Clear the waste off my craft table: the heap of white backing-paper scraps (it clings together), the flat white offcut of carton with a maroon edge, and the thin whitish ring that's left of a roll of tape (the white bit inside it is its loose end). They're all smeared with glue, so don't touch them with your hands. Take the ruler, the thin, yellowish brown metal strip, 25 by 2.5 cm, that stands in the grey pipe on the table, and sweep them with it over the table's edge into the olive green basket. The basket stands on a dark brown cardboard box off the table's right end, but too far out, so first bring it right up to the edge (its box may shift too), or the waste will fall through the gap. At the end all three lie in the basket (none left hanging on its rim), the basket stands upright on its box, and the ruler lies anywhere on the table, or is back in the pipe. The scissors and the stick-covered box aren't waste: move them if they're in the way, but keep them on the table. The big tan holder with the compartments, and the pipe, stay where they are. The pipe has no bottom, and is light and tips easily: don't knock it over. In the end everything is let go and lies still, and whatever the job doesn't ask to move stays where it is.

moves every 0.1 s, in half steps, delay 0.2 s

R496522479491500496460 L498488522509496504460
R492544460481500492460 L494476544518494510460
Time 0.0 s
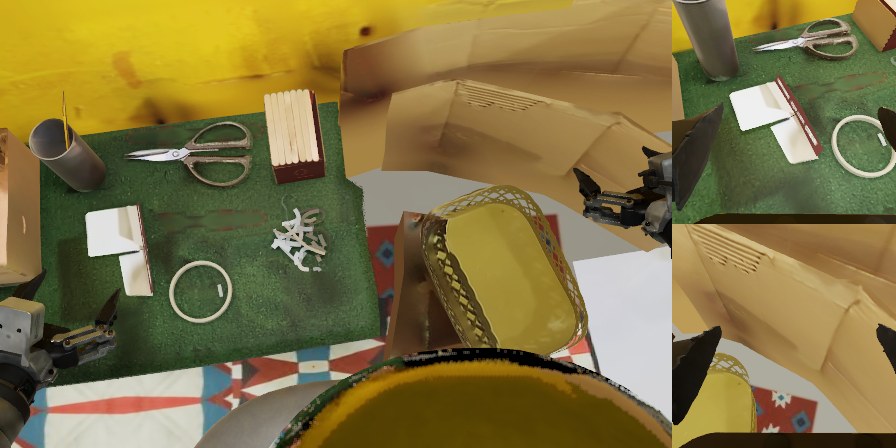C574 R589706334475559577595500531092e630659188 L426704293518558580598498479093e428649144

R486544459483498493467e533456510 L498474542519494508462
R484542458483498493485e542446516 L498474540519494508481
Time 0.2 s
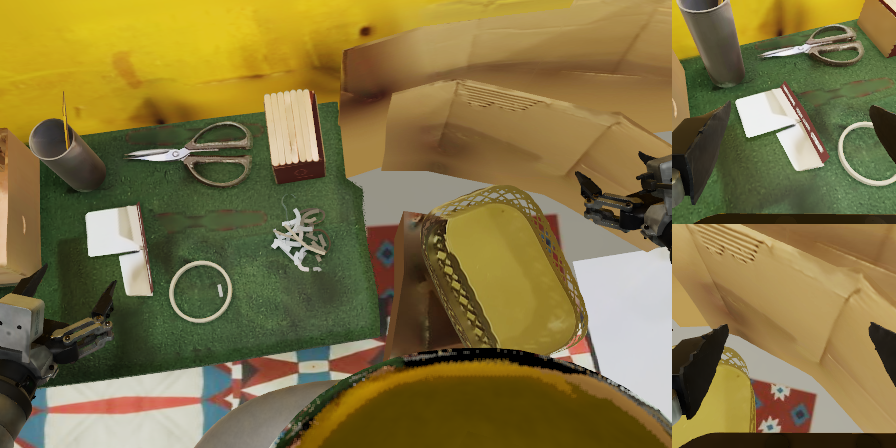C574 R589711330477565573595500530066e631657188 L425702298514553583598503481065e428651145

R485552450478496490495 L497472546520494510493e505530515
R484544454481496494500 L498476542519494508500
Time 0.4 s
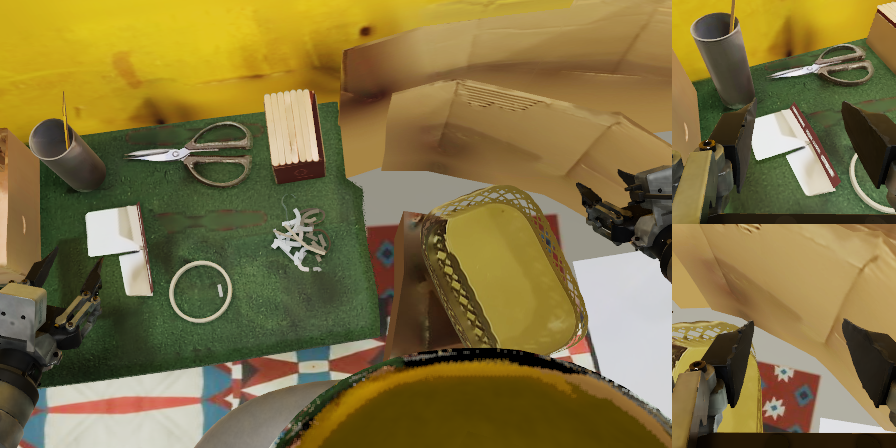C574 R588715327479569569595499530053e634654190 L424700302511548587598508484048e429654146

R486542459483498495500e526468523 L496478542519494508500
R487548453479498492500e539454540 L493476546520492510500
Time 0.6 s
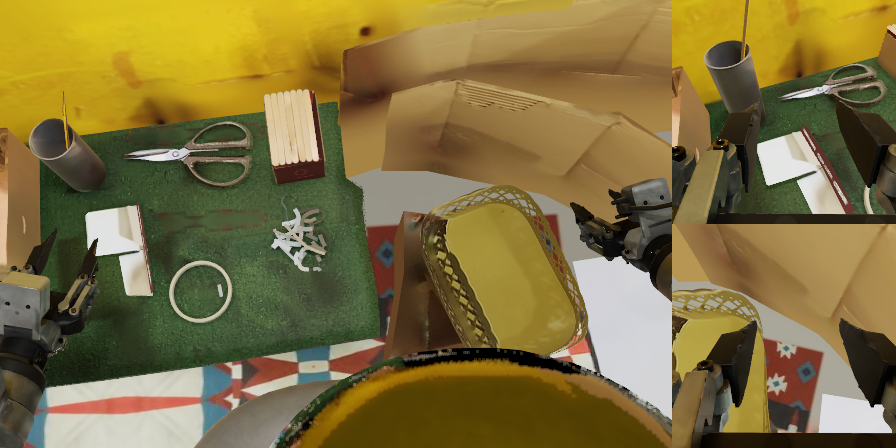C574 R587720322480574564595499532052e636651191 L424696307508541591598512486047e430657148

R486544457481496492500 L494480540517494507500
R488542457483498493500 L496480540517494507500
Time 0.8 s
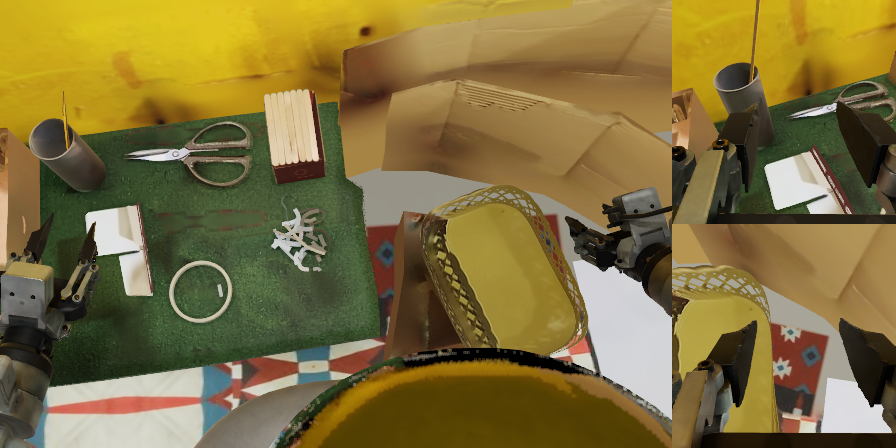C574 R586725317482579558595498531052e639648194 L423694312503535594598517490047e431661150

R488542459483498493500e529464548 L492480539517492509500
R487536463485496493500e529464552 L497484534515494507500
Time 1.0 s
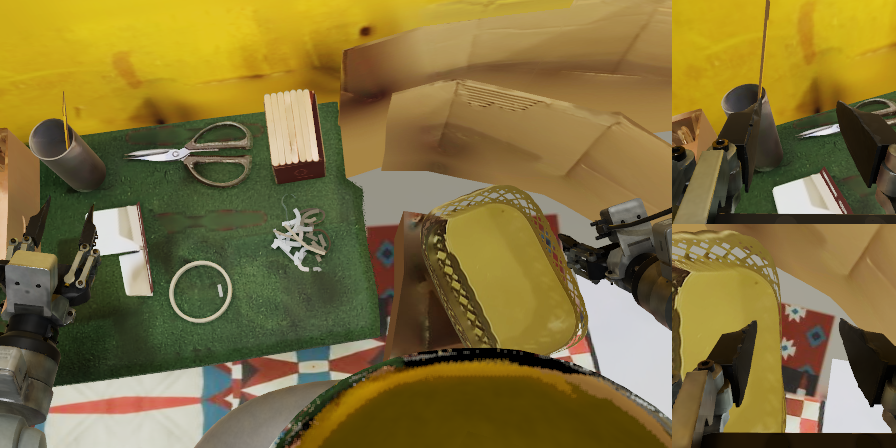C574 R585729313484583553595498532052e642644198 L423691316500529596598521493047e431665152

R492524476489498494500 L495490524511496504500
R494512489 L496492522509496504500
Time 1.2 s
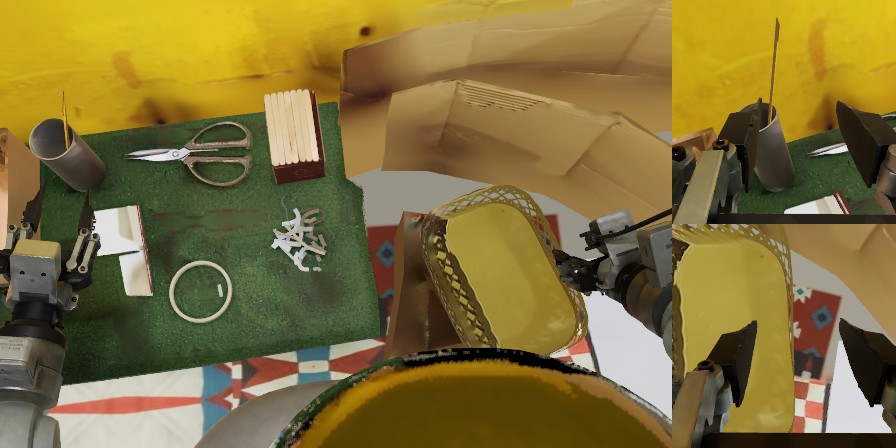C574 R584733309486587548594497533052e644642202 L423689319498523597597524497047e432668155

R496502499e518464534 L495490524509496504500
Re525448541 L496490520509498504500
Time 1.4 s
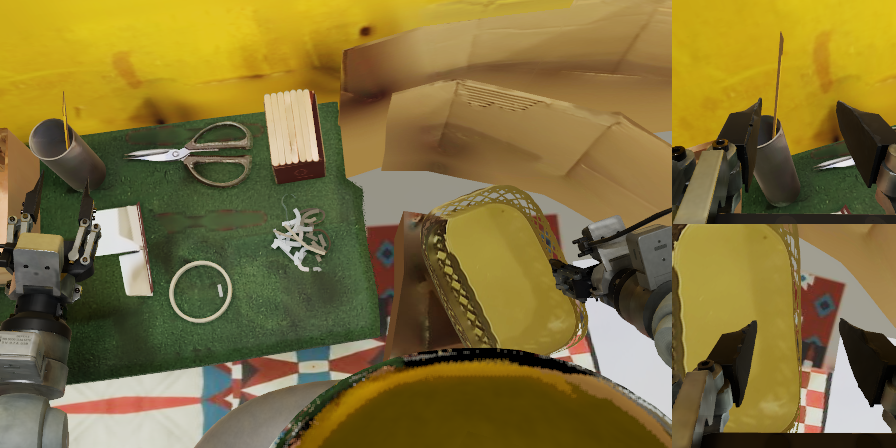C574 R583735308487588546594497533052e646640205 L422688322496520598597526499047e432670157

L495494515507498503500
R499502496 L495498513506496503500
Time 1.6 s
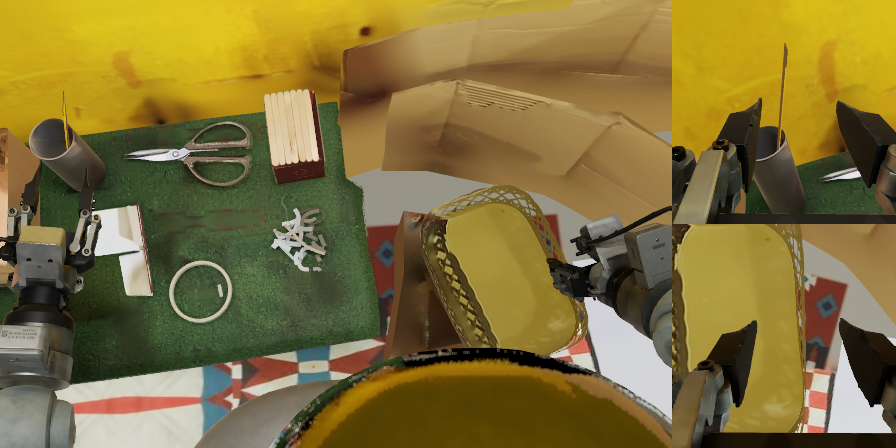C574 R583734308487588546594497533052e647637208 L422686324495516599596527500047e432672158

Re514460533 L498496512
Re519444549 L498496512504498501500
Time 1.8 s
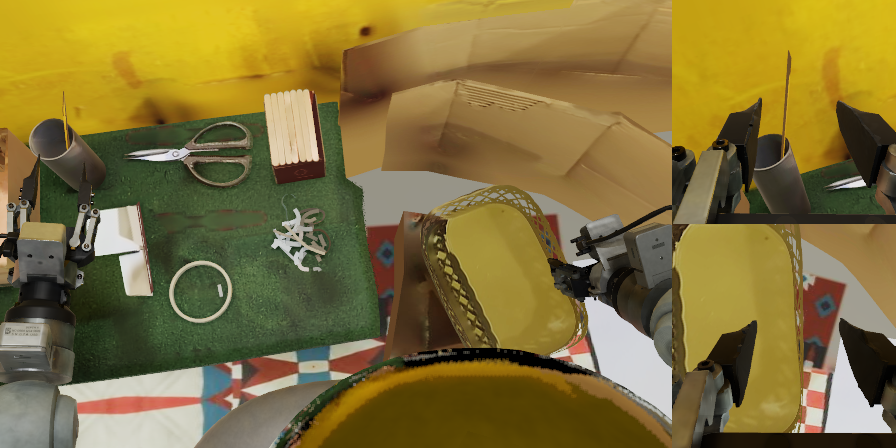C574 R583735308487588546594497533052e648634211 L421686325494514599596528502047e433673159

R502502498 L496494511506498503500
R501502496 L496498509
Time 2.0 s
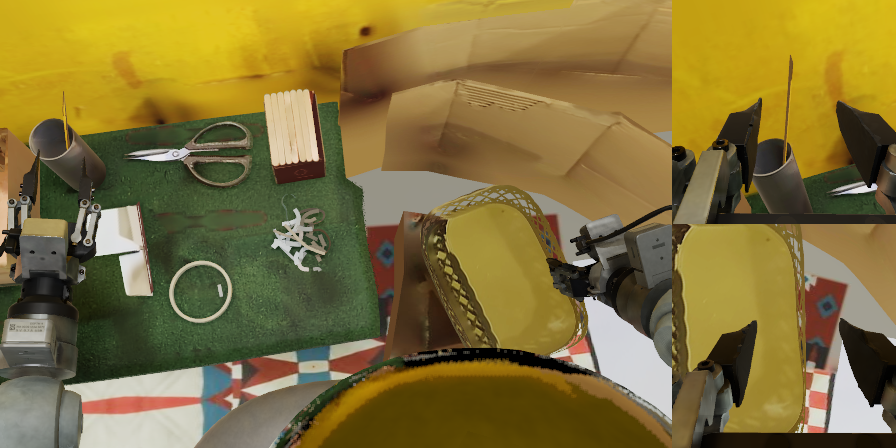C574 R583734308487588546594497533052e649632213 L421685327493512599596529503047e433674160

Re510460534 L499500506
Re509460536
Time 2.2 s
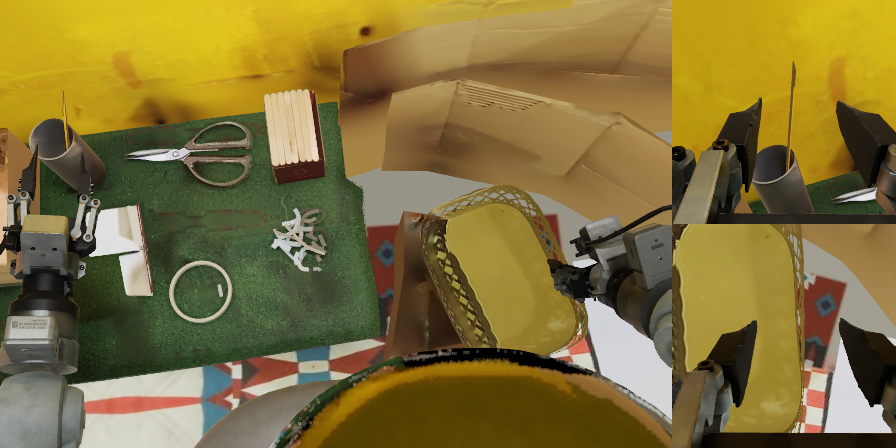C574 R583735308487588546594497533052e650630215 L421685328493511599595529504047e433675161

hold
hold
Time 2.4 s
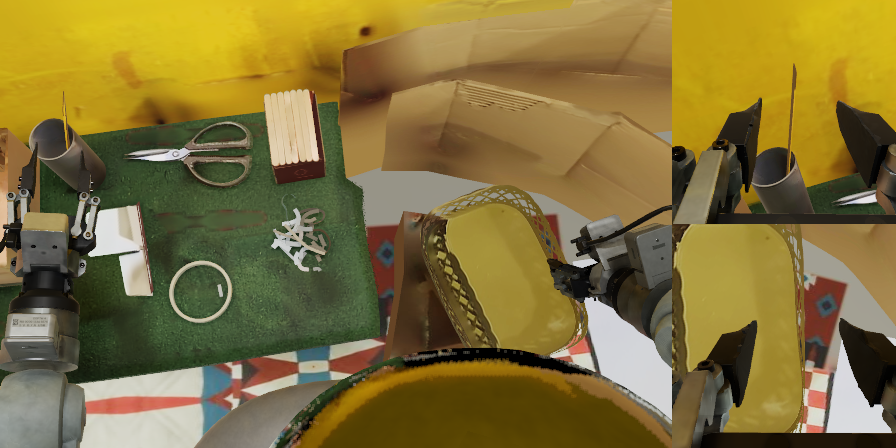C574 R583734308487588546594496533052e650628217 L421684328493511599595529504047e433676162

hold
hold
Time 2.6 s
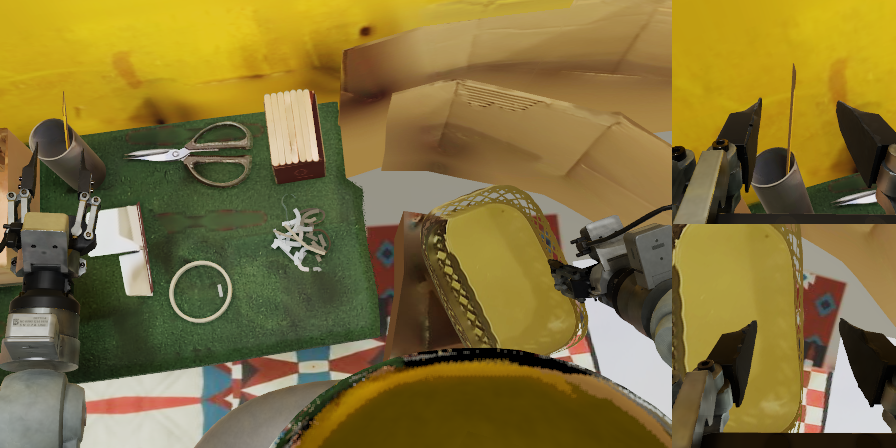C574 R583735308487588546594497533052e651627218 L421684328493511599595529504047e433676162

hold
hold
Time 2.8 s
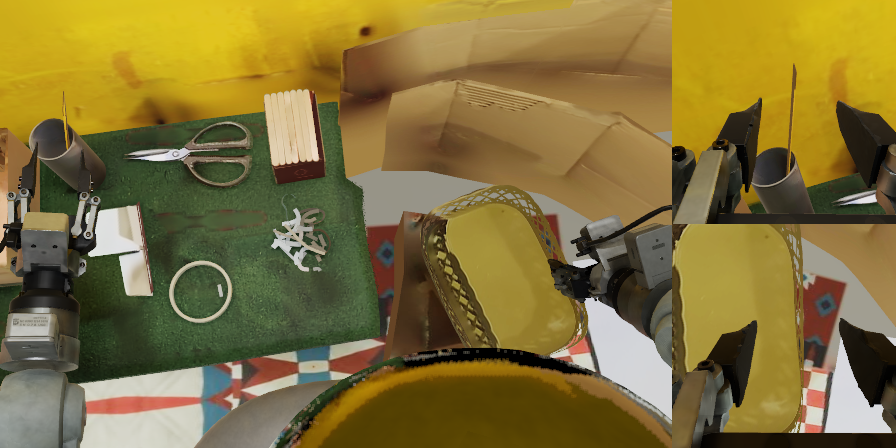C574 R583735308487588546594497533052e651626218 L421685328492511599595530504047e433676162

hold
hold
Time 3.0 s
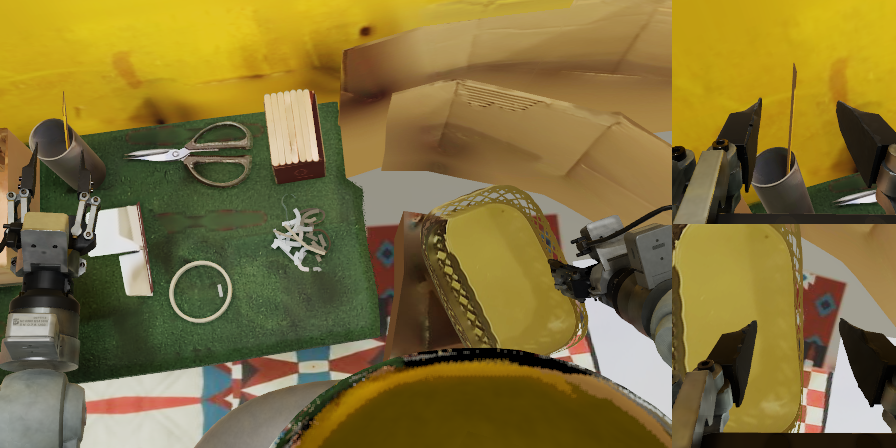C574 R583735308487588546594497533052e651626218 L421685328492511599595530504047e433676162

hold
R502520502 L497500524502496500500
R504534503 L496502544502494500500
R509536504e498516508 L499500547500494498500
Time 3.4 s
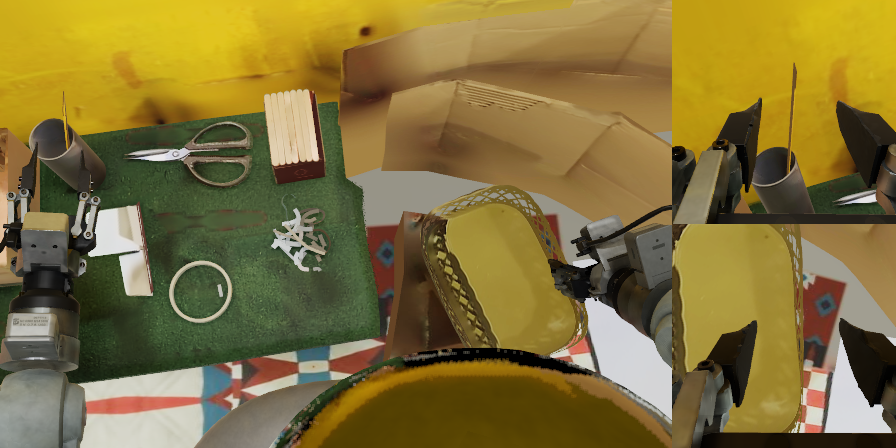C574 R583736308487588546594497533052e651627219 L421685330491510599595530506047e433678164

R507530503e498512508 L499500538500494500500
R507520503 L501498525
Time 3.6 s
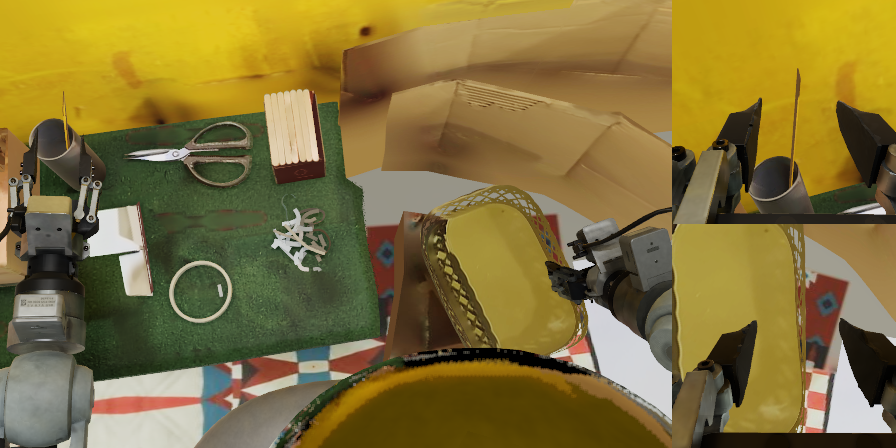C574 R583740308487588546594497533052e651628220 L420685335489511599595530508047e433681168

R504518503 L501502518
R501518504 L497504518
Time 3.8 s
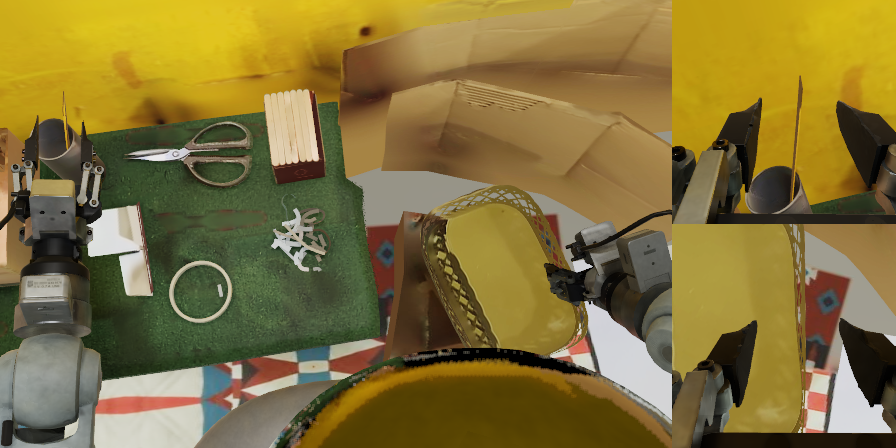C574 R584742308487588545594497533052e650630220 L421685337487510599595530509047e433683172

R502518502e499508504 L497502518
R502514502e500502508 L497502514
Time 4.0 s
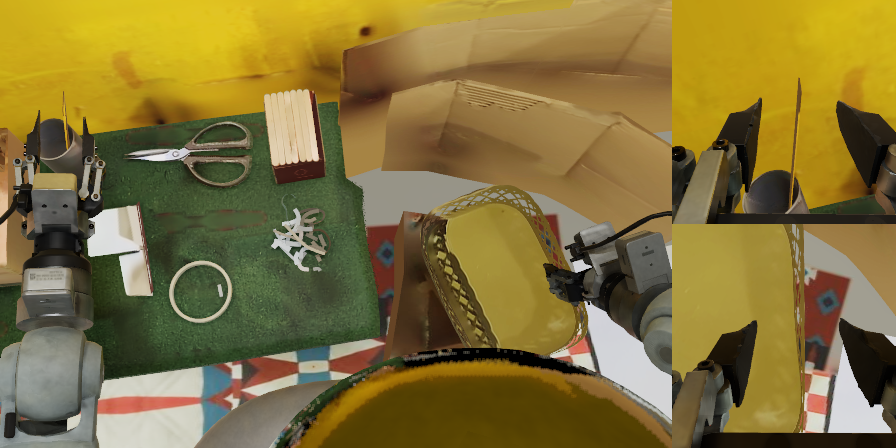C574 R584744308487588546594497533052e650631220 L420685339487510599595530509047e432685173

R504512503 L499502514
R504512503 L499502514
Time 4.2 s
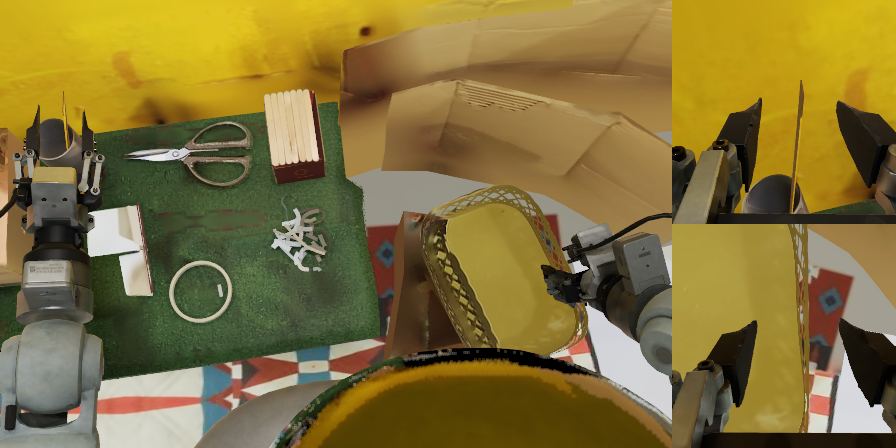C574 R584745308487588545594497533052e650632220 L420685341487510599595530509047e432685175

R502514502 L499500514
R502512502 L498500510
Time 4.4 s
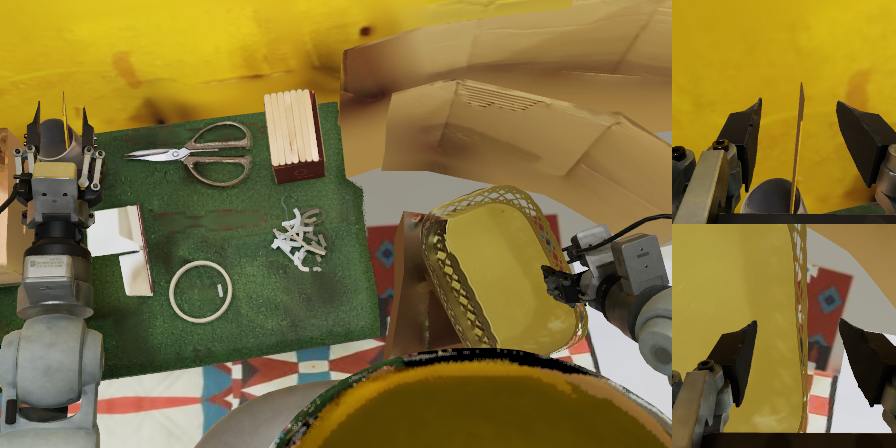C574 R584746308487588546594497533052e650633220 L420685342487510599595530509047e432686177

R502506500e501496506 L499500504
Re502492509
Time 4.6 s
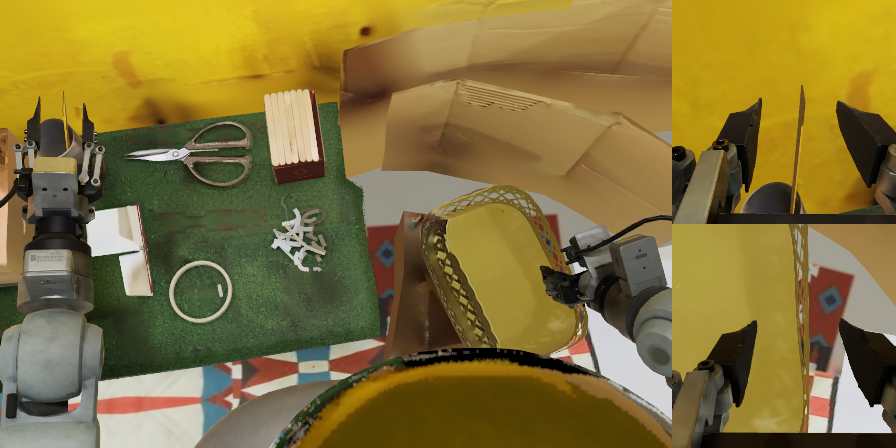C574 R584747308487588546594497533052e649634220 L420685343487510599595530509047e431687177

R504500503
R501500504
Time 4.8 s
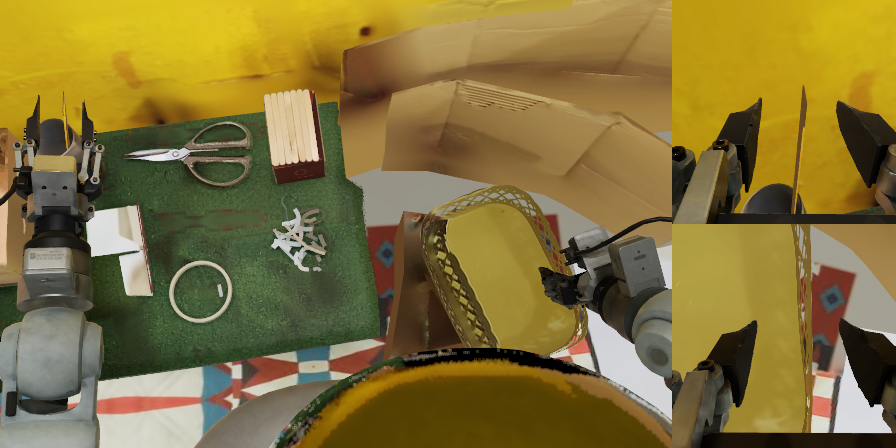C574 R584748308487588545594497533052e650634220 L419685343487510599595530509047e431687178

R501500504
hold
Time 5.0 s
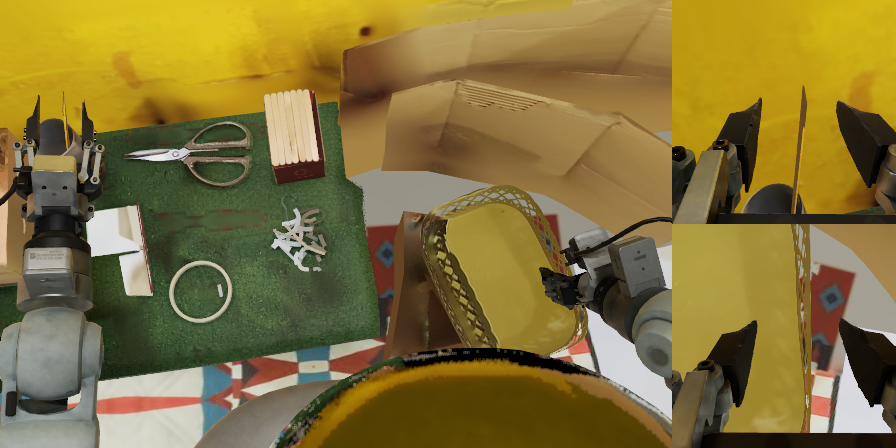C574 R584748308487588546594497533052e650634221 L419685343487510599595530509047e431687178

hold
hold
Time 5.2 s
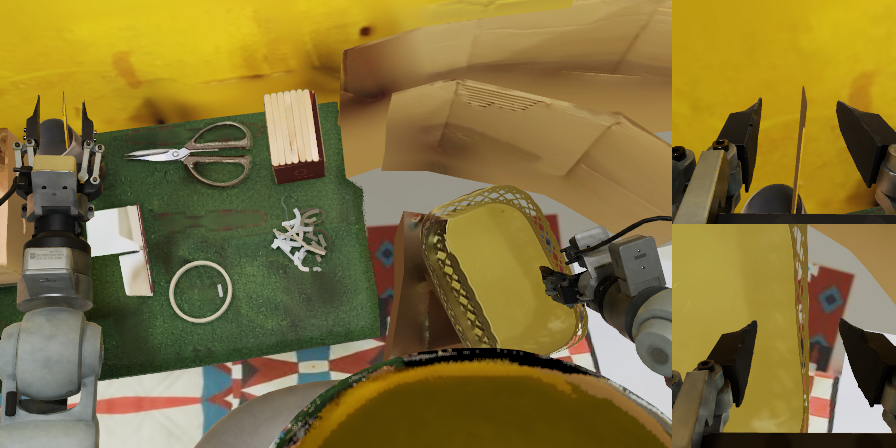C574 R584748308487588546594497533052e650634221 L419685343487510599595530509047e431687178

hold
R500500498500500500460 L500500500500500500460
R500500500500500500460 L500500500500500500460
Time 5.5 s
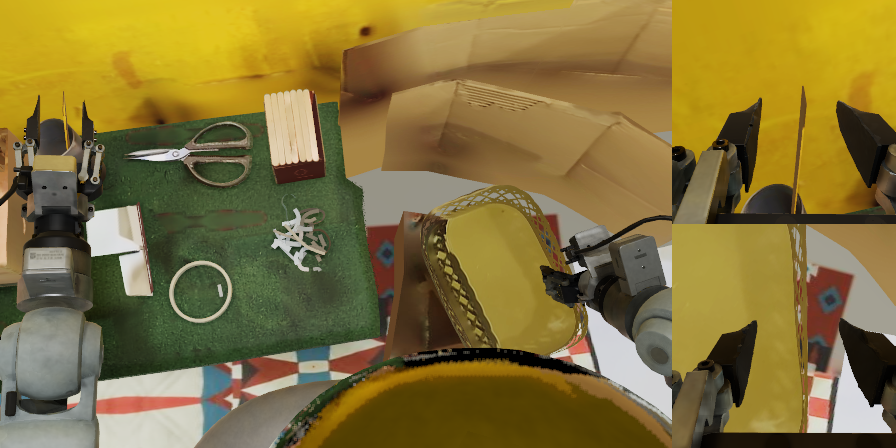C574 R584748308487588546594497533052e650634221 L419685343487510599595530509047e431687178

R500500500500500500460 L500500500500500500464
R500500500500500500477 L500500500500500500483
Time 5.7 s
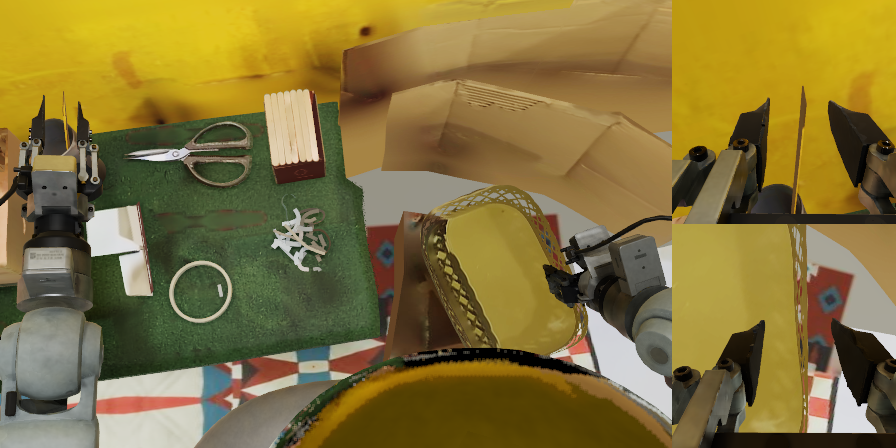C574 R584748308487588546594497533023e650634221 L419685343487510599595530509017e431687178

R500500500500500500491
hold
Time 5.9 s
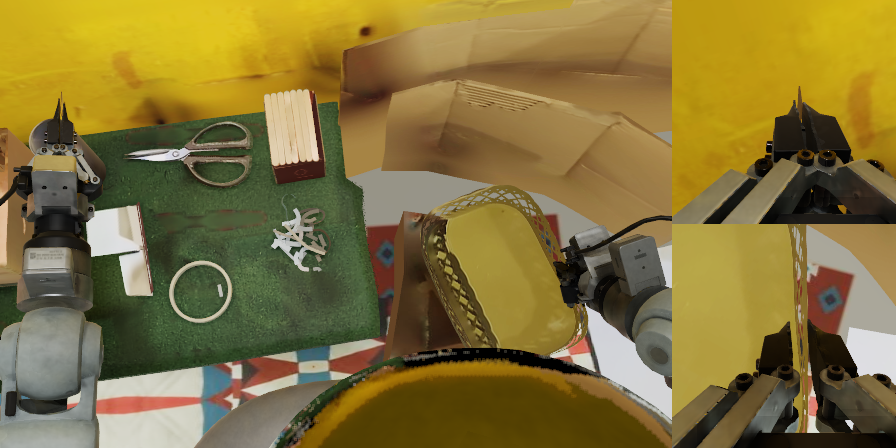C574 R584748308487588546594497533003e650634221 L420685343487510599595530509002e431687178

hold
hold
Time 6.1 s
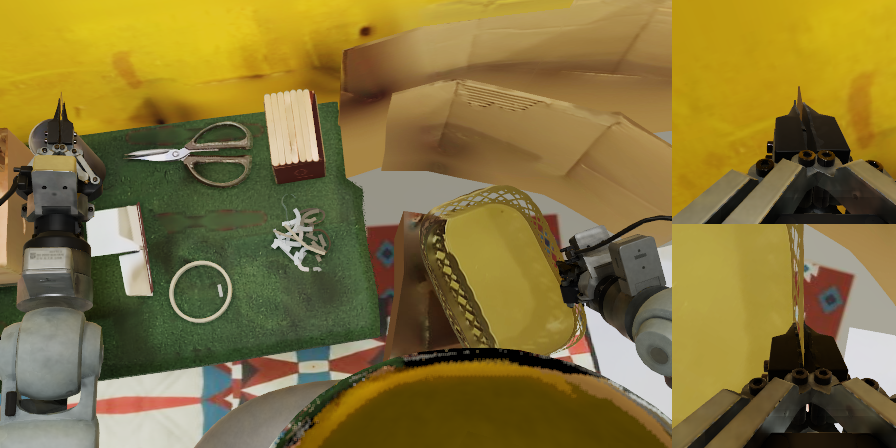C574 R584748308487588546594497533003e650634221 L420685343487510599595530509002e431687178

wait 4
R472498507500510500499 L504482501
R442498513502518500499 L506462501
R426496514501518504498 L508450502
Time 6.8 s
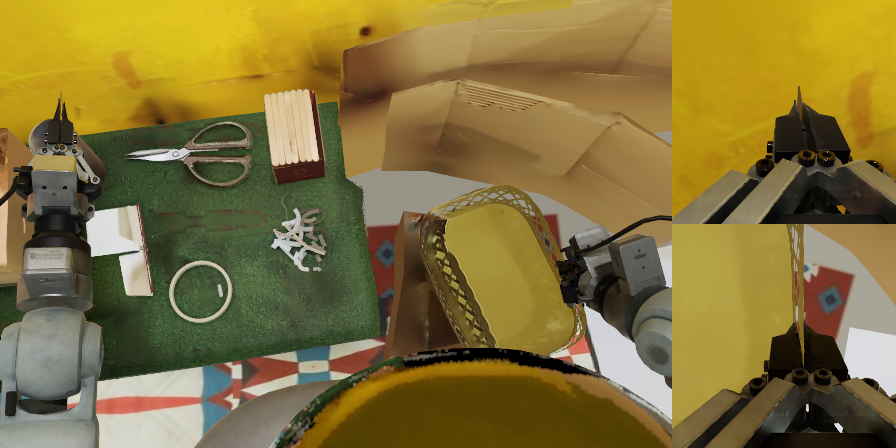C574 R584748309490588546595495530003e648639219 L420685343487511599595530509002e431687178

R427496510499518504498e463586511 L509434496504512501498
R432494515502518502498e462576525 L511426488502522498498
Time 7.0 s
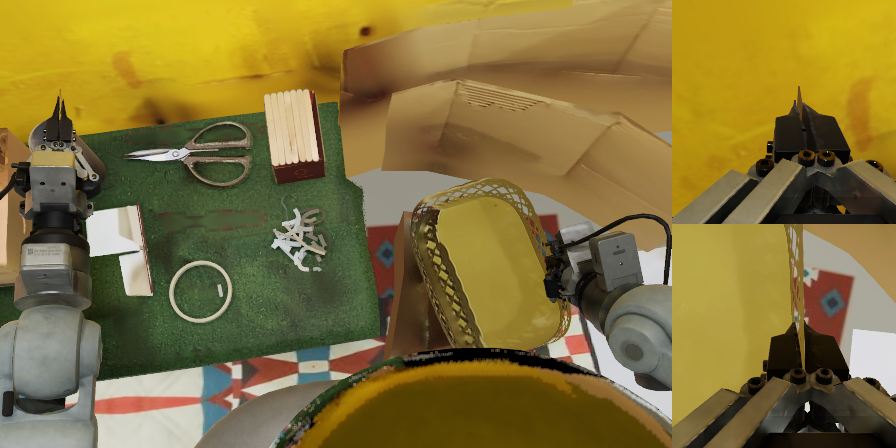C574 R577748310493588547597496523003e644649218 L420681343487511599595530509002e430686178

R430496515502516502498 L503420484502522500498
R449498509499512504498 L504446489502514502498
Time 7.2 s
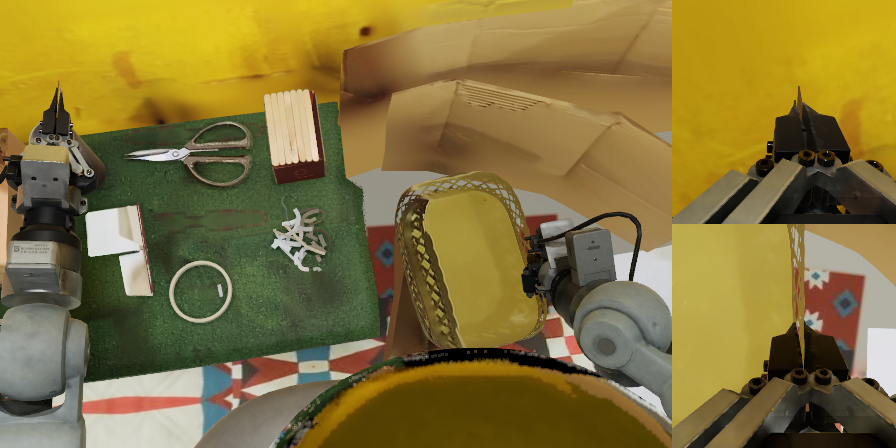C574 R571747312496588548599495516003e640658219 L422674343496511599596529501002e426685178

R465498501e491516527 L502446488502514502498
R477498504e503498535 L509438485500520500498
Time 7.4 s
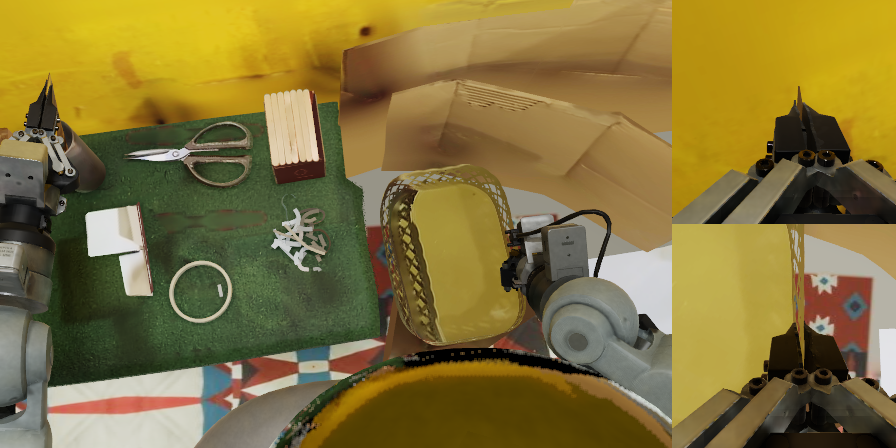C574 R565747312497588547599497511003e636664220 L422668341501510599595529496002e422682177

R477500502 L505424487504520503498
R482500501 L504448491502514502498
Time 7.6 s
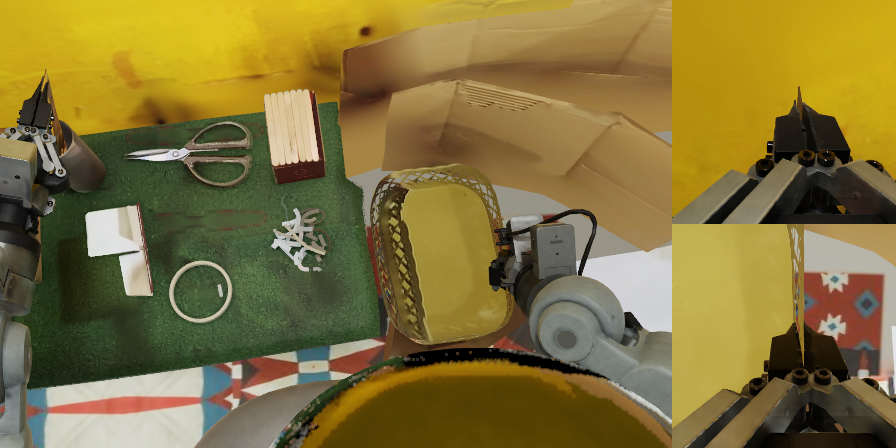C574 R563747312498588547599497511003e635666223 L423663340509511599595529488002e419680178

R490500500e506492523 L502458492502512502498
R497498504e513482529 L506458491502512500498
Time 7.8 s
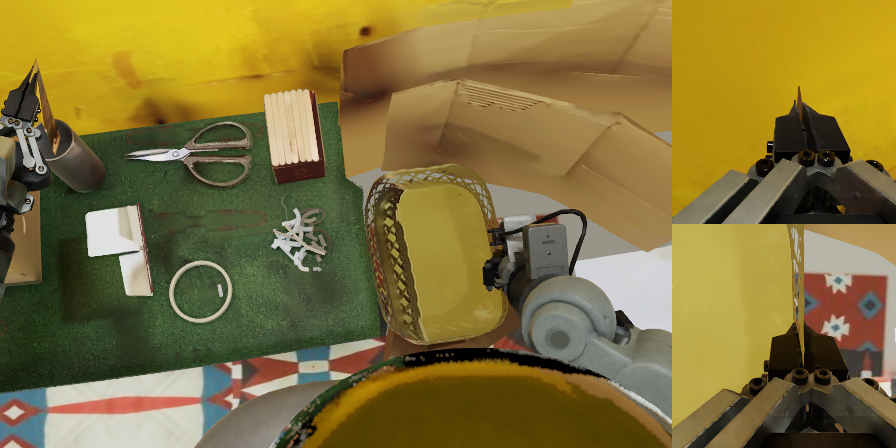C574 R561748312498588547599497511003e635666225 L424657339515510598594529483002e415678178

L500462492502510500498
L501470494500508500498
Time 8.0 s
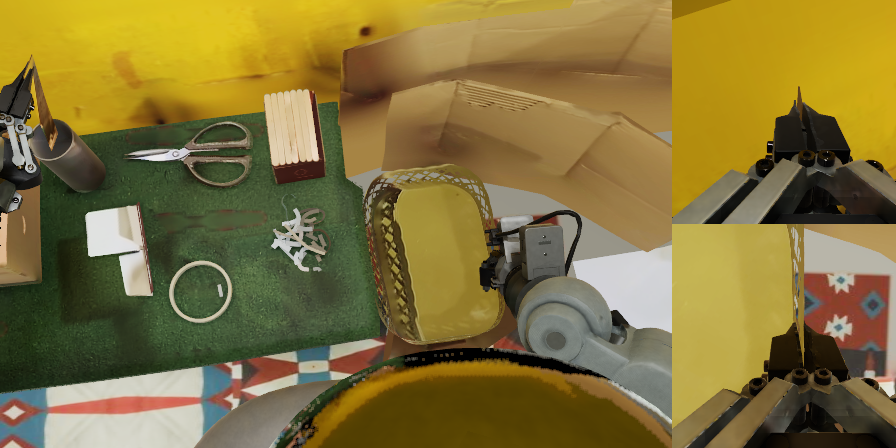C574 R561748312498588548599497511003e636665226 L425653338519510598593529478002e413677179

L499476496500506502498e477484504
Re510484522 L498478498500506500498e477484502
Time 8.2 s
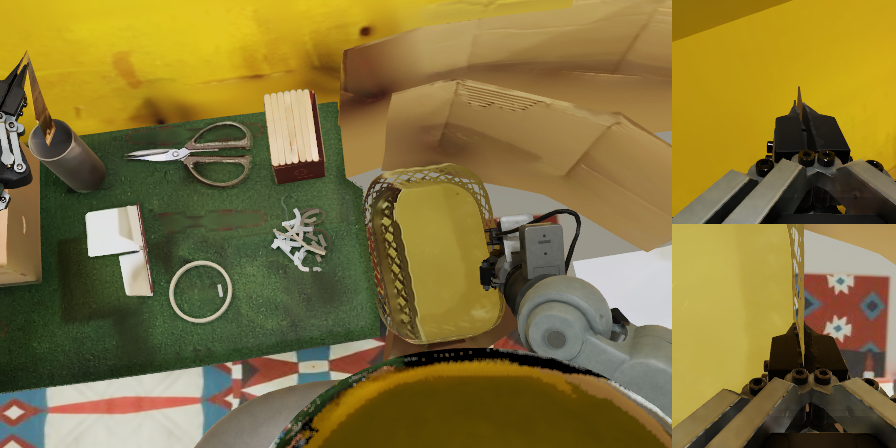C574 R561748313498588548599497511003e636664227 L425650337523510597592529475002e411676179

Re511482527 L498484498500506500498
L498488498
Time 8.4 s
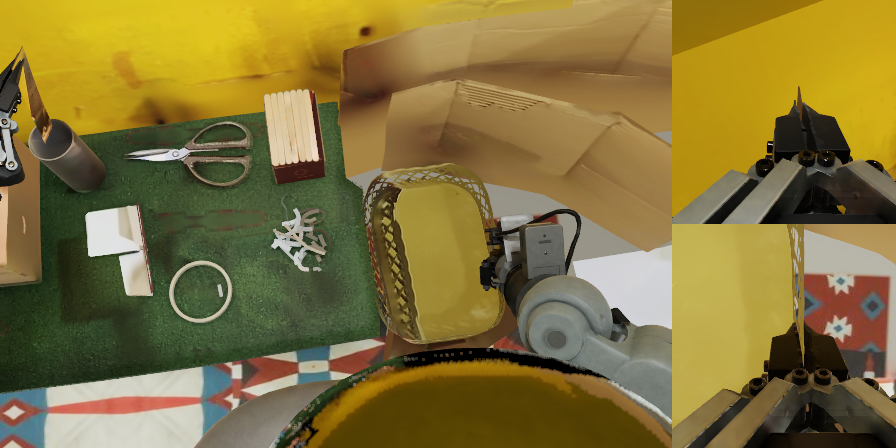C574 R561748312498588547599497510003e637664228 L426647337525510596592529473002e409675180

L498488498500504500498
L501486496
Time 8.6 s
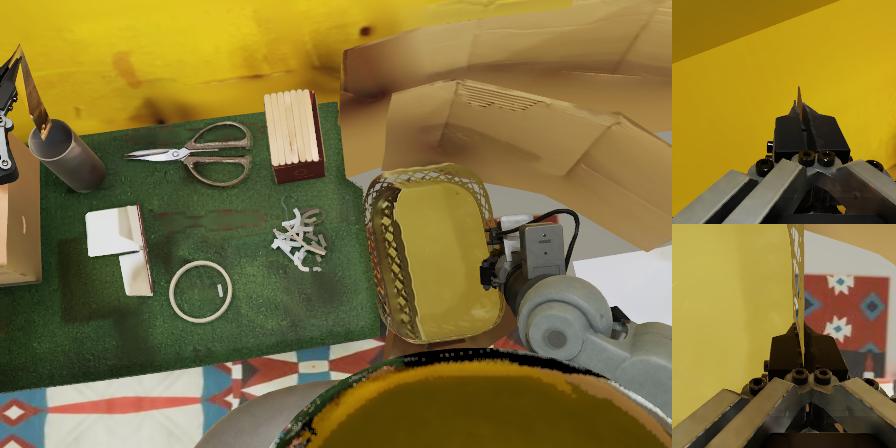C574 R561747313498588548599497511003e637663230 L425647337526510596591529472002e407674180

L496486497502502500498
Re507486518 L500492500e490488498
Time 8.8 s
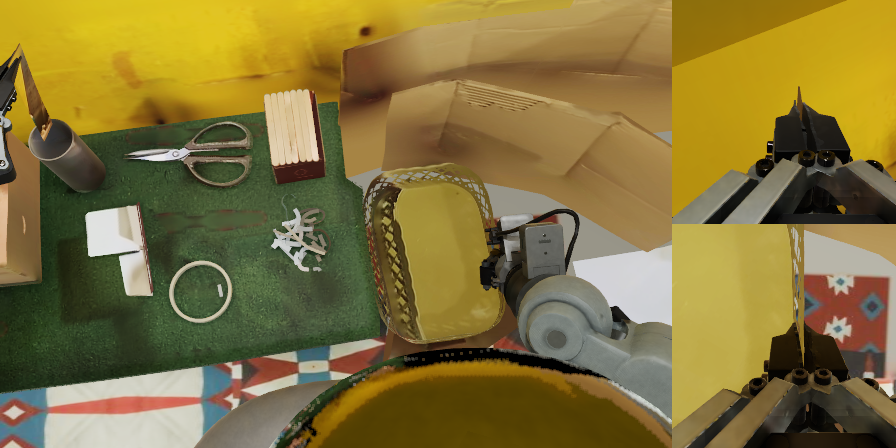C574 R561748313498588548599497511003e637662230 L425645336528511595591529470002e407673180

Re507488516 L500496502e490490498
hold
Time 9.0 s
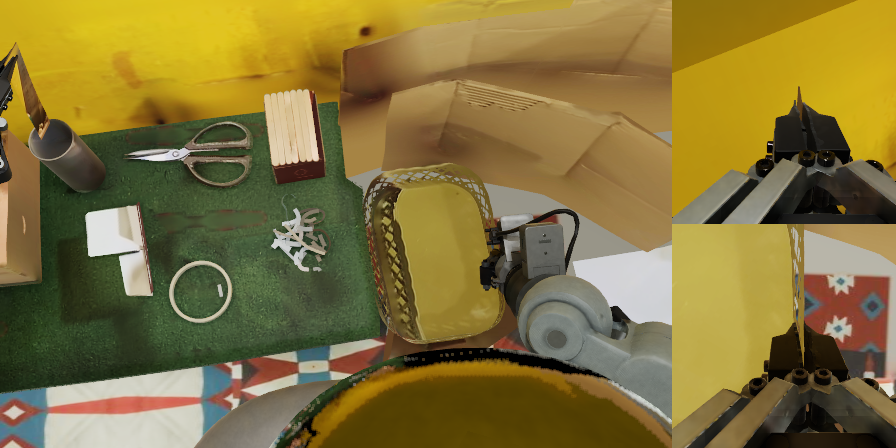C574 R561748312498588547599497510003e638662231 L426644336529510595591529469002e406673180

hold
hold
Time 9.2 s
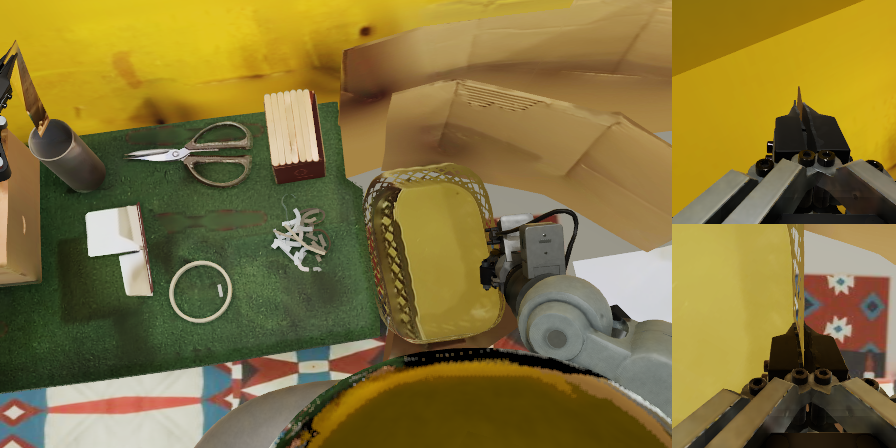C574 R561747313498588548599497511003e638661232 L426644336529510595591529469002e406672180

R500496498500502500540 L511510484504508513498
R500492498500502500540 L524522470509516526498
R502464500500500500539 L525530466509518528498
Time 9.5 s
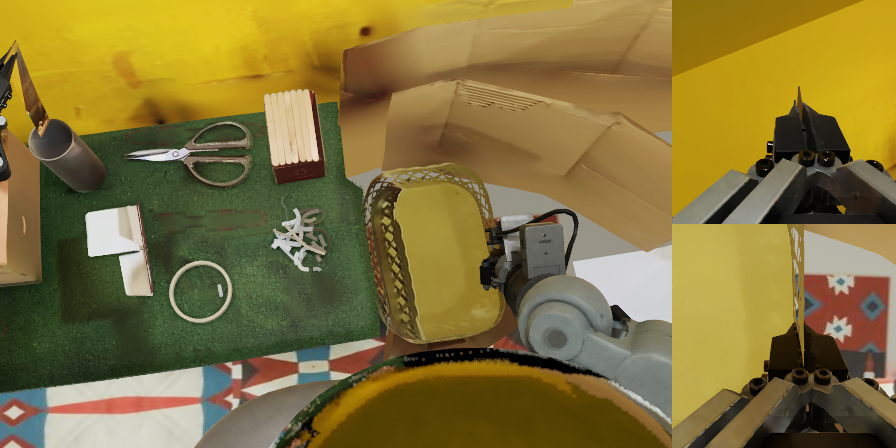C574 R561747312497588548599497510009e638661232 L427645335531509595588534468002e406671178

R506438503500500498521 L523532466509518526498
R507448507502500498509 L512520478505512517498
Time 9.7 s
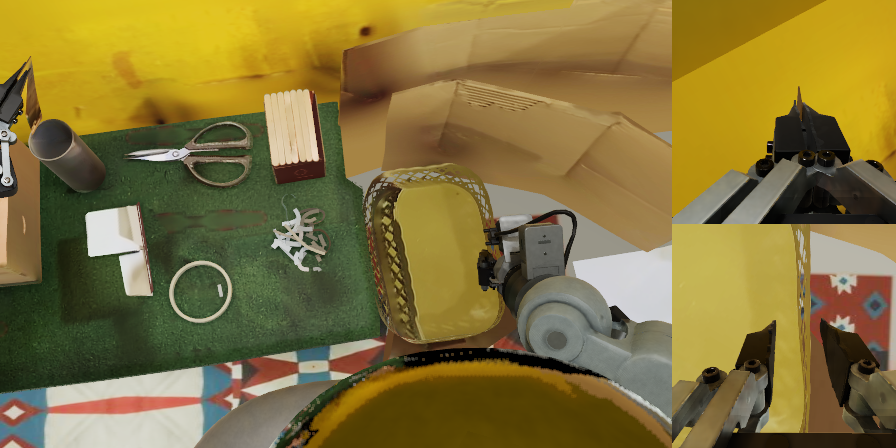C574 R560745312497588547599498510039e639660232 L430648331537510593582544463002e406669175

R509450506e517464516 L512520480503510515498
R520440504e523452519 L519520475508514522498
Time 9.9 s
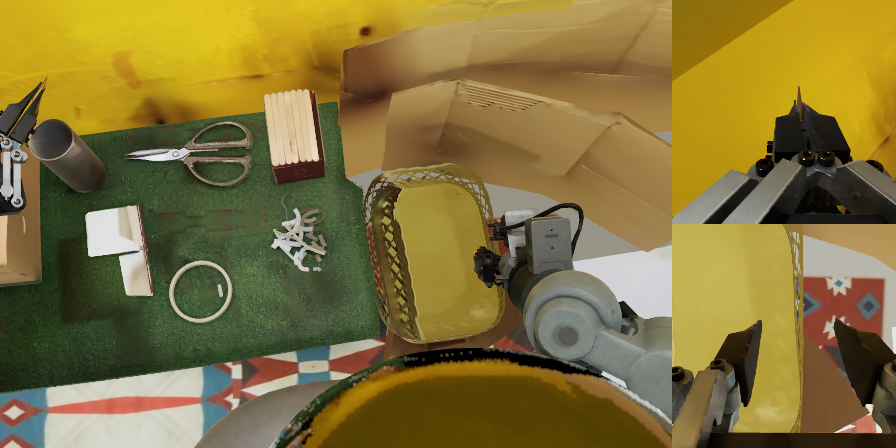C574 R560738313497588548599498510047e640658233 L432650329541510591577550460002e407667173

R518442510 L517520477507512518498
R528448516 L517522475506512520498
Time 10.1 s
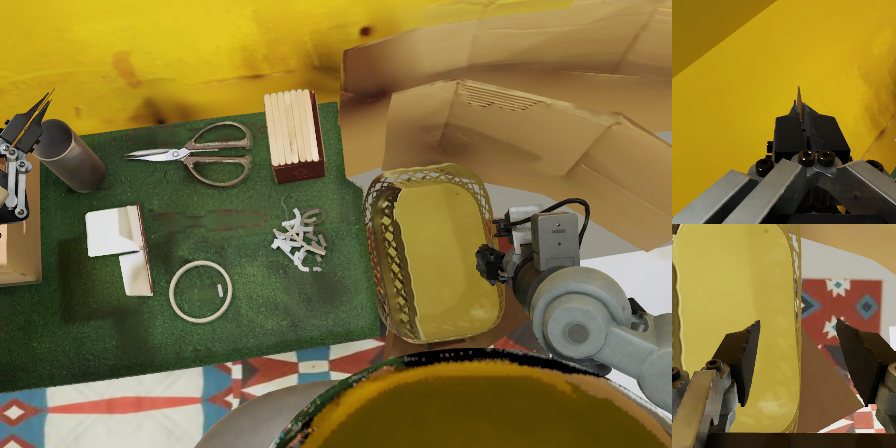C574 R561733312497588547599499510048e642654234 L434652326545511589570558458002e407666171

R543450519 L525526468509518526498
R537464519 L514518478505512515498
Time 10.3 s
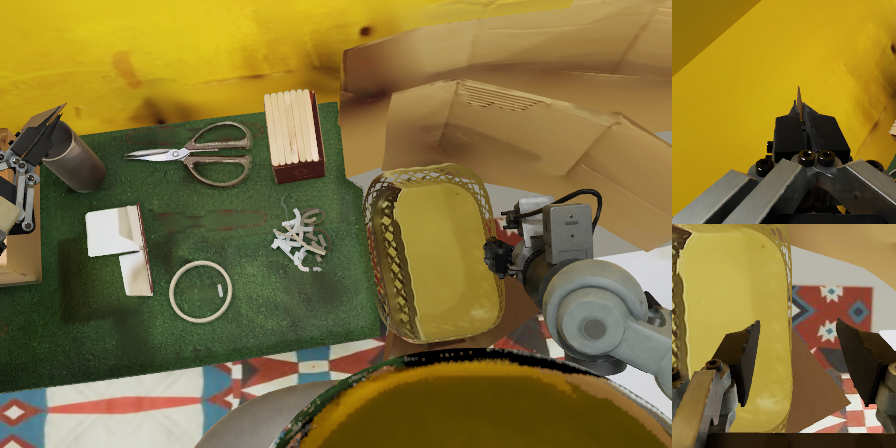C574 R563728313496588547599499510048e644649235 L436654324548512587563564457002e407665170

R539468518 L512518480505510515498
R550462518e524418501 L522524470509516526498
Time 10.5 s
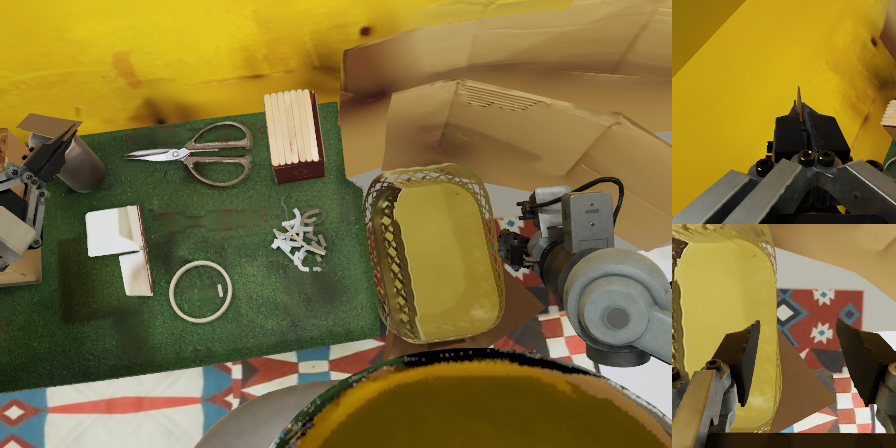C574 R567723315497588548599498510048e646644235 L438656321552513585557569455002e408665169

R543470521e518436503 L514518480505510515498
R543470519 L514518478505512515498
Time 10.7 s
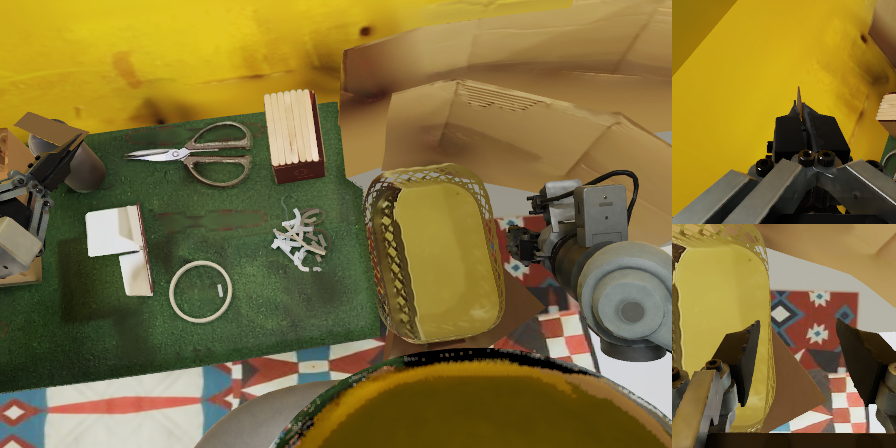C574 R570720316496588547599499511048e648638235 L441658318555515582547576454002e408664168

R548464515 L523528468510518524498
R543470519 L514520480505510515498
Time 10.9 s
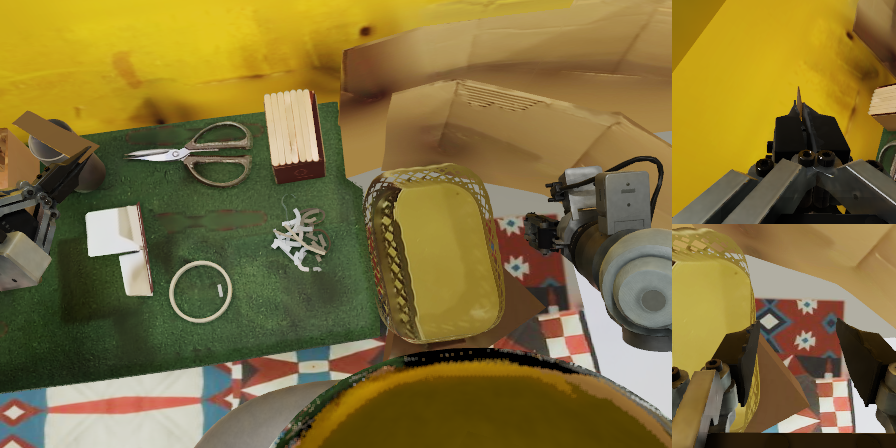C574 R572718317495588547599499511048e650630234 L442660316558516580541579454002e408663167

R522490510 L512522478505512515498
R510502502 L521534465510520524498
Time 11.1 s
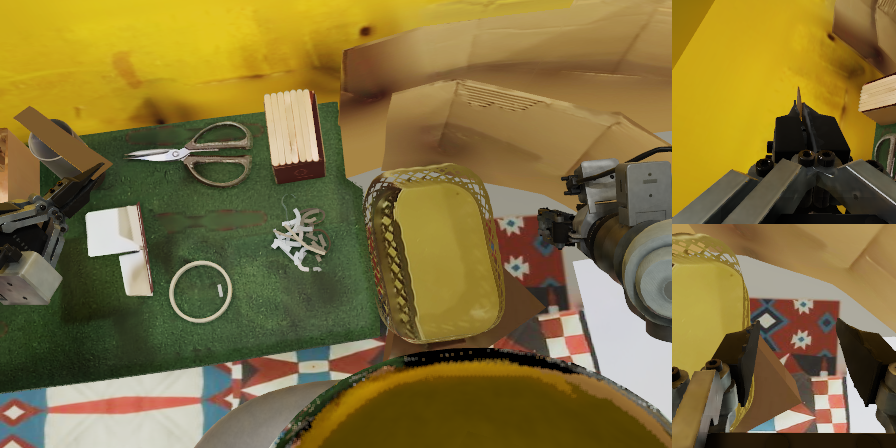C574 R577713320496588548599498511048e651626234 L444662314560518578533583454002e408663166

R510502500 L520546459509522526498
R510502502 L519550457510524524498
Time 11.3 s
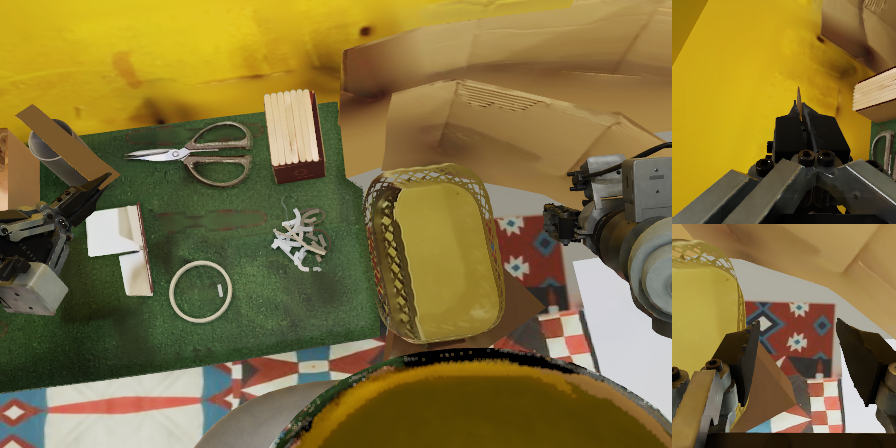C574 R577713320496588548599498511048e651625233 L446665310564521574522587456002e409663165

R510502502 L517556456510524522498
R508502502 L516558458508524520498
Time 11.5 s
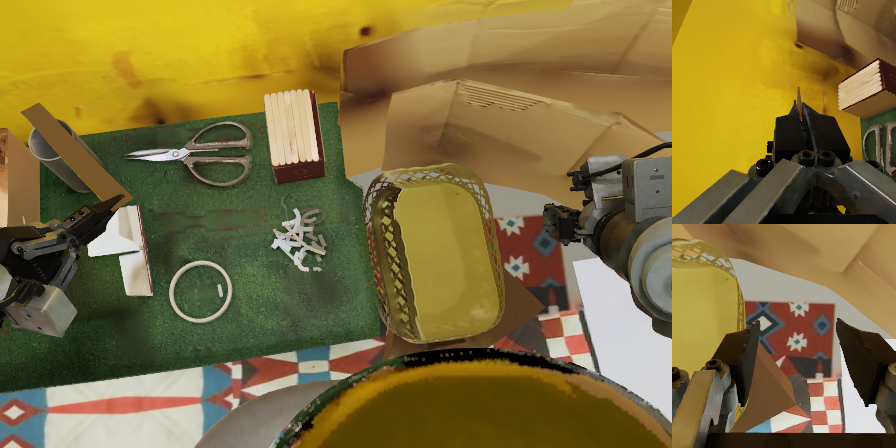C574 R577713320496588548599498511048e651625233 L449670305569525568509590458002e410663165

R504502499 L507534477504514511498
L517526477500516508498e390318521
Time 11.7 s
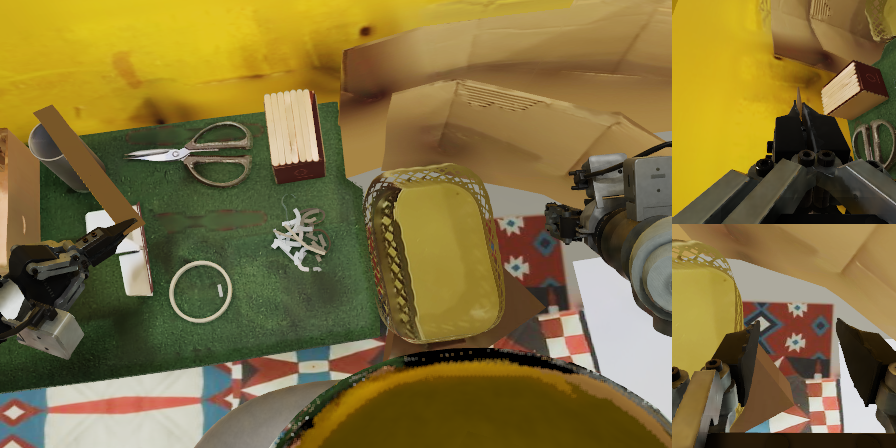C574 R577713320497588548599498510048e651625233 L448675303570527566502592461002e404654164

L524542462502522513498e416346547
L517556454506524520498
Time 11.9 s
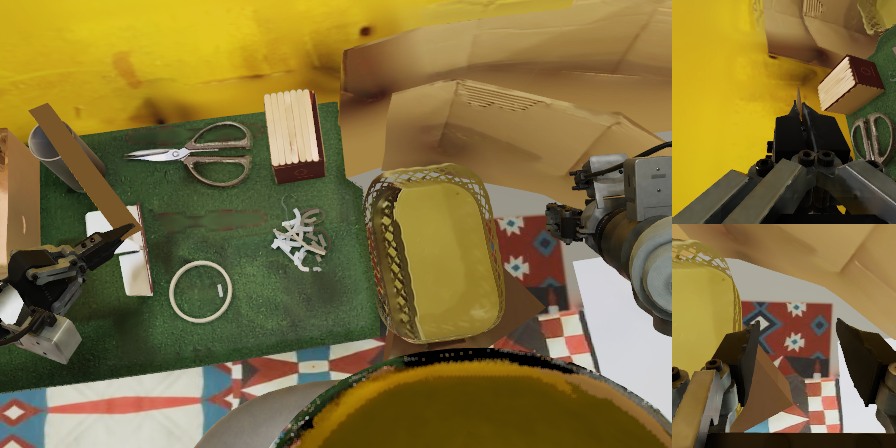C574 R578714320497588548599498510048e651625233 L450677301573528563496592462002e394636165

L510542467504516513498
L508538471504516513498e479462526
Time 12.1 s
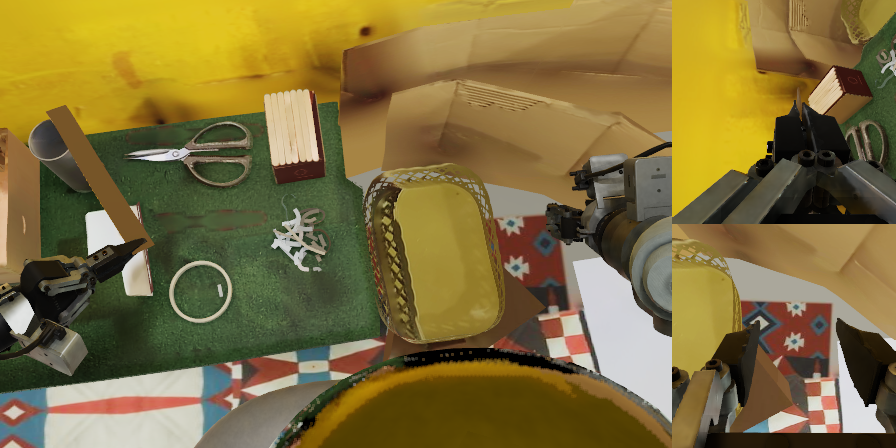C574 R578714320497588548599498510048e651625233 L452683296576532557486593466002e388625169

L513548462508522520498e478468530
L509536473504516513498
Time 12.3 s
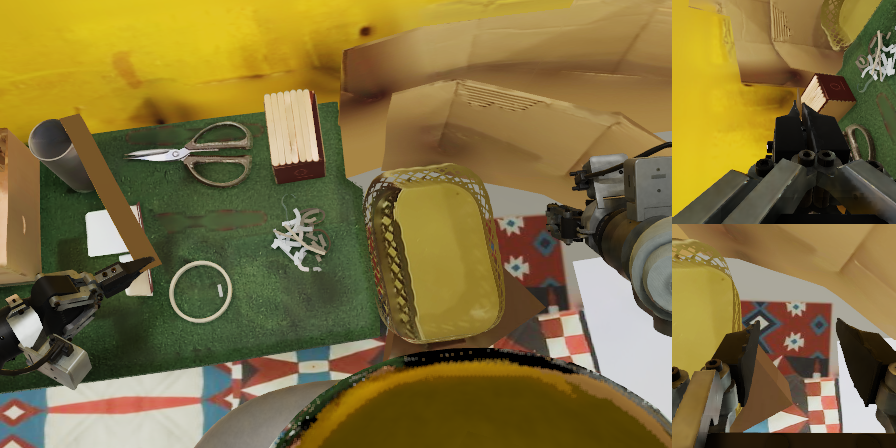C574 R578714320497588548599498510048e651625233 L453686293577535553480593469002e385620172

L507534475504514513498
L506548467506522523498
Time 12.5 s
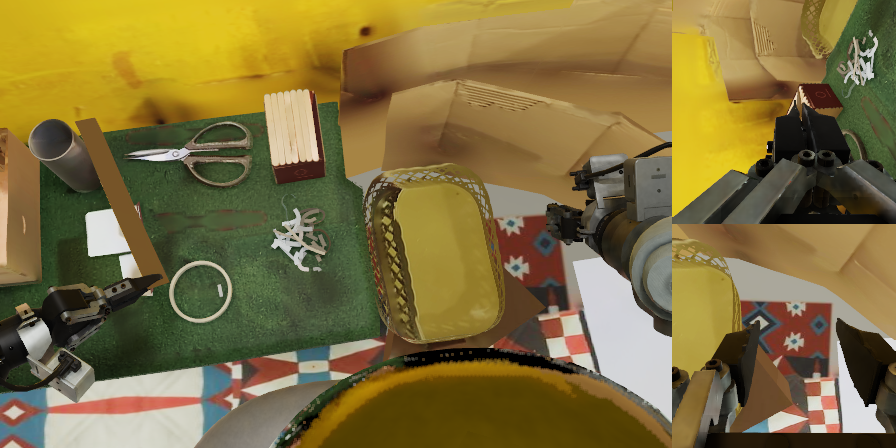C574 R578714320497588548599498510048e651625233 L454691290578538549473592472002e384618174

L503548466503522529498e484468528
L499540473501520529498e482456531
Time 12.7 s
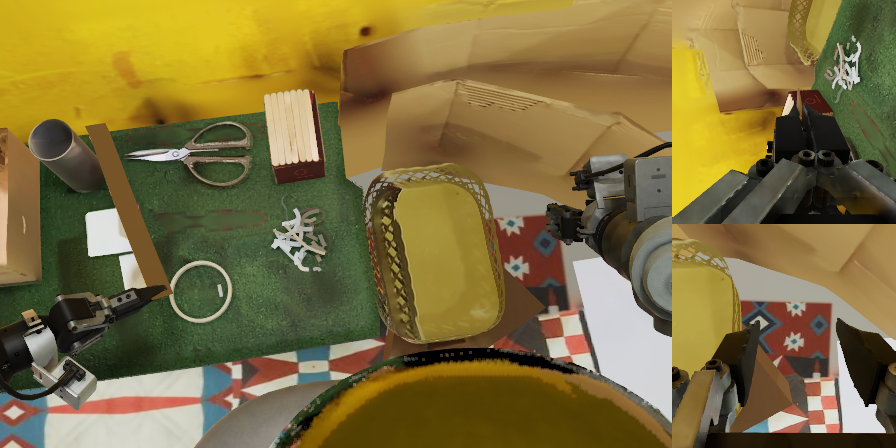C574 R578714320497588548599498510048e651625233 L454696286578545543462589476002e383617176

L499538473498520530498
L492536476497516534498
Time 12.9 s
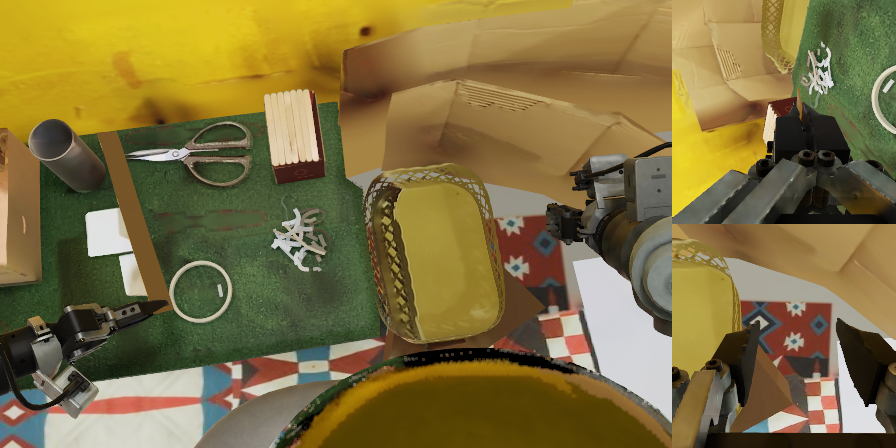C574 R578714320497588548599498510048e651625233 L453701283576553538451585479002e382614178

L492530480497514534498
L491528482496514532498e492484519
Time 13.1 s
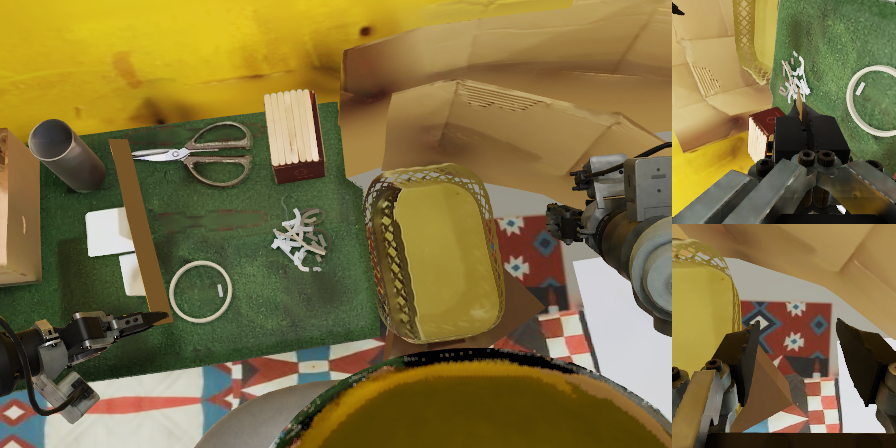C574 R578714320497588548599498510048e651625233 L451706281570563533439577481002e381613179

L491528482496516532498e489486524
L491528484495516534498
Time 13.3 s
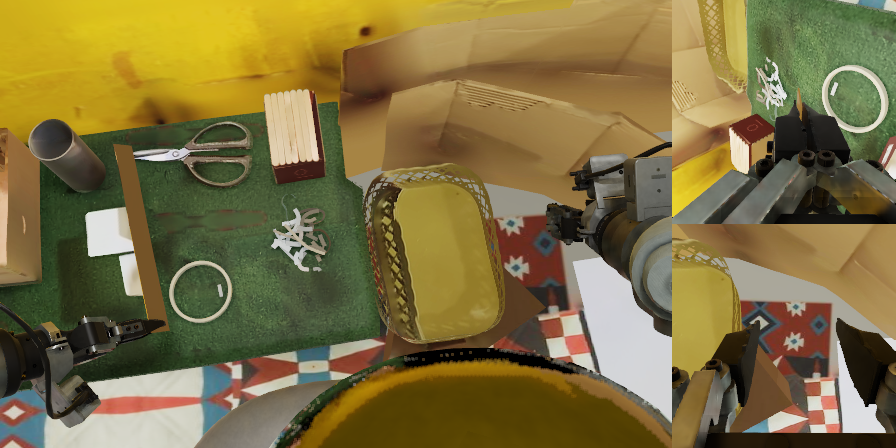C574 R578714320497588548599498510048e651625233 L449709279563572529429569483002e381612180

L491528482495514534498
L493528482496514532498
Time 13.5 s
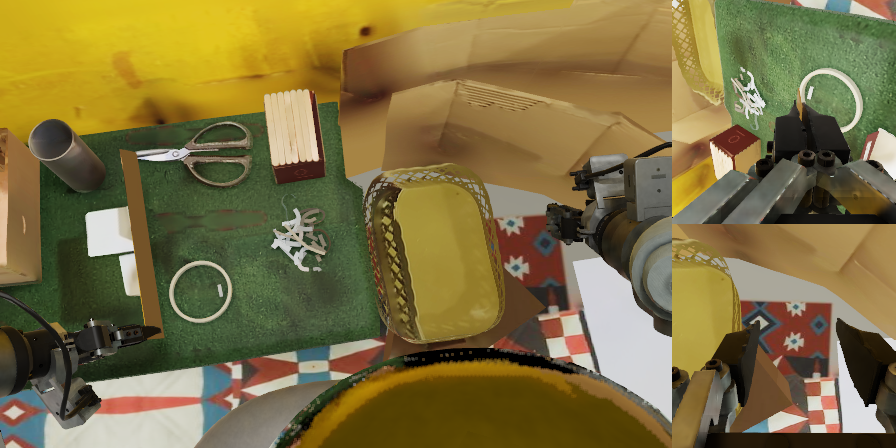C574 R578714320497588548599498510048e651625233 L447713277554581524420558485002e379611183

Re501492506 L493528482494514531498
Re501490506 L493528484494514533498
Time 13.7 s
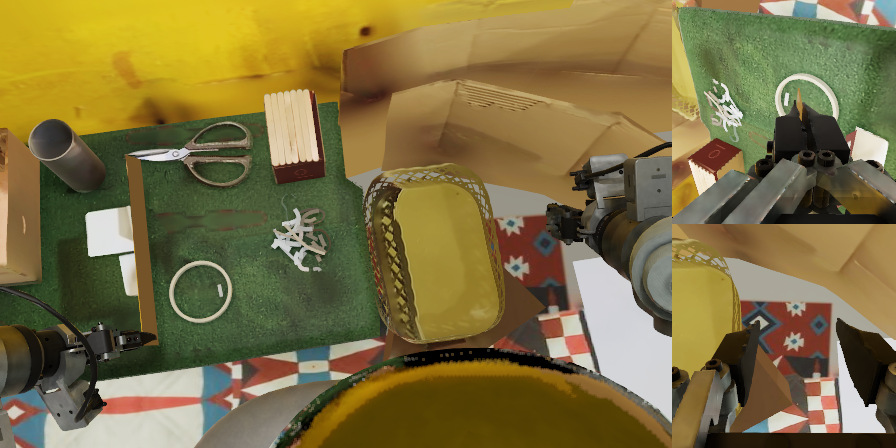C574 R578714320497588548599498510048e651624234 L445717276544587521413547488002e378611186

L493528484495514534498
L493528482496514532498e483516556
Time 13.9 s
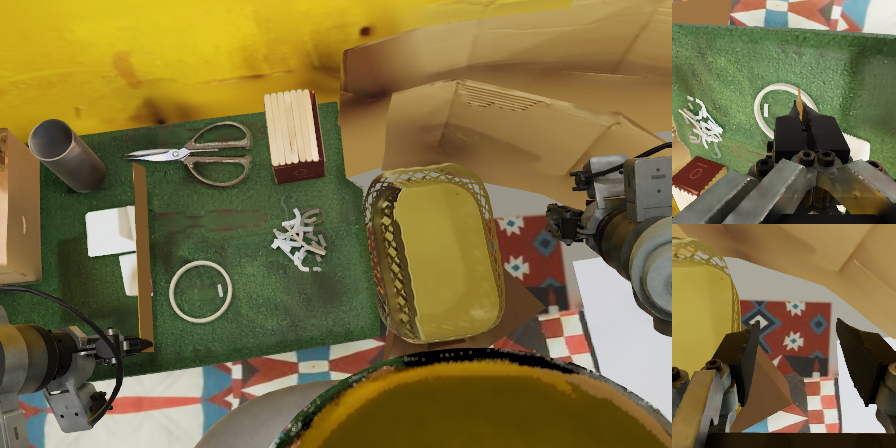C574 R578714320498588548599497510048e651624234 L443720274533593516407535491002e376611191

L492528480494514531498e484518564
L493526482494514529498
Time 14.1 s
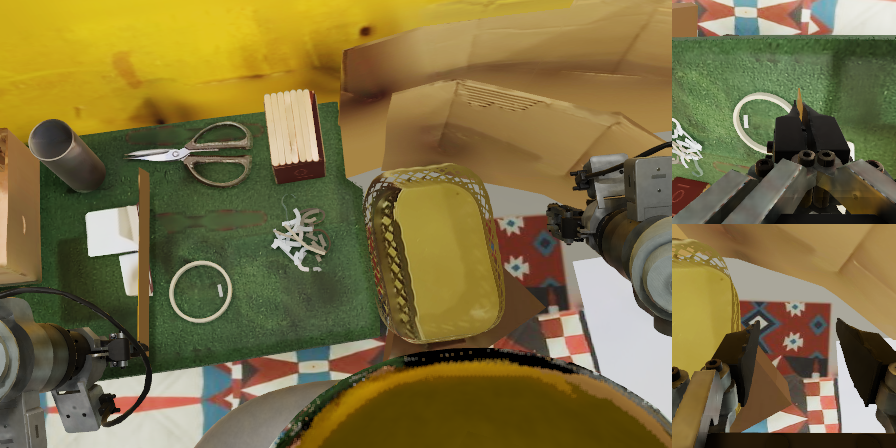C574 R578714320498588548599497510048e651624234 L441724272521597514403522495002e374612197

L502516490497510518498
L506516491498506508498
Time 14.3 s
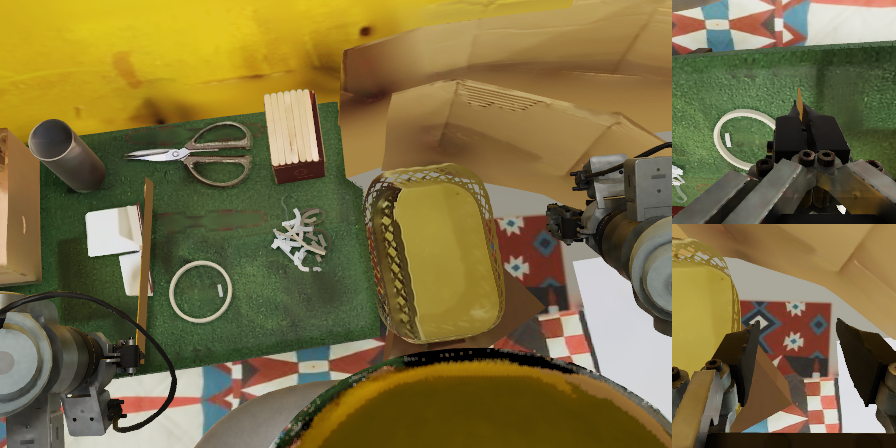C574 R578714320497588548599498510048e651624234 L439726271510599511401510499002e373614204

L501518494499502506498
L500518492499502506498
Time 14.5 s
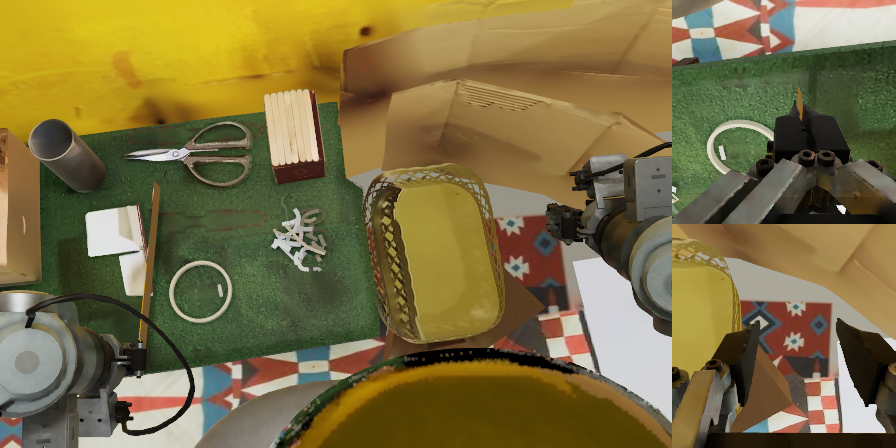C574 R578714320497588548599498510048e651623234 L439728271507599511400507501002e372614209

L499516496
L499514496499502504498
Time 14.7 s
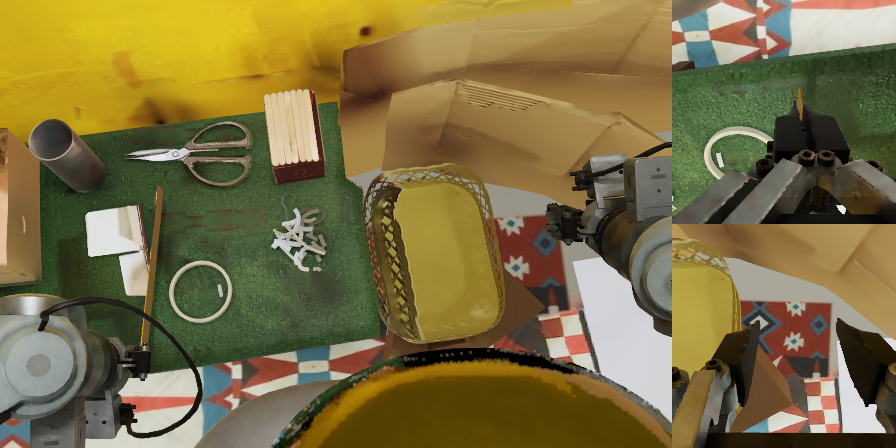C574 R578714320497588548599498510048e651623234 L439730270505599510400505502002e372614211

L498514498499502506498
L498514498
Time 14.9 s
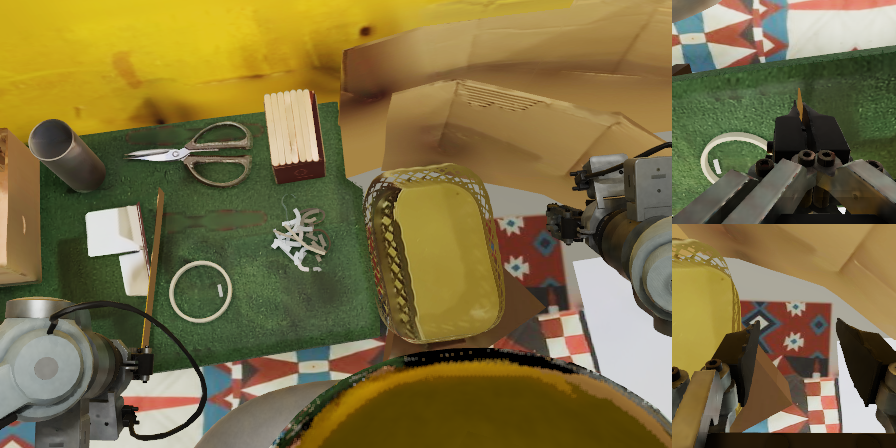C574 R578714320497588548599498510048e651623234 L439731270504599510400504502002e372615213

L496514497497502504498
L498508498
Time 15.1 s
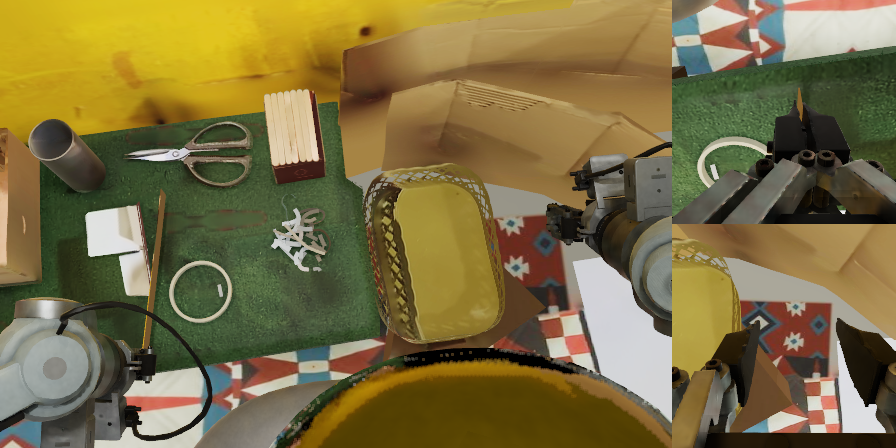C574 R578714320497588548599498510048e651623234 L439732270502600510400502503002e372615216

hold
hold
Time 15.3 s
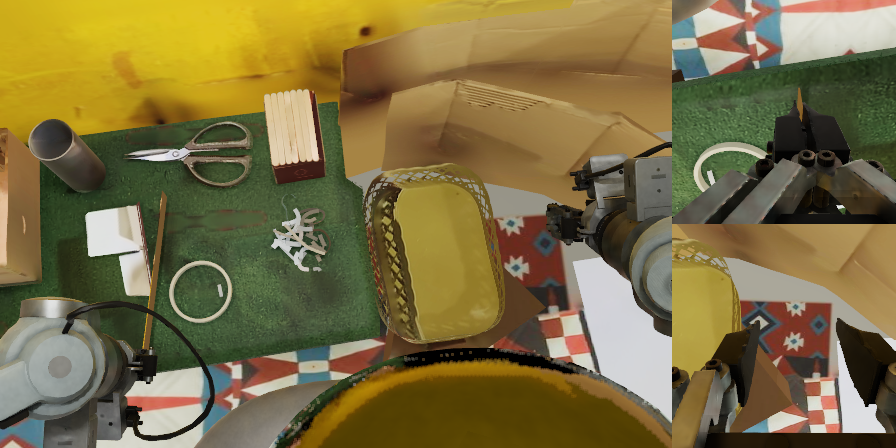C574 R578714320497588548599498510048e651623234 L438733270501600509400501503002e372615217

hold
L500506498
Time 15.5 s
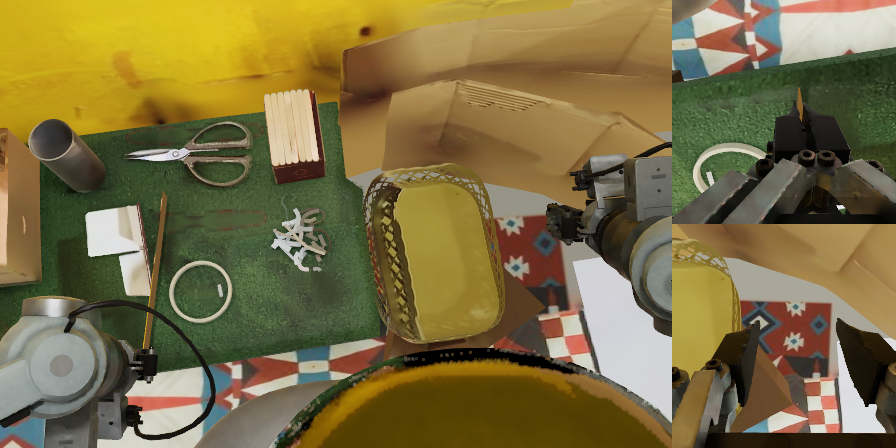C574 R578714320497588548599498510048e651623234 L438733269501600509400501503002e372616218

L500512498
L500512500
L500512500
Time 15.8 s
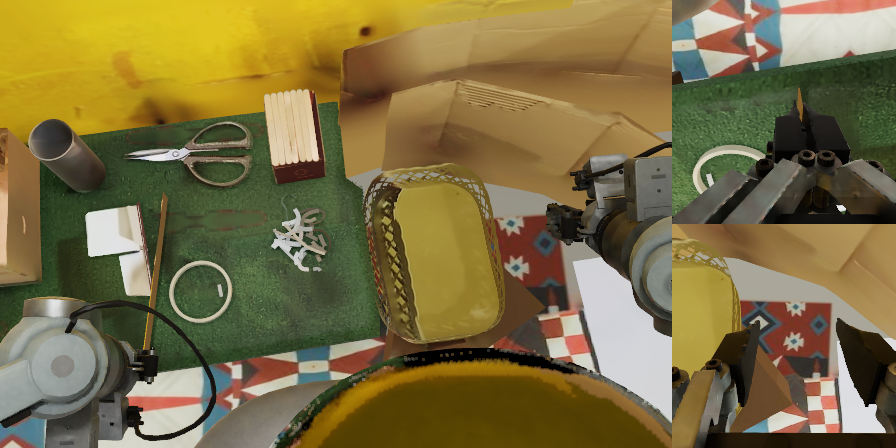C574 R578714320497588548599498510048e651623234 L438735269501600509400501503002e372616218

L500512500
L500512500
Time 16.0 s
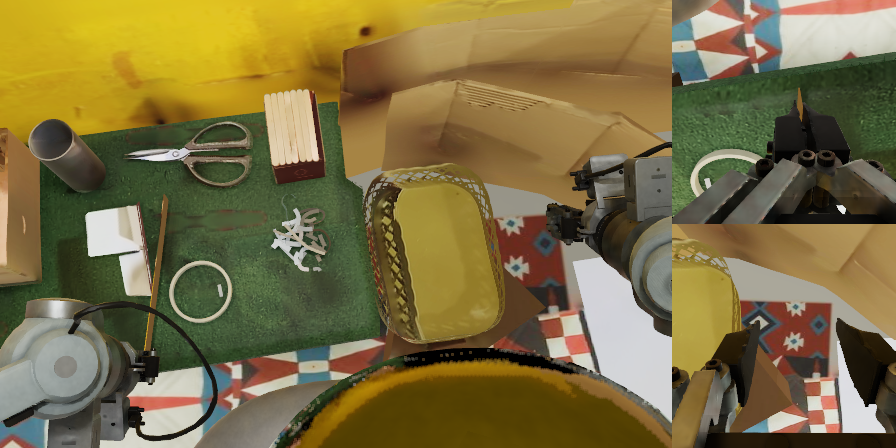C574 R578714320497588548599498510048e651623234 L438736269501600509400501503002e372616219

L500512500
L500512500
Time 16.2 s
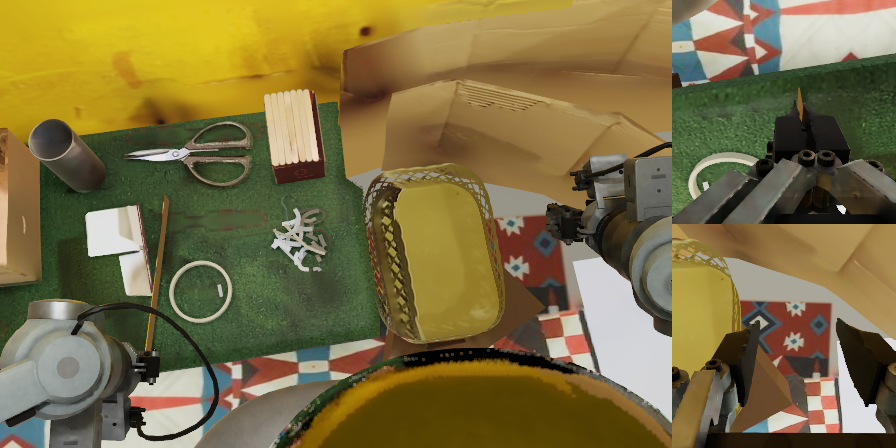C574 R578714320497588548599498510048e651623234 L438737269501600509400501503002e372616220

L500510500e501492518
L500510500e501492518
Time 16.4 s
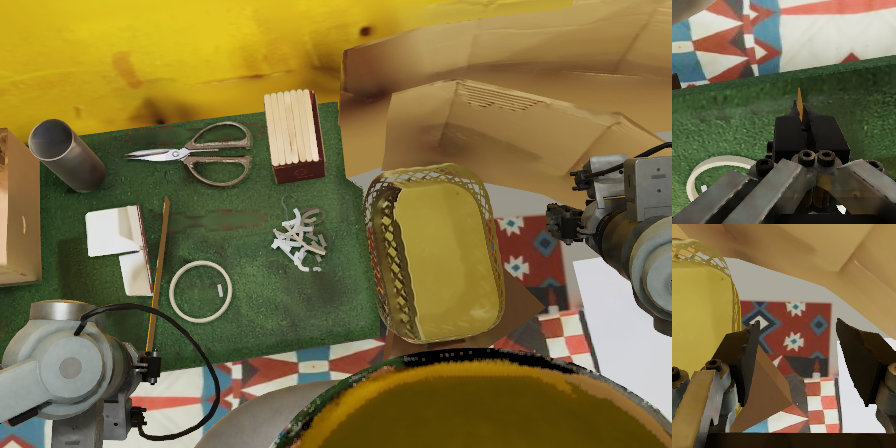C574 R578714320497588548599498510048e651623234 L438738269501600509400501503002e372616221

L500510502
L499510504
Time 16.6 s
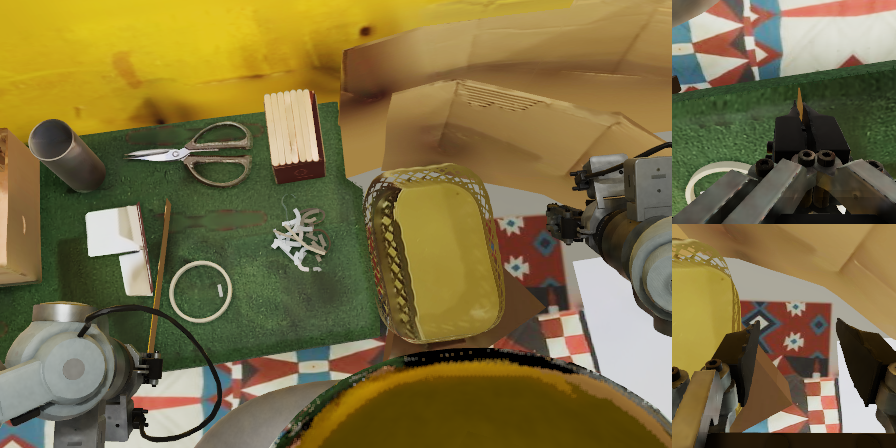C574 R578714320497588548599498510048e651623234 L439739269501600508400501503002e372616223

L500512502
L500512500
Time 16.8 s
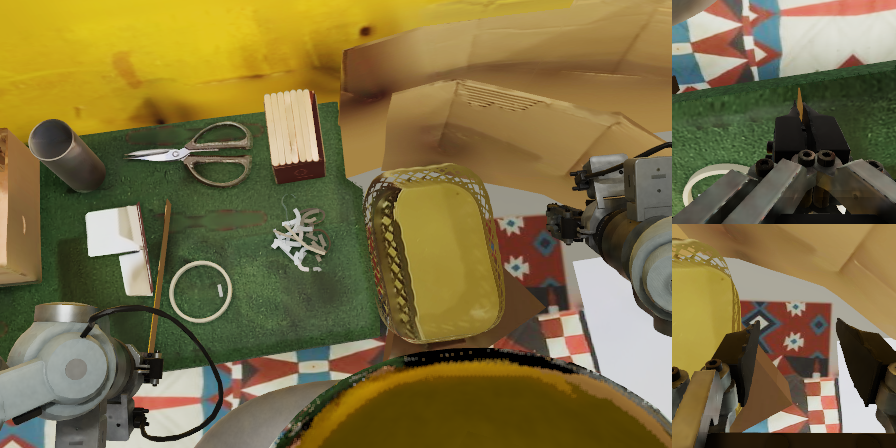C574 R578714320497588548599498510048e651623234 L439740269501600509400501503002e372616224

L500512498
L498512498
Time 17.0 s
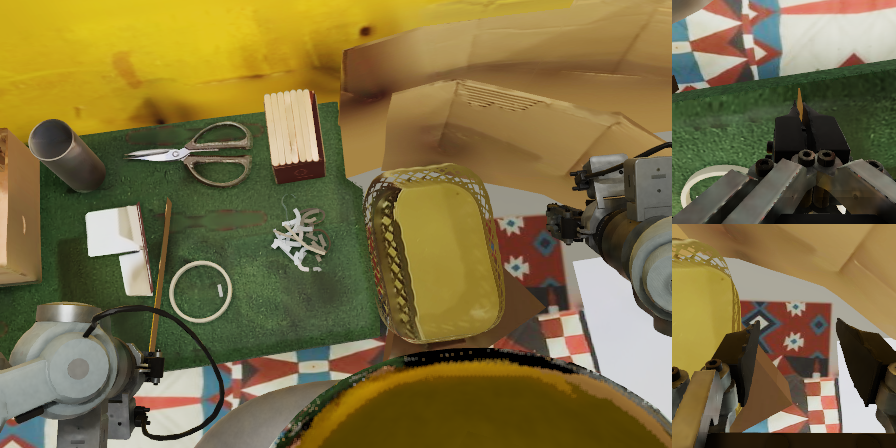C574 R578714320497588548599498510048e651623234 L439741269501600509400501503002e372616225

L498512500
L500500500
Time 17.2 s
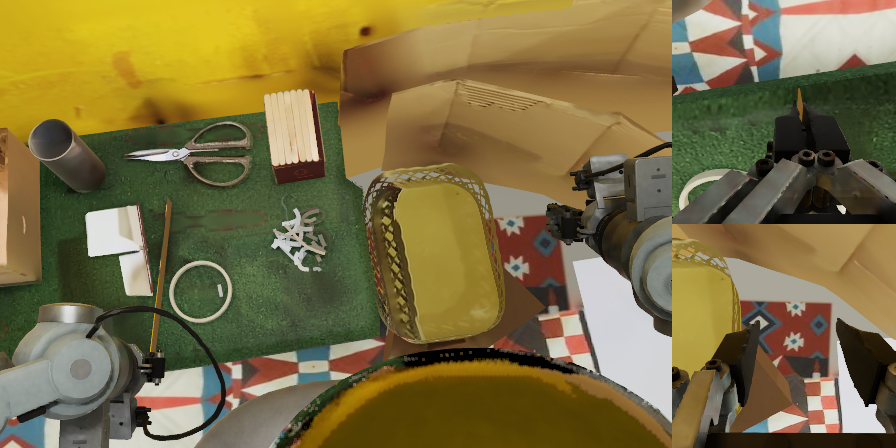C574 R578714320497588548599498510048e651623234 L439742269501600509400501503002e372616226

L500500500
hold
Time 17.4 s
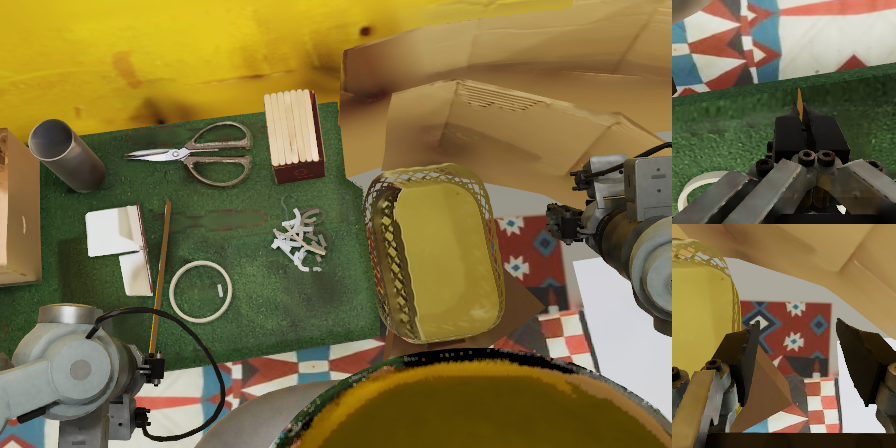C574 R578714320497588548599498510048e651623234 L438742269501600509400501503002e372616226

hold
hold
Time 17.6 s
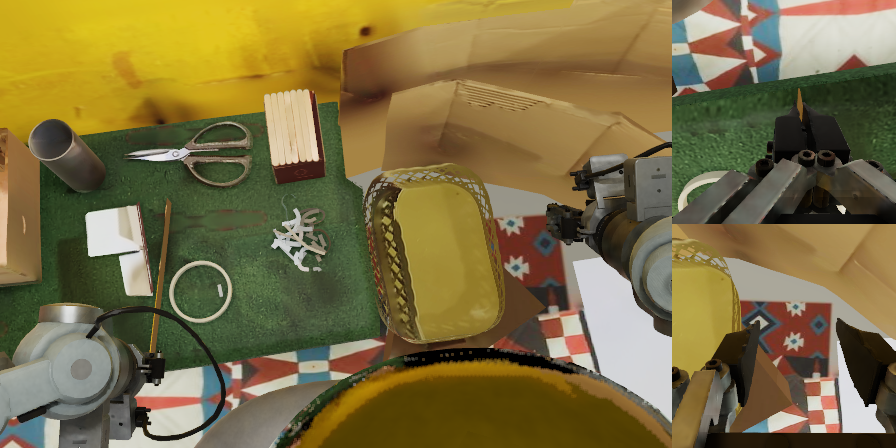C574 R578714320497588548599498510048e651623234 L438742269501600508400501503002e372616226

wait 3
L524498503499500496498
L546496503498500491498
L564496504498502489498
L573500502498502489498
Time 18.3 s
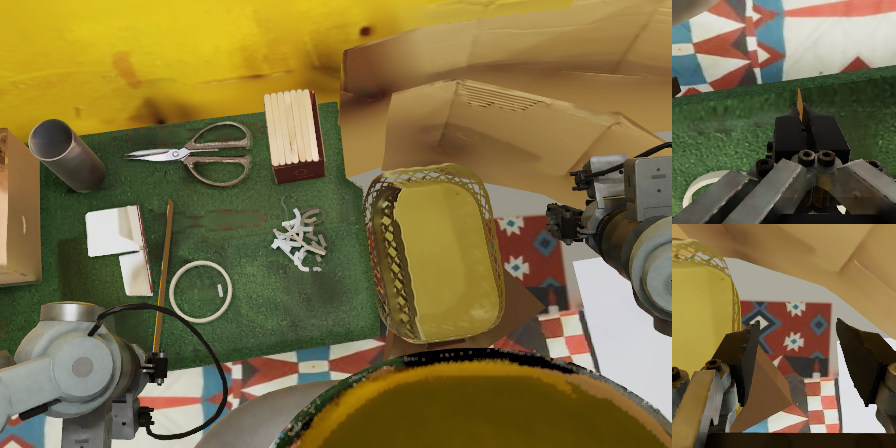C574 R578714320497588548599498510048e651623234 L443742269504600508400504503002e373616229

L571500502500502492498e517502581
L571500500500502492498e522502584
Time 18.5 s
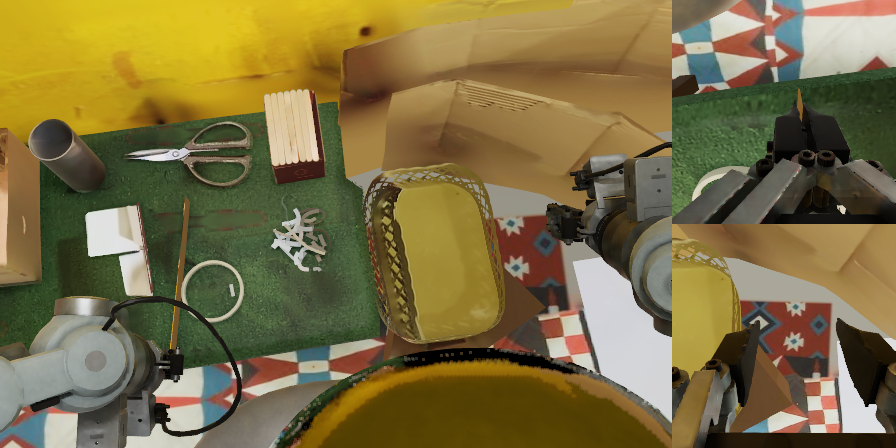C574 R578714320497588548599498510048e651623234 L450742270508599507400507503002e374617236

L573498500500502492498
L569498501500502492498
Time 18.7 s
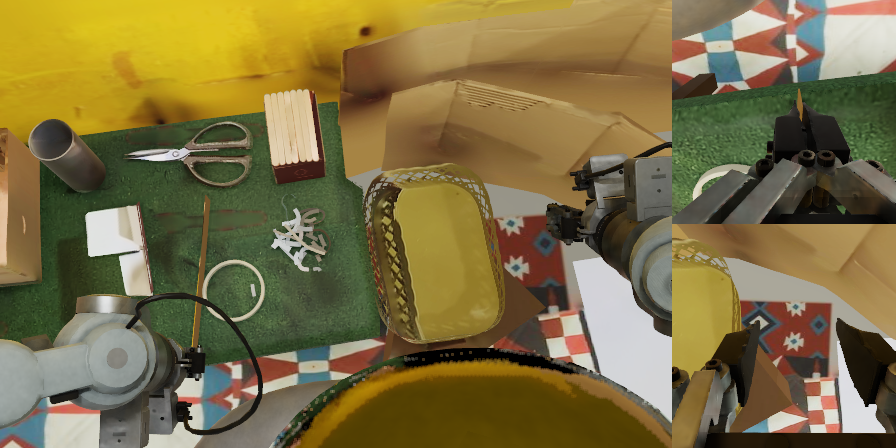C574 R578714320497588548599498510048e651623234 L457742270510599507401510503002e376617244

L569500499498502491498
L571500500498500491498
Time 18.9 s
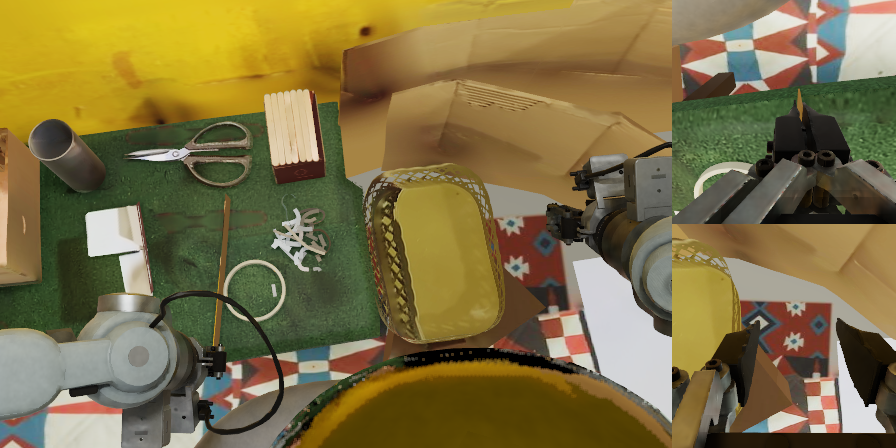C574 R578714320497588548599498510048e651623234 L464741271513599507401513503002e378619251

L567500503500500492498e540504575
L567502503500502492498e544500576
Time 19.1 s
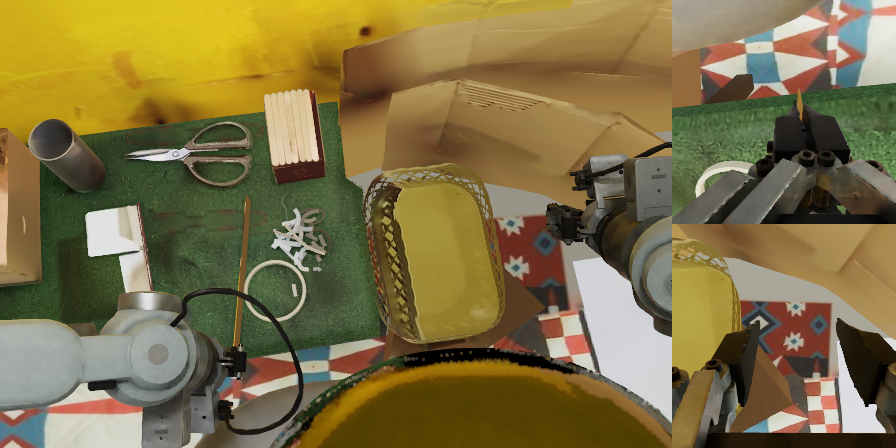C574 R578714320497588548599498510048e651623234 L472741271517598506401517503002e382620258

L566502505500502492498
L564500504500500492498
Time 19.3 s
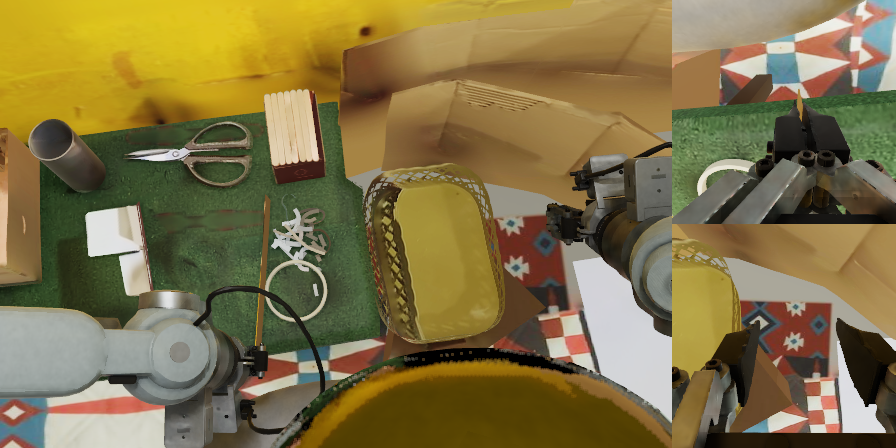C574 R578714320497588548599498510048e651623234 L479741271520598506402520504002e386621265

L567500503499500494498e551510563
L573502504499500494498e560506569
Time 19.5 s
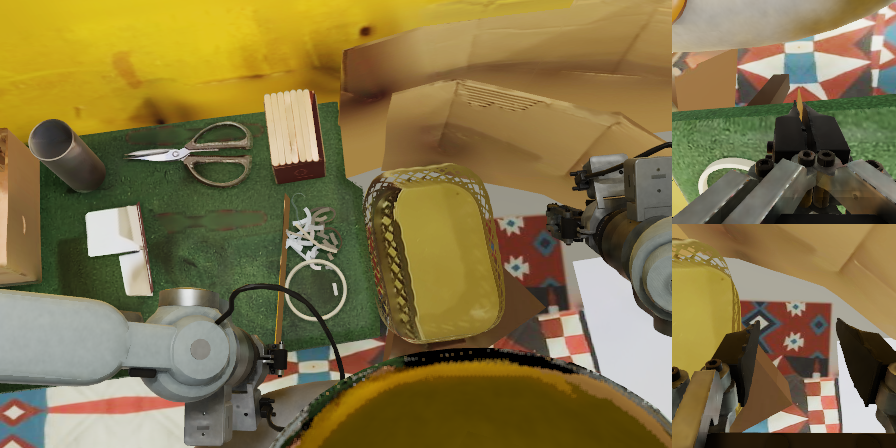C574 R578714320497588548599498510048e651623234 L486741271523597506403523503002e390622271

L568502507502502492498
L565502511501500494498
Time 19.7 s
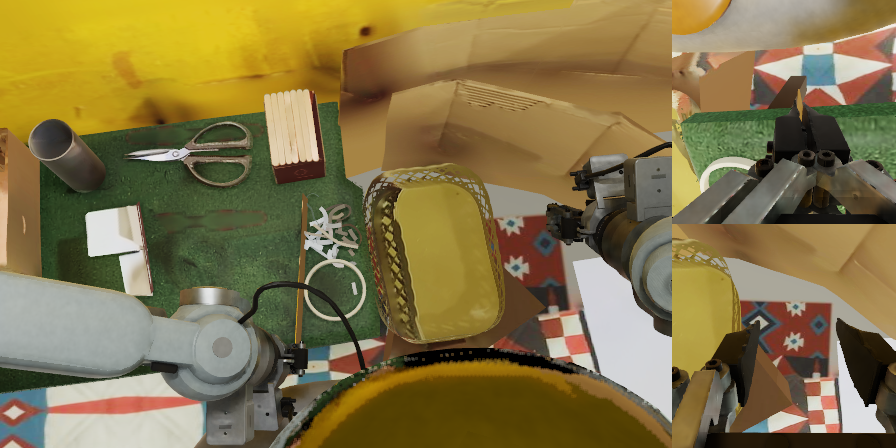C574 R578714320497588548599498510048e651623234 L493741271525597505403525503002e395623277

L569500509499500496498e563506555
L573500514499500494498e569498556
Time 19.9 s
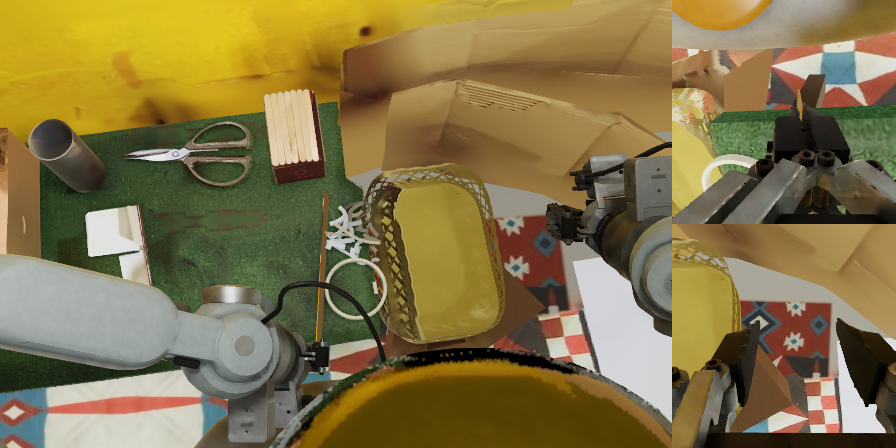C574 R578714320497588548599498510048e651623234 L500741272528596505404527503002e401625283

L568500517
L568502517501500496498
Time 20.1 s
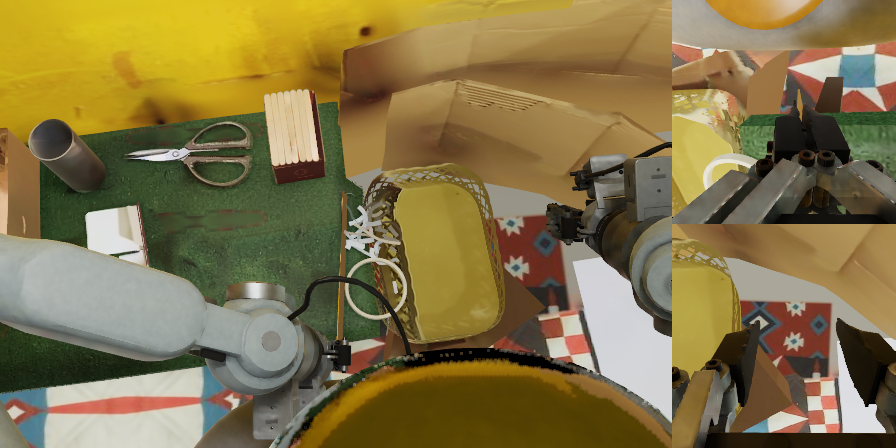C574 R578714320497588548599498510048e651623234 L508741273530595505405530503002e407626288

L573500514501500494498
L571500514501500494498e568496538
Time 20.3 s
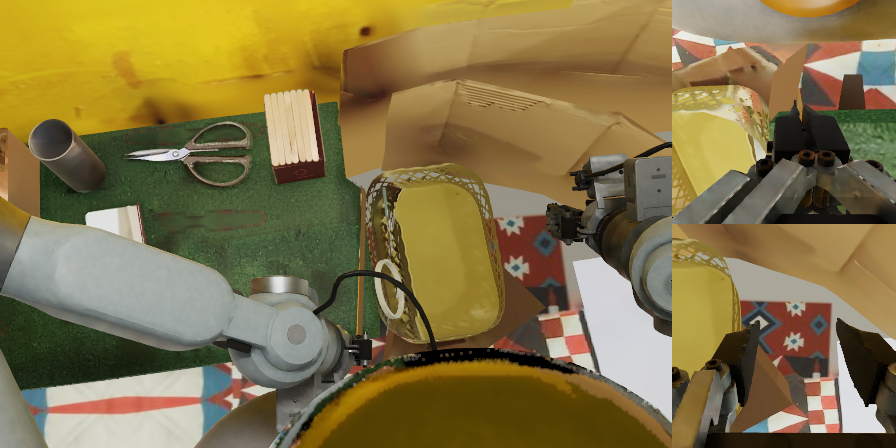C574 R578714320497588548599498510048e651623234 L515741274531595505405531504002e413627292

L571500512499500494498e574488539
L566498519
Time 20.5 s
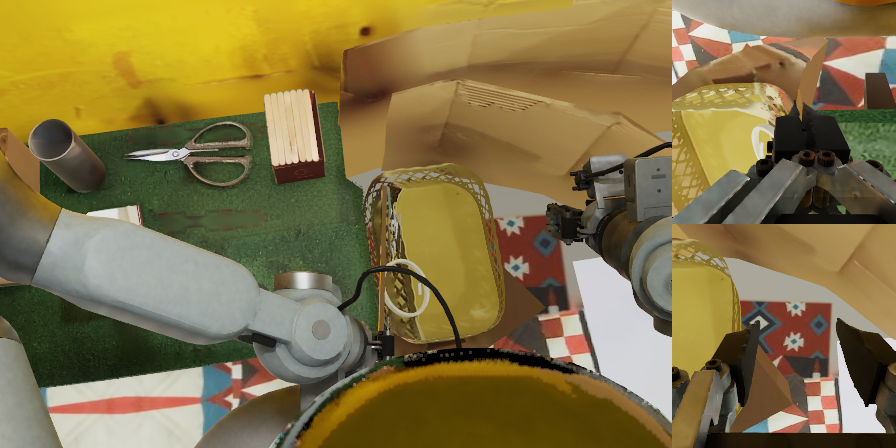C574 R578714320497588548599498510048e651623234 L522741275534594505406534503002e420628295

L520466514
L478432508
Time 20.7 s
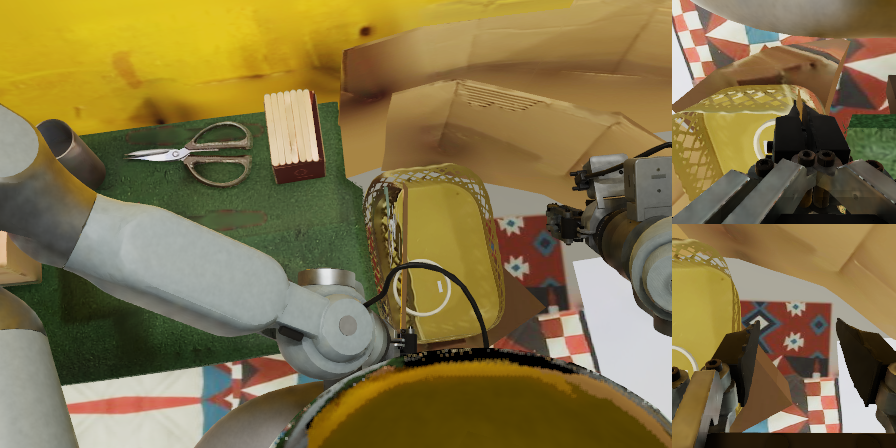C574 R578714320497588548599498510048e651623234 L529741276535594504406535503002e425626298

L446448496501498504498e456440485
L438480486e461454482
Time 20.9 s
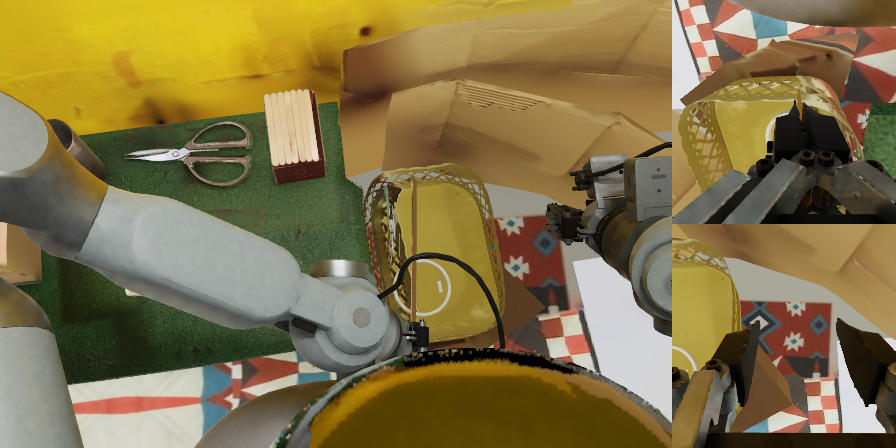C574 R578714320497588548599498510048e651623234 L527734278534594505406534503002e424623298

L428496480499498506498
L453498489
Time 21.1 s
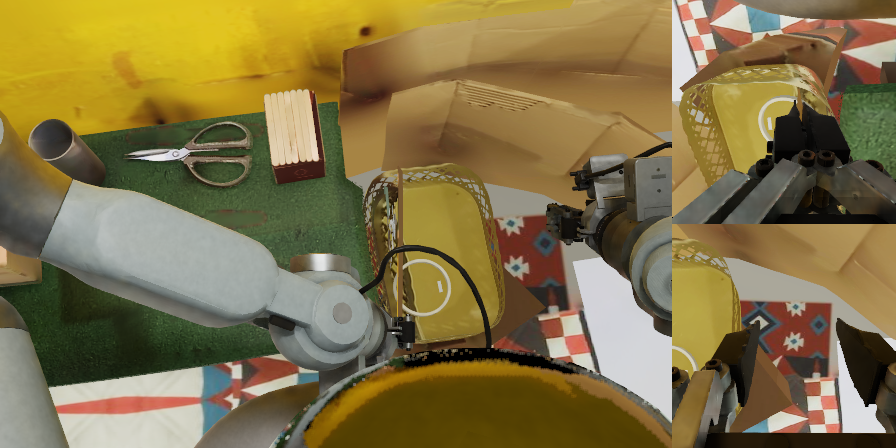C574 R578714320497588548599498510048e651623234 L521732277533594506406533502002e419618296

L457498490499500504498
L439498488499498504498
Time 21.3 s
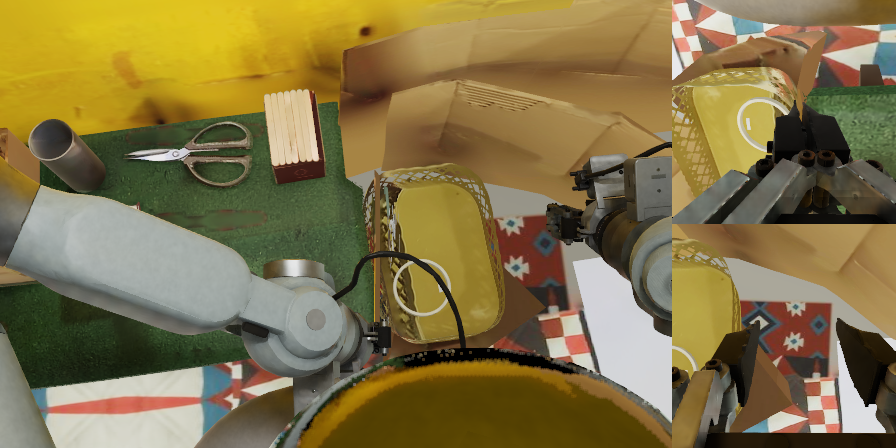C574 R578714320497588548599498510048e651623234 L515732276531595506405531501002e415615294

L427498486499498506498
L458498488
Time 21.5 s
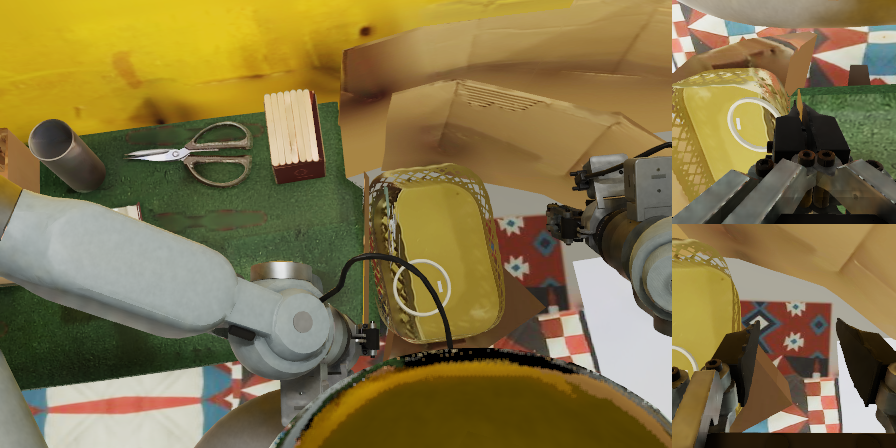C574 R578714320497588548599498510048e651623234 L509732276530595506405530500002e411613291

L457498490502498502498
L439498488501498504498
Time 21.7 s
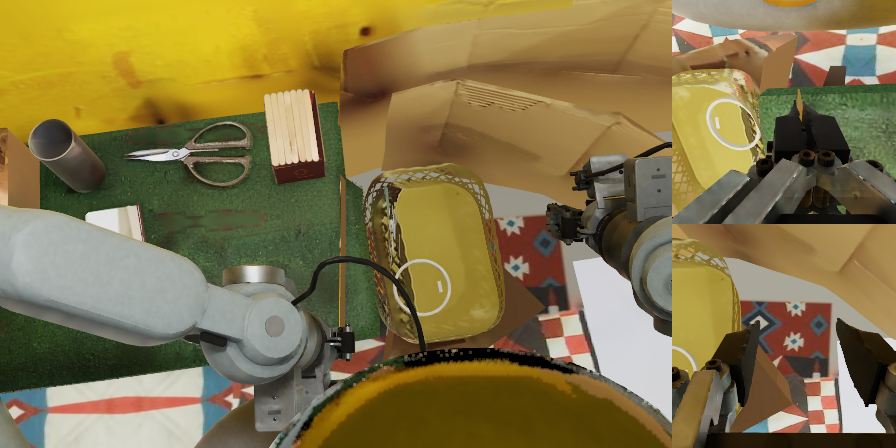C574 R578714320497588548599498510048e651623234 L503731274528596506404528500002e406611288

L428498482499498506498
L459498490
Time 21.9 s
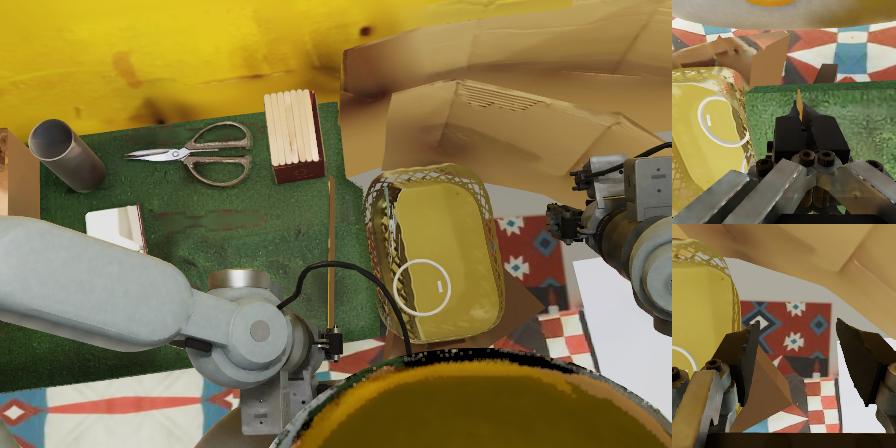C574 R578714320497588548599498510048e651623234 L497731274527596507404527499002e402609284

L457498490499498504498
L441498489499498504498
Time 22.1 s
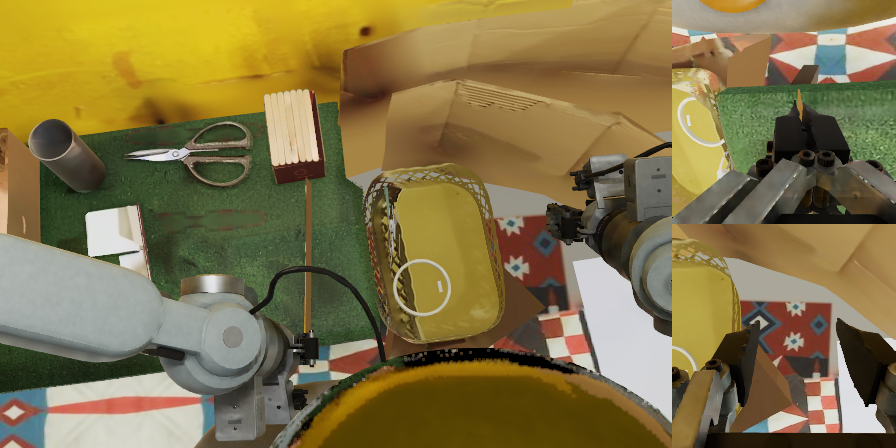C574 R578714320497588548599498510048e651623234 L492731273525597507403525499002e398607281

L427498486499496506498
L457498490
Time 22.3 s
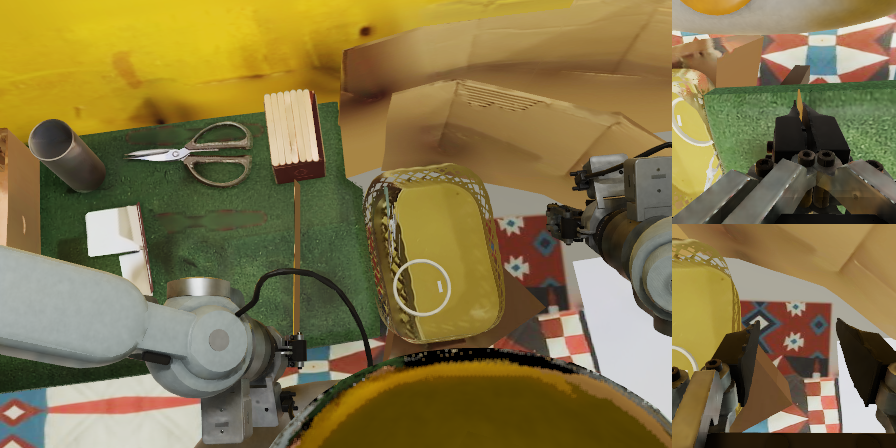C574 R578714320497588548599498510048e651623234 L486731272524597507403524498002e394605276

L457498492499498506498
L438500492498498508498
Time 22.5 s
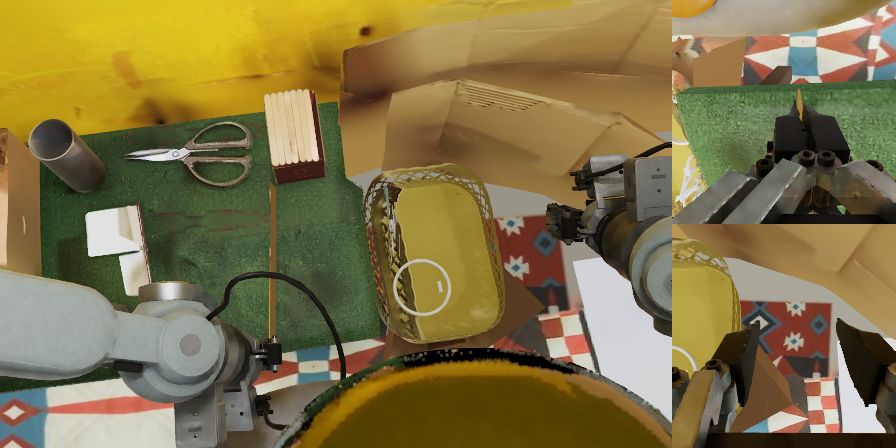C574 R578714320497588548599498510048e651623234 L480731271522597507403522497002e390603271

L429500490500496510498
L456500494501498506498
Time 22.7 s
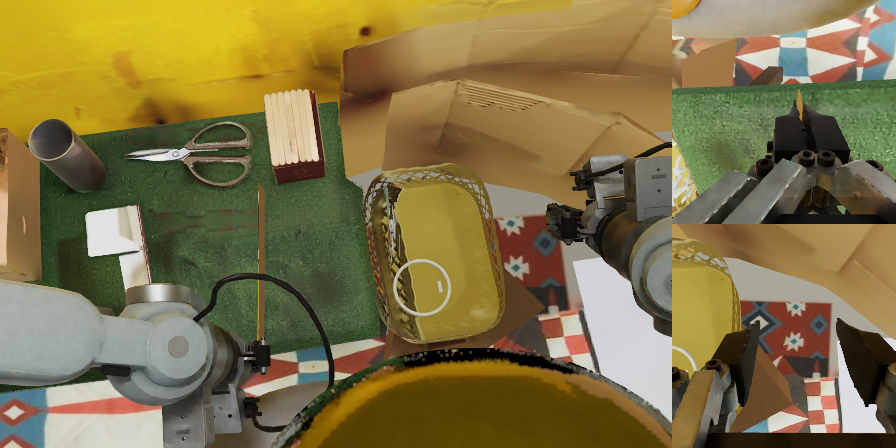C574 R578714320497588548599498510048e651623234 L474731270519598507402520496002e388602266

L457500492498498508498
L438500494498498512498
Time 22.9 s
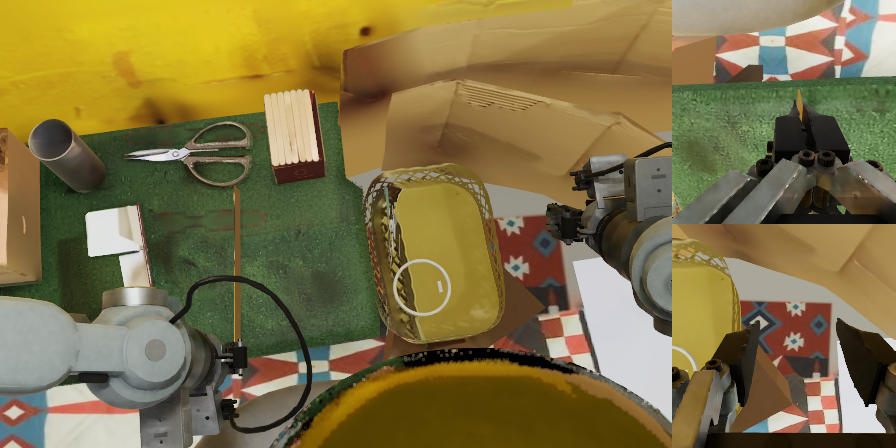C574 R578714320497588548599498510048e651623234 L468731270516598507402517495002e385600262

L428500494497496514498
L456500498498498508498
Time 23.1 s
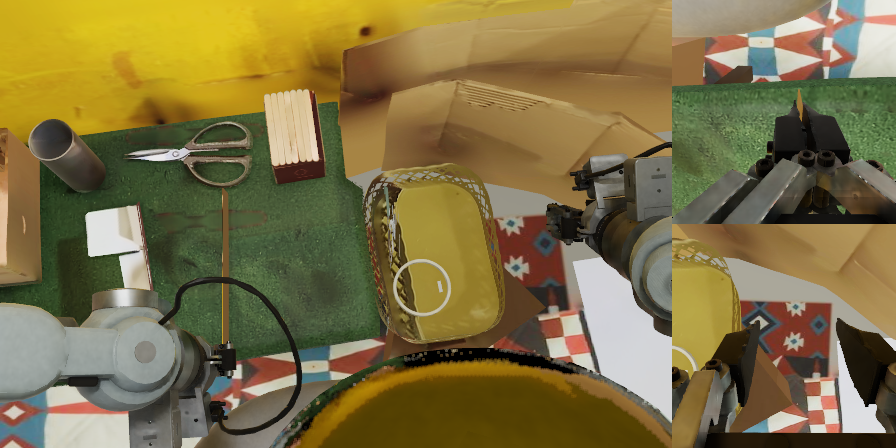C574 R578714320497588548599498510048e651623234 L462731269512599506401513495002e383599258

L456500498500498508498
L437500498500496512498
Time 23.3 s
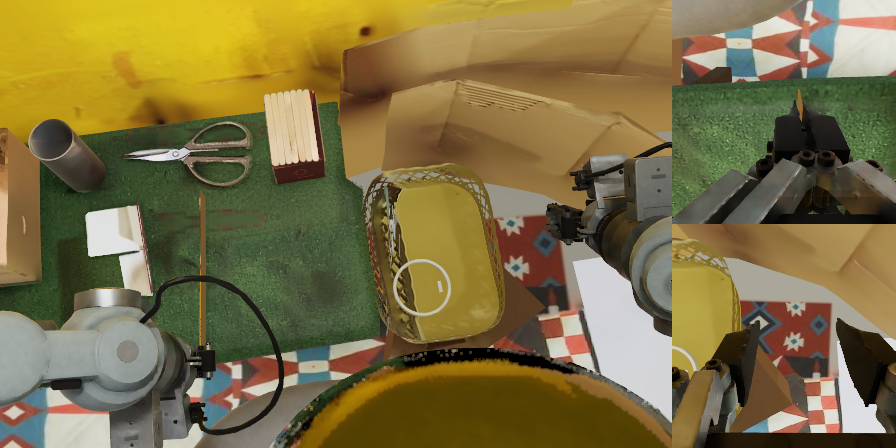C574 R578714320497588548599498510048e651623234 L457731268509599505401510494002e381598254

L426502494497496514498
L453502499500498510498e485504462
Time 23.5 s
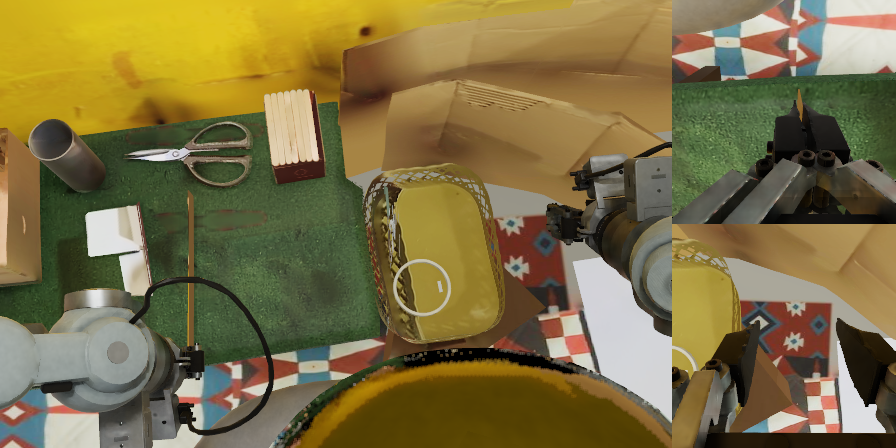C574 R578714320497588548599498510048e651623234 L451731268505600505400505493002e380597249

L453502499500496510498e485508460
L440500496498496512498
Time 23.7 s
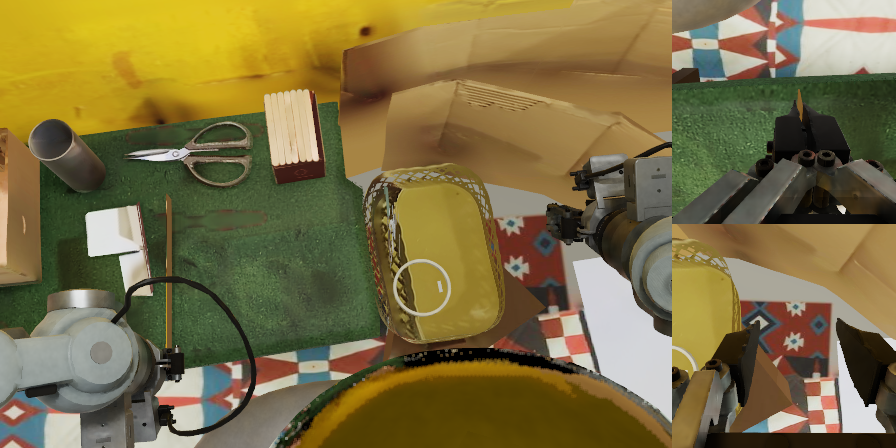C574 R578714320497588548599498510048e651623234 L445731268501600505400501492002e378597245

L425500496499496514498
L451500501500496508498
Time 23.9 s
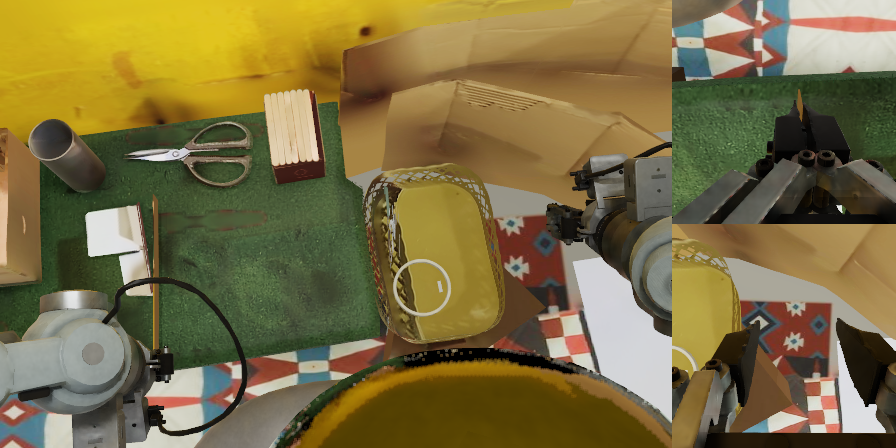C574 R578714320497588548599498510048e651623234 L439731267497600504400497491002e376597240

L454502497498496508498
L435502498500496512498
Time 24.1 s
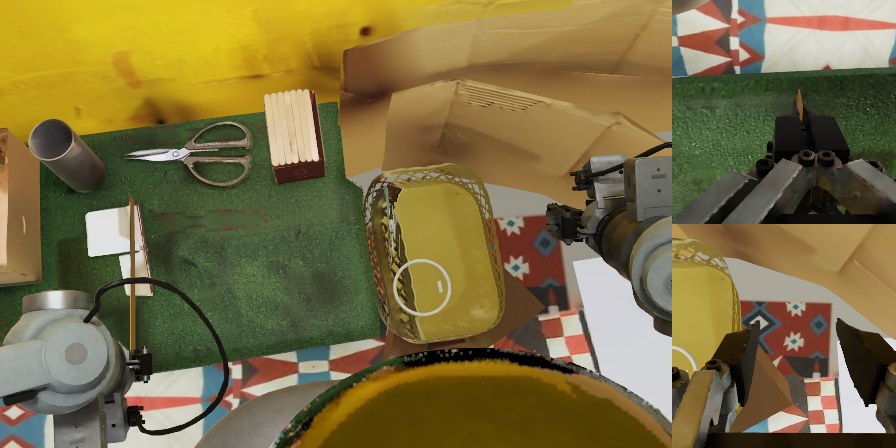C574 R578714320497588548599498510048e651623234 L434731266493600504401494490002e375597235

L423502497499496516498
L454500497498498510498
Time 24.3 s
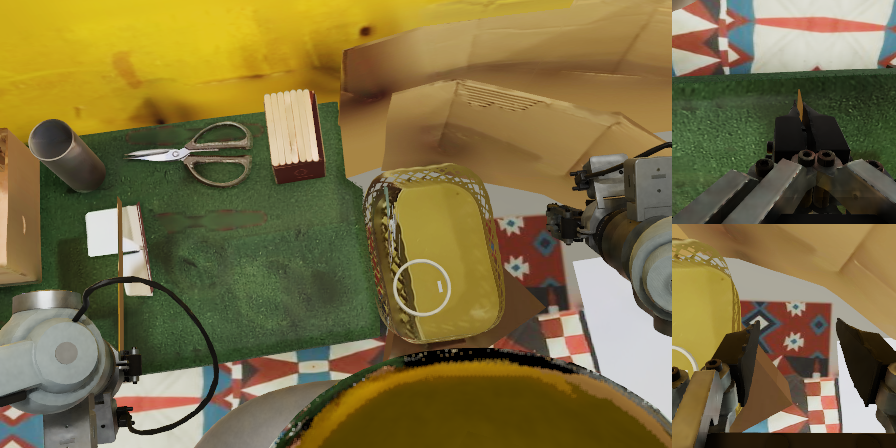C574 R578714320497588548599498510048e651623234 L428731266489599504401490489002e375597232

L459510500500498508498
L457518500500498508498
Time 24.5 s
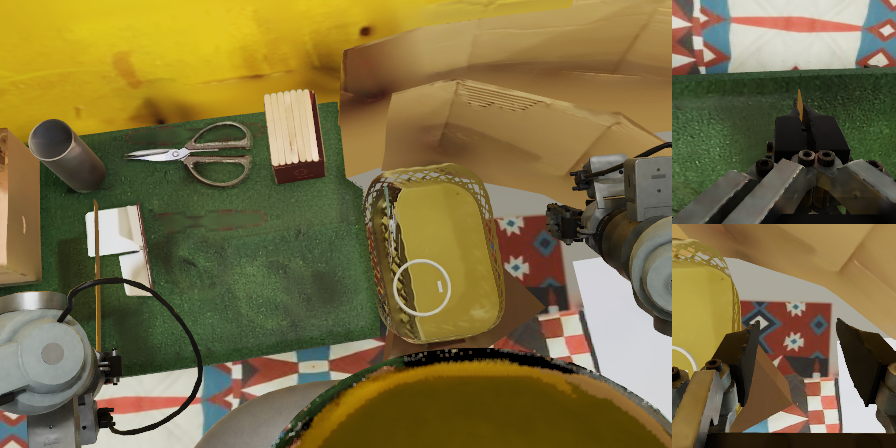C574 R578714320497588548599498510048e651623234 L422731266486599503402486488002e374597230

L458518498498496508498
L468514498499498506498
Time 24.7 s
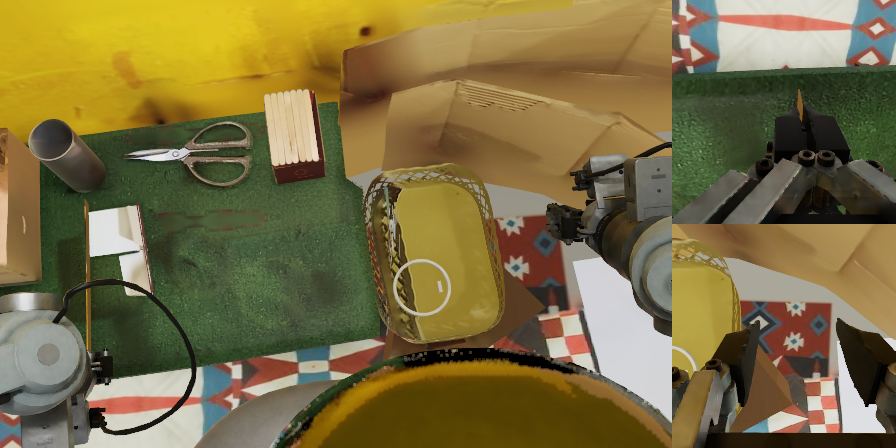C574 R578714320497588548599498510048e651623234 L418733266483598503402483488002e374596230

L482518499
L494522497
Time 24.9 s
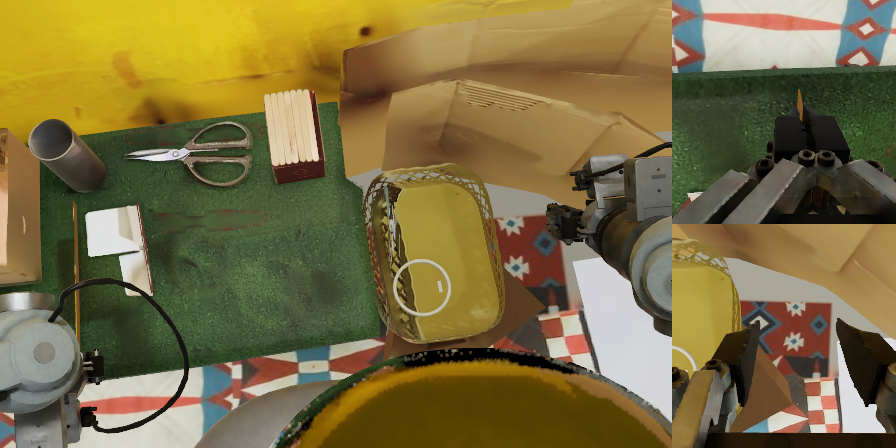C574 R578714320497588548599498510048e651623234 L415734266481598503403481487002e374597230

L496520499
L496516501
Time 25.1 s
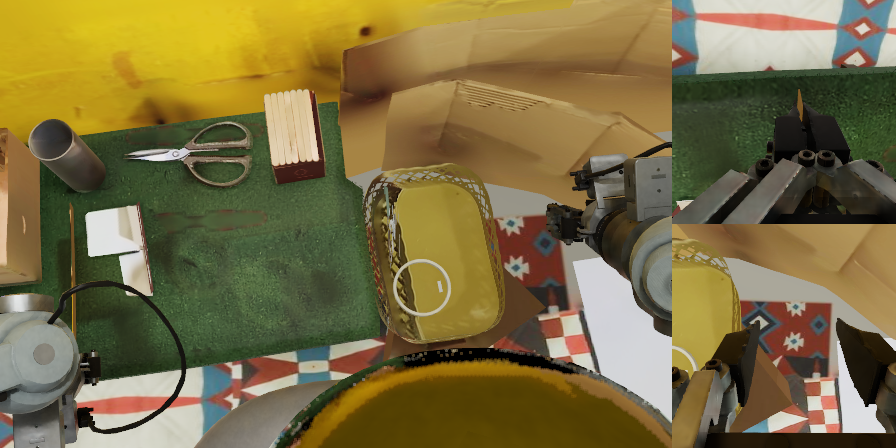C574 R578714320497588548599498510048e651623234 L415737265481598502403481487002e374599230

L496514501
L498514500
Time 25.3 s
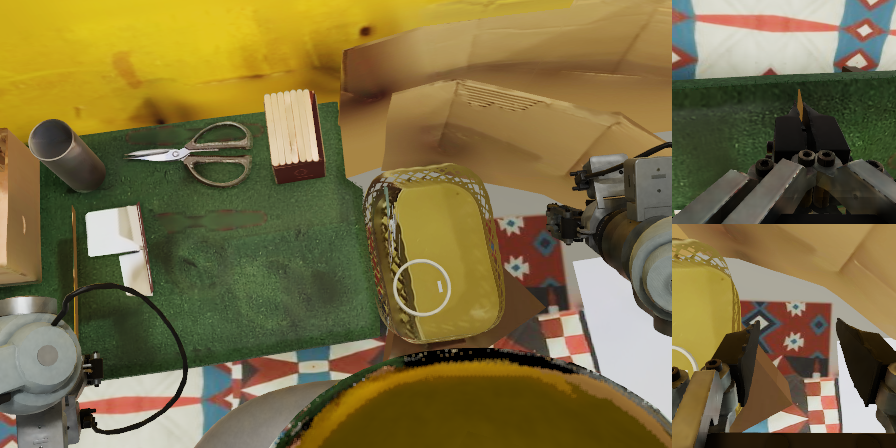C574 R578714320497588548599498510048e651623234 L414738265480598502403481487002e374600231

L498514502
L498512502
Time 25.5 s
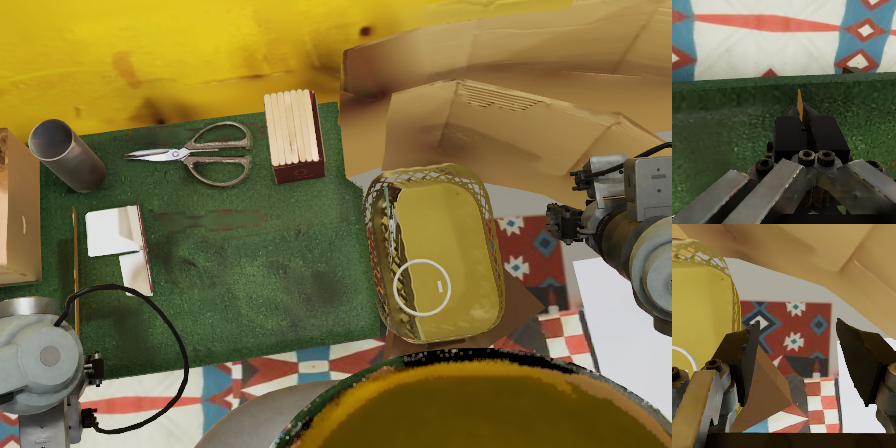C574 R578714320497588548599498510048e651623234 L414740265481598502403481487002e374601232

L496506501
L496502501
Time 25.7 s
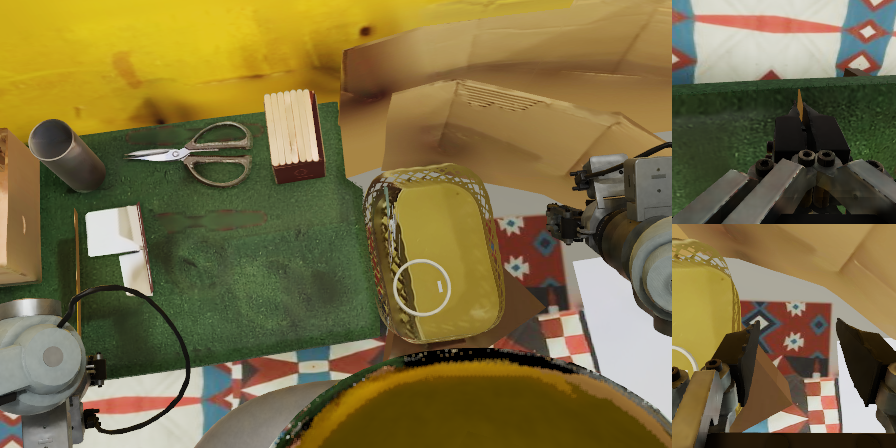C574 R578714320497588548599498510048e651623234 L414741265481598502403481487002e374601233

hold
hold
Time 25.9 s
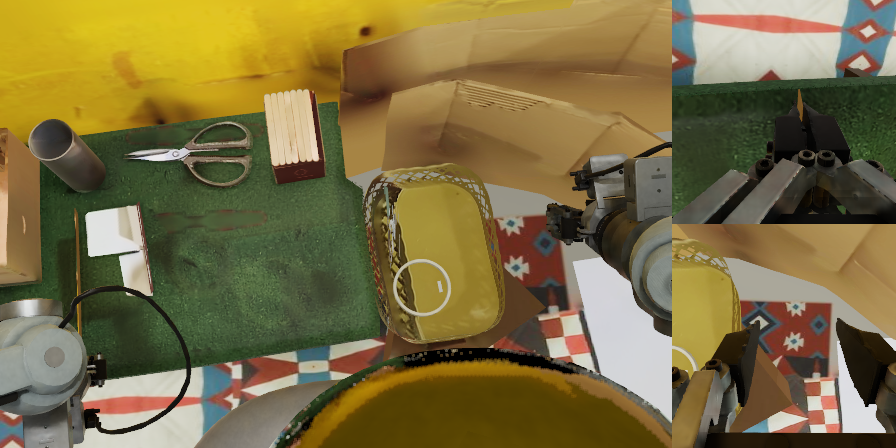C574 R578714320497588548599498510048e651623234 L414741265481598502403481487002e374602233

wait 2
L522502502499500496498
L546504503498500489498
L565502502498502487498
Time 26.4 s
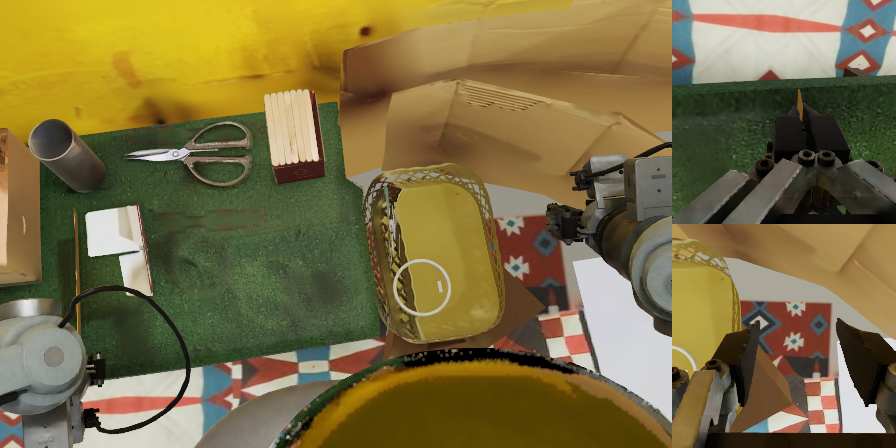C574 R578714320497588548599498510048e651623234 L416741265481598502403482486002e374602234

L573500500500504488498
L572500498500504488498
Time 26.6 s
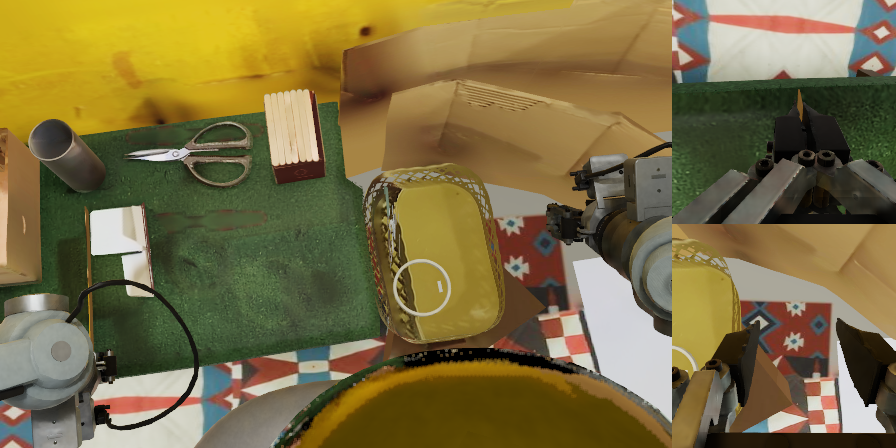C574 R578714320497588548599498510048e651623234 L421742266486599502402486487002e375602238

L570500497498504489498
L573500500498504489498
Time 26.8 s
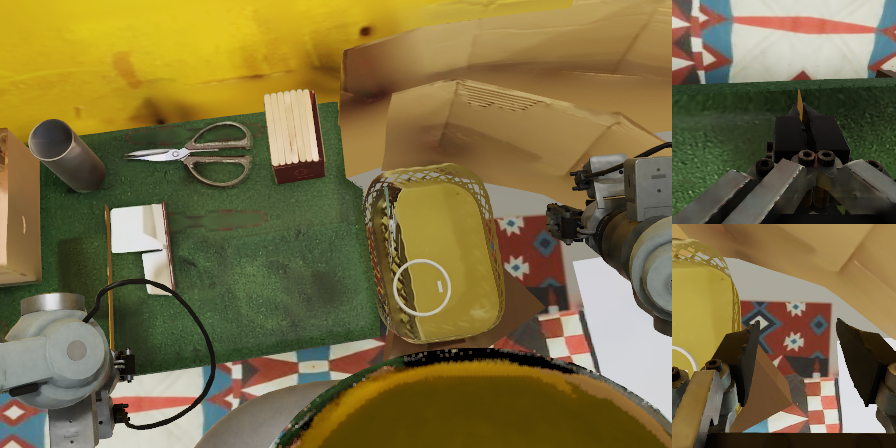C574 R578714320497588548599498510048e651623234 L429742266490599502401490488002e376602243

L572500498500504488498
L570500497500504488498
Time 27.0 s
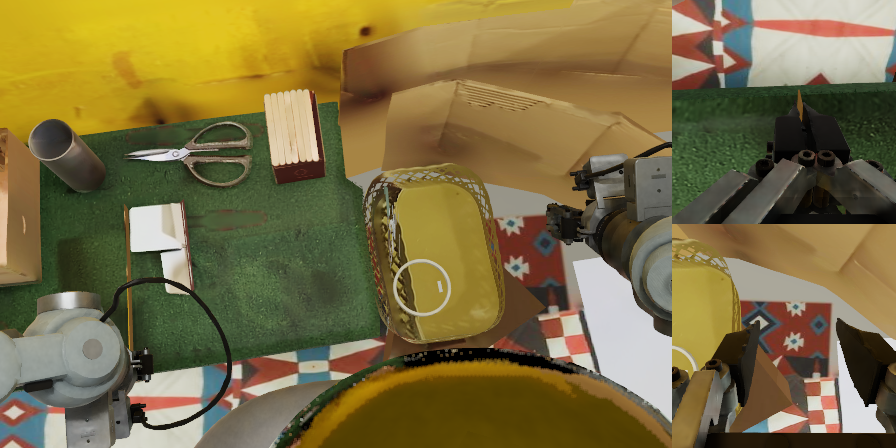C574 R578714320497588548599498510048e651623234 L436742267493600502401494489002e378603248

L574498496498504487499
L571498500500504490498
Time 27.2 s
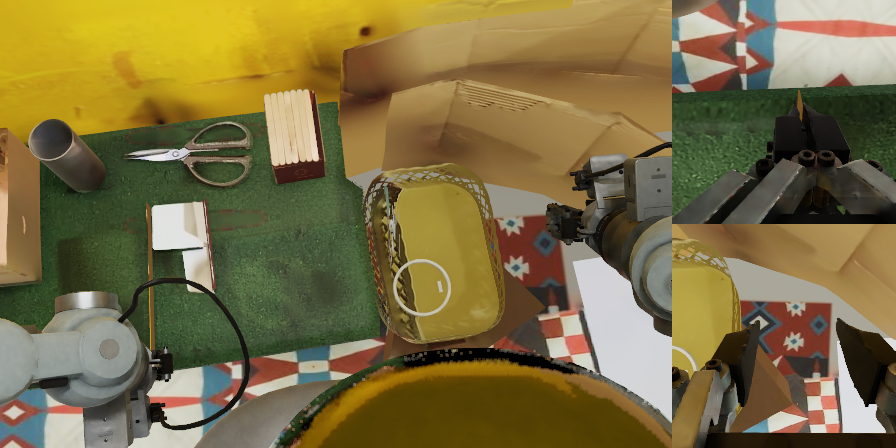C574 R578714320497588548599498510048e651623234 L443742267497600503401498490002e380604253

L570498497500504490499
L574498496498504487499
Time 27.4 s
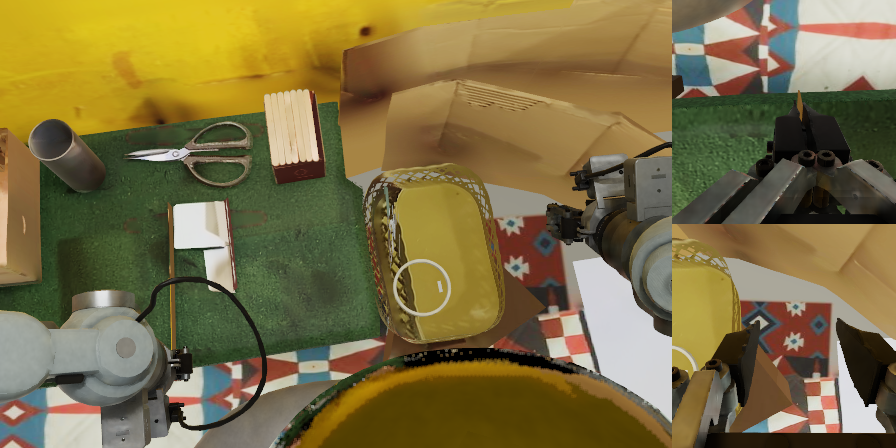C574 R578714320497588548599498510048e651623234 L450742268501600503400501491002e382605258

L570500497498504487499
L567500499500504488498
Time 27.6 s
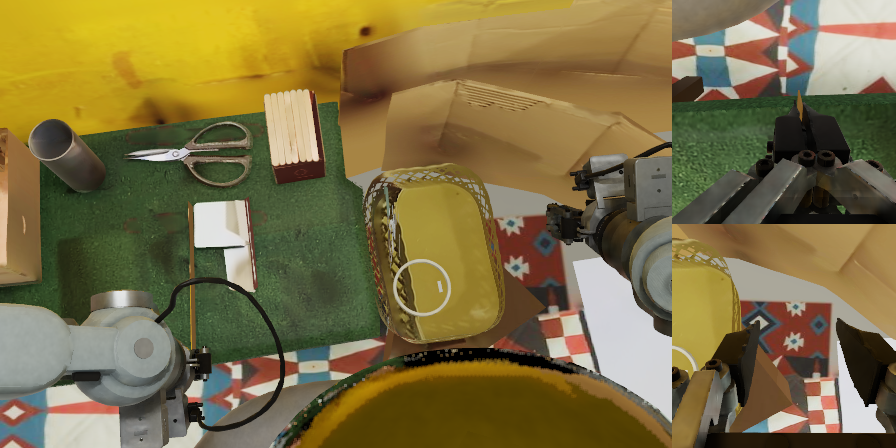C574 R578714320497588548599498510048e651623234 L457742268506600503400506492002e384607263

L569500499500504490499
L567500499500502490499
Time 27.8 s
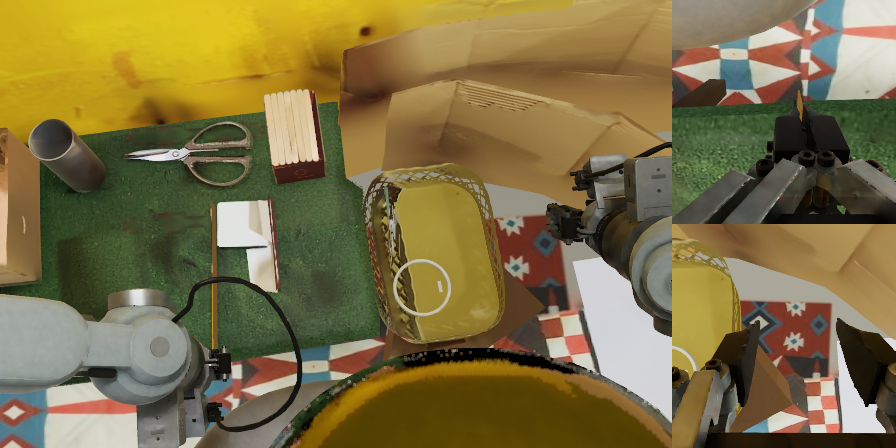C574 R578714320497588548599498510048e651623234 L464742268510599503401510494002e387609267

L569500501500502488499
L569500501500504488499
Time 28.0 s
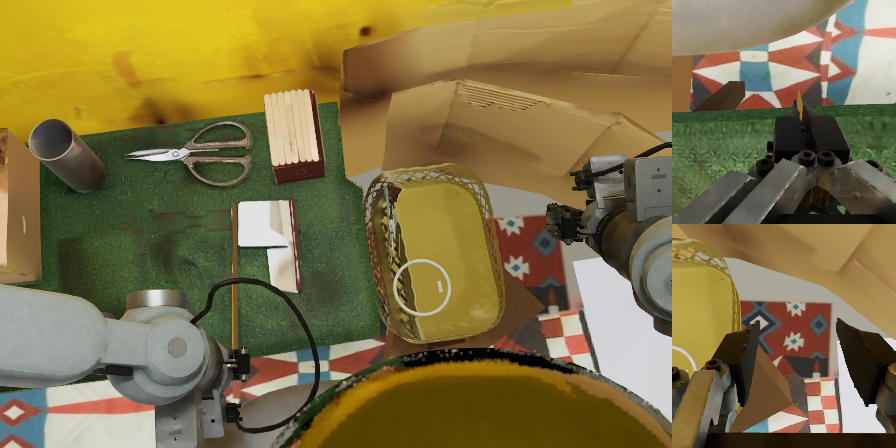C574 R578714320497588548599498510048e651623234 L472742268514599503401514495002e390611271

L565500502500504490499
L565500502500502490499
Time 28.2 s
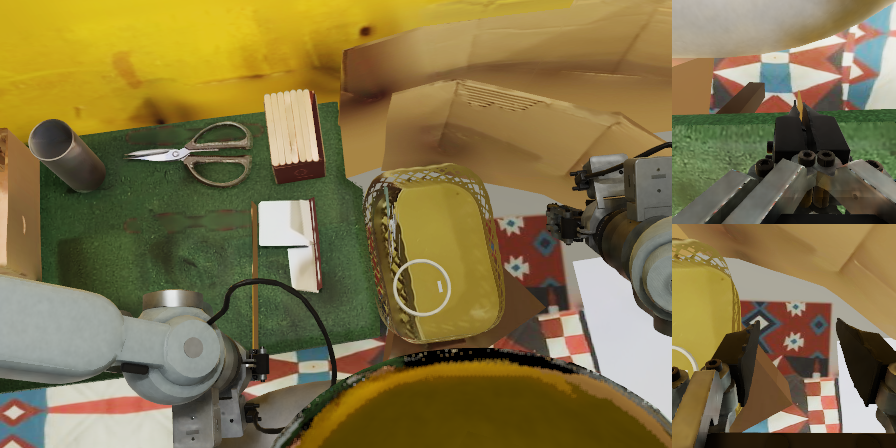C574 R578714320497588548599498510048e651623234 L479742268518598503402518497002e393613275

L571500503500502490499
L567500503500502490498
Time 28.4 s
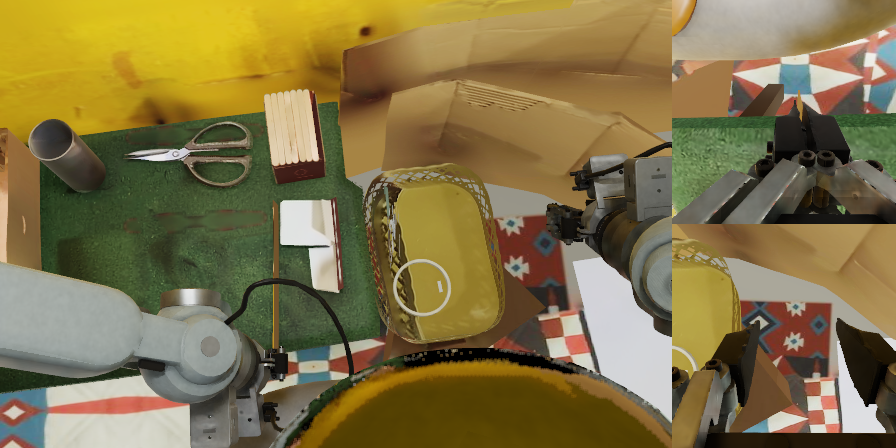C574 R578714320497588548599498510048e651623234 L485741269522598503402522497002e396615278

L568500507500502492498
L568502507499500494499
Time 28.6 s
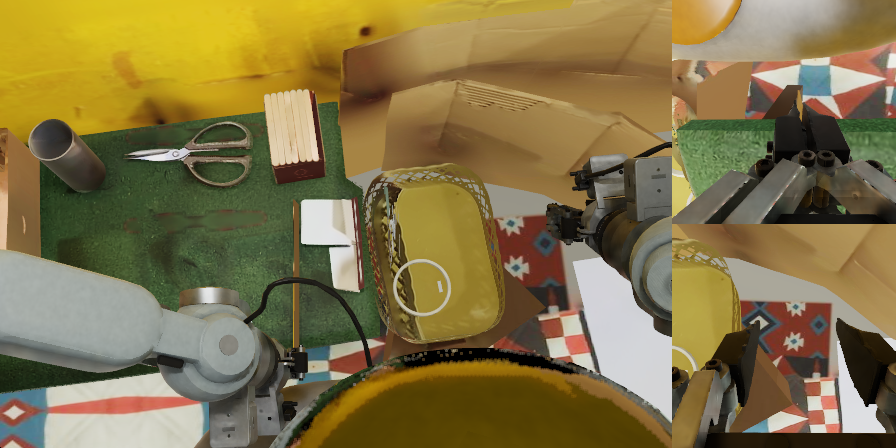C574 R578714320497588548599498510048e651623234 L493741269525597503403526498002e399618282

L569500511
L568500509499500496498e557514542
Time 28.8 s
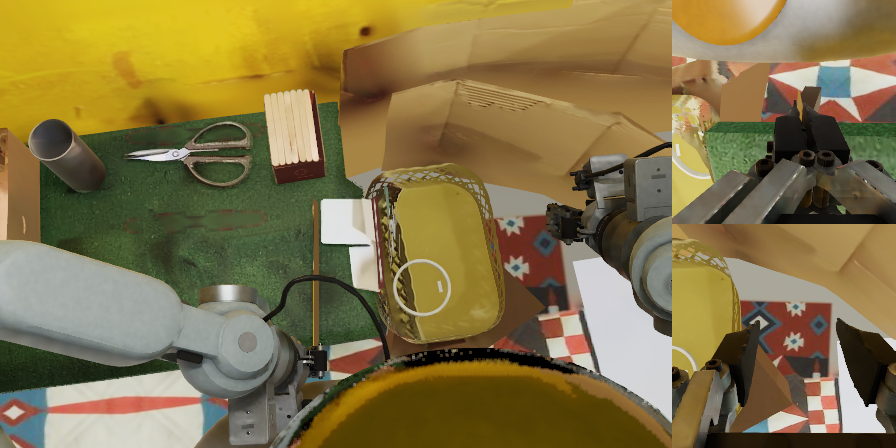C574 R578714320497588548599498510048e651623234 L500741270528596502404528499002e404621286

L571500512501500494498e561508540
L566500515501500494498
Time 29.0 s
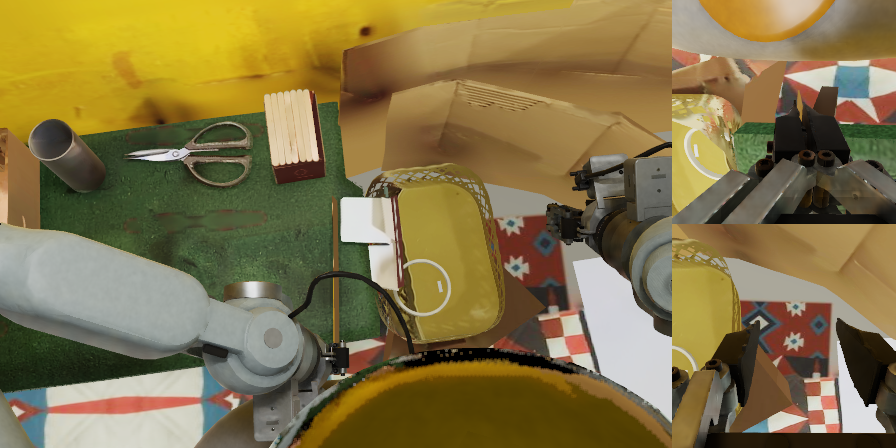C574 R578714320497588548599498510048e651623234 L507741270529596502404529498002e410622290

L569500511
L571500512501500496498
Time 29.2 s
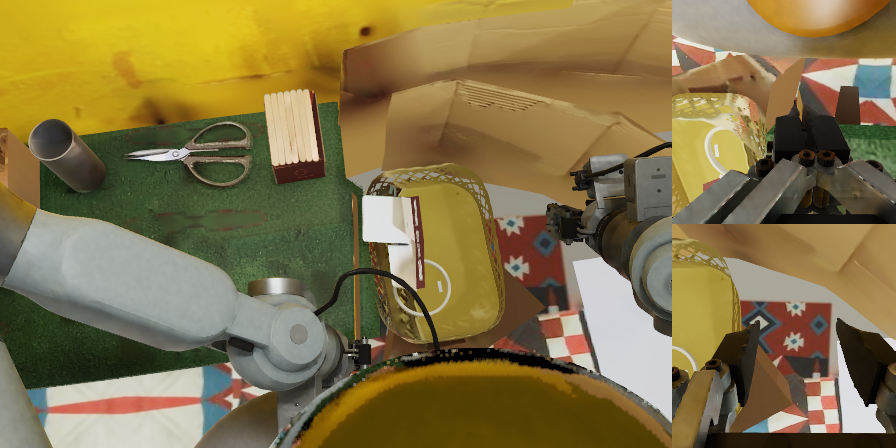C574 R578714320497588548599498510048e651623234 L514741272531595502405531499002e415624293

L569500511501500494498e562504528
L553476512499494496498e542484522
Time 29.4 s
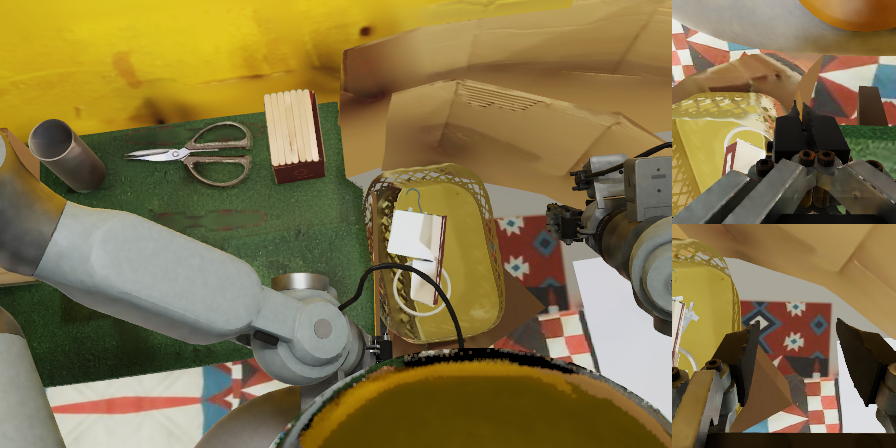C574 R578714320497588548599498510048e651623234 L522741273533594502406533499002e421625296

L539450518501490496498
L499452516503478496498
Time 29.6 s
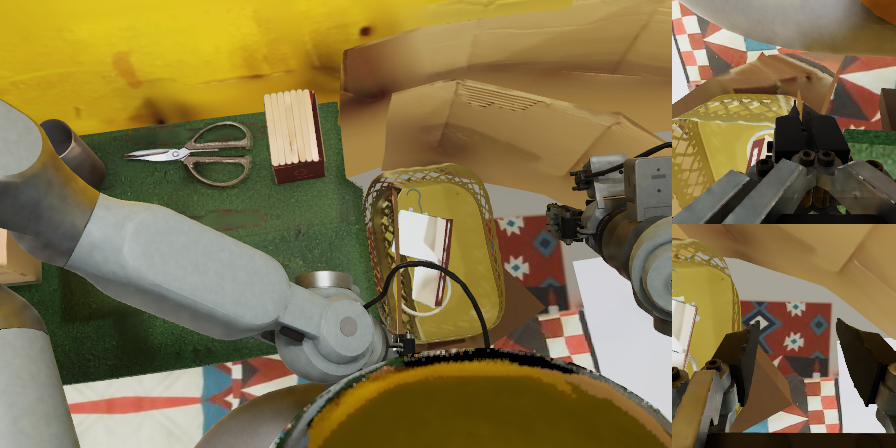C574 R578714320497588548599498510048e651623234 L527740274534594502406534497002e425625298

L461466503501468496498
L440486496498464498498
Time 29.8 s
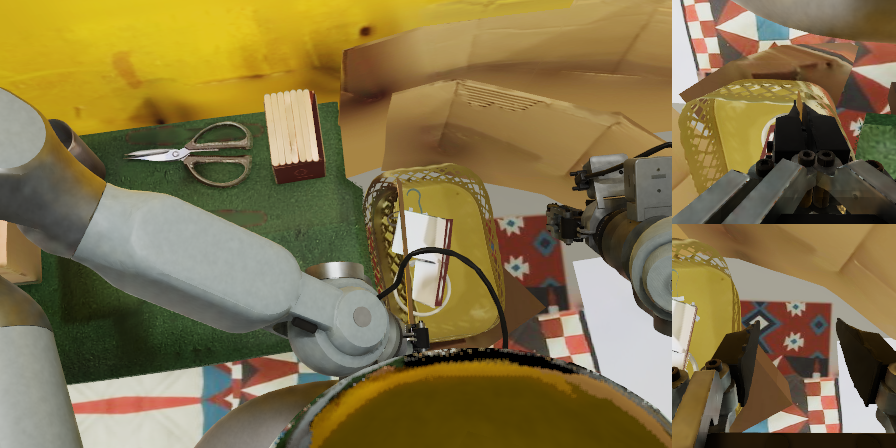C574 R578714320497588548599498510048e651623234 L529734277536593507407536490002e424623298

L442496493499466496498e441504466
L444502495499466496498e444506465
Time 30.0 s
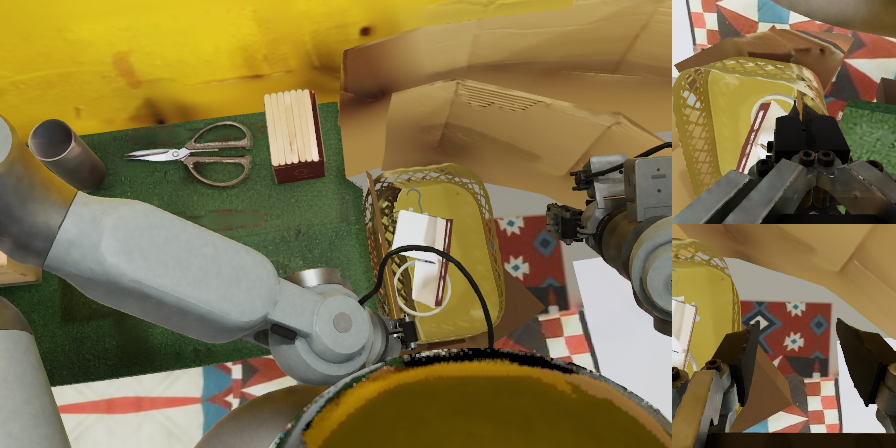C574 R578714320497588548599498510048e651623234 L522732278535593512410537478002e418623295

L443504499499466496498
L450512505499468496498
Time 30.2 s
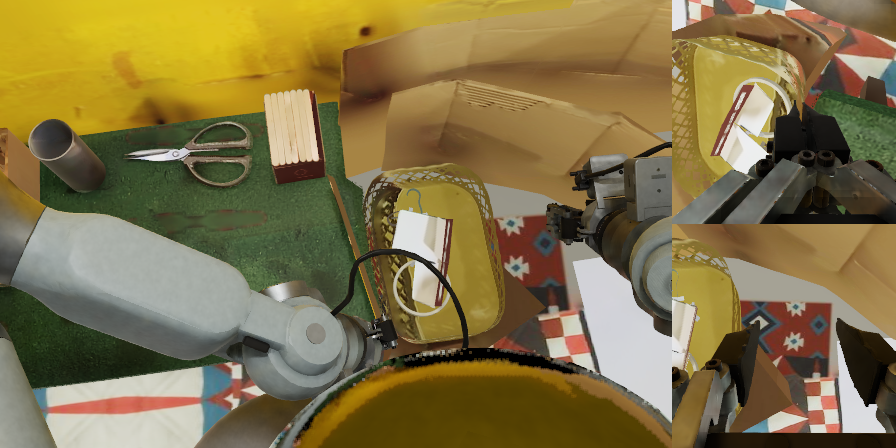C574 R578714320497588548599498510048e651623234 L516732279535592517414539466002e411624291

L458516506501474496498
L468514508501480496498
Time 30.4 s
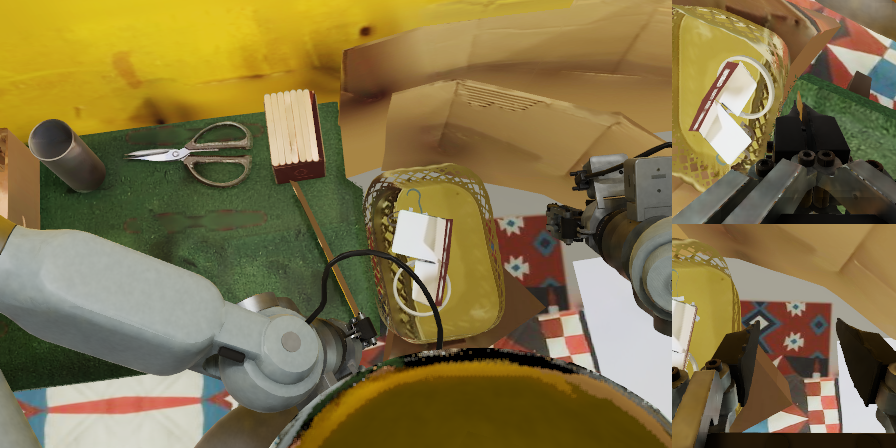C574 R578714320497588548599498510048e651623234 L511734280534592521419540456002e405628285

L482508499496486497498e462538452
L494510501500494498498
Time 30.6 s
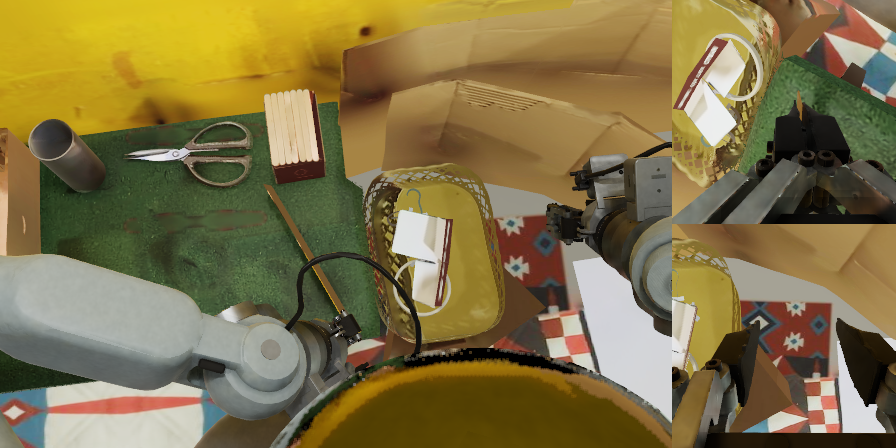C574 R578714320497588548599498510048e651623234 L507735281533591524423541451002e399633279

L496516499500496498498
L494520499498494500498
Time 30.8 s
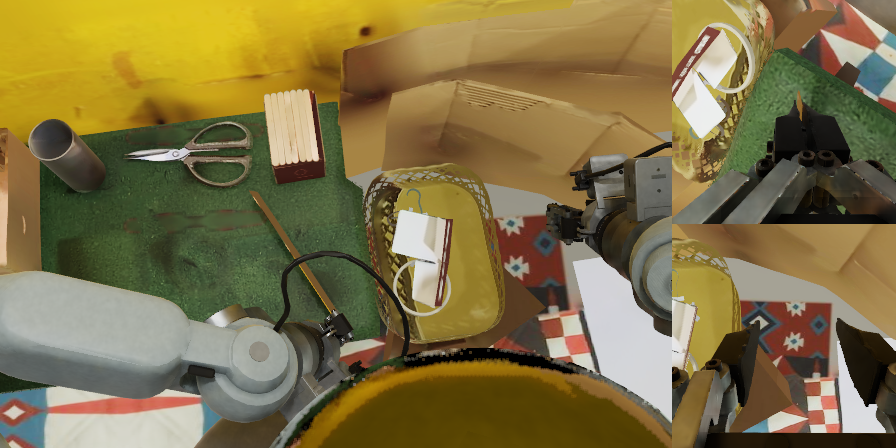C574 R578714320497588548599498510048e651623234 L507736281534591526425542449002e397636276

L494516501e493526482
L494516501500496502498
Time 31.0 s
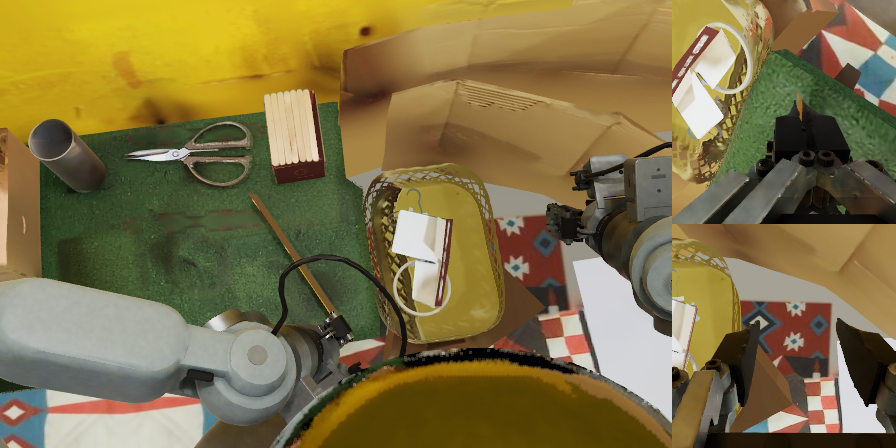C574 R578714320497588548599498510048e651623234 L506738281534591526426542448002e396638274

L496514501
L496514501500496500498
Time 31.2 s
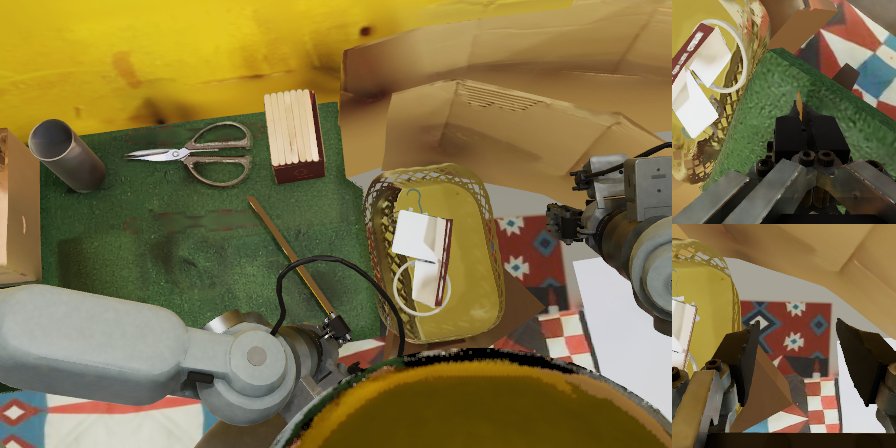C574 R578714320497588548599498510048e651623234 L506739281533591526426542447002e396640273

L498512500
L496510497
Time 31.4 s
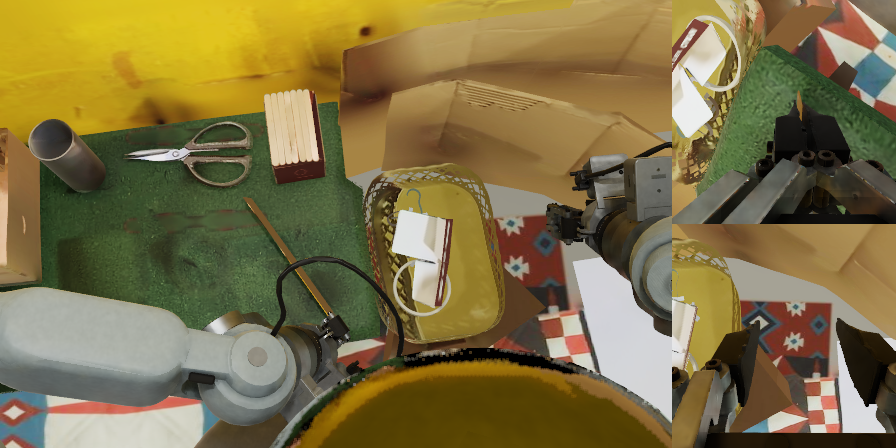C574 R578714320497588548599498510048e651623234 L506740282533591527427542447002e396641273

L498504498
hold
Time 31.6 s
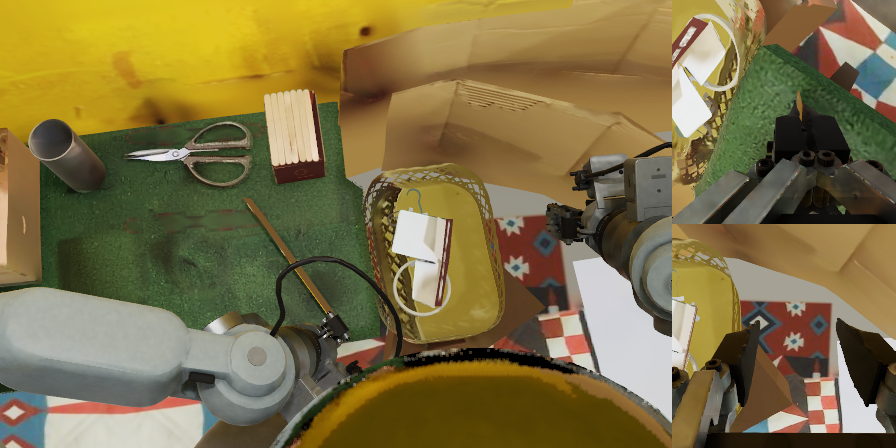C574 R578714320497588548599498510048e651623234 L505741282533591527427542446002e396641273

hold
hold
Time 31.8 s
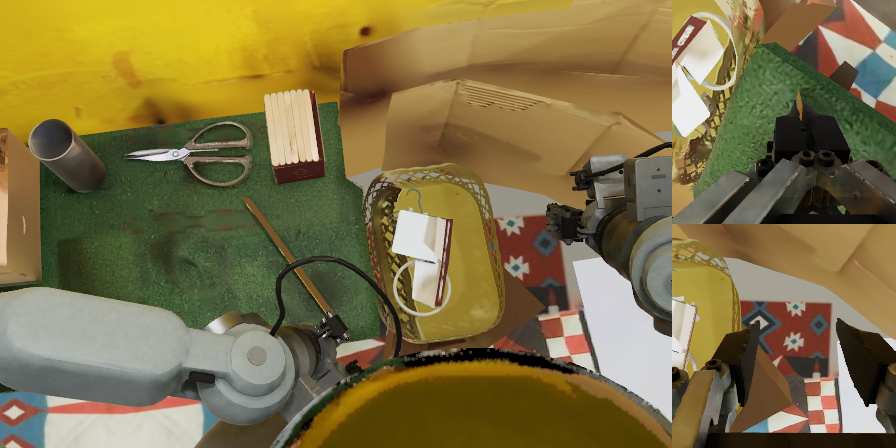C574 R578714320497588548599498510048e651623234 L505741282533591526427542446002e396641273

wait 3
L500498500500500500540
L498496500500500500540
L494484501500500500540
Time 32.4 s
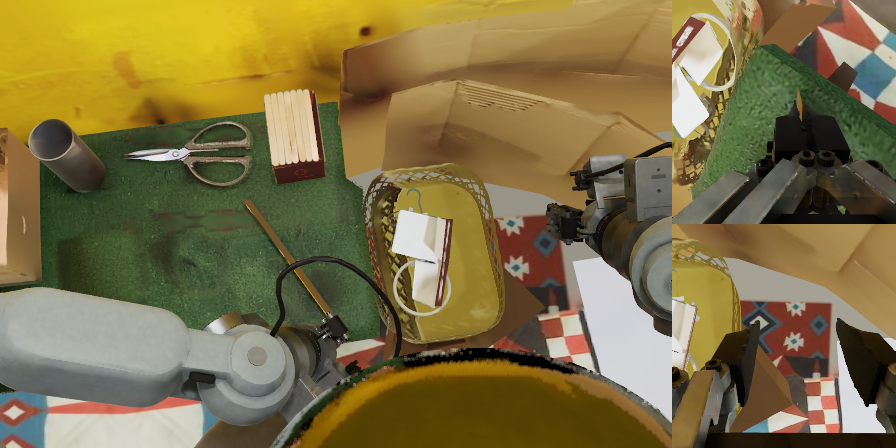C574 R578714320497588548599498510048e651623234 L505741282533591526427542446008e396641273

L486478497498500502540
L477450502500500502538
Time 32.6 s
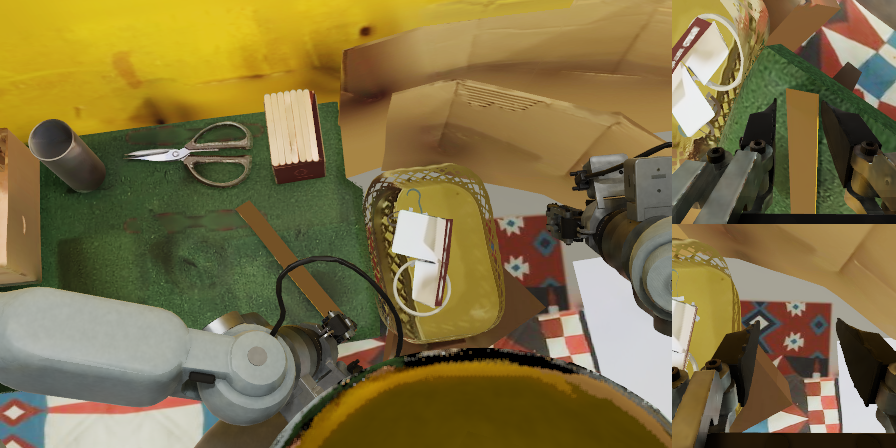C574 R578714320497588548599498510048e651623234 L505740282533590527427543446040e395640272

L474420507500500500527e471420492
L474408507500500498513e466408485
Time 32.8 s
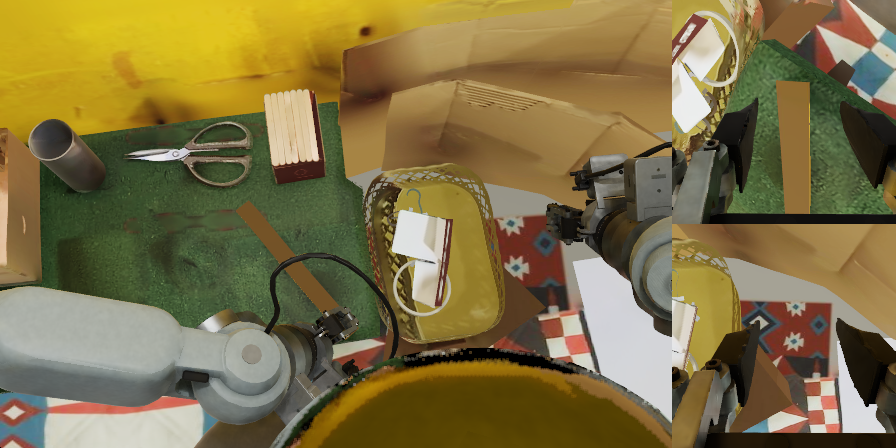C574 R578714320497588548599498510048e651623234 L502736282532591526427541446065e393635272

L472408509
L484446501
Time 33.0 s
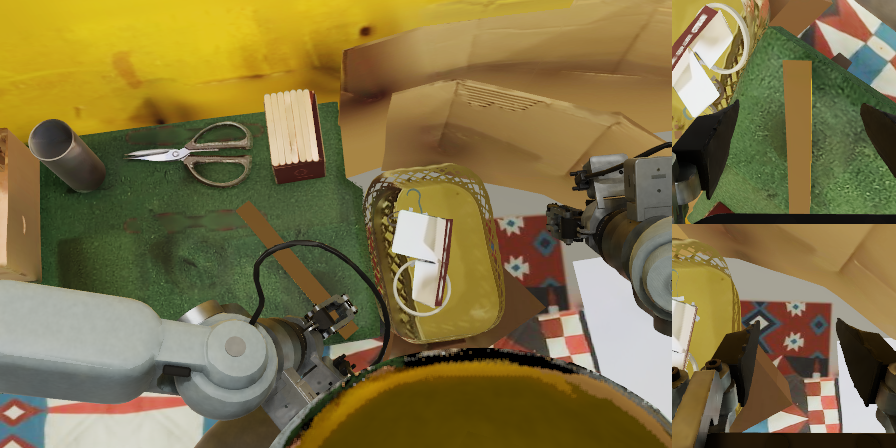C574 R578714320497588548599498510048e651623234 L500727283532591526427541445078e390628270

L498480502
hold
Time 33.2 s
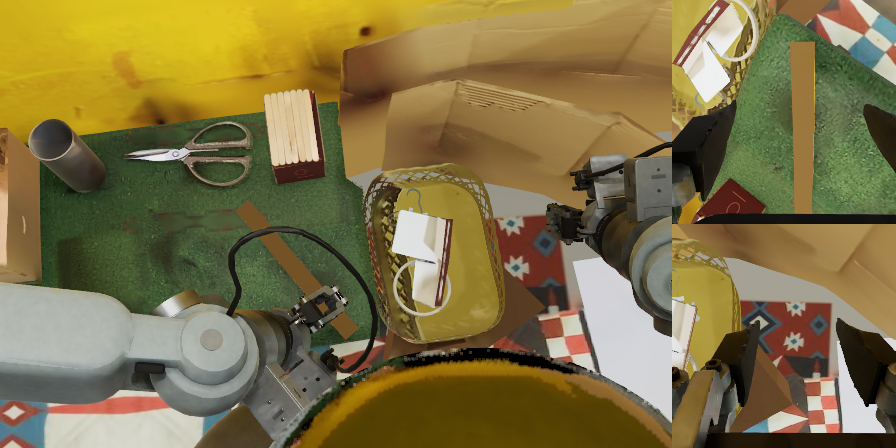C574 R578714320497588548599498510048e651623234 L498720283532591526427542446078e387623268

hold
hold
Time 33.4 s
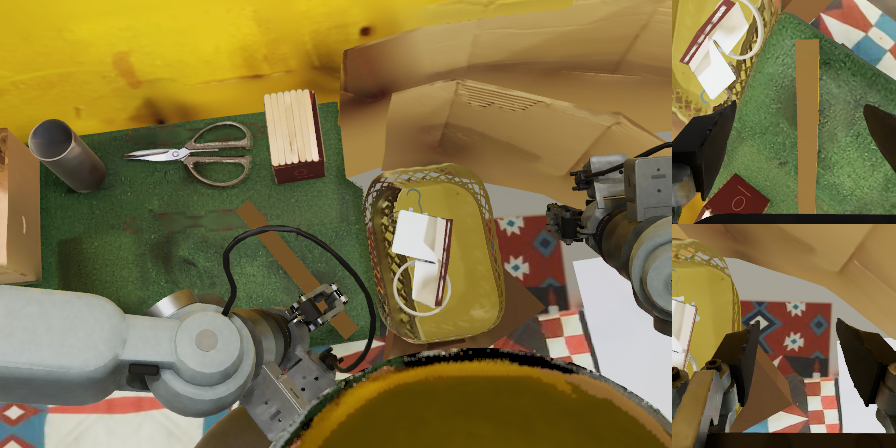C574 R578714320497588548599498510048e651623234 L498720283533591526427542446078e387622267

hold
hold
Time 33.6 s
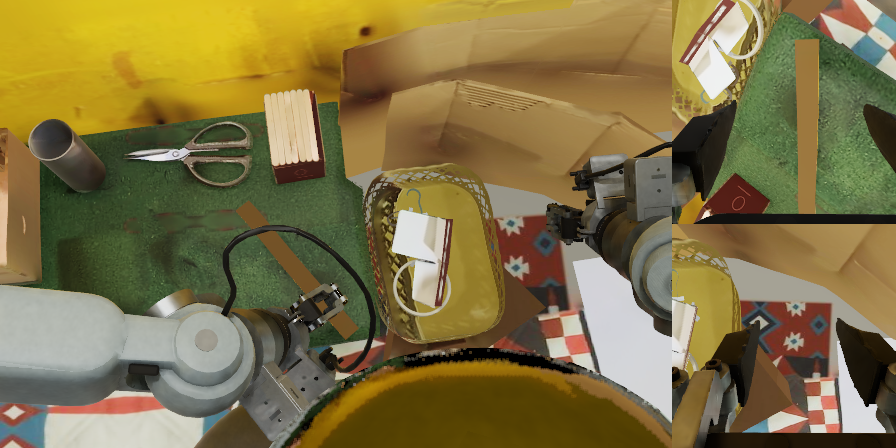C574 R578714320497588548599498510048e651623234 L498720283533591526427542446078e387622267

hold
hold
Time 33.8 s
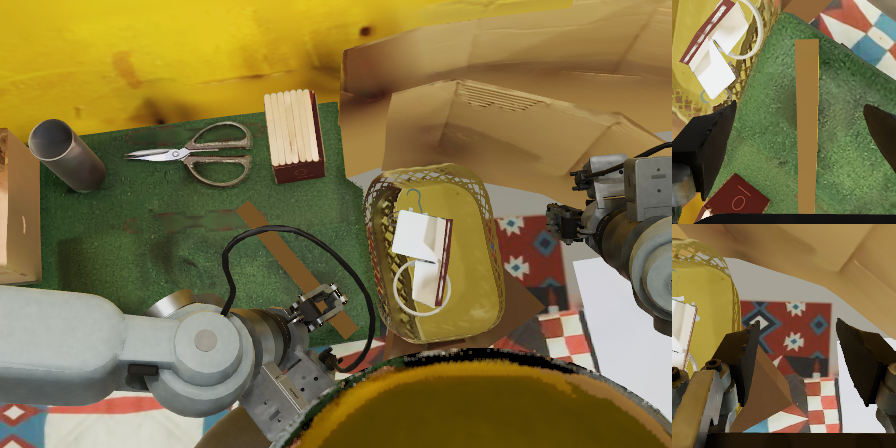C574 R578714320497588548599498510048e651623234 L497720283533591526427542446078e387622267

hold
hold
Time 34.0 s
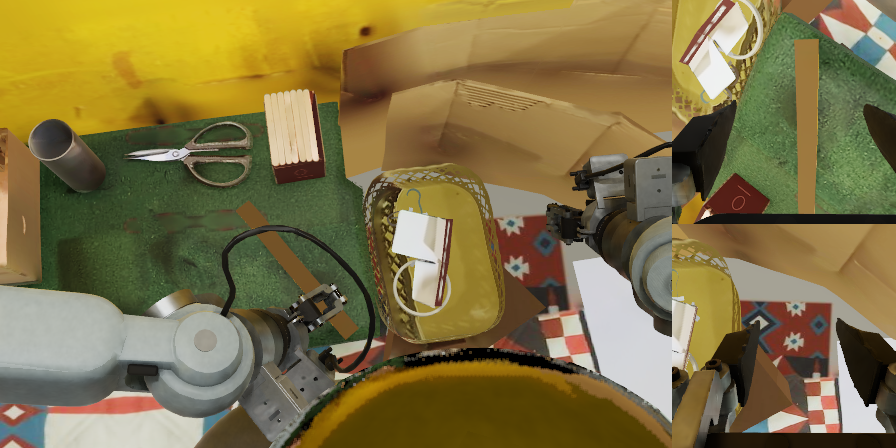C574 R578714320497588548599498510048e651623234 L497720283533591526427542446078e387622267

hold
hold
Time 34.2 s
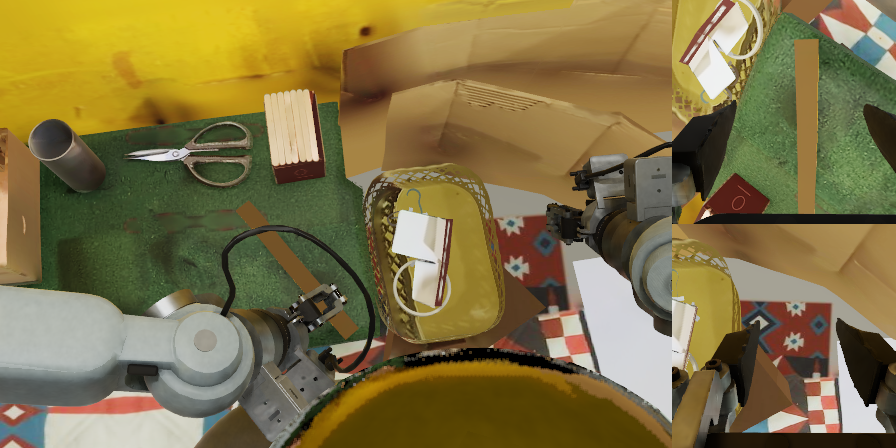C574 R578714320497588548599498510048e651623234 L497720283533591526427542446078e387622267

hold
hold
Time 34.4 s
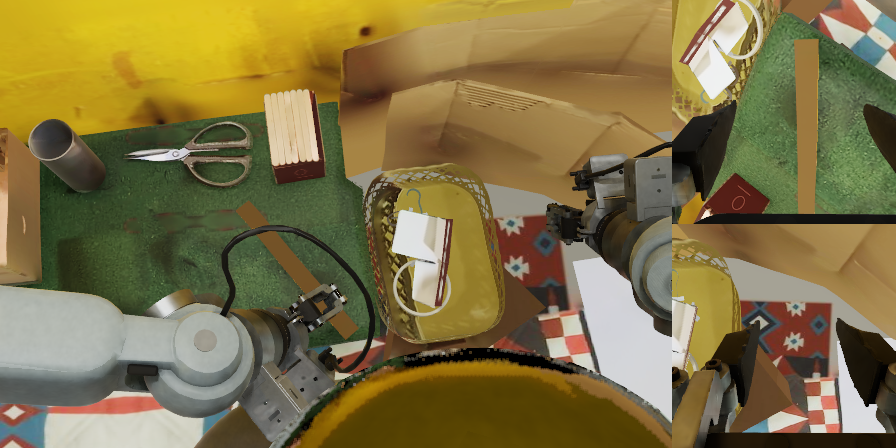C574 R578714320497588548599498510048e651623234 L497720283533591526427542446078e387622267

done
